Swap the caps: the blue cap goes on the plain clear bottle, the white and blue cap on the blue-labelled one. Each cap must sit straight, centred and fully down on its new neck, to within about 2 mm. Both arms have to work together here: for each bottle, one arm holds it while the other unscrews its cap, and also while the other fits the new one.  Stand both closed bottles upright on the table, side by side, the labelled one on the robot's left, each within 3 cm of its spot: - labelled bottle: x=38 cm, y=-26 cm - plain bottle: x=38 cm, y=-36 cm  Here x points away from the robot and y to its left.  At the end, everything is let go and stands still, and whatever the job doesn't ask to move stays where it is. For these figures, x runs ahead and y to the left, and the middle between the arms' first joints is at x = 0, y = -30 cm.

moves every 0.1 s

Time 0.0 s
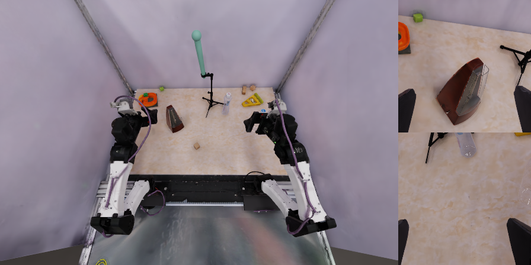C559 R563656360478536591596523514088 L435649373512509599596473491088

R506501505497501499493
R512502510495502499493
R523504519490505497489
R530500525488505496494
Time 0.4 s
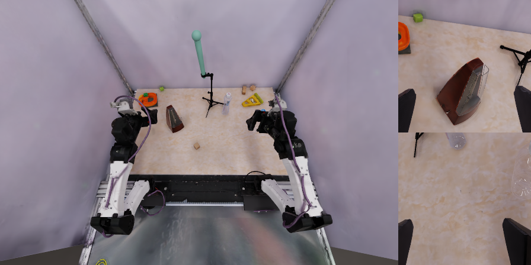C559 R568661363483545588597523507078 L435649373512509599596473491088

R528493524490504496500
R529493523490503496494
R529495521489502495494
R529493519489503495495
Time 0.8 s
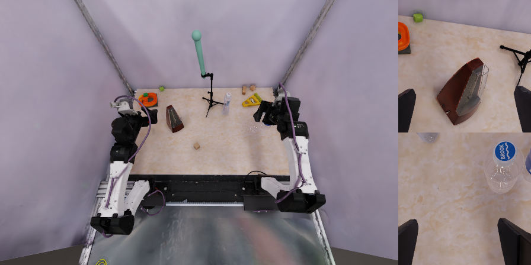C559 R578663373491559580598521496071 L435649373512509599596473491088

R531493522489503495493
R532496522487504495493
R532497520487504495495
R534498521486505494493
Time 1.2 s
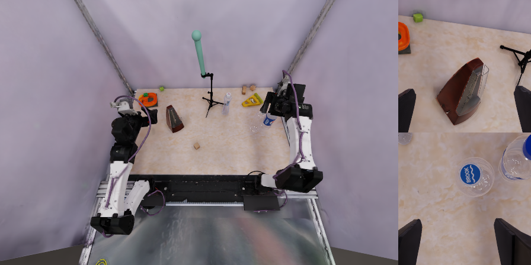C559 R587664382496570571598517488064 L435649373512509599596473491088

R535499520485505494494
R535499518486505493495
R534499516486506493495
R530500510487505494495
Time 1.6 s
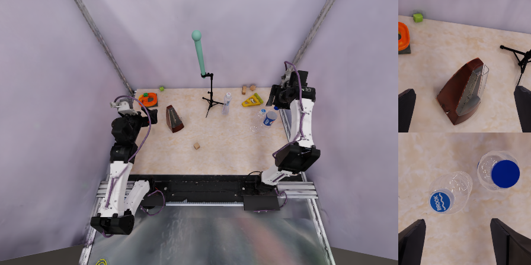C559 R596665390503579561598511481056 L435649373512509599596473491088

R527498507489505495500
R524497504491504495500
R520497501492504495500
R515496499494502496500
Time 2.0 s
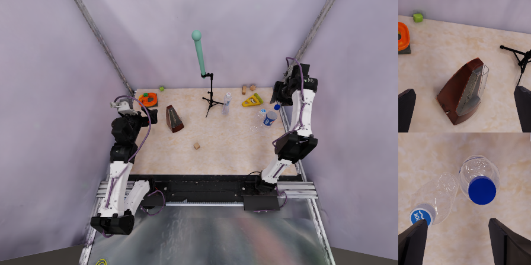C559 R602666395507584553597507477055 L435649373512509599596473491088

R512495498495502496500
R512495497495502497500
R513495499496502497500
R513496500496502497500
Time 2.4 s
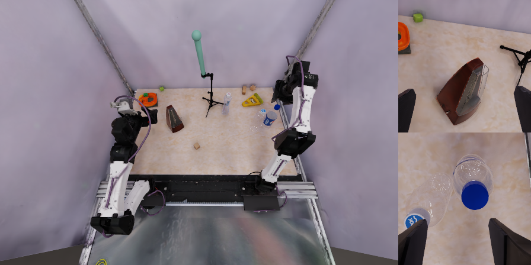C559 R604666396509586550597505475055 L435649373512509599596473491088

R513497499496502497500
R511496497497502497500
R509495496498501497500
R508494495498501497500
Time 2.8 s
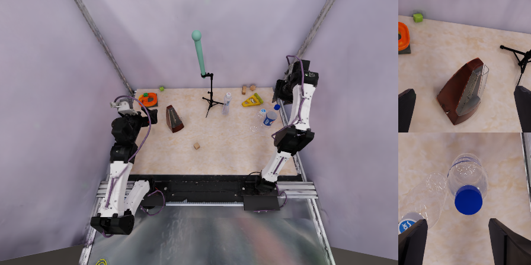C559 R606667397510588547597503474055 L435649373512509599596473491088

R507493496
R507493497
R506495495
R506495496
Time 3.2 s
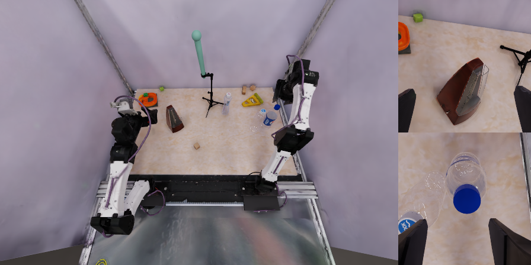C559 R606667397510588546597503474055 L435649373512509599596473491088

R506494497
R505495497
R503497498
R501499498
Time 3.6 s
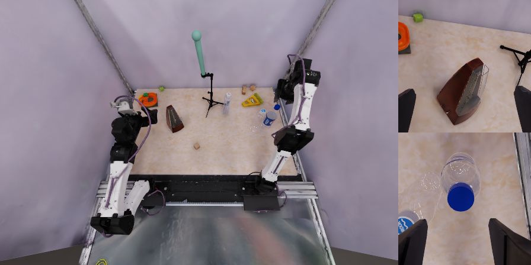C559 R608666396512588546596501474055 L435649373512509599596473491088

hold
hold
hold
hold
R501503502499500501500
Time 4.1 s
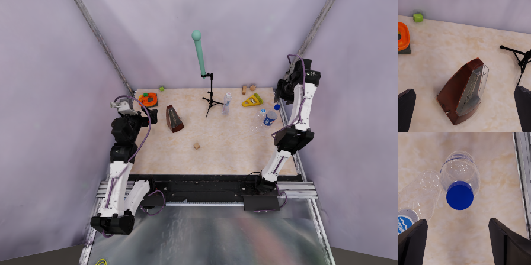C559 R608666396512588546596501474055 L435649373512509599596473491088

R502507503498500501500
R502516505494500502500
R502524505491500503500
R502524504491500503500
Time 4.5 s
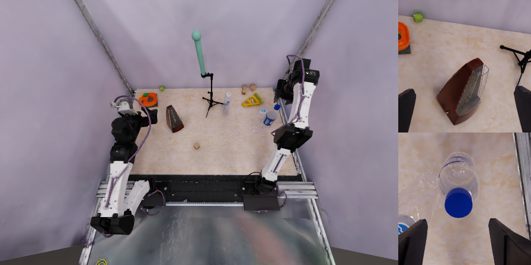C559 R609669398511590543596500473055 L435649373512509599596473491088

R500523500491500503500
R499518497493500503500
R499512497495500502500
R499512498495500502500
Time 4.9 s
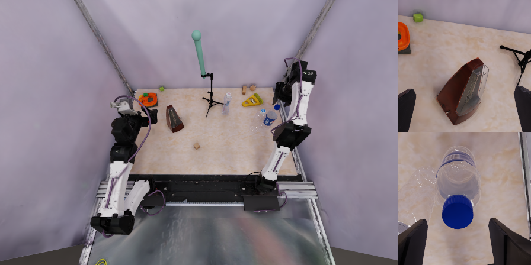C559 R609673398510592537596500473055 L435649373512509599596473491088

R499514499495500502500
R499513499495500502500
R499512499495500502500
R499511498496500502500
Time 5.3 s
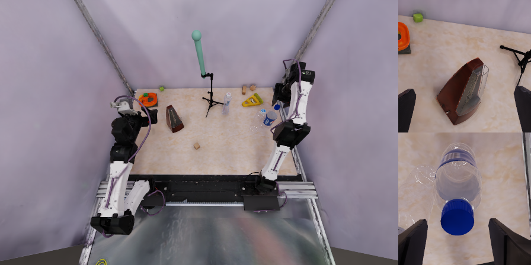C559 R609676398509594534596500473055 L435649373512509599596473491088

R499509498496500502500
R499508498497500501500
R499507498497500501500
R499506498
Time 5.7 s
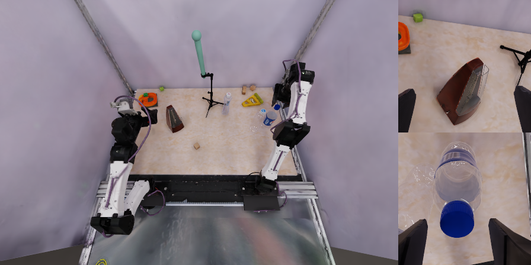C559 R609677398509594533596500473055 L435649373512509599596473491088

R499506498
R499506498
R499506498
R499506498
R499505498
R499505498
R499503499
R499502499
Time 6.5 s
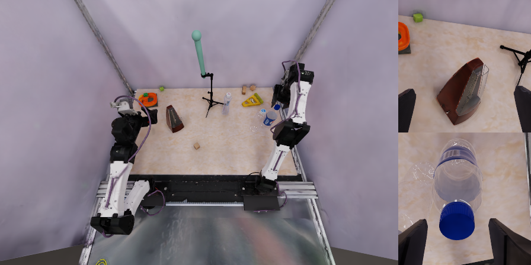C559 R609678397508595531596500473055 L435649373512509599596473491088

hold
hold
hold
R500499500501500500460
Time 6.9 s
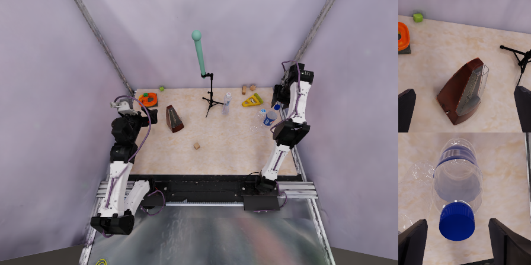C559 R609679397508595531596500473049 L435649373512509599596473491088

R500499500501500500460
R500498501501500500460
R500497501501500500469
R500497501501500500469
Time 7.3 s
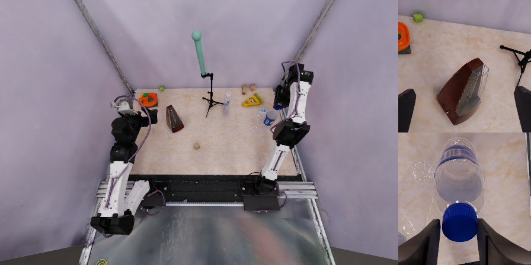C559 R609679397508595530596500473031 L435649373512509599596473491088

R500497501501500500469
R501490501504500500490 L505505500501502502500
R502484501506500499490 L511509500502504505500
R502478490507500499490 L521519501505507509500
R504472479507500498490 L529523501509510514500
R503471477507500498490 L524516502510508513500
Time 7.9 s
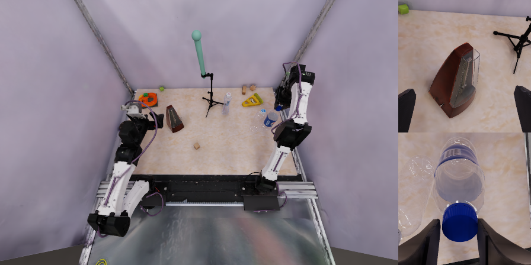C559 R610678393508595530596500472031 L443659372521512597596479482088

R499472471505500498490 L520510503512507514500
R494480467503499499490 L517503504514506513500
R489490459499499501490 L520507504515508514500
R481493460 L524512503514509514500
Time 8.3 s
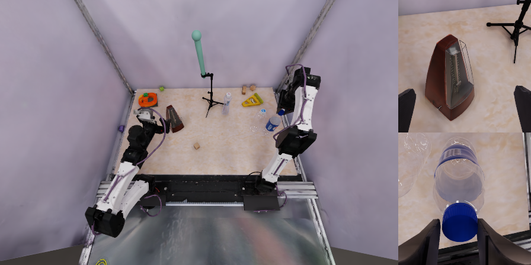C559 R608674382508596528596500472031 L450666372530508595595492471088

R475491465 L525511503514509514500
R468490470504500499490 L525511504514509514500
R475490483505500499490 L516503504512505511500
R469492492505501499490 L515503505512505511500
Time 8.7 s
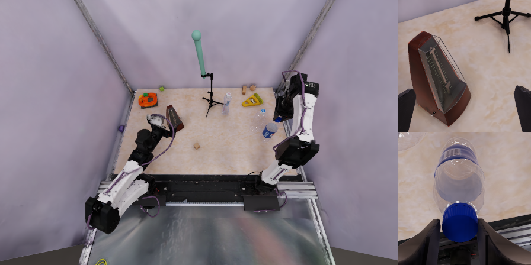C559 R599672371507596529597501475031 L458673372539506592592505461088

R467496495504502499490 L517504504513506511500
R459500493503503499490 L523511504513508512500
R467497495503503500490 L518510503510506510500
R468494498505506501490 L518507503511506509500
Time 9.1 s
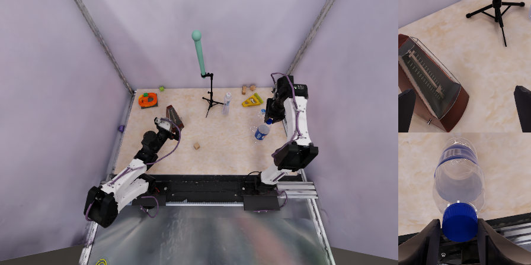C559 R587672369505596528597501477031 L464679373546506589587517454088

R467494502506508502490 L519503503513507509500
R459496502506509503490 L524508502513509511500
R464497503505507503490 L519508501511507509500
R465496503507509505490 L520506501512508509500
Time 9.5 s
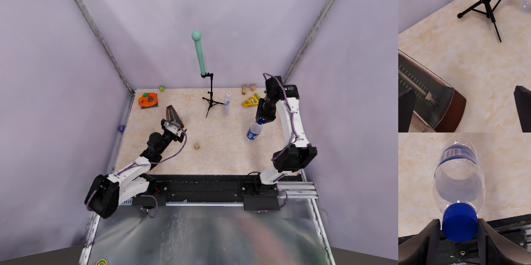C559 R576672369504595530597504474031 L470685373551506586582527449088

R465495504508512507490 L521504501513509509500
R458495504509514509490 L527508501513511510500
R464494505509511508490 L522507500511509508500
R463495506509512509490 L522506499512509508500
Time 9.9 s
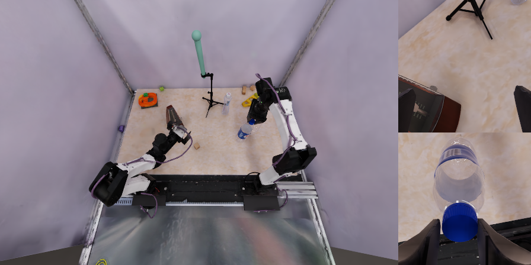C559 R565672368500594533594512468031 L477691374558507581574538444088

R462495507509513509490 L523504499513510508500
R455496507509514511490 L527507499513511510500
R462495506509511509490 L522506499511510508500
R463494507509512510490 L517500499510508506500
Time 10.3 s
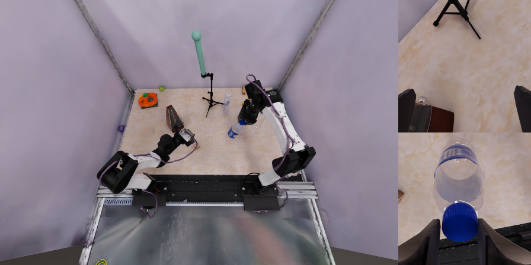C559 R553673368495593537590520461031 L483697374564509576565548440088

R463493508509513510490 L514494500510507503500
R456493508510514511490 L515495499510506503500
R462494507509512509490 L513496499508506503500
R462494508509512510490 L510494499507504502500
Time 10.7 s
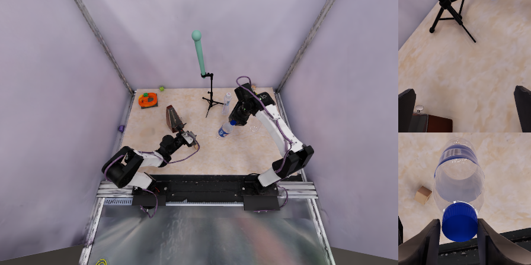C559 R541673368491591541585529456031 L486699373567509574560553440088

R463492510510514510490 L506490500506503500500
R457492510511514511490 L505489501505503499500
R463493509509512510490 L505491501504503499500
R463494510509512510490 L505492501504502499500
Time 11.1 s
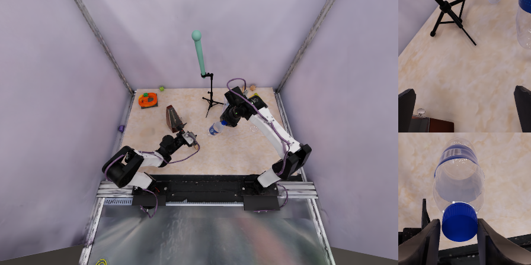C559 R529672368487587547579538452031 L486699373568507573559554440088

R467495512508513510490 L505492501504502499500
R466497512508513509490 L504493501504501499500
R467499510507511508490 L503493501503501499500
R471501511506510507490 L502494501
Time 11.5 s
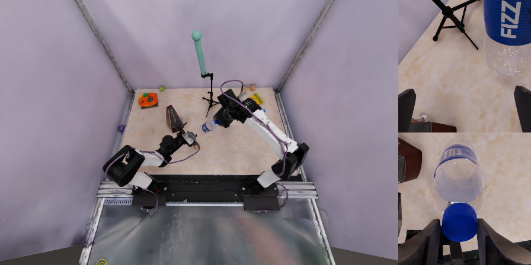C559 R520671369484584552571546448031 L487698374568505573559555441088

R477501511505509505490 L502496500
R481500511505508505490 L501497501
R484500510505507504490 L501498501
R485498509505506504490 L500498501
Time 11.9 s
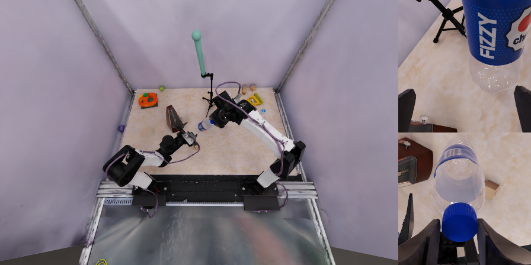C559 R515671370483582554567550445031 L487697374569504572559556441088

R486499509505506503490
R486500508505505503490
R488501508504505502490
R490500508504504502490
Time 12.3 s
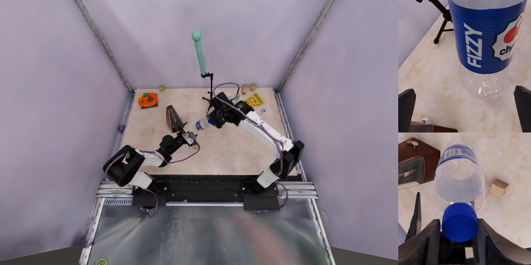C559 R513671370483581556565552444031 L487697374569504572559556441088

R492500508504504501490
R493500507503503501490
R494500507503503501490
R495499507503503501490
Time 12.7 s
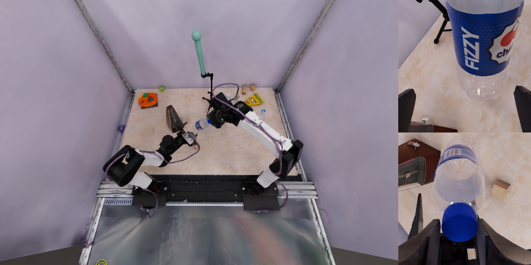C559 R512672370483581556564552444031 L487697374569504572559556441088

R495499506503502501490
R495499506503502501490
R495499506503502501490
R497500504
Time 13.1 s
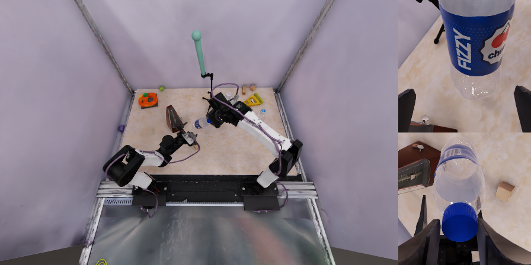C559 R511671371483580558563554444031 L487697374569504572559556441088

R499500503
hold
hold
R501501498
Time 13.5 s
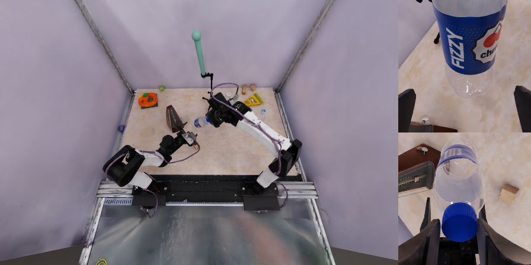C559 R511671372484579559562555444031 L487697374569504572559556441088

R501501498
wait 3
L506501503
L511502506
L520503514
L524507519
L522507520500499502500
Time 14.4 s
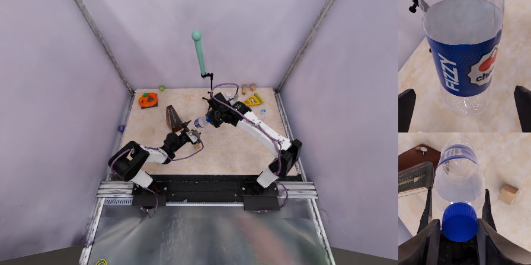C559 R511671372484579559562555444031 L494697377571504571557556440088

L517504519
L512503517
L510505515
L508507512
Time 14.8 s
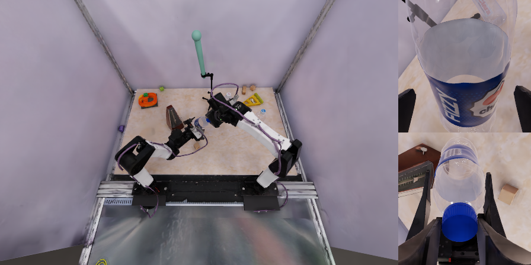C559 R511671372484579559562555444031 L499696382571504571557556440088

L507507510
L506506509
L506506509
L505507509
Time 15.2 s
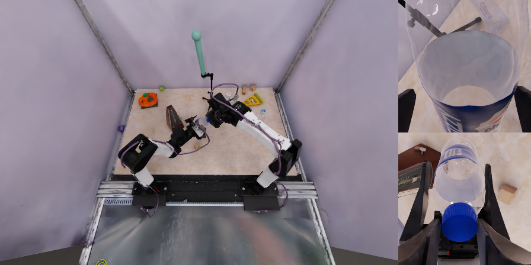C559 R511671372484579559562555444031 L501696384571503571557556440088

L504508507
L503510505499498502500
L501510504498498502500
L500510503498498502500
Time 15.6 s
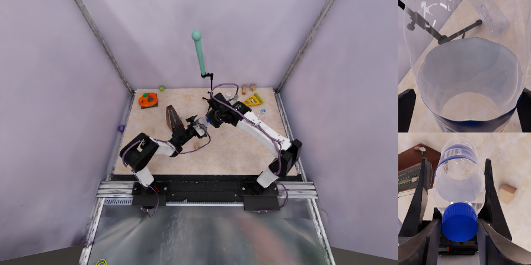C559 R511672372484579559562554444031 L502696386571502571558556440088

L499509502499498502500
L499510502498498502500
L499511502498498502500
L499510502499498502500
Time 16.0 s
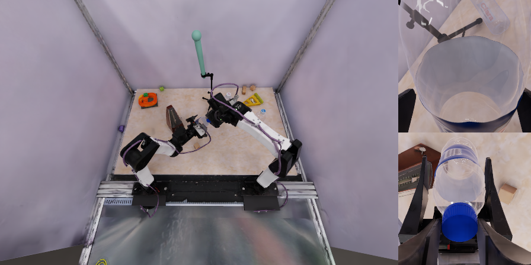C559 R511672372484579559562554444031 L502697386570504571558556441088

L499507501
L500502500
hold
L500498500
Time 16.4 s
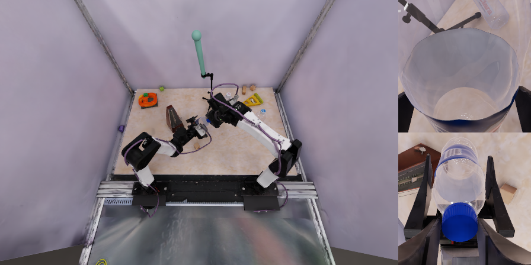C559 R511672372484579559562554444031 L502699386569505572558556441088

L500498500
L500497500
L500498500
L500498500
L500498500
L500498500
L500498500
L500498500500500499460
L500498500500500499460
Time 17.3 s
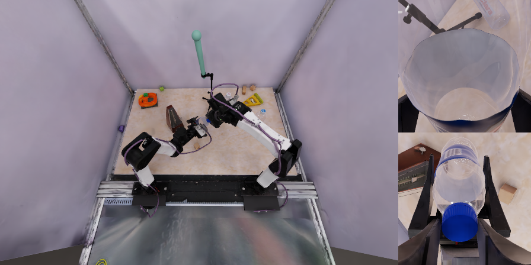C559 R511672372484579559562554444031 L502699386569505572558557441069

L500499500500500499460
L500499500500500500460
L500499500500500500460
L500499500500500500460
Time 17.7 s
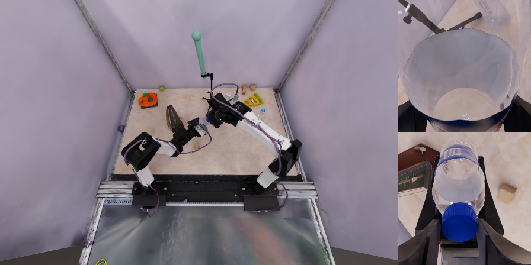C559 R511672372484579559562554444031 L502699386569505572558557441060

R500500500504493497490
R500500500507486493490
R500499501510479491490
R499499501512475488490
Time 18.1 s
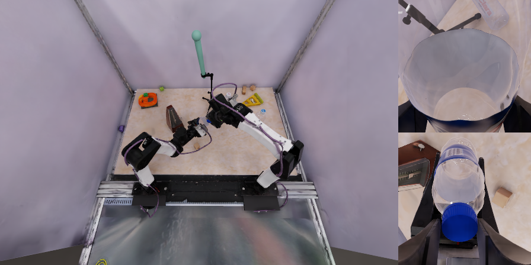C559 R511672371482577561570554453031 L502699386569505572557557441060

R499499502513473488490
R498499502514472488490
R498499503514472488490
R496499502514471488490
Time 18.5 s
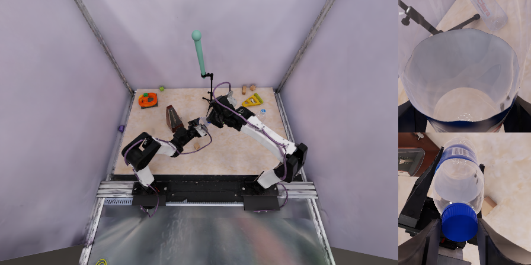C559 R511672371475572565584550478031 L503699386570505572557557441060

R496498503513471488490
R496498503513471488490
R496499503513471488490
R495498502514471489490
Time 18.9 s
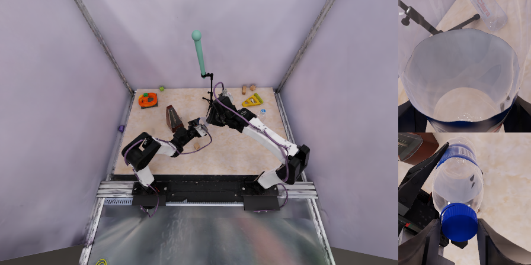C559 R511671371466568565591541504031 L503699386570505572557557441060

R496498502514471489490
R496498502514470489490
R496498503514470489490
R496498503514471489490
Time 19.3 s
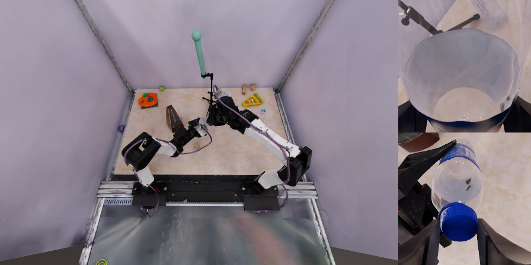C559 R511671371457564563590529531031 L503699386570505572557557441060

R496498503514471489490
R496498503515471489490
R496498503515471489490 L499498500
R496498503515471489490 L499498501
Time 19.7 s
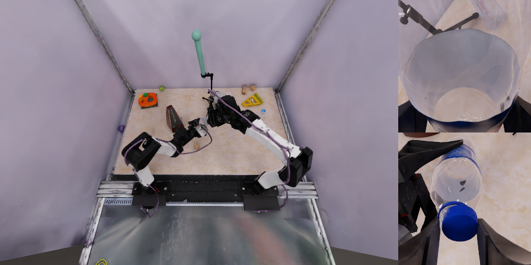C559 R511672371449563559582515555031 L503699385570506572557557440060

R497495502514473490490 L499497501
R498494501513475491490 L499498501
R500490499511478493490
R501488498509482495490 L500498501
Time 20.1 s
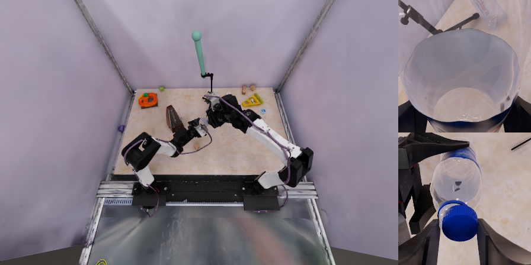C559 R512671371443562554570502572031 L503699385570506572557557440060

R502487498507486497490
R503486498505489498490
R503485497503491498490
R503485497502493499490
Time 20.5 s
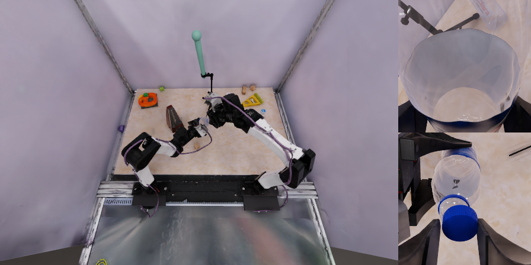C559 R513669369440562551563497577031 L503699386570505572557557440060

R503484497502494499490
R502486499503495500490
R501487501503496501490
R500487503503497502490
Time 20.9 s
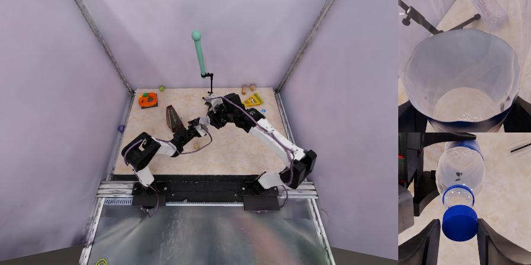C559 R514669368440563549561496579031 L503698386569505572557557441060

R499486504503498502490
R499487505503498503490
R498487505503498503490
R498487505503498503490
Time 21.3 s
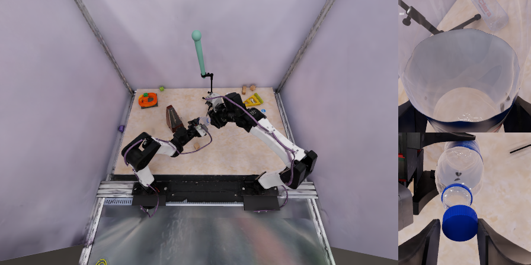C559 R514667368439563549560495580031 L503698386569505572557557441060

R497490504502499502490
R497494503
R498500502
R499504501
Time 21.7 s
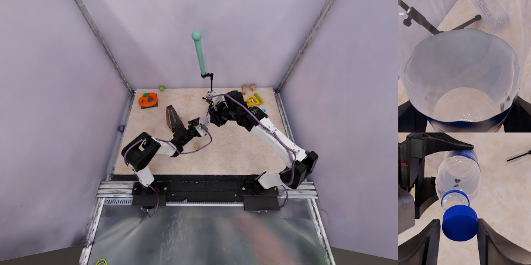C559 R513664369438560550559495580031 L503698386569505572557557441060

R499505501
R499505501
R499504501
R499504501
R500504501
R500504501
R500503500
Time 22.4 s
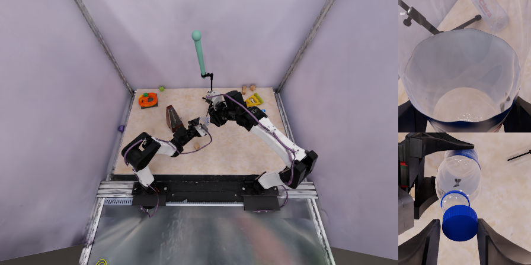C559 R513665369438561549559495580031 L503698386569504572557557441060

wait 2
R509502502499501499490 L498502500498499497490
R518502503498502499490 L496504502496498495490
R532502504496504498490 L493506504493496491490
R543502503495505496490 L491509505490495488490
R547501499494504496490 L491513506488494487490
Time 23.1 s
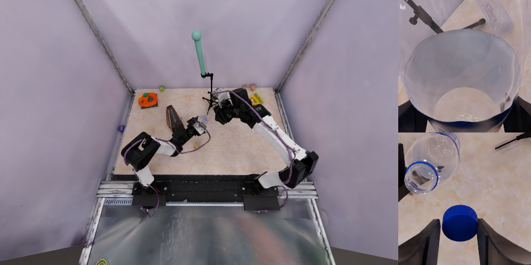C559 R522667373443564552565497576031 L501696387568501574564550441060

R548498496494503496490 L490517506487494486490
R547493494495502497490 L490521505486493486490
R547490494495502497490 L489522505486493486490
R532489492497500499490 L491520502488495490490
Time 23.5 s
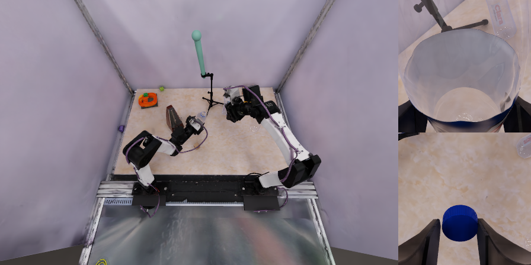C559 R538668376450569552571499571031 L499697390563498577573535441060

R531494491496500498490 L490521503488494489490
R532500491495500498490 L489522503486494488490
R534501492494501497490 L489524504486494488490
R531512494493504497490 L488525504485493488490
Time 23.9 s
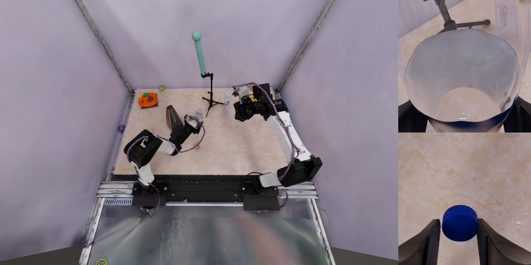C559 R549669376454573551574500567031 L497698392559498581579520443060

R521524493492504496490 L489525504486493487490
R513534493491504496490 L490525503486494488490
R512547493489506495490 L491528501488495491490
R514549496490508494490 L492530500490496494490
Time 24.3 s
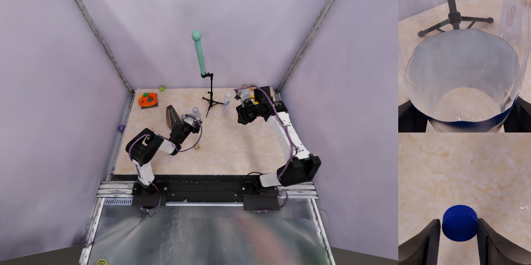C559 R553678374459578546577502564031 L495701394555498584584506445060

R514550500491510494490 L494531499492497496490
R511536502494509496490 L495528498493498498490
R511536503494510496490 L496524497495498499490
R511537503494510496490 L496520497496499500490
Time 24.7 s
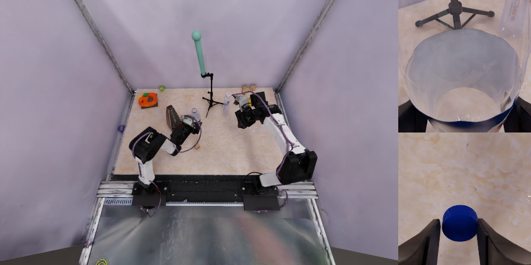C559 R555689374466583543581503559031 L494705394553499584585501447060

R512545502493511495490 L497521496497499500490
R511538500493509496490 L497522496496499501490
R511538500493510495490 L497521496496499502490
R512537501494511495490 L496518496496499502490
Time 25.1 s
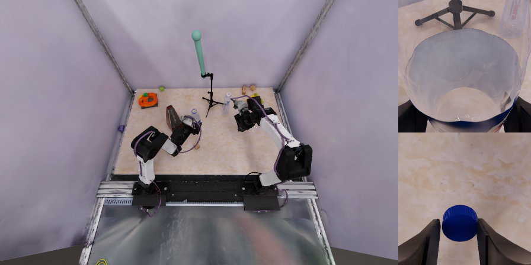C559 R558701375472587540585503553031 L494706394553499585585501447060

R513545501493512495490 L497516496496499502490
R511538498493510496490 L497517496496500502490
R511539498493510496490 L497517496496500502490
R511536500494510495490 L497516496496500502490
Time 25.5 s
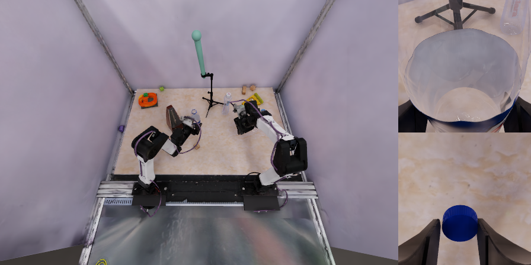C559 R560712375479591536589503546031 L494708394553500585585500447060

R512538500494510495490 L498512497497500501490
R511536497493509495490 L499504499
R510531496494508496490
R508524496496506497490
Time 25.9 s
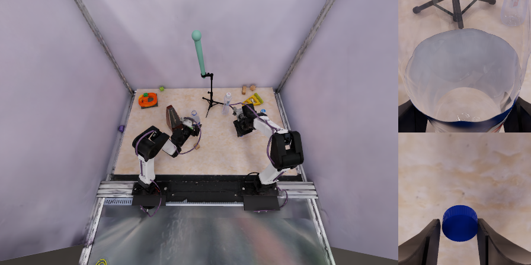C559 R561722376484593532592502540031 L493710393553502585585500447060

R507521497497505498490
R507520495497505498490
R507518494497504498490
R506516494497504498490
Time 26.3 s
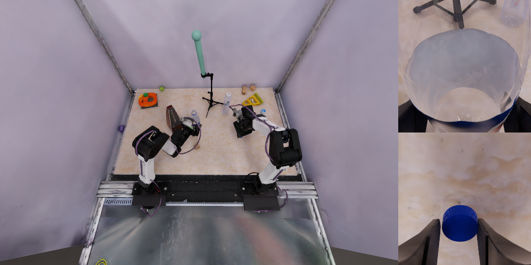C559 R562726376485594532592502538031 L493710393553502585585500447060

R505513494497504498490
R505513493497503499490
R505514492497503499490
R505515491497502499490
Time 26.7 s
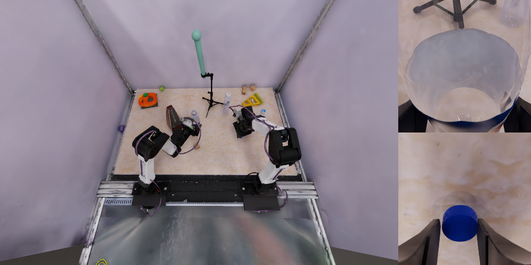C559 R562728377486594532593501537031 L493710393553502585585500447060

R504513492496502499490
R504510492497502499490
R504507492497502499490
R504505492497502499490
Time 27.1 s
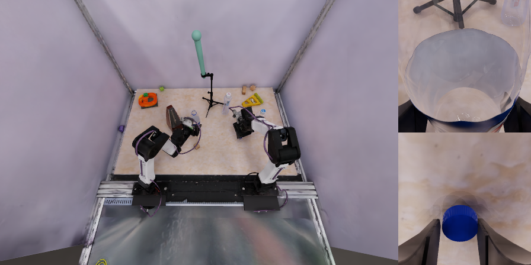C559 R562730377486594532593501537031 L493710393553502585585500447060

R504505491497502499490
R504505491497502499490
R504504492497502499490
R503502494498501499490
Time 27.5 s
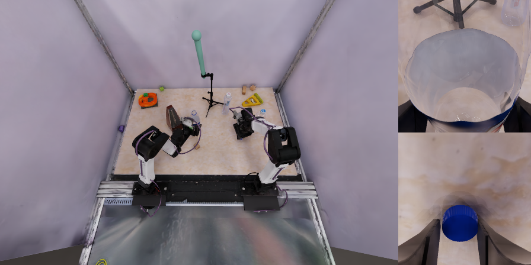C559 R563731375487594531593502536031 L493710393553502585585500447060

R502500497
R501500497
R501500497
R500500497
R500500497
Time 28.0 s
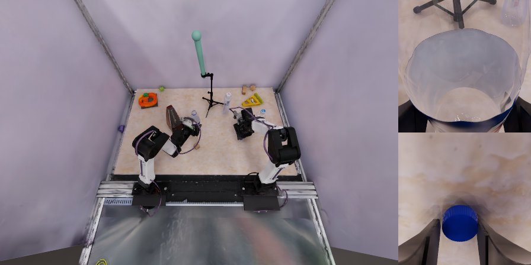C559 R563731375487594530593501536031 L493710393553502585585500447060

hold
hold
hold
hold
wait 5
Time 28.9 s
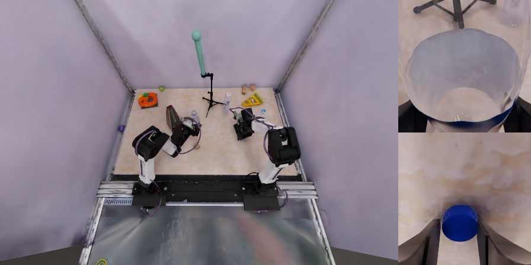C559 R564731374487595530593501536031 L493710393553502585585500447060

R499499501500500500523 L500500500500500500529
R499499501500500500523 L500500500500500500529
R500499501500500500522 L500500500500500500528
hold
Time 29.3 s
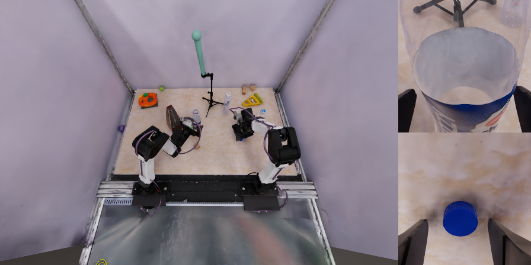C559 R564731374487595529593501536053 L493710393553502585585500447087

hold
hold
R499499502
R499491502 L496499493
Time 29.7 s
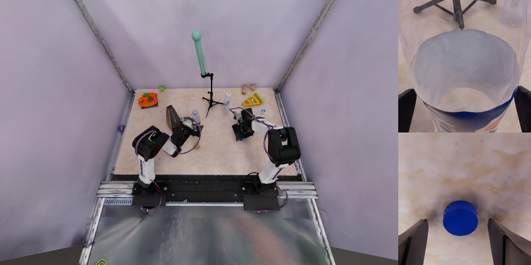C559 R564731374487595529593502536053 L493710393553502585585500447087

R499484502 L492498486
R500469503501502500500 L484496474
R501455507503504500500 L479492464
R501450508504505500500 L479488464
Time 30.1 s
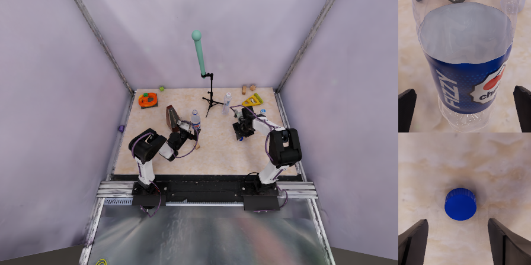C559 R564725374488595529594501534053 L488711386553505585585500447087

R502448506503507500500 L487486468504500500500
R503451502500508500500 L494488472505501502500
R504451500499509500500 L499491473504501504500
R504465498499507500500 L501495479503502505500
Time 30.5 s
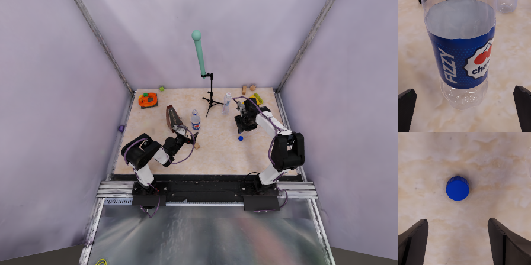C559 R564710377490594532596501528053 L485706378553501585585501447087

R504463497499508500500 L510496486505502508500
R505461497499509500500 L518500491506502511500
R505452501500510500500 L526504491507503515500
R505462502501508500500 L522504495505502513500
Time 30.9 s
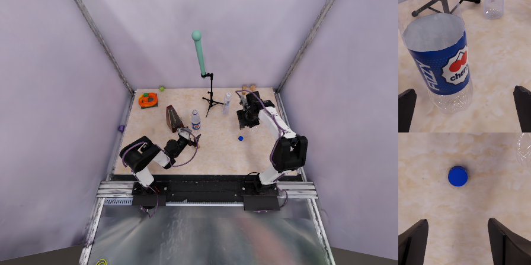C559 R564698377492594534598501521053 L491703374557498582582510444087

R506463499500508499500 L522504499506502514500
R507464496498509499500 L524506500506501516500
R507455499499511499500 L531507499507503518500
R506465502500509499500 L526509498505502515500
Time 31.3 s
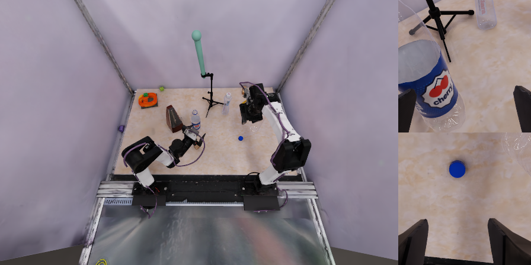C559 R565685378494593537599501514053 L498700374559496580579522443087

R508470501498509499500 L525511498505502517500
R510475500495509499500 L526512498506502519500
R510470502495510499500 L532509498507503519500
R520472511497510499500 L538508496508504520500
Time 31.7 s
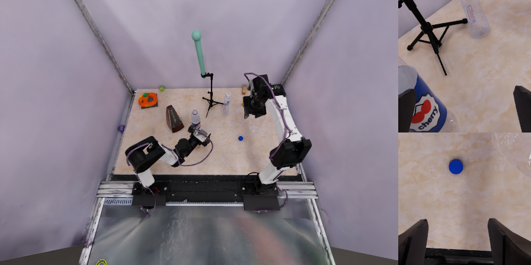C559 R567674379496592538600502506053 L507698374562497578574534443087

R530480515497510499500 L538510496508504522500
R531491514496508499500 L531512497507503520500
R532500517495506499500 L523513497505502518500
R527504516496503499500 L515515498503501515500
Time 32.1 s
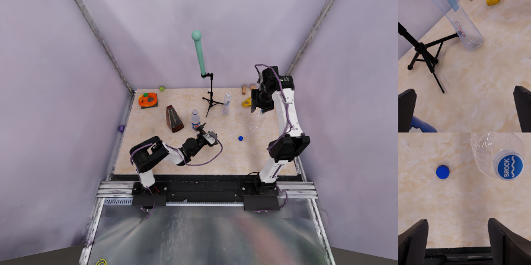C559 R576669384501593537600501495053 L516697373565498576567548444087

R525504517 L511516498502500512500
R522504516498500500500 L510514498501500510500
R518503515499499500500 L510514497501501509500
R511502512 L508512498500501507500
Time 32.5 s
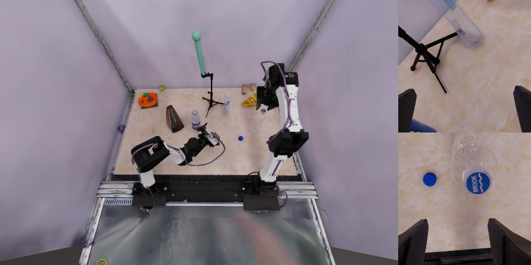C559 R583670388503593536600500491053 L517698373565500576565553445087

R508503510 L507511498500501506500
R507503509499498500500 L507512498500501506500
R508502511 L507512497499501506500
R509503511 L507512497499501505500
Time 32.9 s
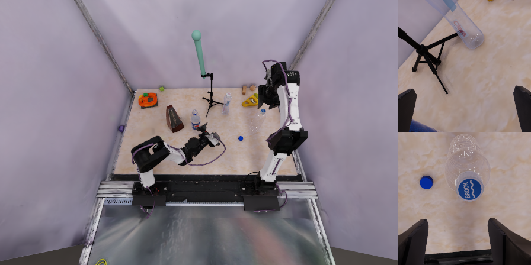C559 R585669390504593536600500491053 L518698373565501576564554445087

R509504510500499501500 L507511497499501505500
R508504509 L505510497499501504500
R506503508 L503507499500500503500
R504503509 L500503500
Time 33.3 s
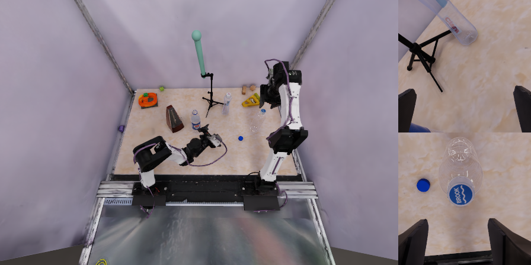C559 R588670391504593536599500489053 L519701372566504575561556444087

R502504508
R501504507
R501503506 L500498500
R501503506 L501498500
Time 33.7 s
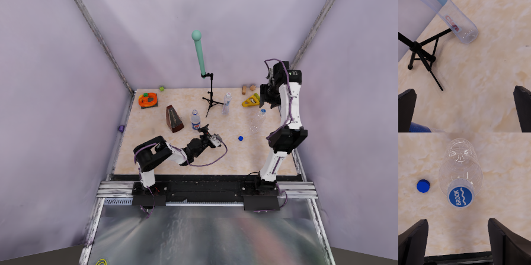C559 R588670392503593536600500490053 L519701372565504576561557444087

R501503505 L501498500
R501503503 L501498500
L501498500
L500498500
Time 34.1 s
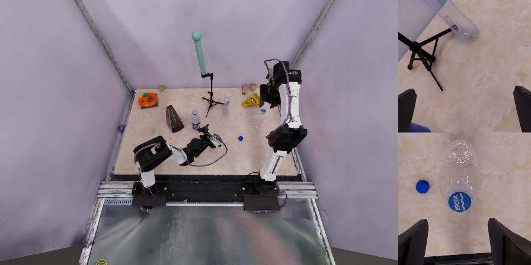C559 R588671392502594535600501492053 L519701372565504575561557444087

L500498500
L500498500
hold
hold
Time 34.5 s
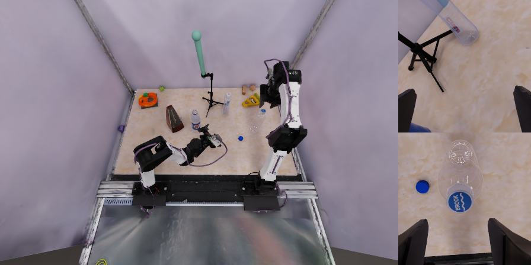C559 R588671392502594535600501492053 L519701372565503576561556445087

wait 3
R500504501498501500500
R500509500496501500500
R500516500494501500500
R500522497491501500500
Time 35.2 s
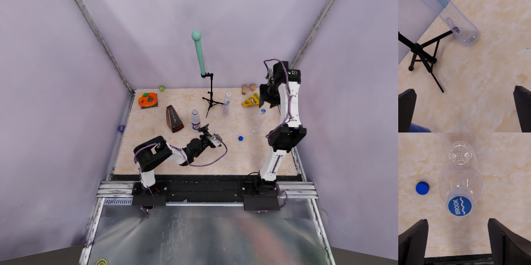C559 R588672393502594534600501492053 L519701372565503576561556445087

R500523496490501500500
R500524495490501501500
R500523494490501501500
R500521492490501501500
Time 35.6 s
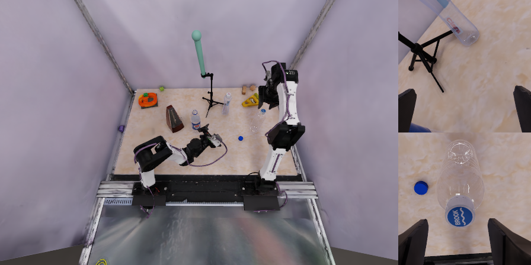C559 R588676394502595530600501492053 L519701372565503576561556445087

R500520492490501501500
R500520491490501501500
R500520490490501500500
R500517490491501500500
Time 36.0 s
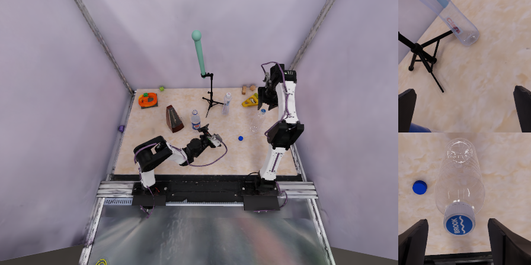C559 R588679394501596527600501492053 L519701372565503576561556445087

R500514490492501500500
R499512491493501500500
R499512491493501501500
R499511491493501501500
R499511491493500501500
R500511491493501500500
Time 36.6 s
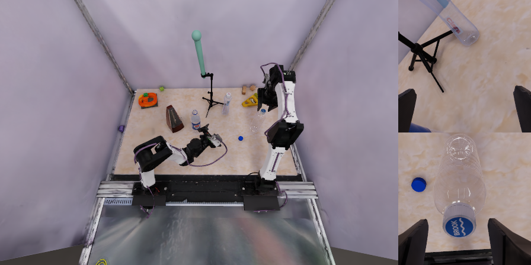C559 R588681393501597523600501492053 L519701372565503576561556445087

R500507493495501500500
R500503496
hold
hold
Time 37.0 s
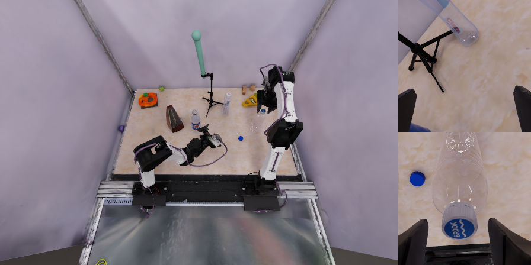C559 R588682392501598520600501491053 L519701372565503576561556445087

hold
hold
hold
hold
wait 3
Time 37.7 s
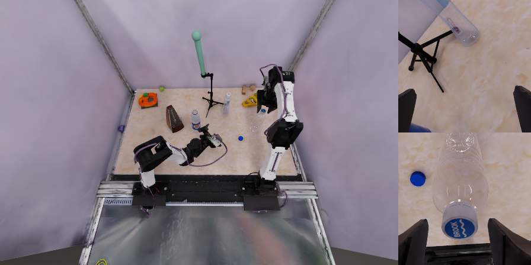C559 R588682392501598520600501491053 L519701372565503576561556445087

R500499501501499500460
R500499501501499500460
R500499500501499500460
R500499500501499500471
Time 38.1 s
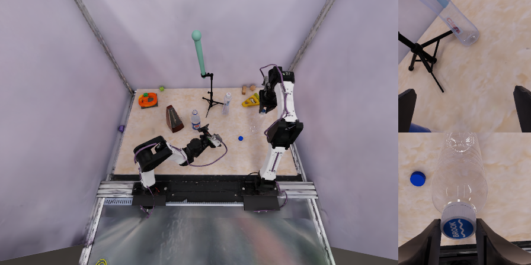C559 R588682392501598520600501491029 L519701372565503576561556445087

R500499500501499500471
R500499500501500500471
R500493501503500500490
R500486501505500500490
R492479498508503502490
R484471494512505504490
R471472489513510509490
R460475485512514513490
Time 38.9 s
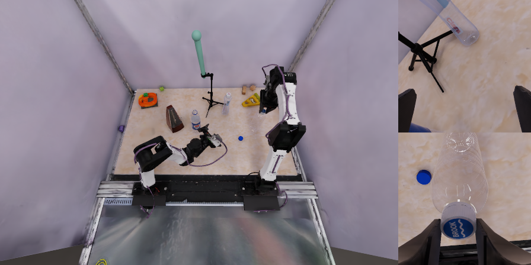C559 R586679388500597525599504485029 L519701372565503576561556445087

R460482490510513513490
R456489493509514515490
R456494494508515516490
R461495495507514514490
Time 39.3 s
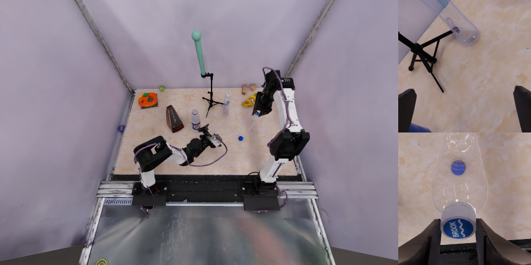C559 R574677383492595529595516474029 L519701372565503576561556445087

R458490494508515515490
R456487495510516516490
R461489495508515515490
R458489494508515516490
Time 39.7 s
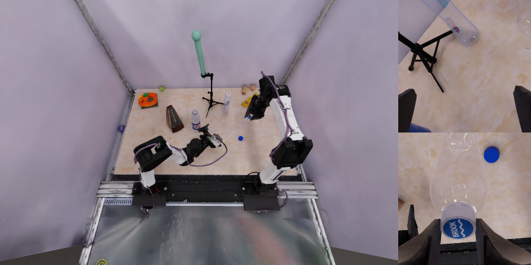C559 R563677378485593535589528463029 L519701372565503576561556445087

R457488496509516517490
R460492496508515516490
R462490496507514515490
R467488500508513514490
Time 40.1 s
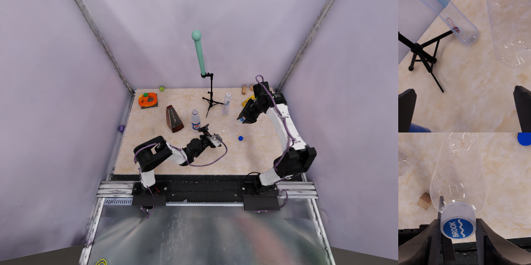C559 R553676374479589540580540454029 L519701372565503576561556445087

R471489502507512512490
R475491502506511511490
R479491503505509509490
R484491505505507507490
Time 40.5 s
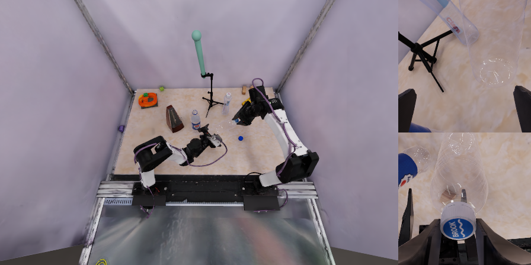C559 R546676372475586544572547449029 L519701372565503576561556445087

R487492505505506506490
R488493504505505505490
R488493503505505505490
R488492502505505504490
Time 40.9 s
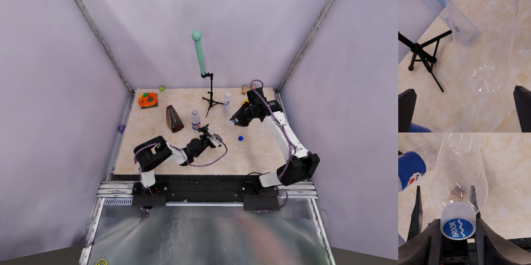C559 R543676372473585546568551447029 L519701372565503576561556445087

R489492503505505504490
R492493504504504503490
R494493505504503502490
R496494506504503502490
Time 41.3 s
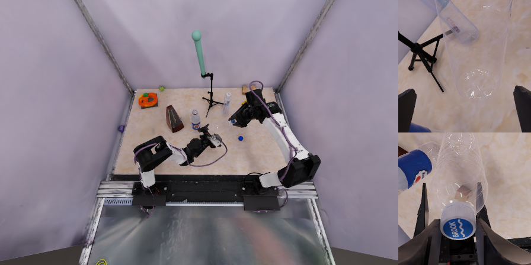C559 R541675371472584547565552445029 L519701372565503576561556445087

R496494506504502501490
R497494506504502501490
R497494505504501501490
R498494505504501501490
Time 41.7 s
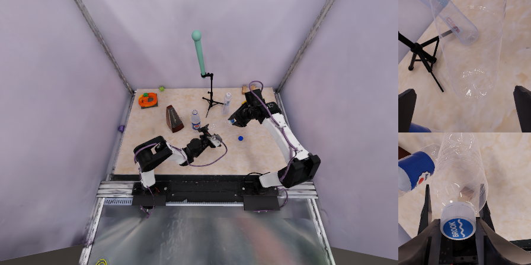C559 R540675372472583549564554445029 L519701372565503576561556445087

R499495503503500500490
R499497502
hold
hold
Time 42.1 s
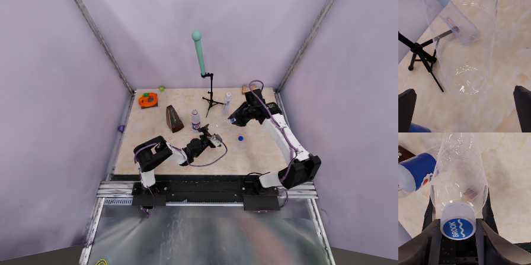C559 R540674372472582551564555446029 L519701372565503576561556445087

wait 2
L506500507
L512500513
L520500521
L525497526
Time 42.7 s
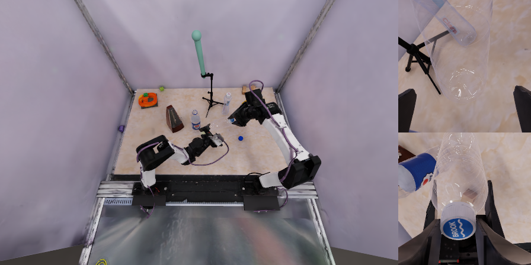C559 R540674372472582551564555446029 L522702375565504576561557444087

L524495527
L519495524
L517496519
L512497513
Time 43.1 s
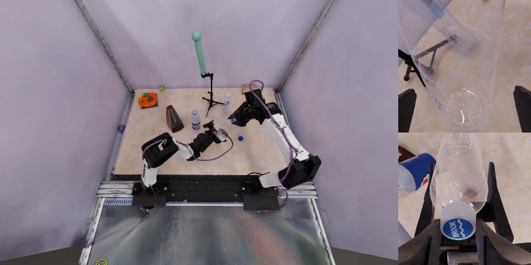C559 R540674372472582551564555446029 L527702380565504576561557445087

L511497512
L510496512
L511495514
L511495514
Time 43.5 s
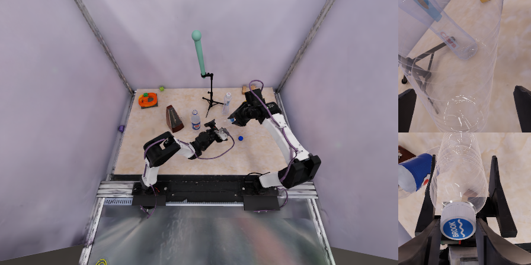C559 R540674373472582551564555446029 L529703382565505576561557444087

L511495513
L510495512
L508495510
L507494509
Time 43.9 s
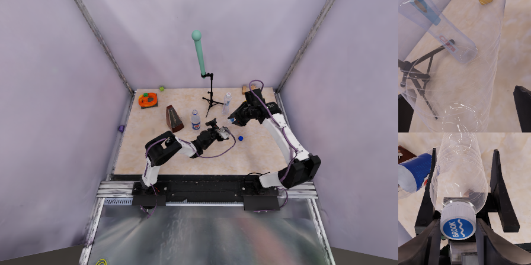C559 R540674373472582551564555446029 L530703384565505576561557444087

L506494508
L506493507
L505494507
L504494507
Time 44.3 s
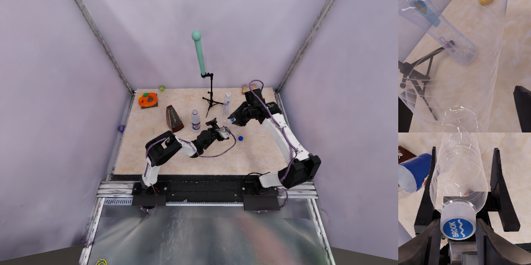C559 R540674373472582551564555446029 L531702385565505576561557444087

L504495506
L502497503
L502499501
hold
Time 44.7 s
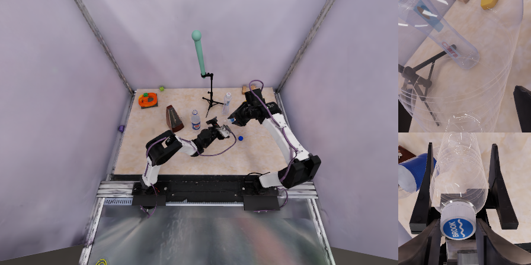C559 R540674373472582551564555446029 L532702386566504575561556444087

hold
hold
hold
L500499500500500500460
L500499500500500500460
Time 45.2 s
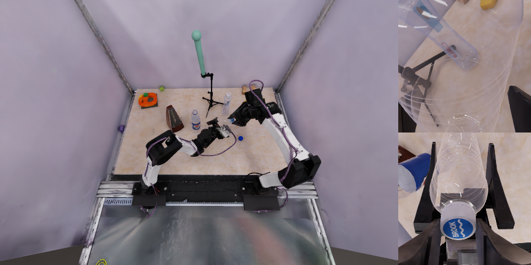C559 R540674372473582550564554446029 L532702386566504575561556444069

L500499500500500500460
R499499501 L500499499500500500460
R499499501 L500499499500500500460
R499499501 L500499499500500500460
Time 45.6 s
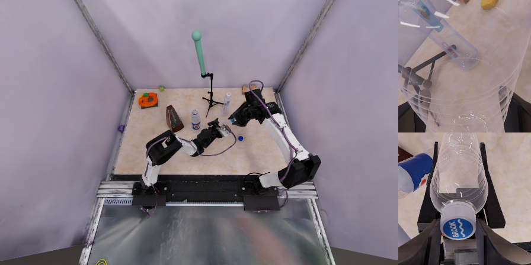C559 R540674372473582550564554446029 L532702386566504575561557444060

R499499501504493498490
R499498501508486495490
R499498502511480492490
R499498502513476491490
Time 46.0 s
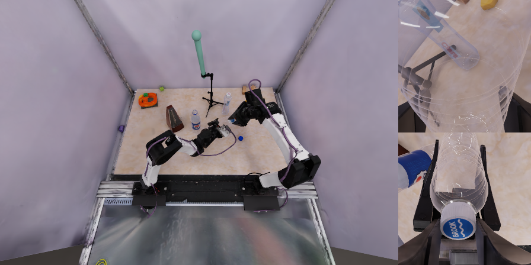C559 R540674372472581551572553456029 L532702386566504575561557444060

R498498501515475490490
R498498501515474490490
R498498501516473490490
R499498501516473490490
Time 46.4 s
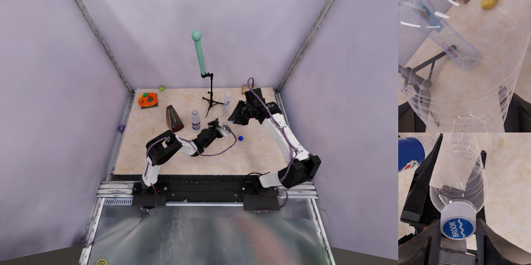C559 R540674372467579552585549480029 L532701386566504575561557444060

R498498501517472490490
R498498500517472491490
R498498500517472491490
R498498500517472491490
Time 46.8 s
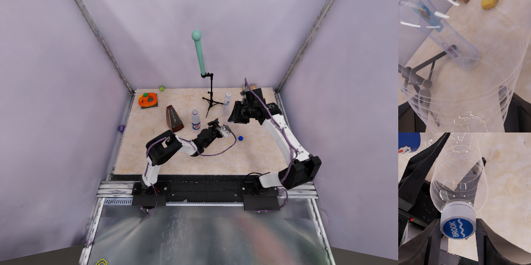C559 R540674372461576552591541508029 L532701386566504575561557444060

R498498500516473491490
R498498500516473491490
R498499499516473491490
R498499499517472491490
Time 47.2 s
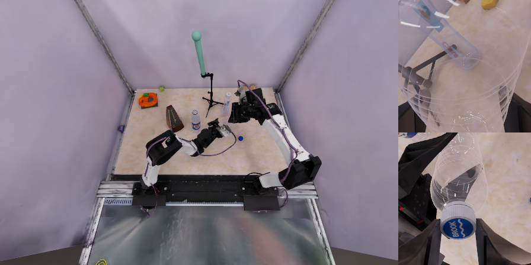C559 R540674372456574551589529534029 L532702386565504576561557444060

R498498499517472491490
R498498499516472491490
R498498499516472491490
R498498499516472492490
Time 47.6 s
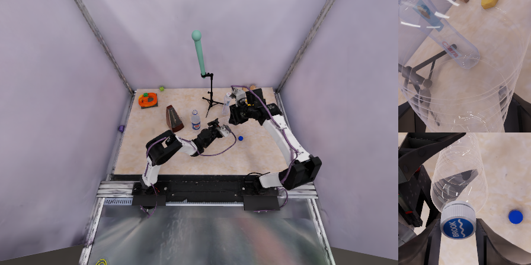C559 R540674372451572548580515558029 L532702386565504576561557445060

R499496498515474492490
R500495497513476493490
R502491495511480494490
R504488494509483496490
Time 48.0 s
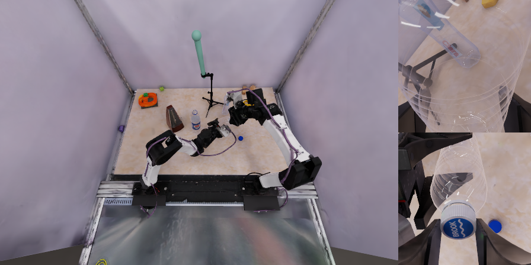C559 R540673372446571545566503575029 L531702386565504576561557445060

R504487494507487497490
R504486493506490499490 L501498499
R504486494505493499490 L501498499
R505486493504494500490 L501498499
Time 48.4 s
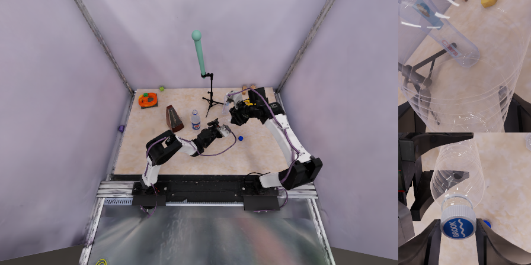C559 R541671372445571544560497580029 L532702386565504576561557444060

R505485491503495500490 L500498500
R504489491502496501490 L500498500
R502493490500497501490 L499498500
R501495491
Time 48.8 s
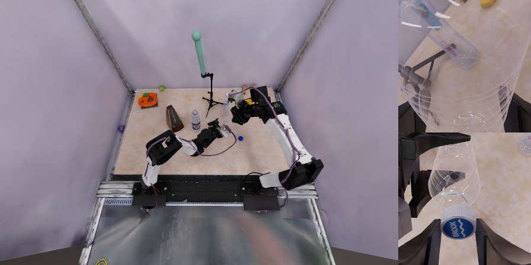C559 R542669371444570544558495582029 L532702386566504575560557444060

R501496492 L499498501
R501496492 L499498501
R501496493
R501496494
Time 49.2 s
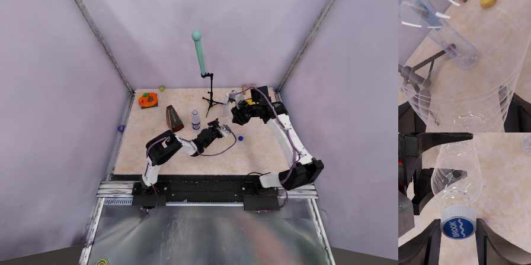C559 R542668370443570543557496582029 L532702386566504575561557444060

R500497495
R500498497
hold
hold
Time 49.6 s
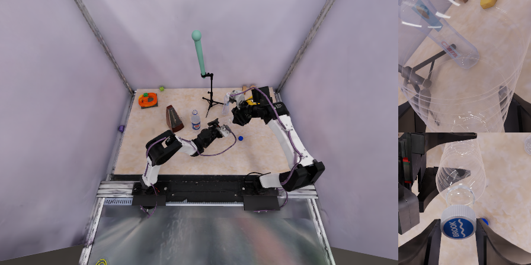C559 R542667369442570542556496583029 L532702386566504575561557444060

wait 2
R508501500499502499490
R516501498498503498490
R530501495496505497490
R539500491495506496490
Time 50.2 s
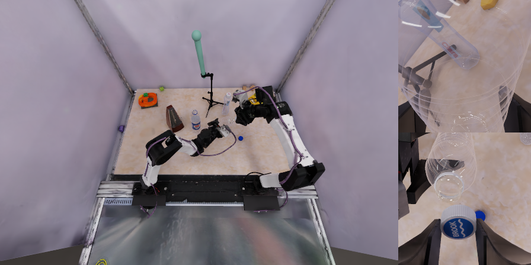C559 R548668369446572544560497580029 L532701386566504575561557444060

R541500488494506496490
R541505485493506496490
R540510484491506495490
R533513485491504496490
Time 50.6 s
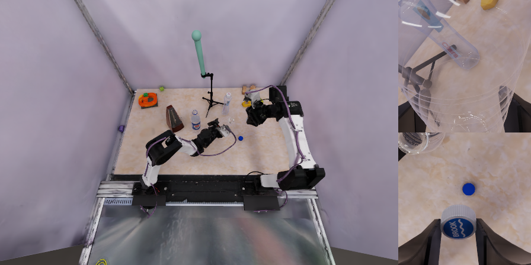C559 R562668367453576545568498574029 L532701386566504575561557444060

R522525488490506495490
R513537491489507495490
R507542493489507495490
R507551495487511493490
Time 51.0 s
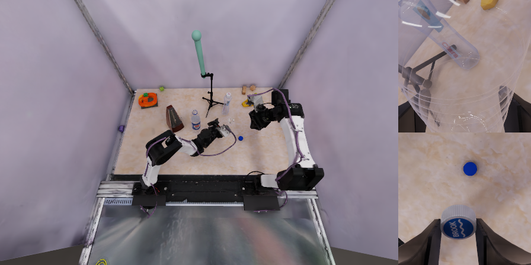C559 R567675364458581540571502570029 L532701386566504575561557444060

R505552499489513492490
R503554502490514492490
R504557502490515492490
R505556504490516491490
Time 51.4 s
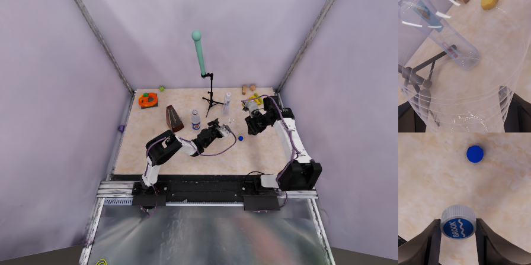C559 R567689363466587535578505563029 L532701386566504575561557444060

R505556505490516491490
R504558505489516491490
R505560503489516491490
R505560502489516491490
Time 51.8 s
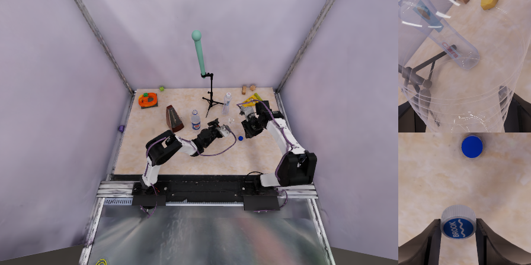C559 R567703363476592530585505553029 L532701386566504575561557444060

R504560501490516490490
R504557500491515491490
R504552499492514491490
R505542498493511492490
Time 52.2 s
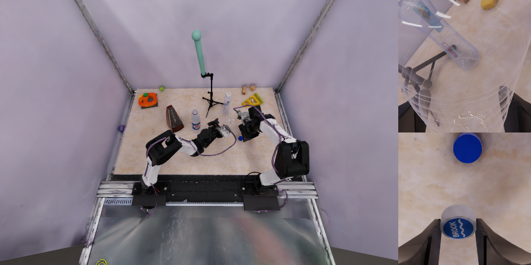C559 R567717364484596523590504543029 L532701386566504575561557444060

R504535499495509493490
R503532497496507494490
R503531494496506495490
R503529492495505495490
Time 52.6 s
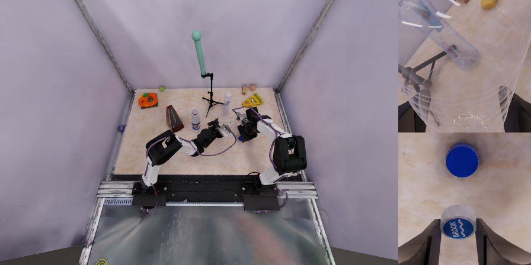C559 R567722365487597523592504538029 L532701386566504575561557444060

R504527492495504495490
R503525492495504496490
R503522490496503496490
R503522489496503496490
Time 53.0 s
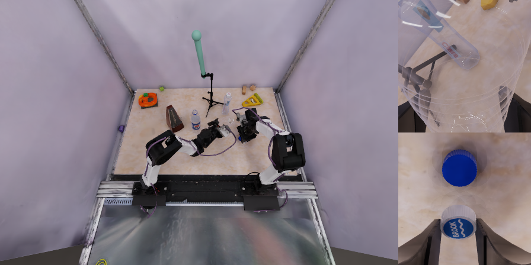C559 R567726366488597522593503536029 L532701386566504575561557444060

R503522489496503496490
R503521490496502496490
R503520489496502496490
R503518489495502496490
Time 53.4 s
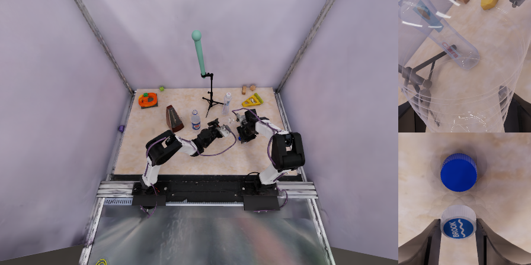C559 R567727366488597523593503536029 L532701386566504575561557444060

R504516488495502496490
R504515488495502496490
R503514488496502496490
R503514488496502496490
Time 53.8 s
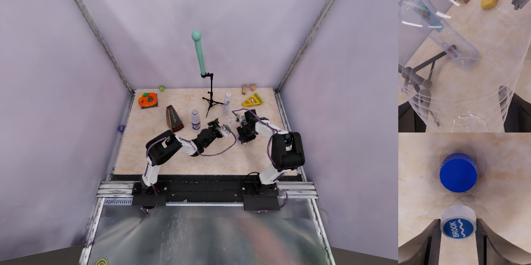C559 R567728365489597522593503536029 L532701386566504575561557444060

R503513489496501496490
R503509493497501497490
R502503498
hold
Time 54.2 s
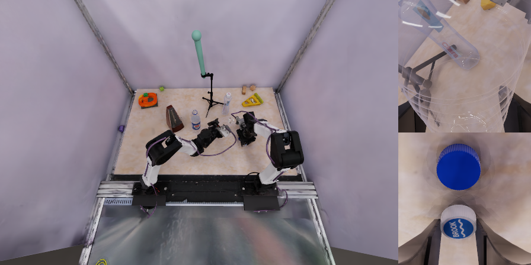C559 R568731363492598519594501534029 L532701386566504575561557444060

hold
hold
hold
R499499500500500501526
R499499500500500501526
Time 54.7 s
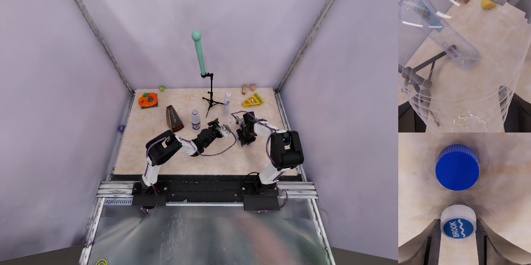C559 R568731363492598519594501534040 L532701386566504575561557444060

R499499500500500501524
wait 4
R499497503
R498495507499501500500
R496493512497506499500
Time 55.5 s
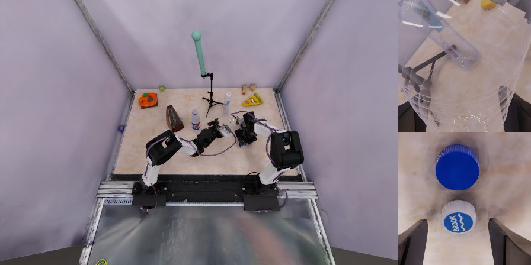C559 R568731363492598519594501534054 L532701386566504575561557444060

R493492518494511499500
R492494521491517498500
R493497518489521498500
R495499513487523497500
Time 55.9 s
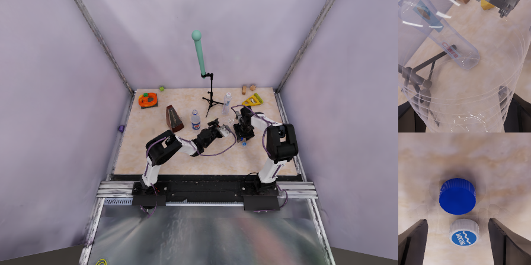C559 R565730370494599514598503520054 L532701386566504575561557444060

R496499509487522497500
R498498506489518497500
R498499503490515497500
R499500501491513497500
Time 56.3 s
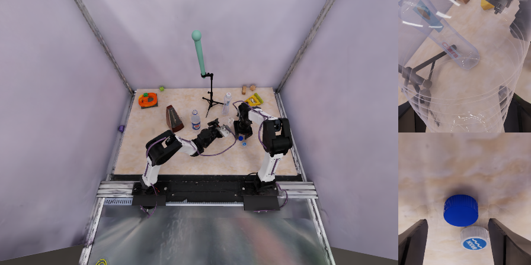C559 R564730374497600505600503503054 L532701386566504575561557444060

R499502503491513497500
R500502502493510498500
R501503501495507498500
R502503500496505498500
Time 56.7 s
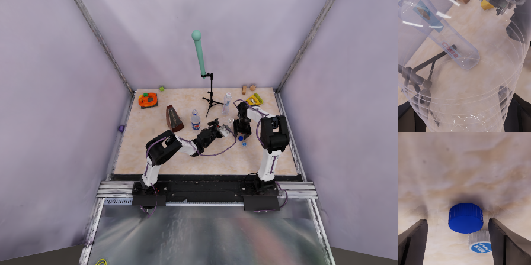C559 R563732375497600501600503494054 L532701386566504575561557444060

R502502501497504498500
R502501502497502498500
R503500502498502498500
R503498503
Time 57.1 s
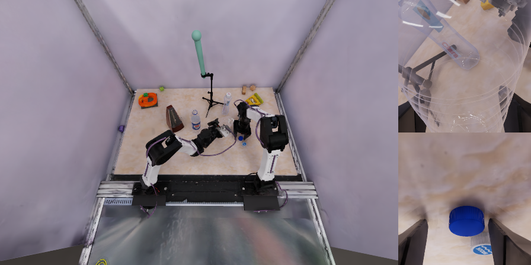C559 R563733374498600499600502492054 L532701386566504575561557444060

R503498502
R503498502
R503499502
R502500500
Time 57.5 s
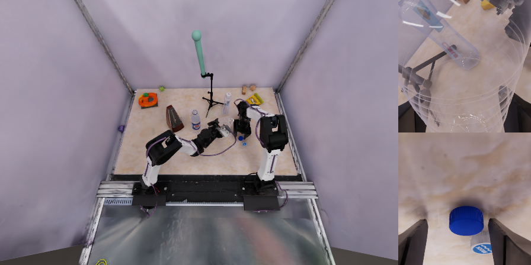C559 R563732375499600499600501491054 L532701386566504575561557444060

R502500499
hold
hold
hold
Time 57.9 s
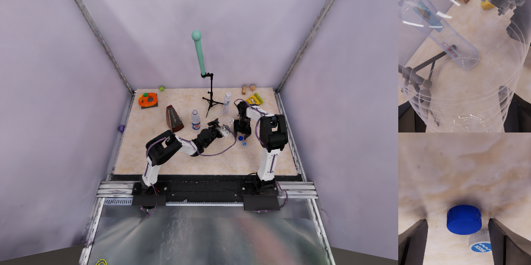C559 R563732375499600498600500491054 L532701386566504575561557444060

hold
hold
R499500500500499500460
R499500500500499500460
R500500500500499500460
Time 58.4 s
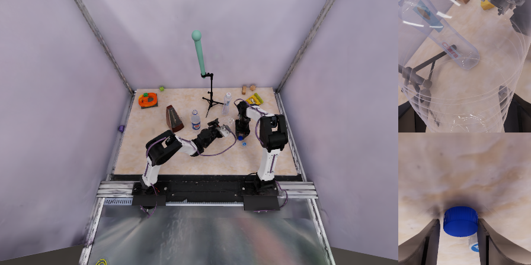C559 R563732375500600498600500491032 L532701386566504575561557444060

R500501500500500500468
R500501500500500500468
R500501500500500500468
R500492500501499501490
R500483500
R498462500506496505490
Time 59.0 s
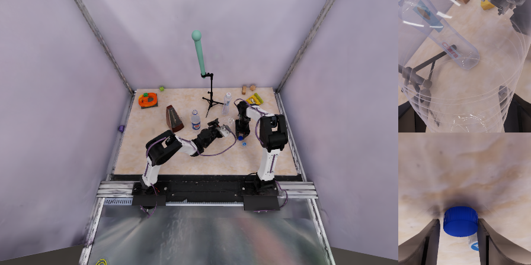C559 R563731375500600498600500491032 L532701386566504575561557444060

R496442501510493509490
R494423500516490514490
R492410501520488517490
R492408500521486519490
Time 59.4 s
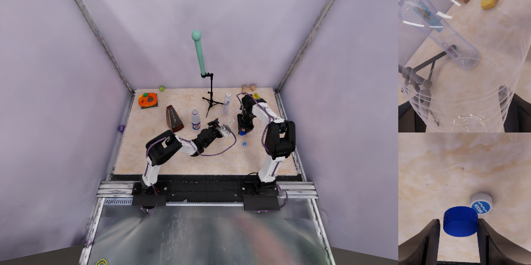C559 R563712376490599511600510499032 L532701386566504575561557444060

R492413497520485519490
R490418495518484519490
R489420493517483520490
R486422492517482518490
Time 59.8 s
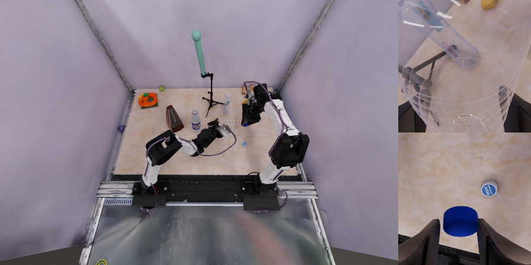C559 R562688377473592527596524513032 L532701386566504575561557444060

R484424491518480516490
R477436486516477509490
R471446484515474504490
R465463481512476500490
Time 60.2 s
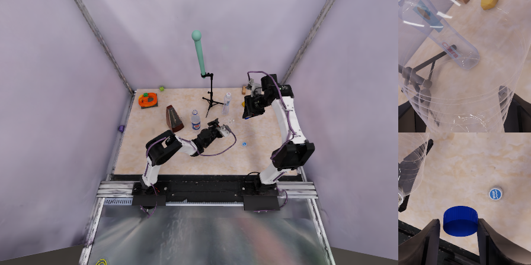C559 R558670376462586535591527533032 L532701386566504575561557444060

R463477481510478498490
R466486482508482498490
R476488487508487498490
R483489492509491499490
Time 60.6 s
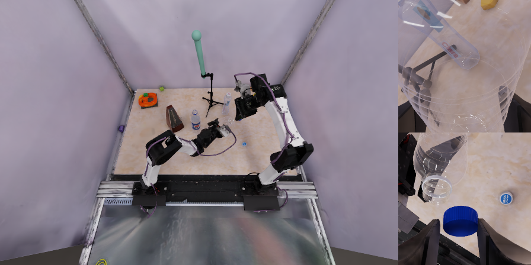C559 R547668371459586530584523549032 L532701386566504575561557444060

R487490494508493499490
R488492495508494500490
R488493496507495500490
R489495497507495500490
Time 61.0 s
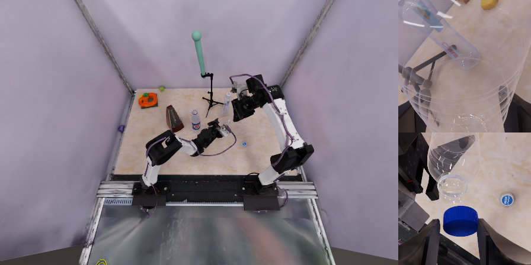C559 R544667369459586531582520554032 L532701386566504575561557444060

R490496499507496501490
R493496500513483496490
R495496501520470491490
R496495501526458486490
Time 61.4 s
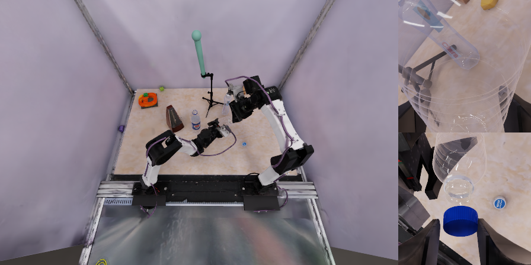C559 R543668369460586531574511566032 L532701386566504575561557444060

R496495501529451483490
R497494502531448482490
R498495504532447481490
R498496504532446481490
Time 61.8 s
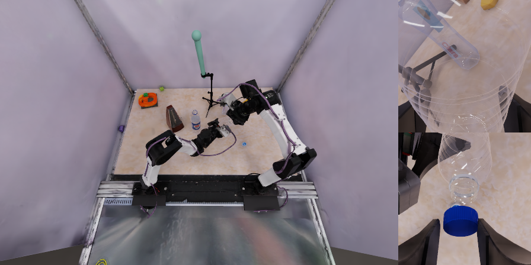C559 R543668367460586531536484592032 L532701386566504575561557444060

R497495505532446481490
R497494506532446481490
R496494506531445481490
R496495506531445481490
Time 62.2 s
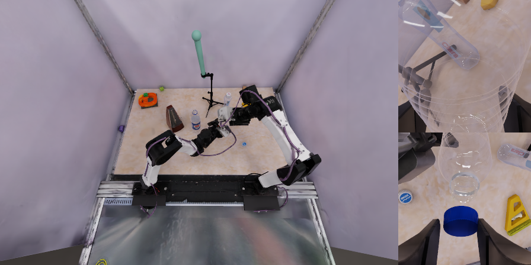C559 R544668367461586532484460590032 L532701386566504575561557444060

R494495505531445481490
R493496504524459487490
R493495504517473493490
R493494505511485498490
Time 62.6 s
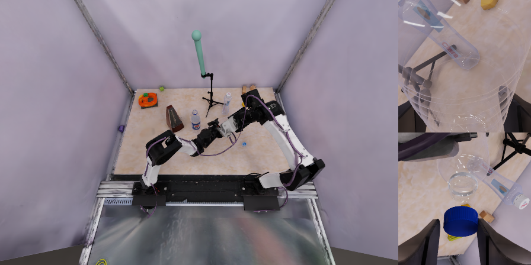C559 R544667368461586533448450569032 L532701386566504575561557444060

R493497504507491500490
R494498502505494501490
R495499502504496502490
R496499501503497502490
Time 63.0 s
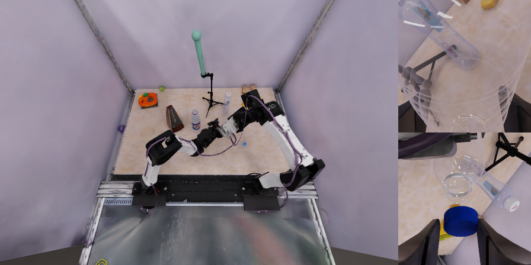C559 R544667369460585534444448565032 L532701386566504575561557444060

R496498500502498502490
R497497499
R497499499
R498501498
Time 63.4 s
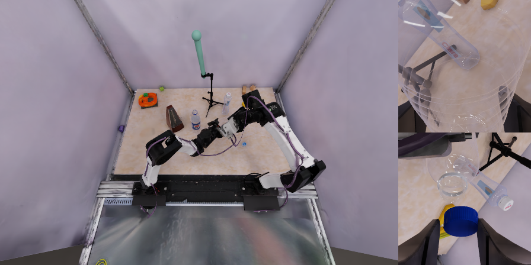C559 R543666369459584535444446562032 L532701386566504575561557444060

R498501498
R499501499
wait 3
R499503499
R499505499
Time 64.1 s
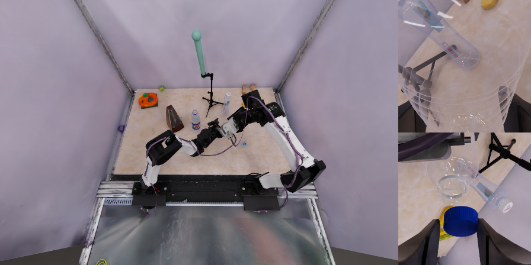C559 R542667369458584535443446562032 L532701386566504575561557444060

R497510500500502499490
R495514501
R494514504
R496512509503503500490
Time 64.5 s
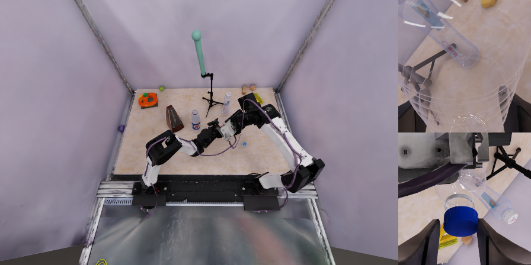C559 R540671368458585533442447562032 L531702386565505576561557444060

R496511511503504500490
R495514511502503500490 L501496500
R494514509 L502494500
R493513507 L503492500502501497490
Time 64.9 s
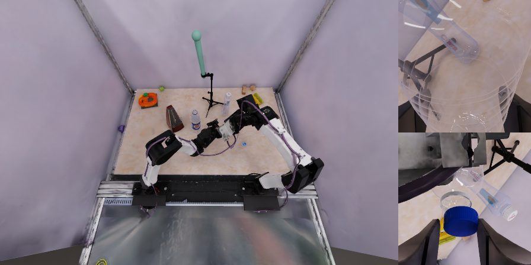C559 R540673370460584537444445562032 L530703386564506576560557444060

R493511504495507503490 L503492500501501497490
R493508503491513507490 L503494500
R495507502488520509490 L502497499
R495506502486523510490 L502496499
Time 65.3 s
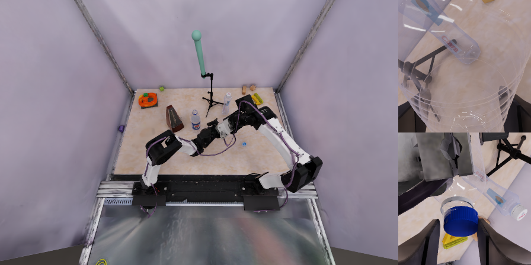C559 R540675371460584537454446570032 L530703387565506576560557444060

R495504502486524511490 L503494500
R495503502485525512490 L503494499
R496503501485525512490 L503494499
R496503501485525512490 L503494499
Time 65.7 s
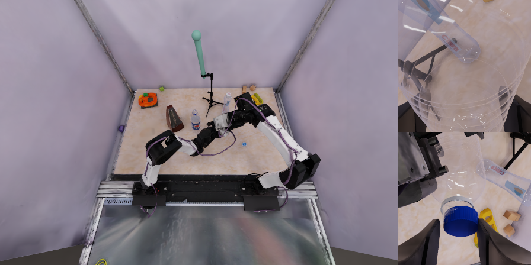C559 R539675371460584537476451584032 L530703387564506576561557444060

R496503501485526512490 L503494499
R497503501484526512490 L503494499
R497503502484526512490 L503494499
R498503502484526513490 L503494499
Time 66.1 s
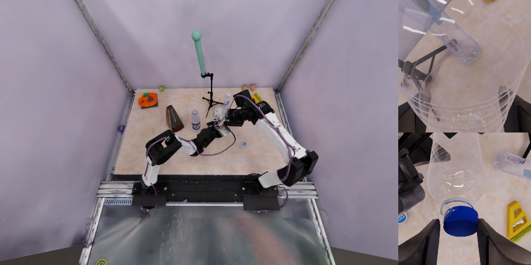C559 R539675371460584537501460592032 L530703387564506576561556444060

R498503501484526513490 L503495499
R497503501484526513490 L503496499
R497503500484526513490 L503496499
R497503500484526513490 L503497499
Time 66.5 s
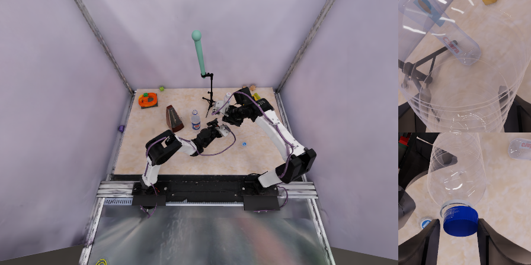C559 R539675371460584537526471592032 L531702387565505576561556444060

R497503500484526513490 L502497499
R497502500484526513490 L502497500
R497502501484526514490 L501497501
R497503502485526514490 L501498501
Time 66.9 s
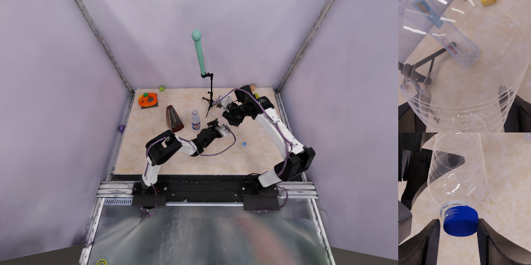C559 R539675371460584537549486586032 L531702386565505576561556444060

R497503502483530515490 L500498501
R496503502481533517490 L500498501
R496503503479537518490 L500498501
R496503503478539519490 L499498501
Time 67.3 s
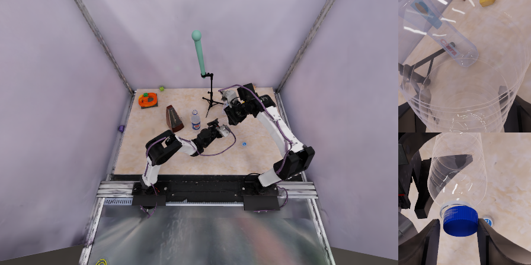C559 R539675371460584537573505568032 L531702386566505575561556444060

R496502503477540520490 L499498502
R496503503477540520490 L499498501
R496502502477540520490 L499498501
R495502502477540520490 L499498501
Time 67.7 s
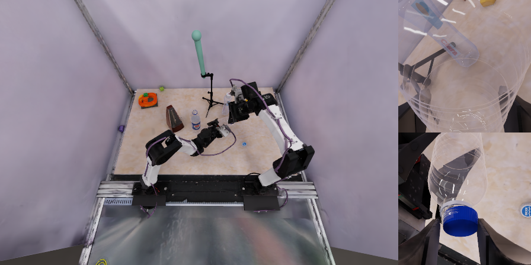C559 R540675371459584537590529534032 L531702386565505576561556444060

R496503502477540520490 L499498501
R496504502477540520490
R497501501482530515490
R499498499488520511490
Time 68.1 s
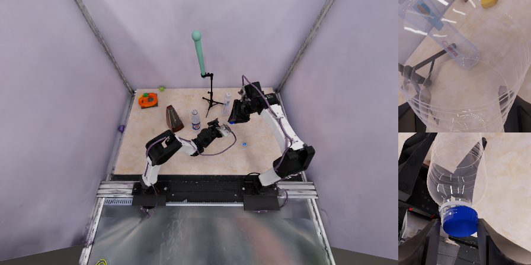C559 R540675371460584536590543501032 L532702386565504575561556444060

R500494498492512507490
R501491498494510507490
R501491499495509506490 L497501501
R500491500496508506490 L497501502
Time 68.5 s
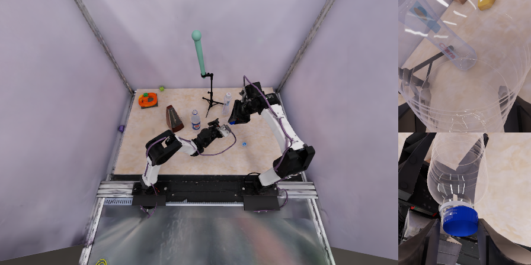C559 R540675370459584535590544497032 L532702386567504574560556443060

R500491501497508505490 L496501502
R500491501497508505490 L496501502
R500491501497508505490 L497501502
R500491501497508505490 L497501501
R500491501497508505490 L497501501
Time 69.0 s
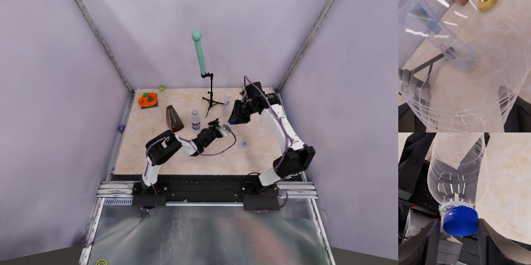C559 R540674370458584534589546495032 L532701386567503574560556443060

R500492502498507504490 L497502501
R500495503499505503490 L496505502
R500497503500504501490 L496507502499498502490
R501498504 L496509502499498503490
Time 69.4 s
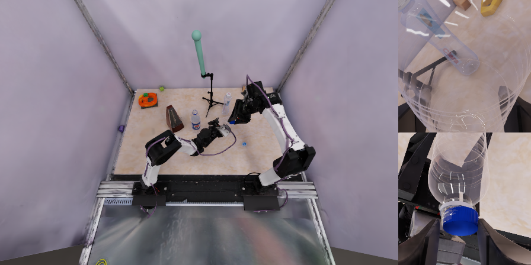C559 R540673370457584534587548489032 L532699386567501574561555444060

R501499504 L496509502499498503490
R501499503 L496509501498498503490
R501500503 L497510501498499503490
R501500503 L497510501498499503490
R501500503 L497509501498499503490
R501500503 L497509500498499503490
R501500503 L498509500498499503490
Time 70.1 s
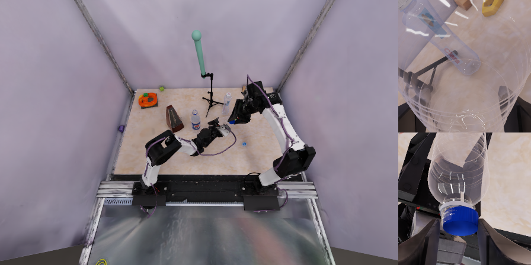C559 R540672370457584534587549488033 L532699386566501575562555444060

R501500503 L498509500498499503490
R501499503 L498509500498500503490
R500499502 L498509500498500503490
R500499502 L499508499
R500499502 L500508499
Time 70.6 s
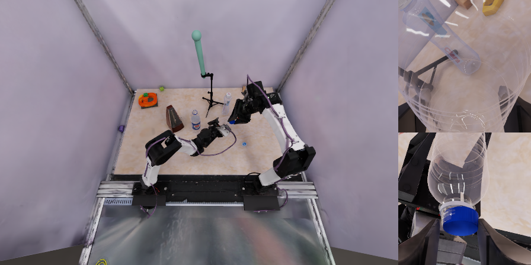C559 R540673370458584534587548488033 L532699386566501575562555444060

R500499502 L500508499
R500499502 L500508499
L500508499
L500508499
L500508499
L500507499
L500507499
L500507499
L500507499
L500507498
L500507499
L500507499
L500507499
L500506499
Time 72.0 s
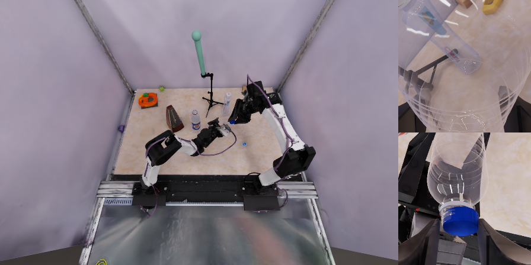C559 R540673370458584534587548488033 L532699386566502575562555444060

L500506499
L500505499
L500505499
R500499501501499500514 L500505499
R500499501501499500512 L500505499
R500499501501499500511 L500505499
R499501496 L502497499
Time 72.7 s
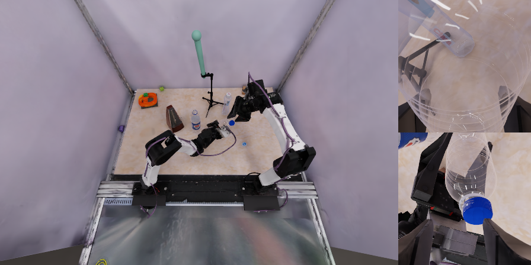C559 R540670373458582540586549490044 L530707385564512576557558442060

R499507490495498500500 L506482501505501493490
R500510486493498499500 L508472502507501490490
R503505484493498499500 L508470502507501489490
R506500481493498499500 L508471502507501489490
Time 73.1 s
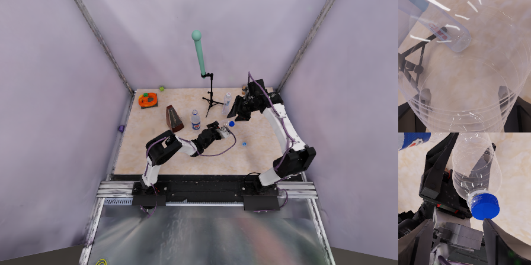C559 R540670373457582539586550490044 L530708385564513576557558442060

R517492479493498497504 L506474503505500488490
R528484478495498496500 L503479503503498488490
R540487481495497494508 L500486504499495486490
R546498481493495492506 L497492505496493485490
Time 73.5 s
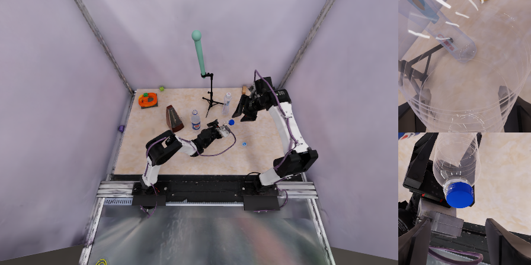C559 R548666370460584537587547487050 L531704386565506576562555443060

R545507480491494491500 L495496506494491484490
R544516480489492490500 L492499508492489483490
R542522483488491489500 L490499508491488481490
R536525486488491490500 L490498508492488482490
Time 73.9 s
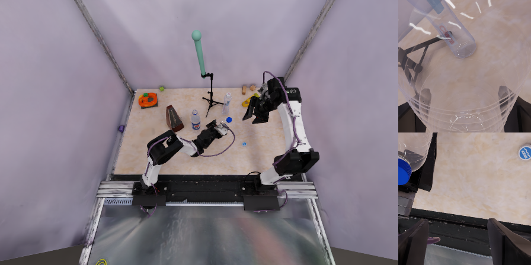C559 R561668367466588532591540487052 L529705387559505580571543445060

R526535488488491489500 L490498508492488482490
R518543489489492488500 L489499509492488482490
R513548489488492488500 L489500509492488482490
R510554492488494488500 L489501509492488482490
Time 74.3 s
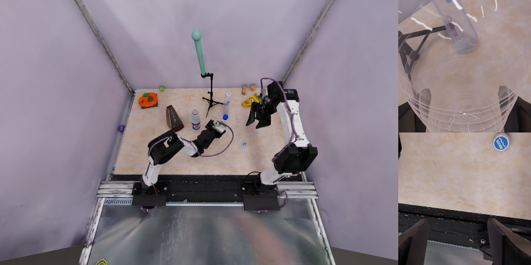C559 R567678364472593522594531488052 L527706388553505585580530448060

R508553496491494488500 L488501509492487482490
R505557498491494487500 L487500510491487482490
R504545499493495490500 L489498509494489486490
R505545500493495489500 L490499509494490487490
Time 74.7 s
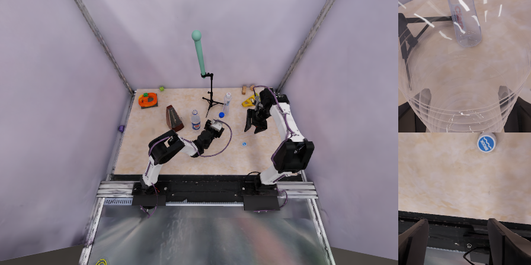C559 R567690364479597515597523491052 L525707389547505588587517453060

R505546500493495489500 L490502509494490487490
R505555497491495488500 L489504510493489487490
R504545495491495490500 L490504509495491489490
R506543496492496490500 L492505508496492492490
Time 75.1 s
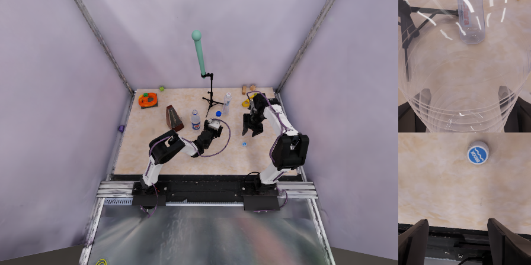C559 R567702364485598509598516493052 L524709390542506591590507458060

R506538496493496490500 L493506508498494494490
R506539494493496490500 L494507507498494495490
R505539492491496490500 L495505507499495495490
R505534491492497491500 L495501507500495495490
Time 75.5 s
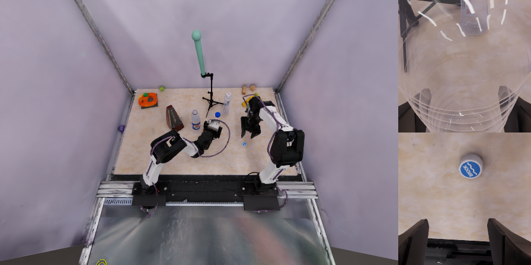C559 R567710365490599506599510495052 L523713390540509591591505459060

R505526492493497493500 L496497507501495494490
R505522491494498493500 L496496507501496494490
R505520490493498494500 L496496507501496495490
R505521488493498494500 L496496507501496495490
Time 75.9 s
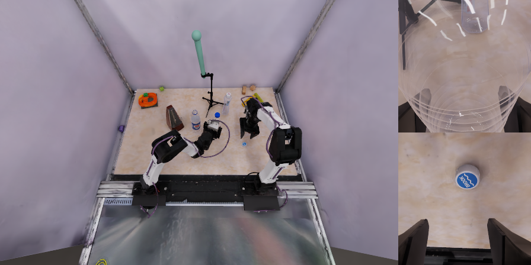C559 R567714366493600506600507496052 L523714390540509591591504460060

R505522487492498494500 L496496506501496495490
R505523486492498493500 L496497506501496495490
R505521486492498494500 L496497506501496496490
R505518486492498494500 L496496506501496496490
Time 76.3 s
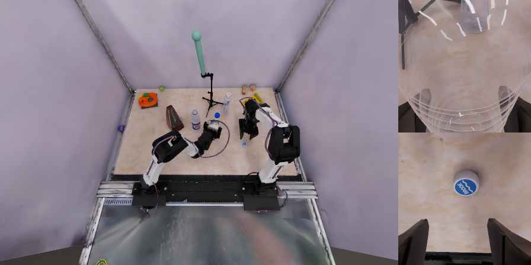C559 R567717366495600504600505497052 L523714390540508591591504460060

R505515486493498495500 L496496506501496496490
R505513486493498495500 L496496506501496496490
R505512486493499495500 L496496506501496496490
R505512485493499495500 L496496506501497497490
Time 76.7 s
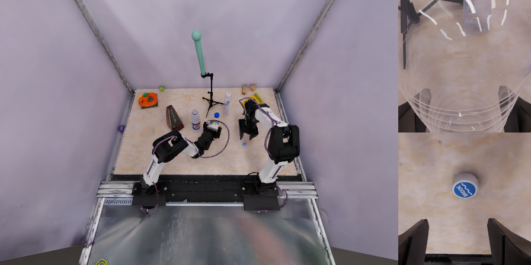C559 R567718367496600504600504497052 L523714391539507592592503461060

R504512485493499496500 L497496505501498498490
R504511486493499496500 L499496503
R503506491495499498500 L501496501
R502502495497500498500 L502498500
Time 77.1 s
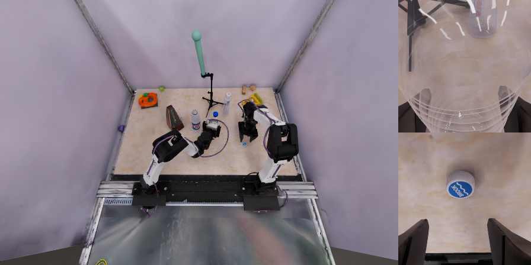C559 R568721364499600499600501498052 L522713392537506593593501463060

R501499496 L502499499
R501498497
R500498498
hold
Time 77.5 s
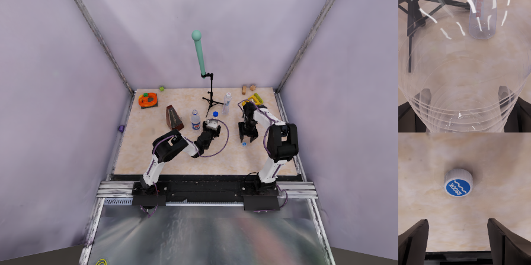C559 R569721363500600498600500498052 L522713392537506593593501463059

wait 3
R499499502
R499499502
R499499502
R499499502
R499499502
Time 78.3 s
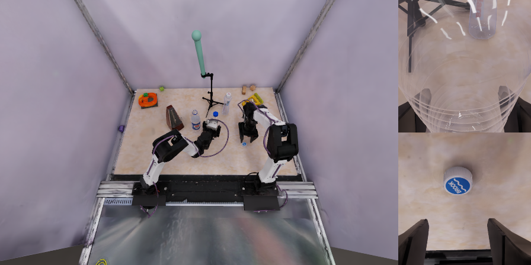C559 R569721363500600498600500498052 L522713392537506593593501463059

L500500500499500500529
L500500500499500500529
L500500500500500500527
hold
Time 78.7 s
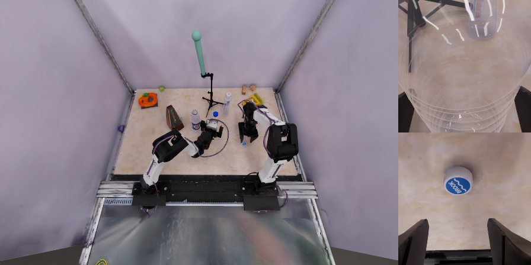C559 R569721363500600498600500498052 L522713392537506593593501463087

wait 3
R500501501501497501500 L497500493
R500502501501494501500 L494499486
R500505500500489501500 L488498473
R500508500500484501500 L483496460
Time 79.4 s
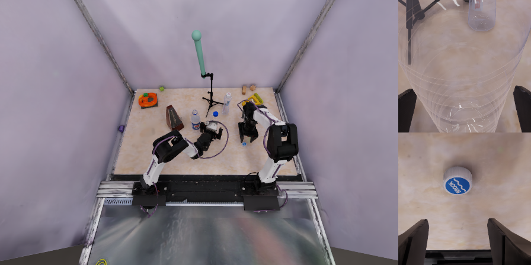C559 R569721363500600498600500502052 L520716388537509592593503462087

R499509500500483501500 L482488459
R499512500500481501500 L481476460503498495500
R500515498500480500500 L478473463503497494500
R501517497499480500500 L475478466502497495500
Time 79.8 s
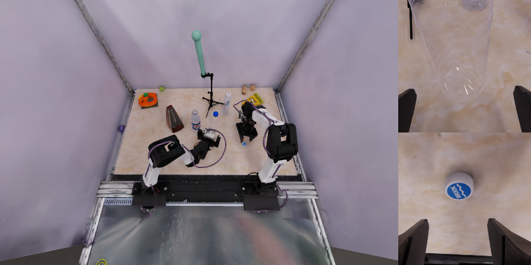C559 R568721364500600500599500517052 L516715375539509592592504460087

R502520495498479500500 L466482474502499496500
R502522496498479500500 L458483484503501496500
R502520496498483500500 L463486492503501496500
R501521496498487500500 L462485503503503496500
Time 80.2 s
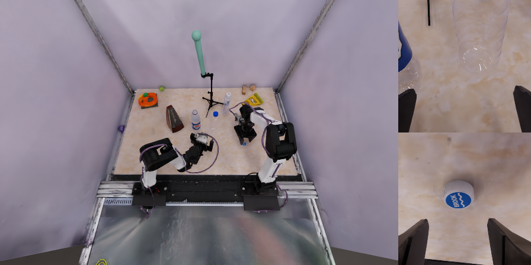C559 R568725364500600499595501532052 L506713370539508592592503460087

R501521497499491500500 L464485510503506495500
R502522497499493500500 L460487511503508497500
R502520496499494500500 L462486510504509497500
R501517496499496500500 L472486506504511497500
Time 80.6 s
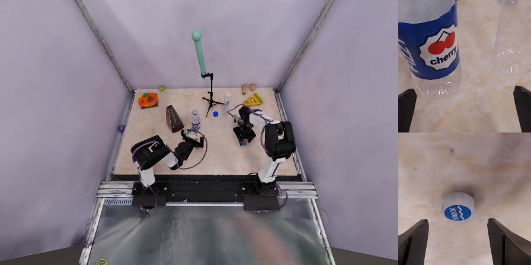C559 R568729364500600499593501536052 L493711375541507591591500459087

R501514496499496500500 L480487502504511498500
R501512496498497500500 L484489500504510499500
R502512495498497500500 L488490498504509499500
R502512495498497500500 L490491497504508500500
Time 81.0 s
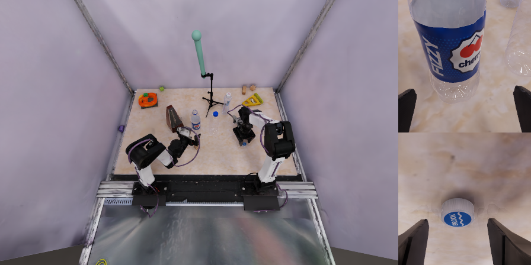C559 R568730364500600499593501537052 L488710377546505588589499454087

R502510495498497500500 L490491497504507500500
R502510494498498500500 L491491496504506500500
R502509494498498500500 L490491497504505500500
R502509493498498500500 L489491497504504500500
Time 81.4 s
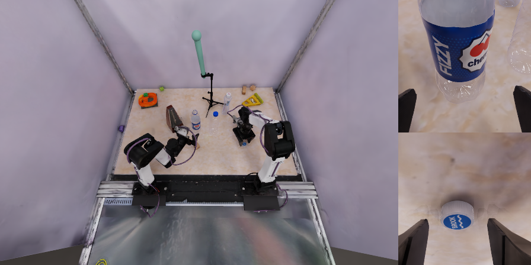C559 R568731364500600499593501538052 L486710378550505587587498450087

R502508494498498500500 L490491497503504500500
R501505497 L491491496503503500500
R500502500 L494492495503503500500
L495495494503502501500
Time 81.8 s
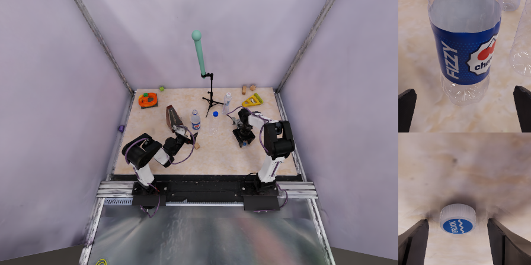C559 R568732363500600498592501539052 L484709379551503586586498449087

L495497494502502501500
L495496495
L495496496
L495496496
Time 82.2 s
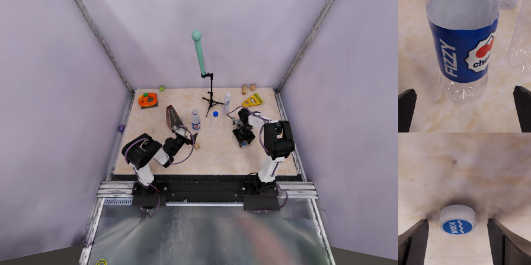C559 R568732363500600498592501539052 L484709378552504585585498448087

L495496497
L497495498
L499496499
L500498499
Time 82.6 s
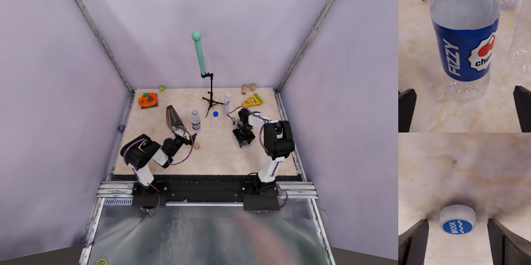C559 R568732363500600498592501539052 L483708378553502585585500447087

hold
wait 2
L505502508
L510504515
L516505525
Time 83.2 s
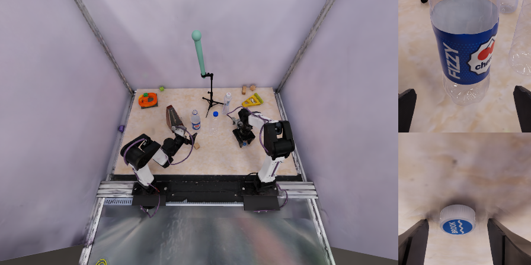C559 R568733363500600498592501539052 L484707379553501585585500447087

L519508531
L518511529
L514513524497500502500
L511514520497500502500
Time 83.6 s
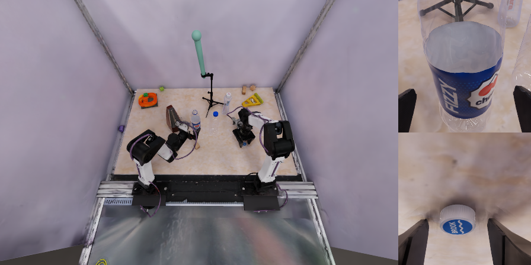C559 R568732363500600498592501539052 L489706386553498585585500447087

L510515517496500502500
L508516515496499503500
L508515513496500503500
L507514513496500502500
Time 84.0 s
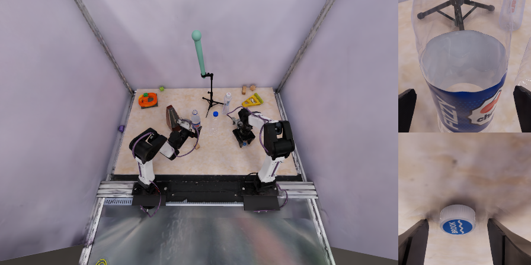C559 R568733363500600498592501539052 L491707390553498585585500447087

L507515513497500502500
L506515512496500502500
L505515510496499502500
L505512508497499502500
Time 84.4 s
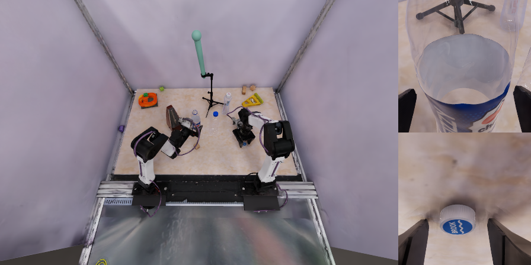C559 R568732363500600498592501539052 L492707392553499585585500447087

L504512507497499502500
L503513506497499502500
L503513506497499502500
L503513506497499502500
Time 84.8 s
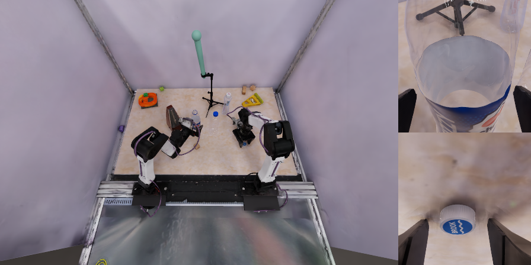C559 R568732363500600498592501539052 L492708392553499585585500447087

L503512506497499502500
L502511505497499502500
L500508502497500502500
L500504500
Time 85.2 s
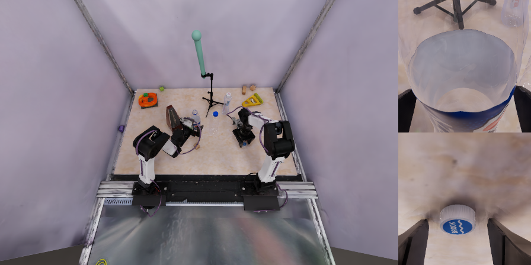C559 R568732363500600498592501539052 L493711393553502585585500447087

hold
hold
L500497501
L500496501
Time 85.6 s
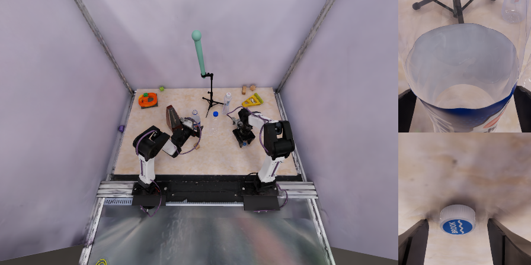C559 R568732363500600498592501539052 L493711393553504585585500447087

L500496501
L499497501
L499497500
L499497500
L499497500
R500500500500500500460 L499497500501499499460
R500500500500500500460 L499497500501500499460
R500500500500500500460 L500497500501500499460
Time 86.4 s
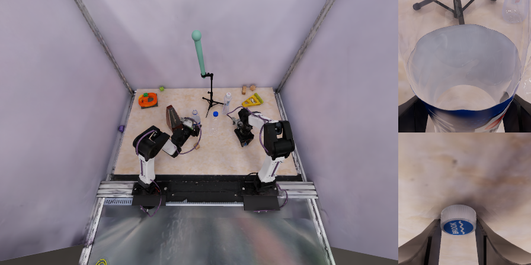C559 R568732363500600498592501539029 L493711393553504585585500447060

R500500500500500500471 L500497500501500499460
R500500500500500500471 L500497500501500499460
R500500500500500500471 L500497500501500499460
R500492500 L500492500
R500483500501499501490 L500487500
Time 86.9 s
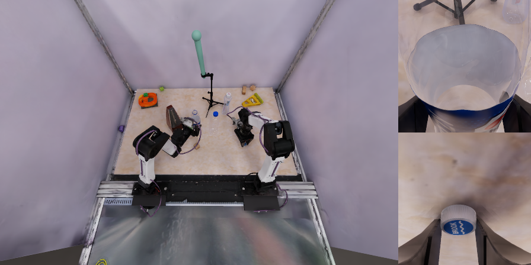C559 R568732362500600498592501539029 L493711393553503585585500447060

R498469501504498503490 L501482499502501501490
R495455504507497506490 L502479498503501503490
R493448507510495508490 L503480497503502505490
R490444509512494510490 L505488495504504509490
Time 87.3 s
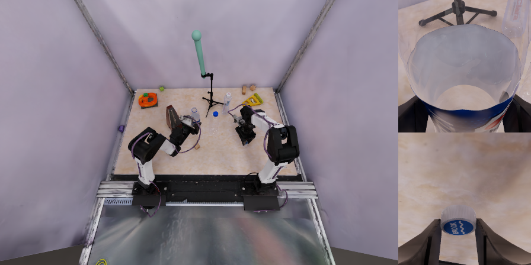C559 R568722361496600503591502541029 L493704393553499585585503447060

R489446508512492510490 L508494494505505512490
R489447506511492511490 L511498492506507514490
R492459506508493509490 L511500493504506512490
R492459506509493509490 L512497492506507512490
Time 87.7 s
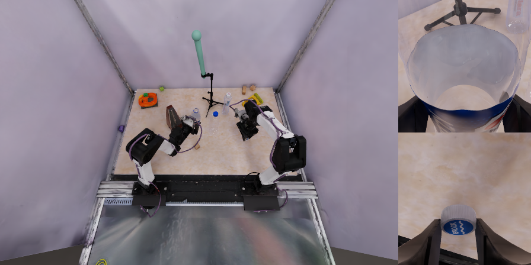C559 R565708362488598513589505546029 L493703393554501584583514446060

R492457506509493510490 L514494491507508513490
R491450506511492511490 L515493490508509514490
R491456508511493509490 L513494491507508512490
R491454508511493510490 L513494491507508512490
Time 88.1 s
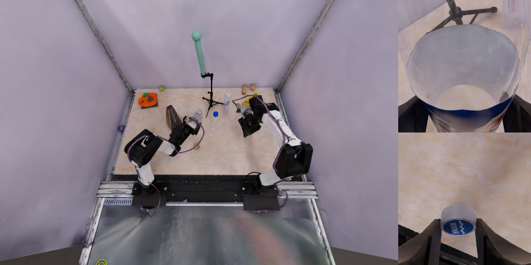C559 R564697363480596520586508550029 L494701392558501581578527444060

R490455506511493510490 L514494491507508513490
R489450506511492511490 L515494490508509514490
R491458507511493509490 L514494491507508511490
R488455506511492510490 L514493491507508511490
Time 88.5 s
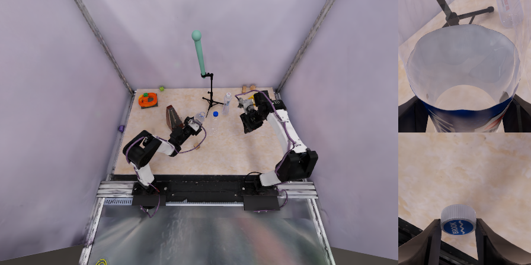C559 R562686363472592526583510555029 L496700390562502579572539442060

R486455505511492510490 L514494491507508512490
R484451506512491510490 L515492490508509513490
R474454508513490508490 L515491491508508512490
R464460507512488506490 L513493493506507510490
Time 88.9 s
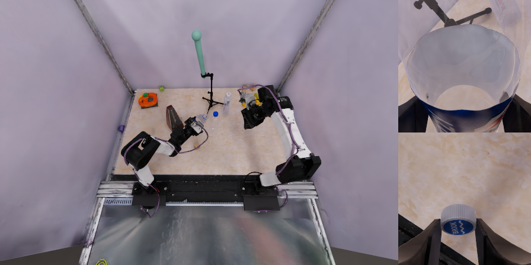C559 R558675364464588533579510560029 L498699389565503576565550442060

R459468507510488503490 L512496494505506508490
R452474507508488501490 L510498494503505506490
R453479511507491500490 L509498495502505504490
R453485514506493498490 L509498495501504503490
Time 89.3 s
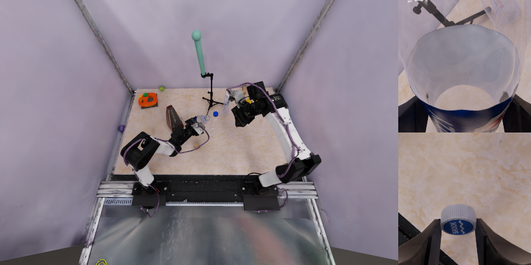C559 R544667363458585533569506572029 L498699388566504575561555443060

R466490514505496498490 L509497495500504502490
R466489514506496497490 L509497495500504501490
R464487514507496497490 L508496496500503500490
R456484515509494497490 L505497497
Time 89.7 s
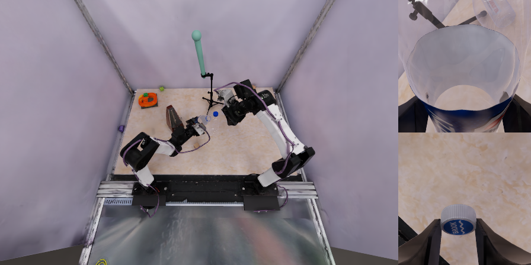C559 R534665365459585532564501577029 L500698387568504573559556441060

R463488513507495498490 L502500499
R467493513507495498490
R472496513506495498490
R470495513507494498490
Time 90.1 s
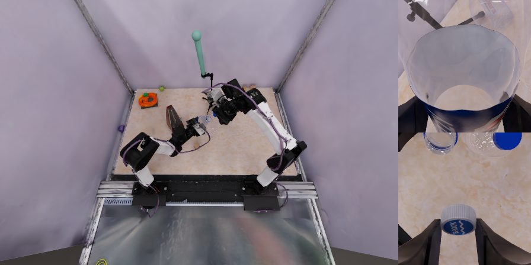C559 R524665366460586533558496582029 L500698387569505572558556441060

R469495513507494498490
R472496512507494498490
R478496512507495499490
R482496512507496499490
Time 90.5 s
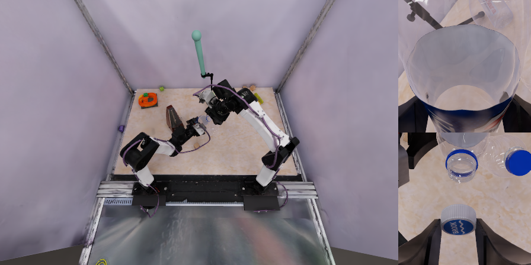C559 R518665366460586532553493585029 L500698387569505572558556441060

R483495511507496499490
R482495512507496500490
R481495512507495500490
R485496512506496501490
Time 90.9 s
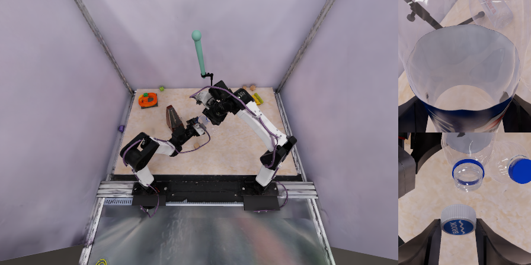C559 R515666366461586532550491586029 L500698387569505572558556441060

R487494512515478493490
R489494511524460486490
R489494511532443479490
R490494510536434475490
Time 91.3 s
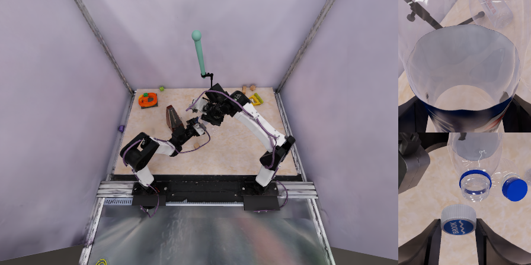C559 R514668366463588530516474595029 L500698387569505572558556441060

R492490510538431475490
R492485512540429476490
R491484512541428476490
R490485512541427475490
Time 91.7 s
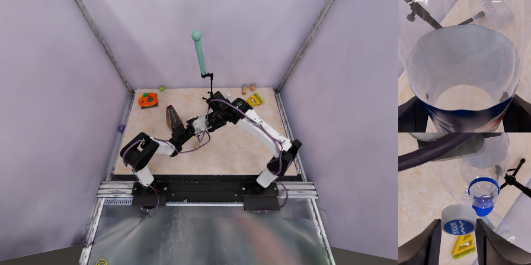C559 R516668366464588531449453572029 L500698387569505572558556441060

R488486512532446483490
R486486512523464490490
R486487512514481497490
R488490510510490500490
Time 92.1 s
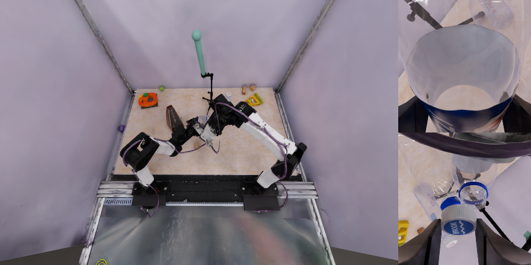C559 R515667367463587533422451540029 L500698387569505572558556441060

R490492509507494501490
R491492508506496502490
R493494506504498502490
R495496504502499502490
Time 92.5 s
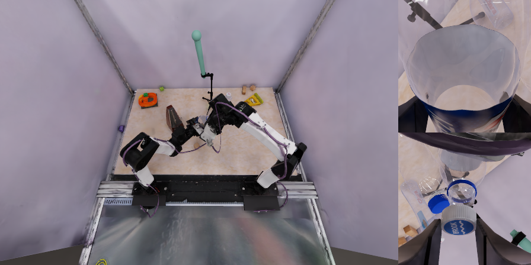C559 R513665368461585536421449534029 L500698387569505572558556441060

R497498502
R498500501
hold
hold
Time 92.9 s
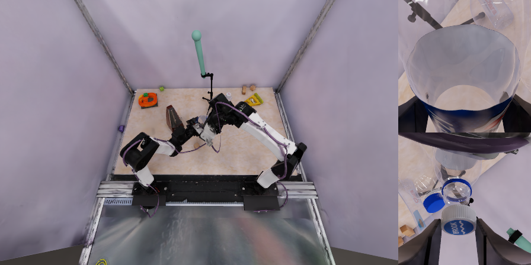C559 R513665369460584536421448534029 L500698387569505572558556441060

hold
R499503502
R498505504
R496510507
R493515509
R491520509
R490525509
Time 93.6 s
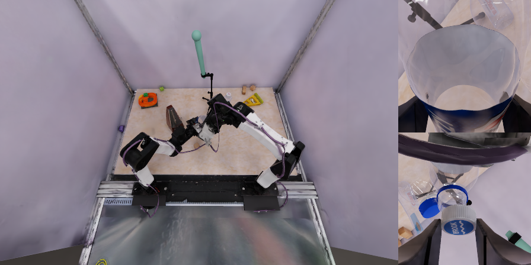C559 R511667371460584537422448533029 L500698387569505573558556441060

R491522508
R491520506
R491516505495506503490
R494511503492513506490
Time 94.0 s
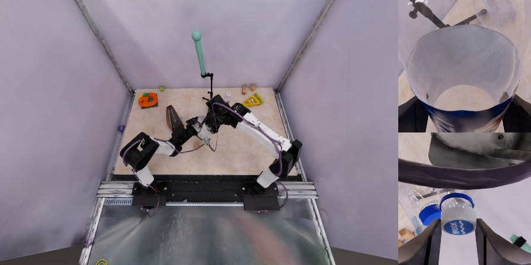C559 R510670373461584538423447536029 L500698387568505573559556442060

R495511501488519509490 L502499498
R494509501487523511490 L503498498
R494507501486524512490 L503495499
R494506500485525512490 L503494499502502499490
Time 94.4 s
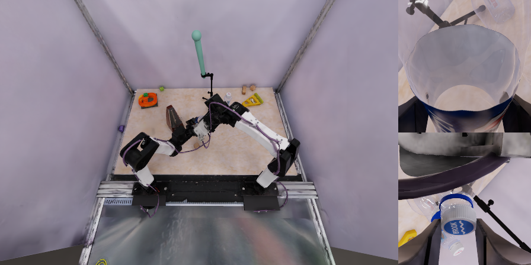C559 R510671373460584538437445555029 L499699388567507574559555441060

R495506500485525512490 L503495498502502499490
R495506499485526512490 L504495498502502499490
R495506499485526512490 L504495498502502499490
R495506499484526512490 L504495498502502499490
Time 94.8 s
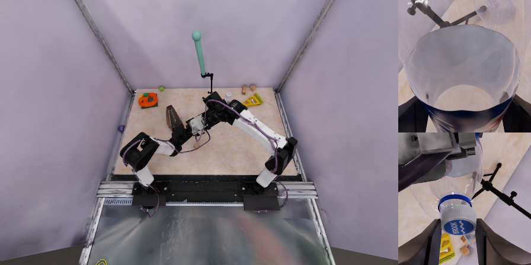C559 R510670373460583538458446573029 L499699388567506574559555441060

R495507499484526512490 L504496498
R496508499484526512490 L503497498
R496508499484526512490 L503498498
R496508499484525512490 L503499498
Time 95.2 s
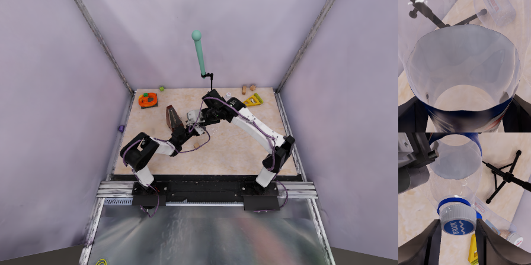C559 R510670373460583539482452586029 L500698388568505573559556441060

R496508499483525512490 L502499498
R496508499483525512490 L502500499
R495508499483525513490
R495507499483525513490
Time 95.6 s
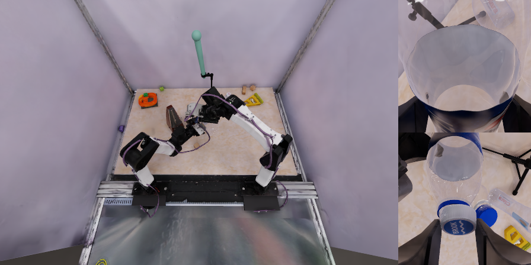C559 R510670373461584538507461592029 L500698387569505573559556441060

R494507499484526514490
R494507500484526514490
R493507500478537519490
R493507501473548524490
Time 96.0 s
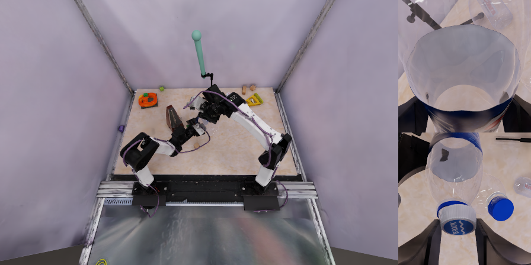C559 R510670373461584538536476590029 L501698387569505572558556441060

R493507502468557528490 L498501501
R493507502466562530490 L498500501
R493506501465564532490
R493506501465566532490
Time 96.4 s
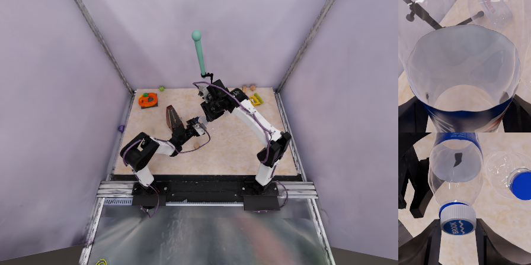C559 R510670373460584537581513558029 L501698387569505572558556441060

R494502499473549524490
R496499497482532515490
R497495496490517509490 L499498501
R499492496494512507490 L498498502
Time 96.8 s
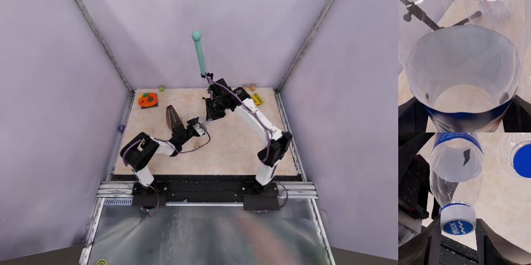C559 R510671373461585536591529530029 L501699386570506571557556440060

R498491497495509506490 L497497502
R498491497496507506490 L497498503
R498492498497507505490 L497498503
R498492498497506505490 L497498503
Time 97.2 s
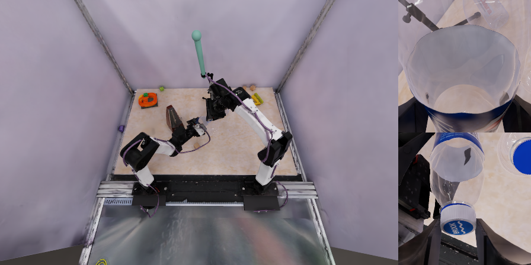C559 R510671372461585535591530528029 L501698386570506571557556439060

R498492498497506505490 L497498503
R498492498497506505490 L497498502
R498492498497506505490 L497499502
R498493499498505504490 L497500502
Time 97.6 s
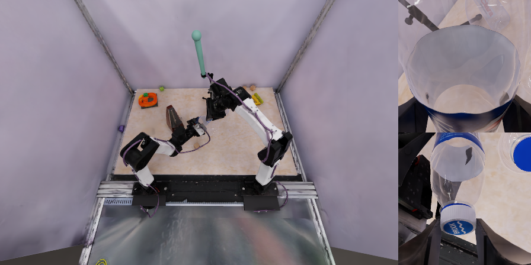C559 R510670372461585536592532524029 L501697386570504571557556440060

R498495499498503504490 L497501502
R499496499 L497502501
R499497499 L498504501
R499498499 L498504501
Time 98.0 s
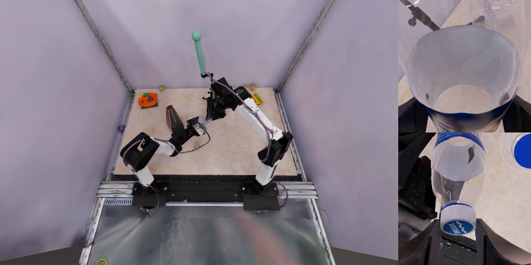C559 R510669372460585535592535520029 L501697387570503572558556441060

R499498499 L498504501
R499498499 L498504501
R499498499 L498504501
R499498499 L498504501
R499498499 L498504501
L498504500
R499498499 L499504500
L499504500
L499504500
L499504500
L499504500
L499505499
L500505499
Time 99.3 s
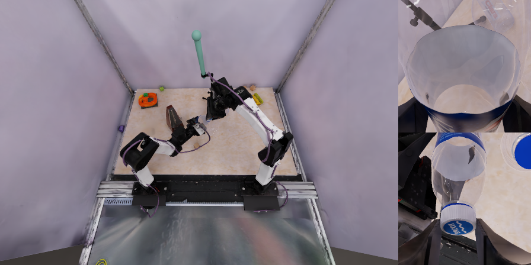C559 R510669372459584535591535521029 L501696387569503572558556441060

L500505499
L500505499
R501500500501500499515 L500505499
R501500500501500499515 L500505499
R501500500501500499515 L500505499
R503502503 L502502498
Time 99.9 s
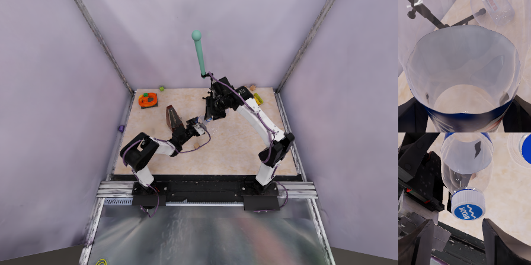C559 R509667371456583535590538522043 L500698387568506573558556441060

R504506505501502496500 L503498498
R503508506500502496500 L503497498501502498490
R503508505500501496500 L503497498
R505502502500501497500 L503497498
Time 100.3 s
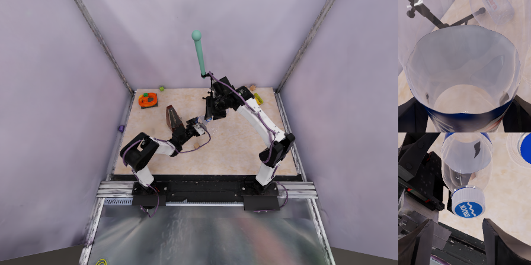C559 R510667371457583535590537522043 L500698387568506573558556441060

R507496498500501497500 L502497499
R518488492 L500498500499501496490
R529481486 L499501501497500495490
R530484485 L499503500497499495490
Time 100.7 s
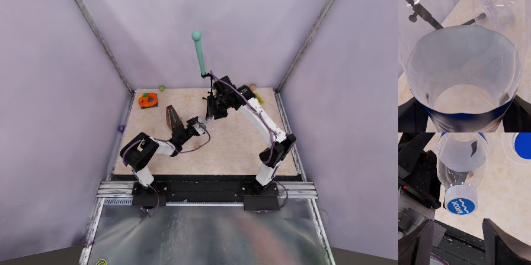C559 R512665370458584536591536521043 L501697387568504573560554441060

R539483483 L496507502494497493490
R544484483 L494510504492496490490
R550488482 L491514506490494489490
R539497482497497499500 L490515506491494491490
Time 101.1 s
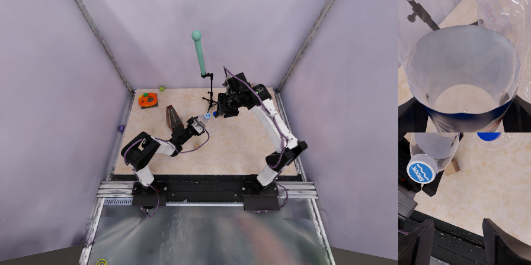C559 R525658369459582541591536519043 L501697387568501573565546439060

R537503480495496498500 L488515506490493491490
R536507480494495498500 L487514507489492489490
R542508480494495498500 L485517508488492488490
R536506482495496498500 L486518507489492491490
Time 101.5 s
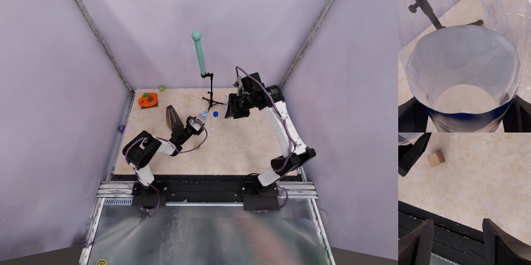C559 R537657366460582540592535518043 L500698389565499576572534439060

R532503481496495499500 L484520508487491488490
R525503481496494499500 L484519507486490486490
R519507483495494500500 L484518507488491488490
R514508486494496500500 L482521508487490487490
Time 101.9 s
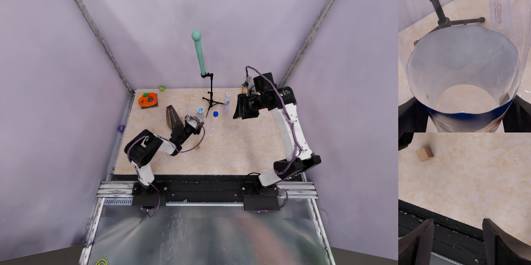C559 R545655364460582541592535520043 L498699391561499580578519441060

R506509487494495500500 L482523508486490486490
R502508488494495500500 L484521506488492489490
R501508489495496500500 L486523504490493492490
R501507490495497500500 L489522502493495495490
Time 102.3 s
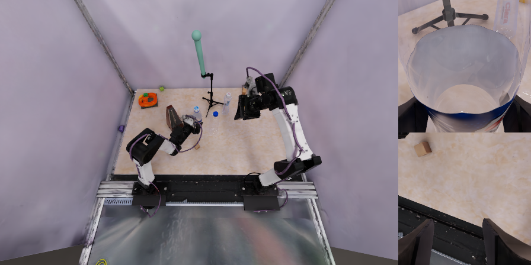C559 R545656363460582540591535521043 L496702393556499583582505444060

R501507491495498500500 L490522501494495497490
R501507491495498500500 L490524501495495499490
R501506492496498500500 L489520501496495500490
R501505494497499500500 L490518501497496500490
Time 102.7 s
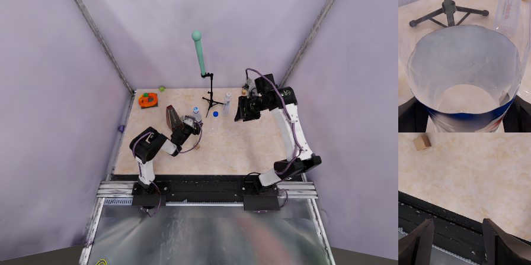C559 R546657362459584536591535521043 L496705393555500583583501445060

R500502497 L490519500497496501490
L490518500497497501490
L490517500497497501490
L490515500497497501490
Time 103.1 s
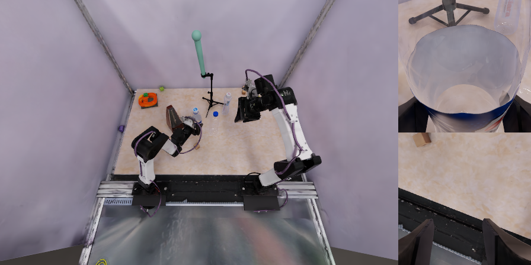C559 R546658361459584535591536521043 L495707393555499583583500445060

L491513500497497502490
L491513500497497502490
L491514499497497502490
L492513500497497502490
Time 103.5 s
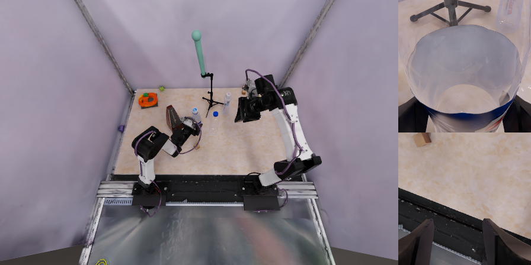C559 R546657361459584535591536521043 L494708393554501584584500446060

L494510500498498502490
L497503501
hold
hold
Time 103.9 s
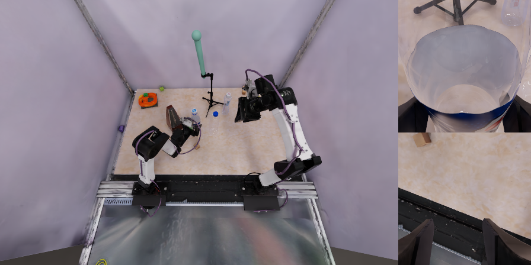C559 R546657361459584535591536521043 L493710393553502585585500447060

hold
hold
L500500500500500500529
L501500500500500500529
L501500500500500500527
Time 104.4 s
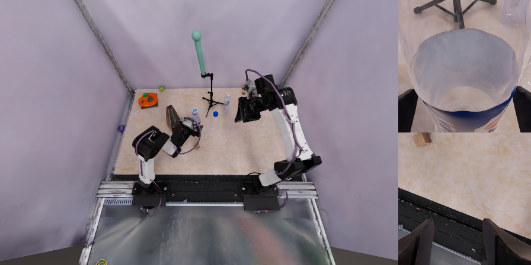C559 R546657361459584535591536521043 L493710393553502585585500447086

hold
hold
hold
hold
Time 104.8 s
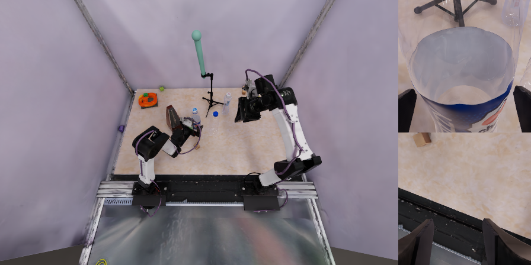C559 R546657361459584535591536521043 L493710393553502585585500447087

L497499493
L493498487
L485496475
L481487467
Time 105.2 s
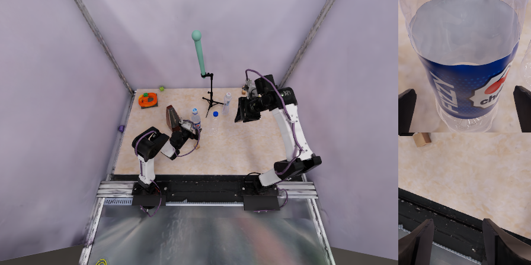C559 R546657361459584535591536521043 L489715388552508585585500448087

L483477468504500497500
L483464468506500496500
L482459466506500496500
L483452467504501497500
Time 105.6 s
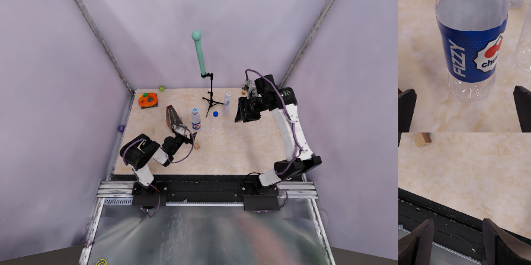C559 R546657361459584535591536521043 L482706378551503586586500449087

L486448470502501498500
L492462480
L495485484495501504500
L499513491490501507500
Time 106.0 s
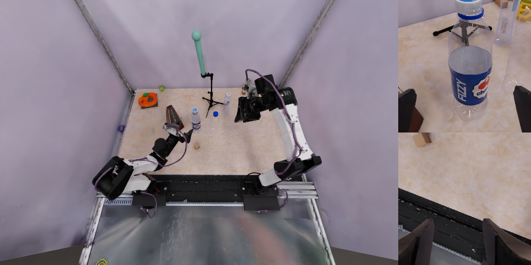C559 R546657361459584536591536521043 L478688372551493586586499449087

L501522495490501507500
L503514497493501505500
L503504498497502502500
L504499498
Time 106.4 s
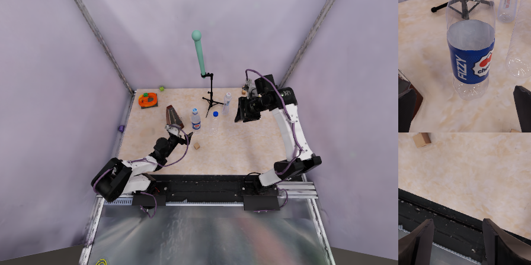C559 R546657361459584536591535521043 L478694371551503586586500449087

L504495499
L504493499
L504493500
L504494500
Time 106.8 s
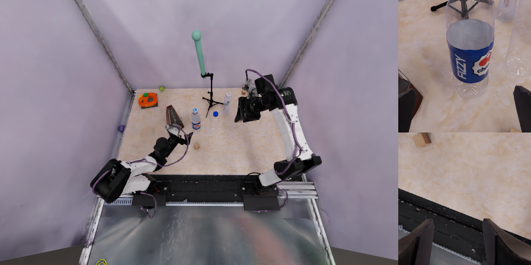C559 R546657361459584536591535521043 L478693371551503586586500449087

L503496500
L502498500
hold
hold
hold
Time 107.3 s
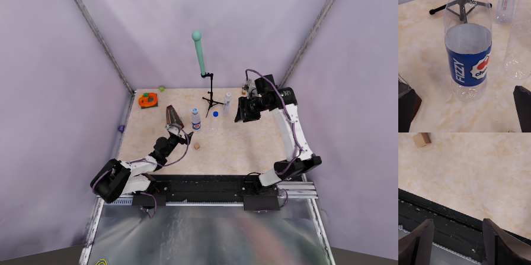C559 R546657361459584536591535521043 L478692371552502585585500448087

hold
hold
hold
hold
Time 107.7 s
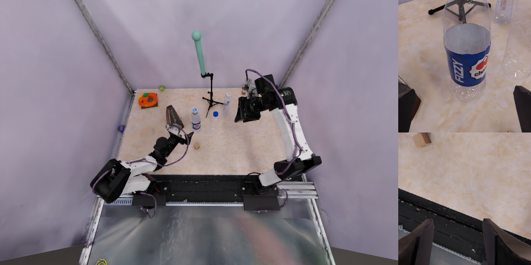C559 R546657361459584536591535521043 L479692371552502585585500448087

hold
hold
hold
hold
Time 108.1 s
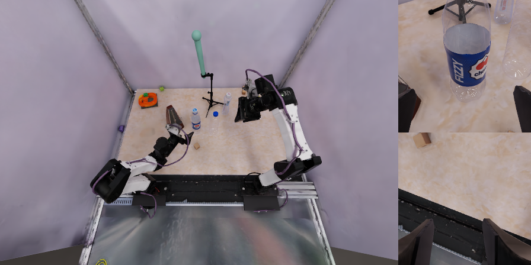C559 R546657361459584536591535521043 L479692371552502585585500448087

hold
hold
hold
hold
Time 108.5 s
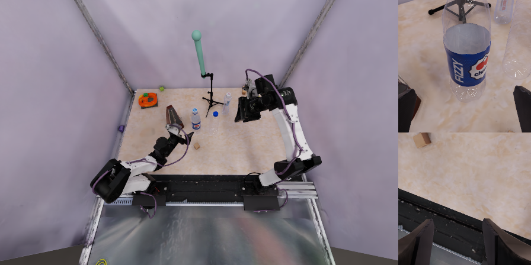C559 R546657361459584536591535521043 L479692371552502585585500448087

done
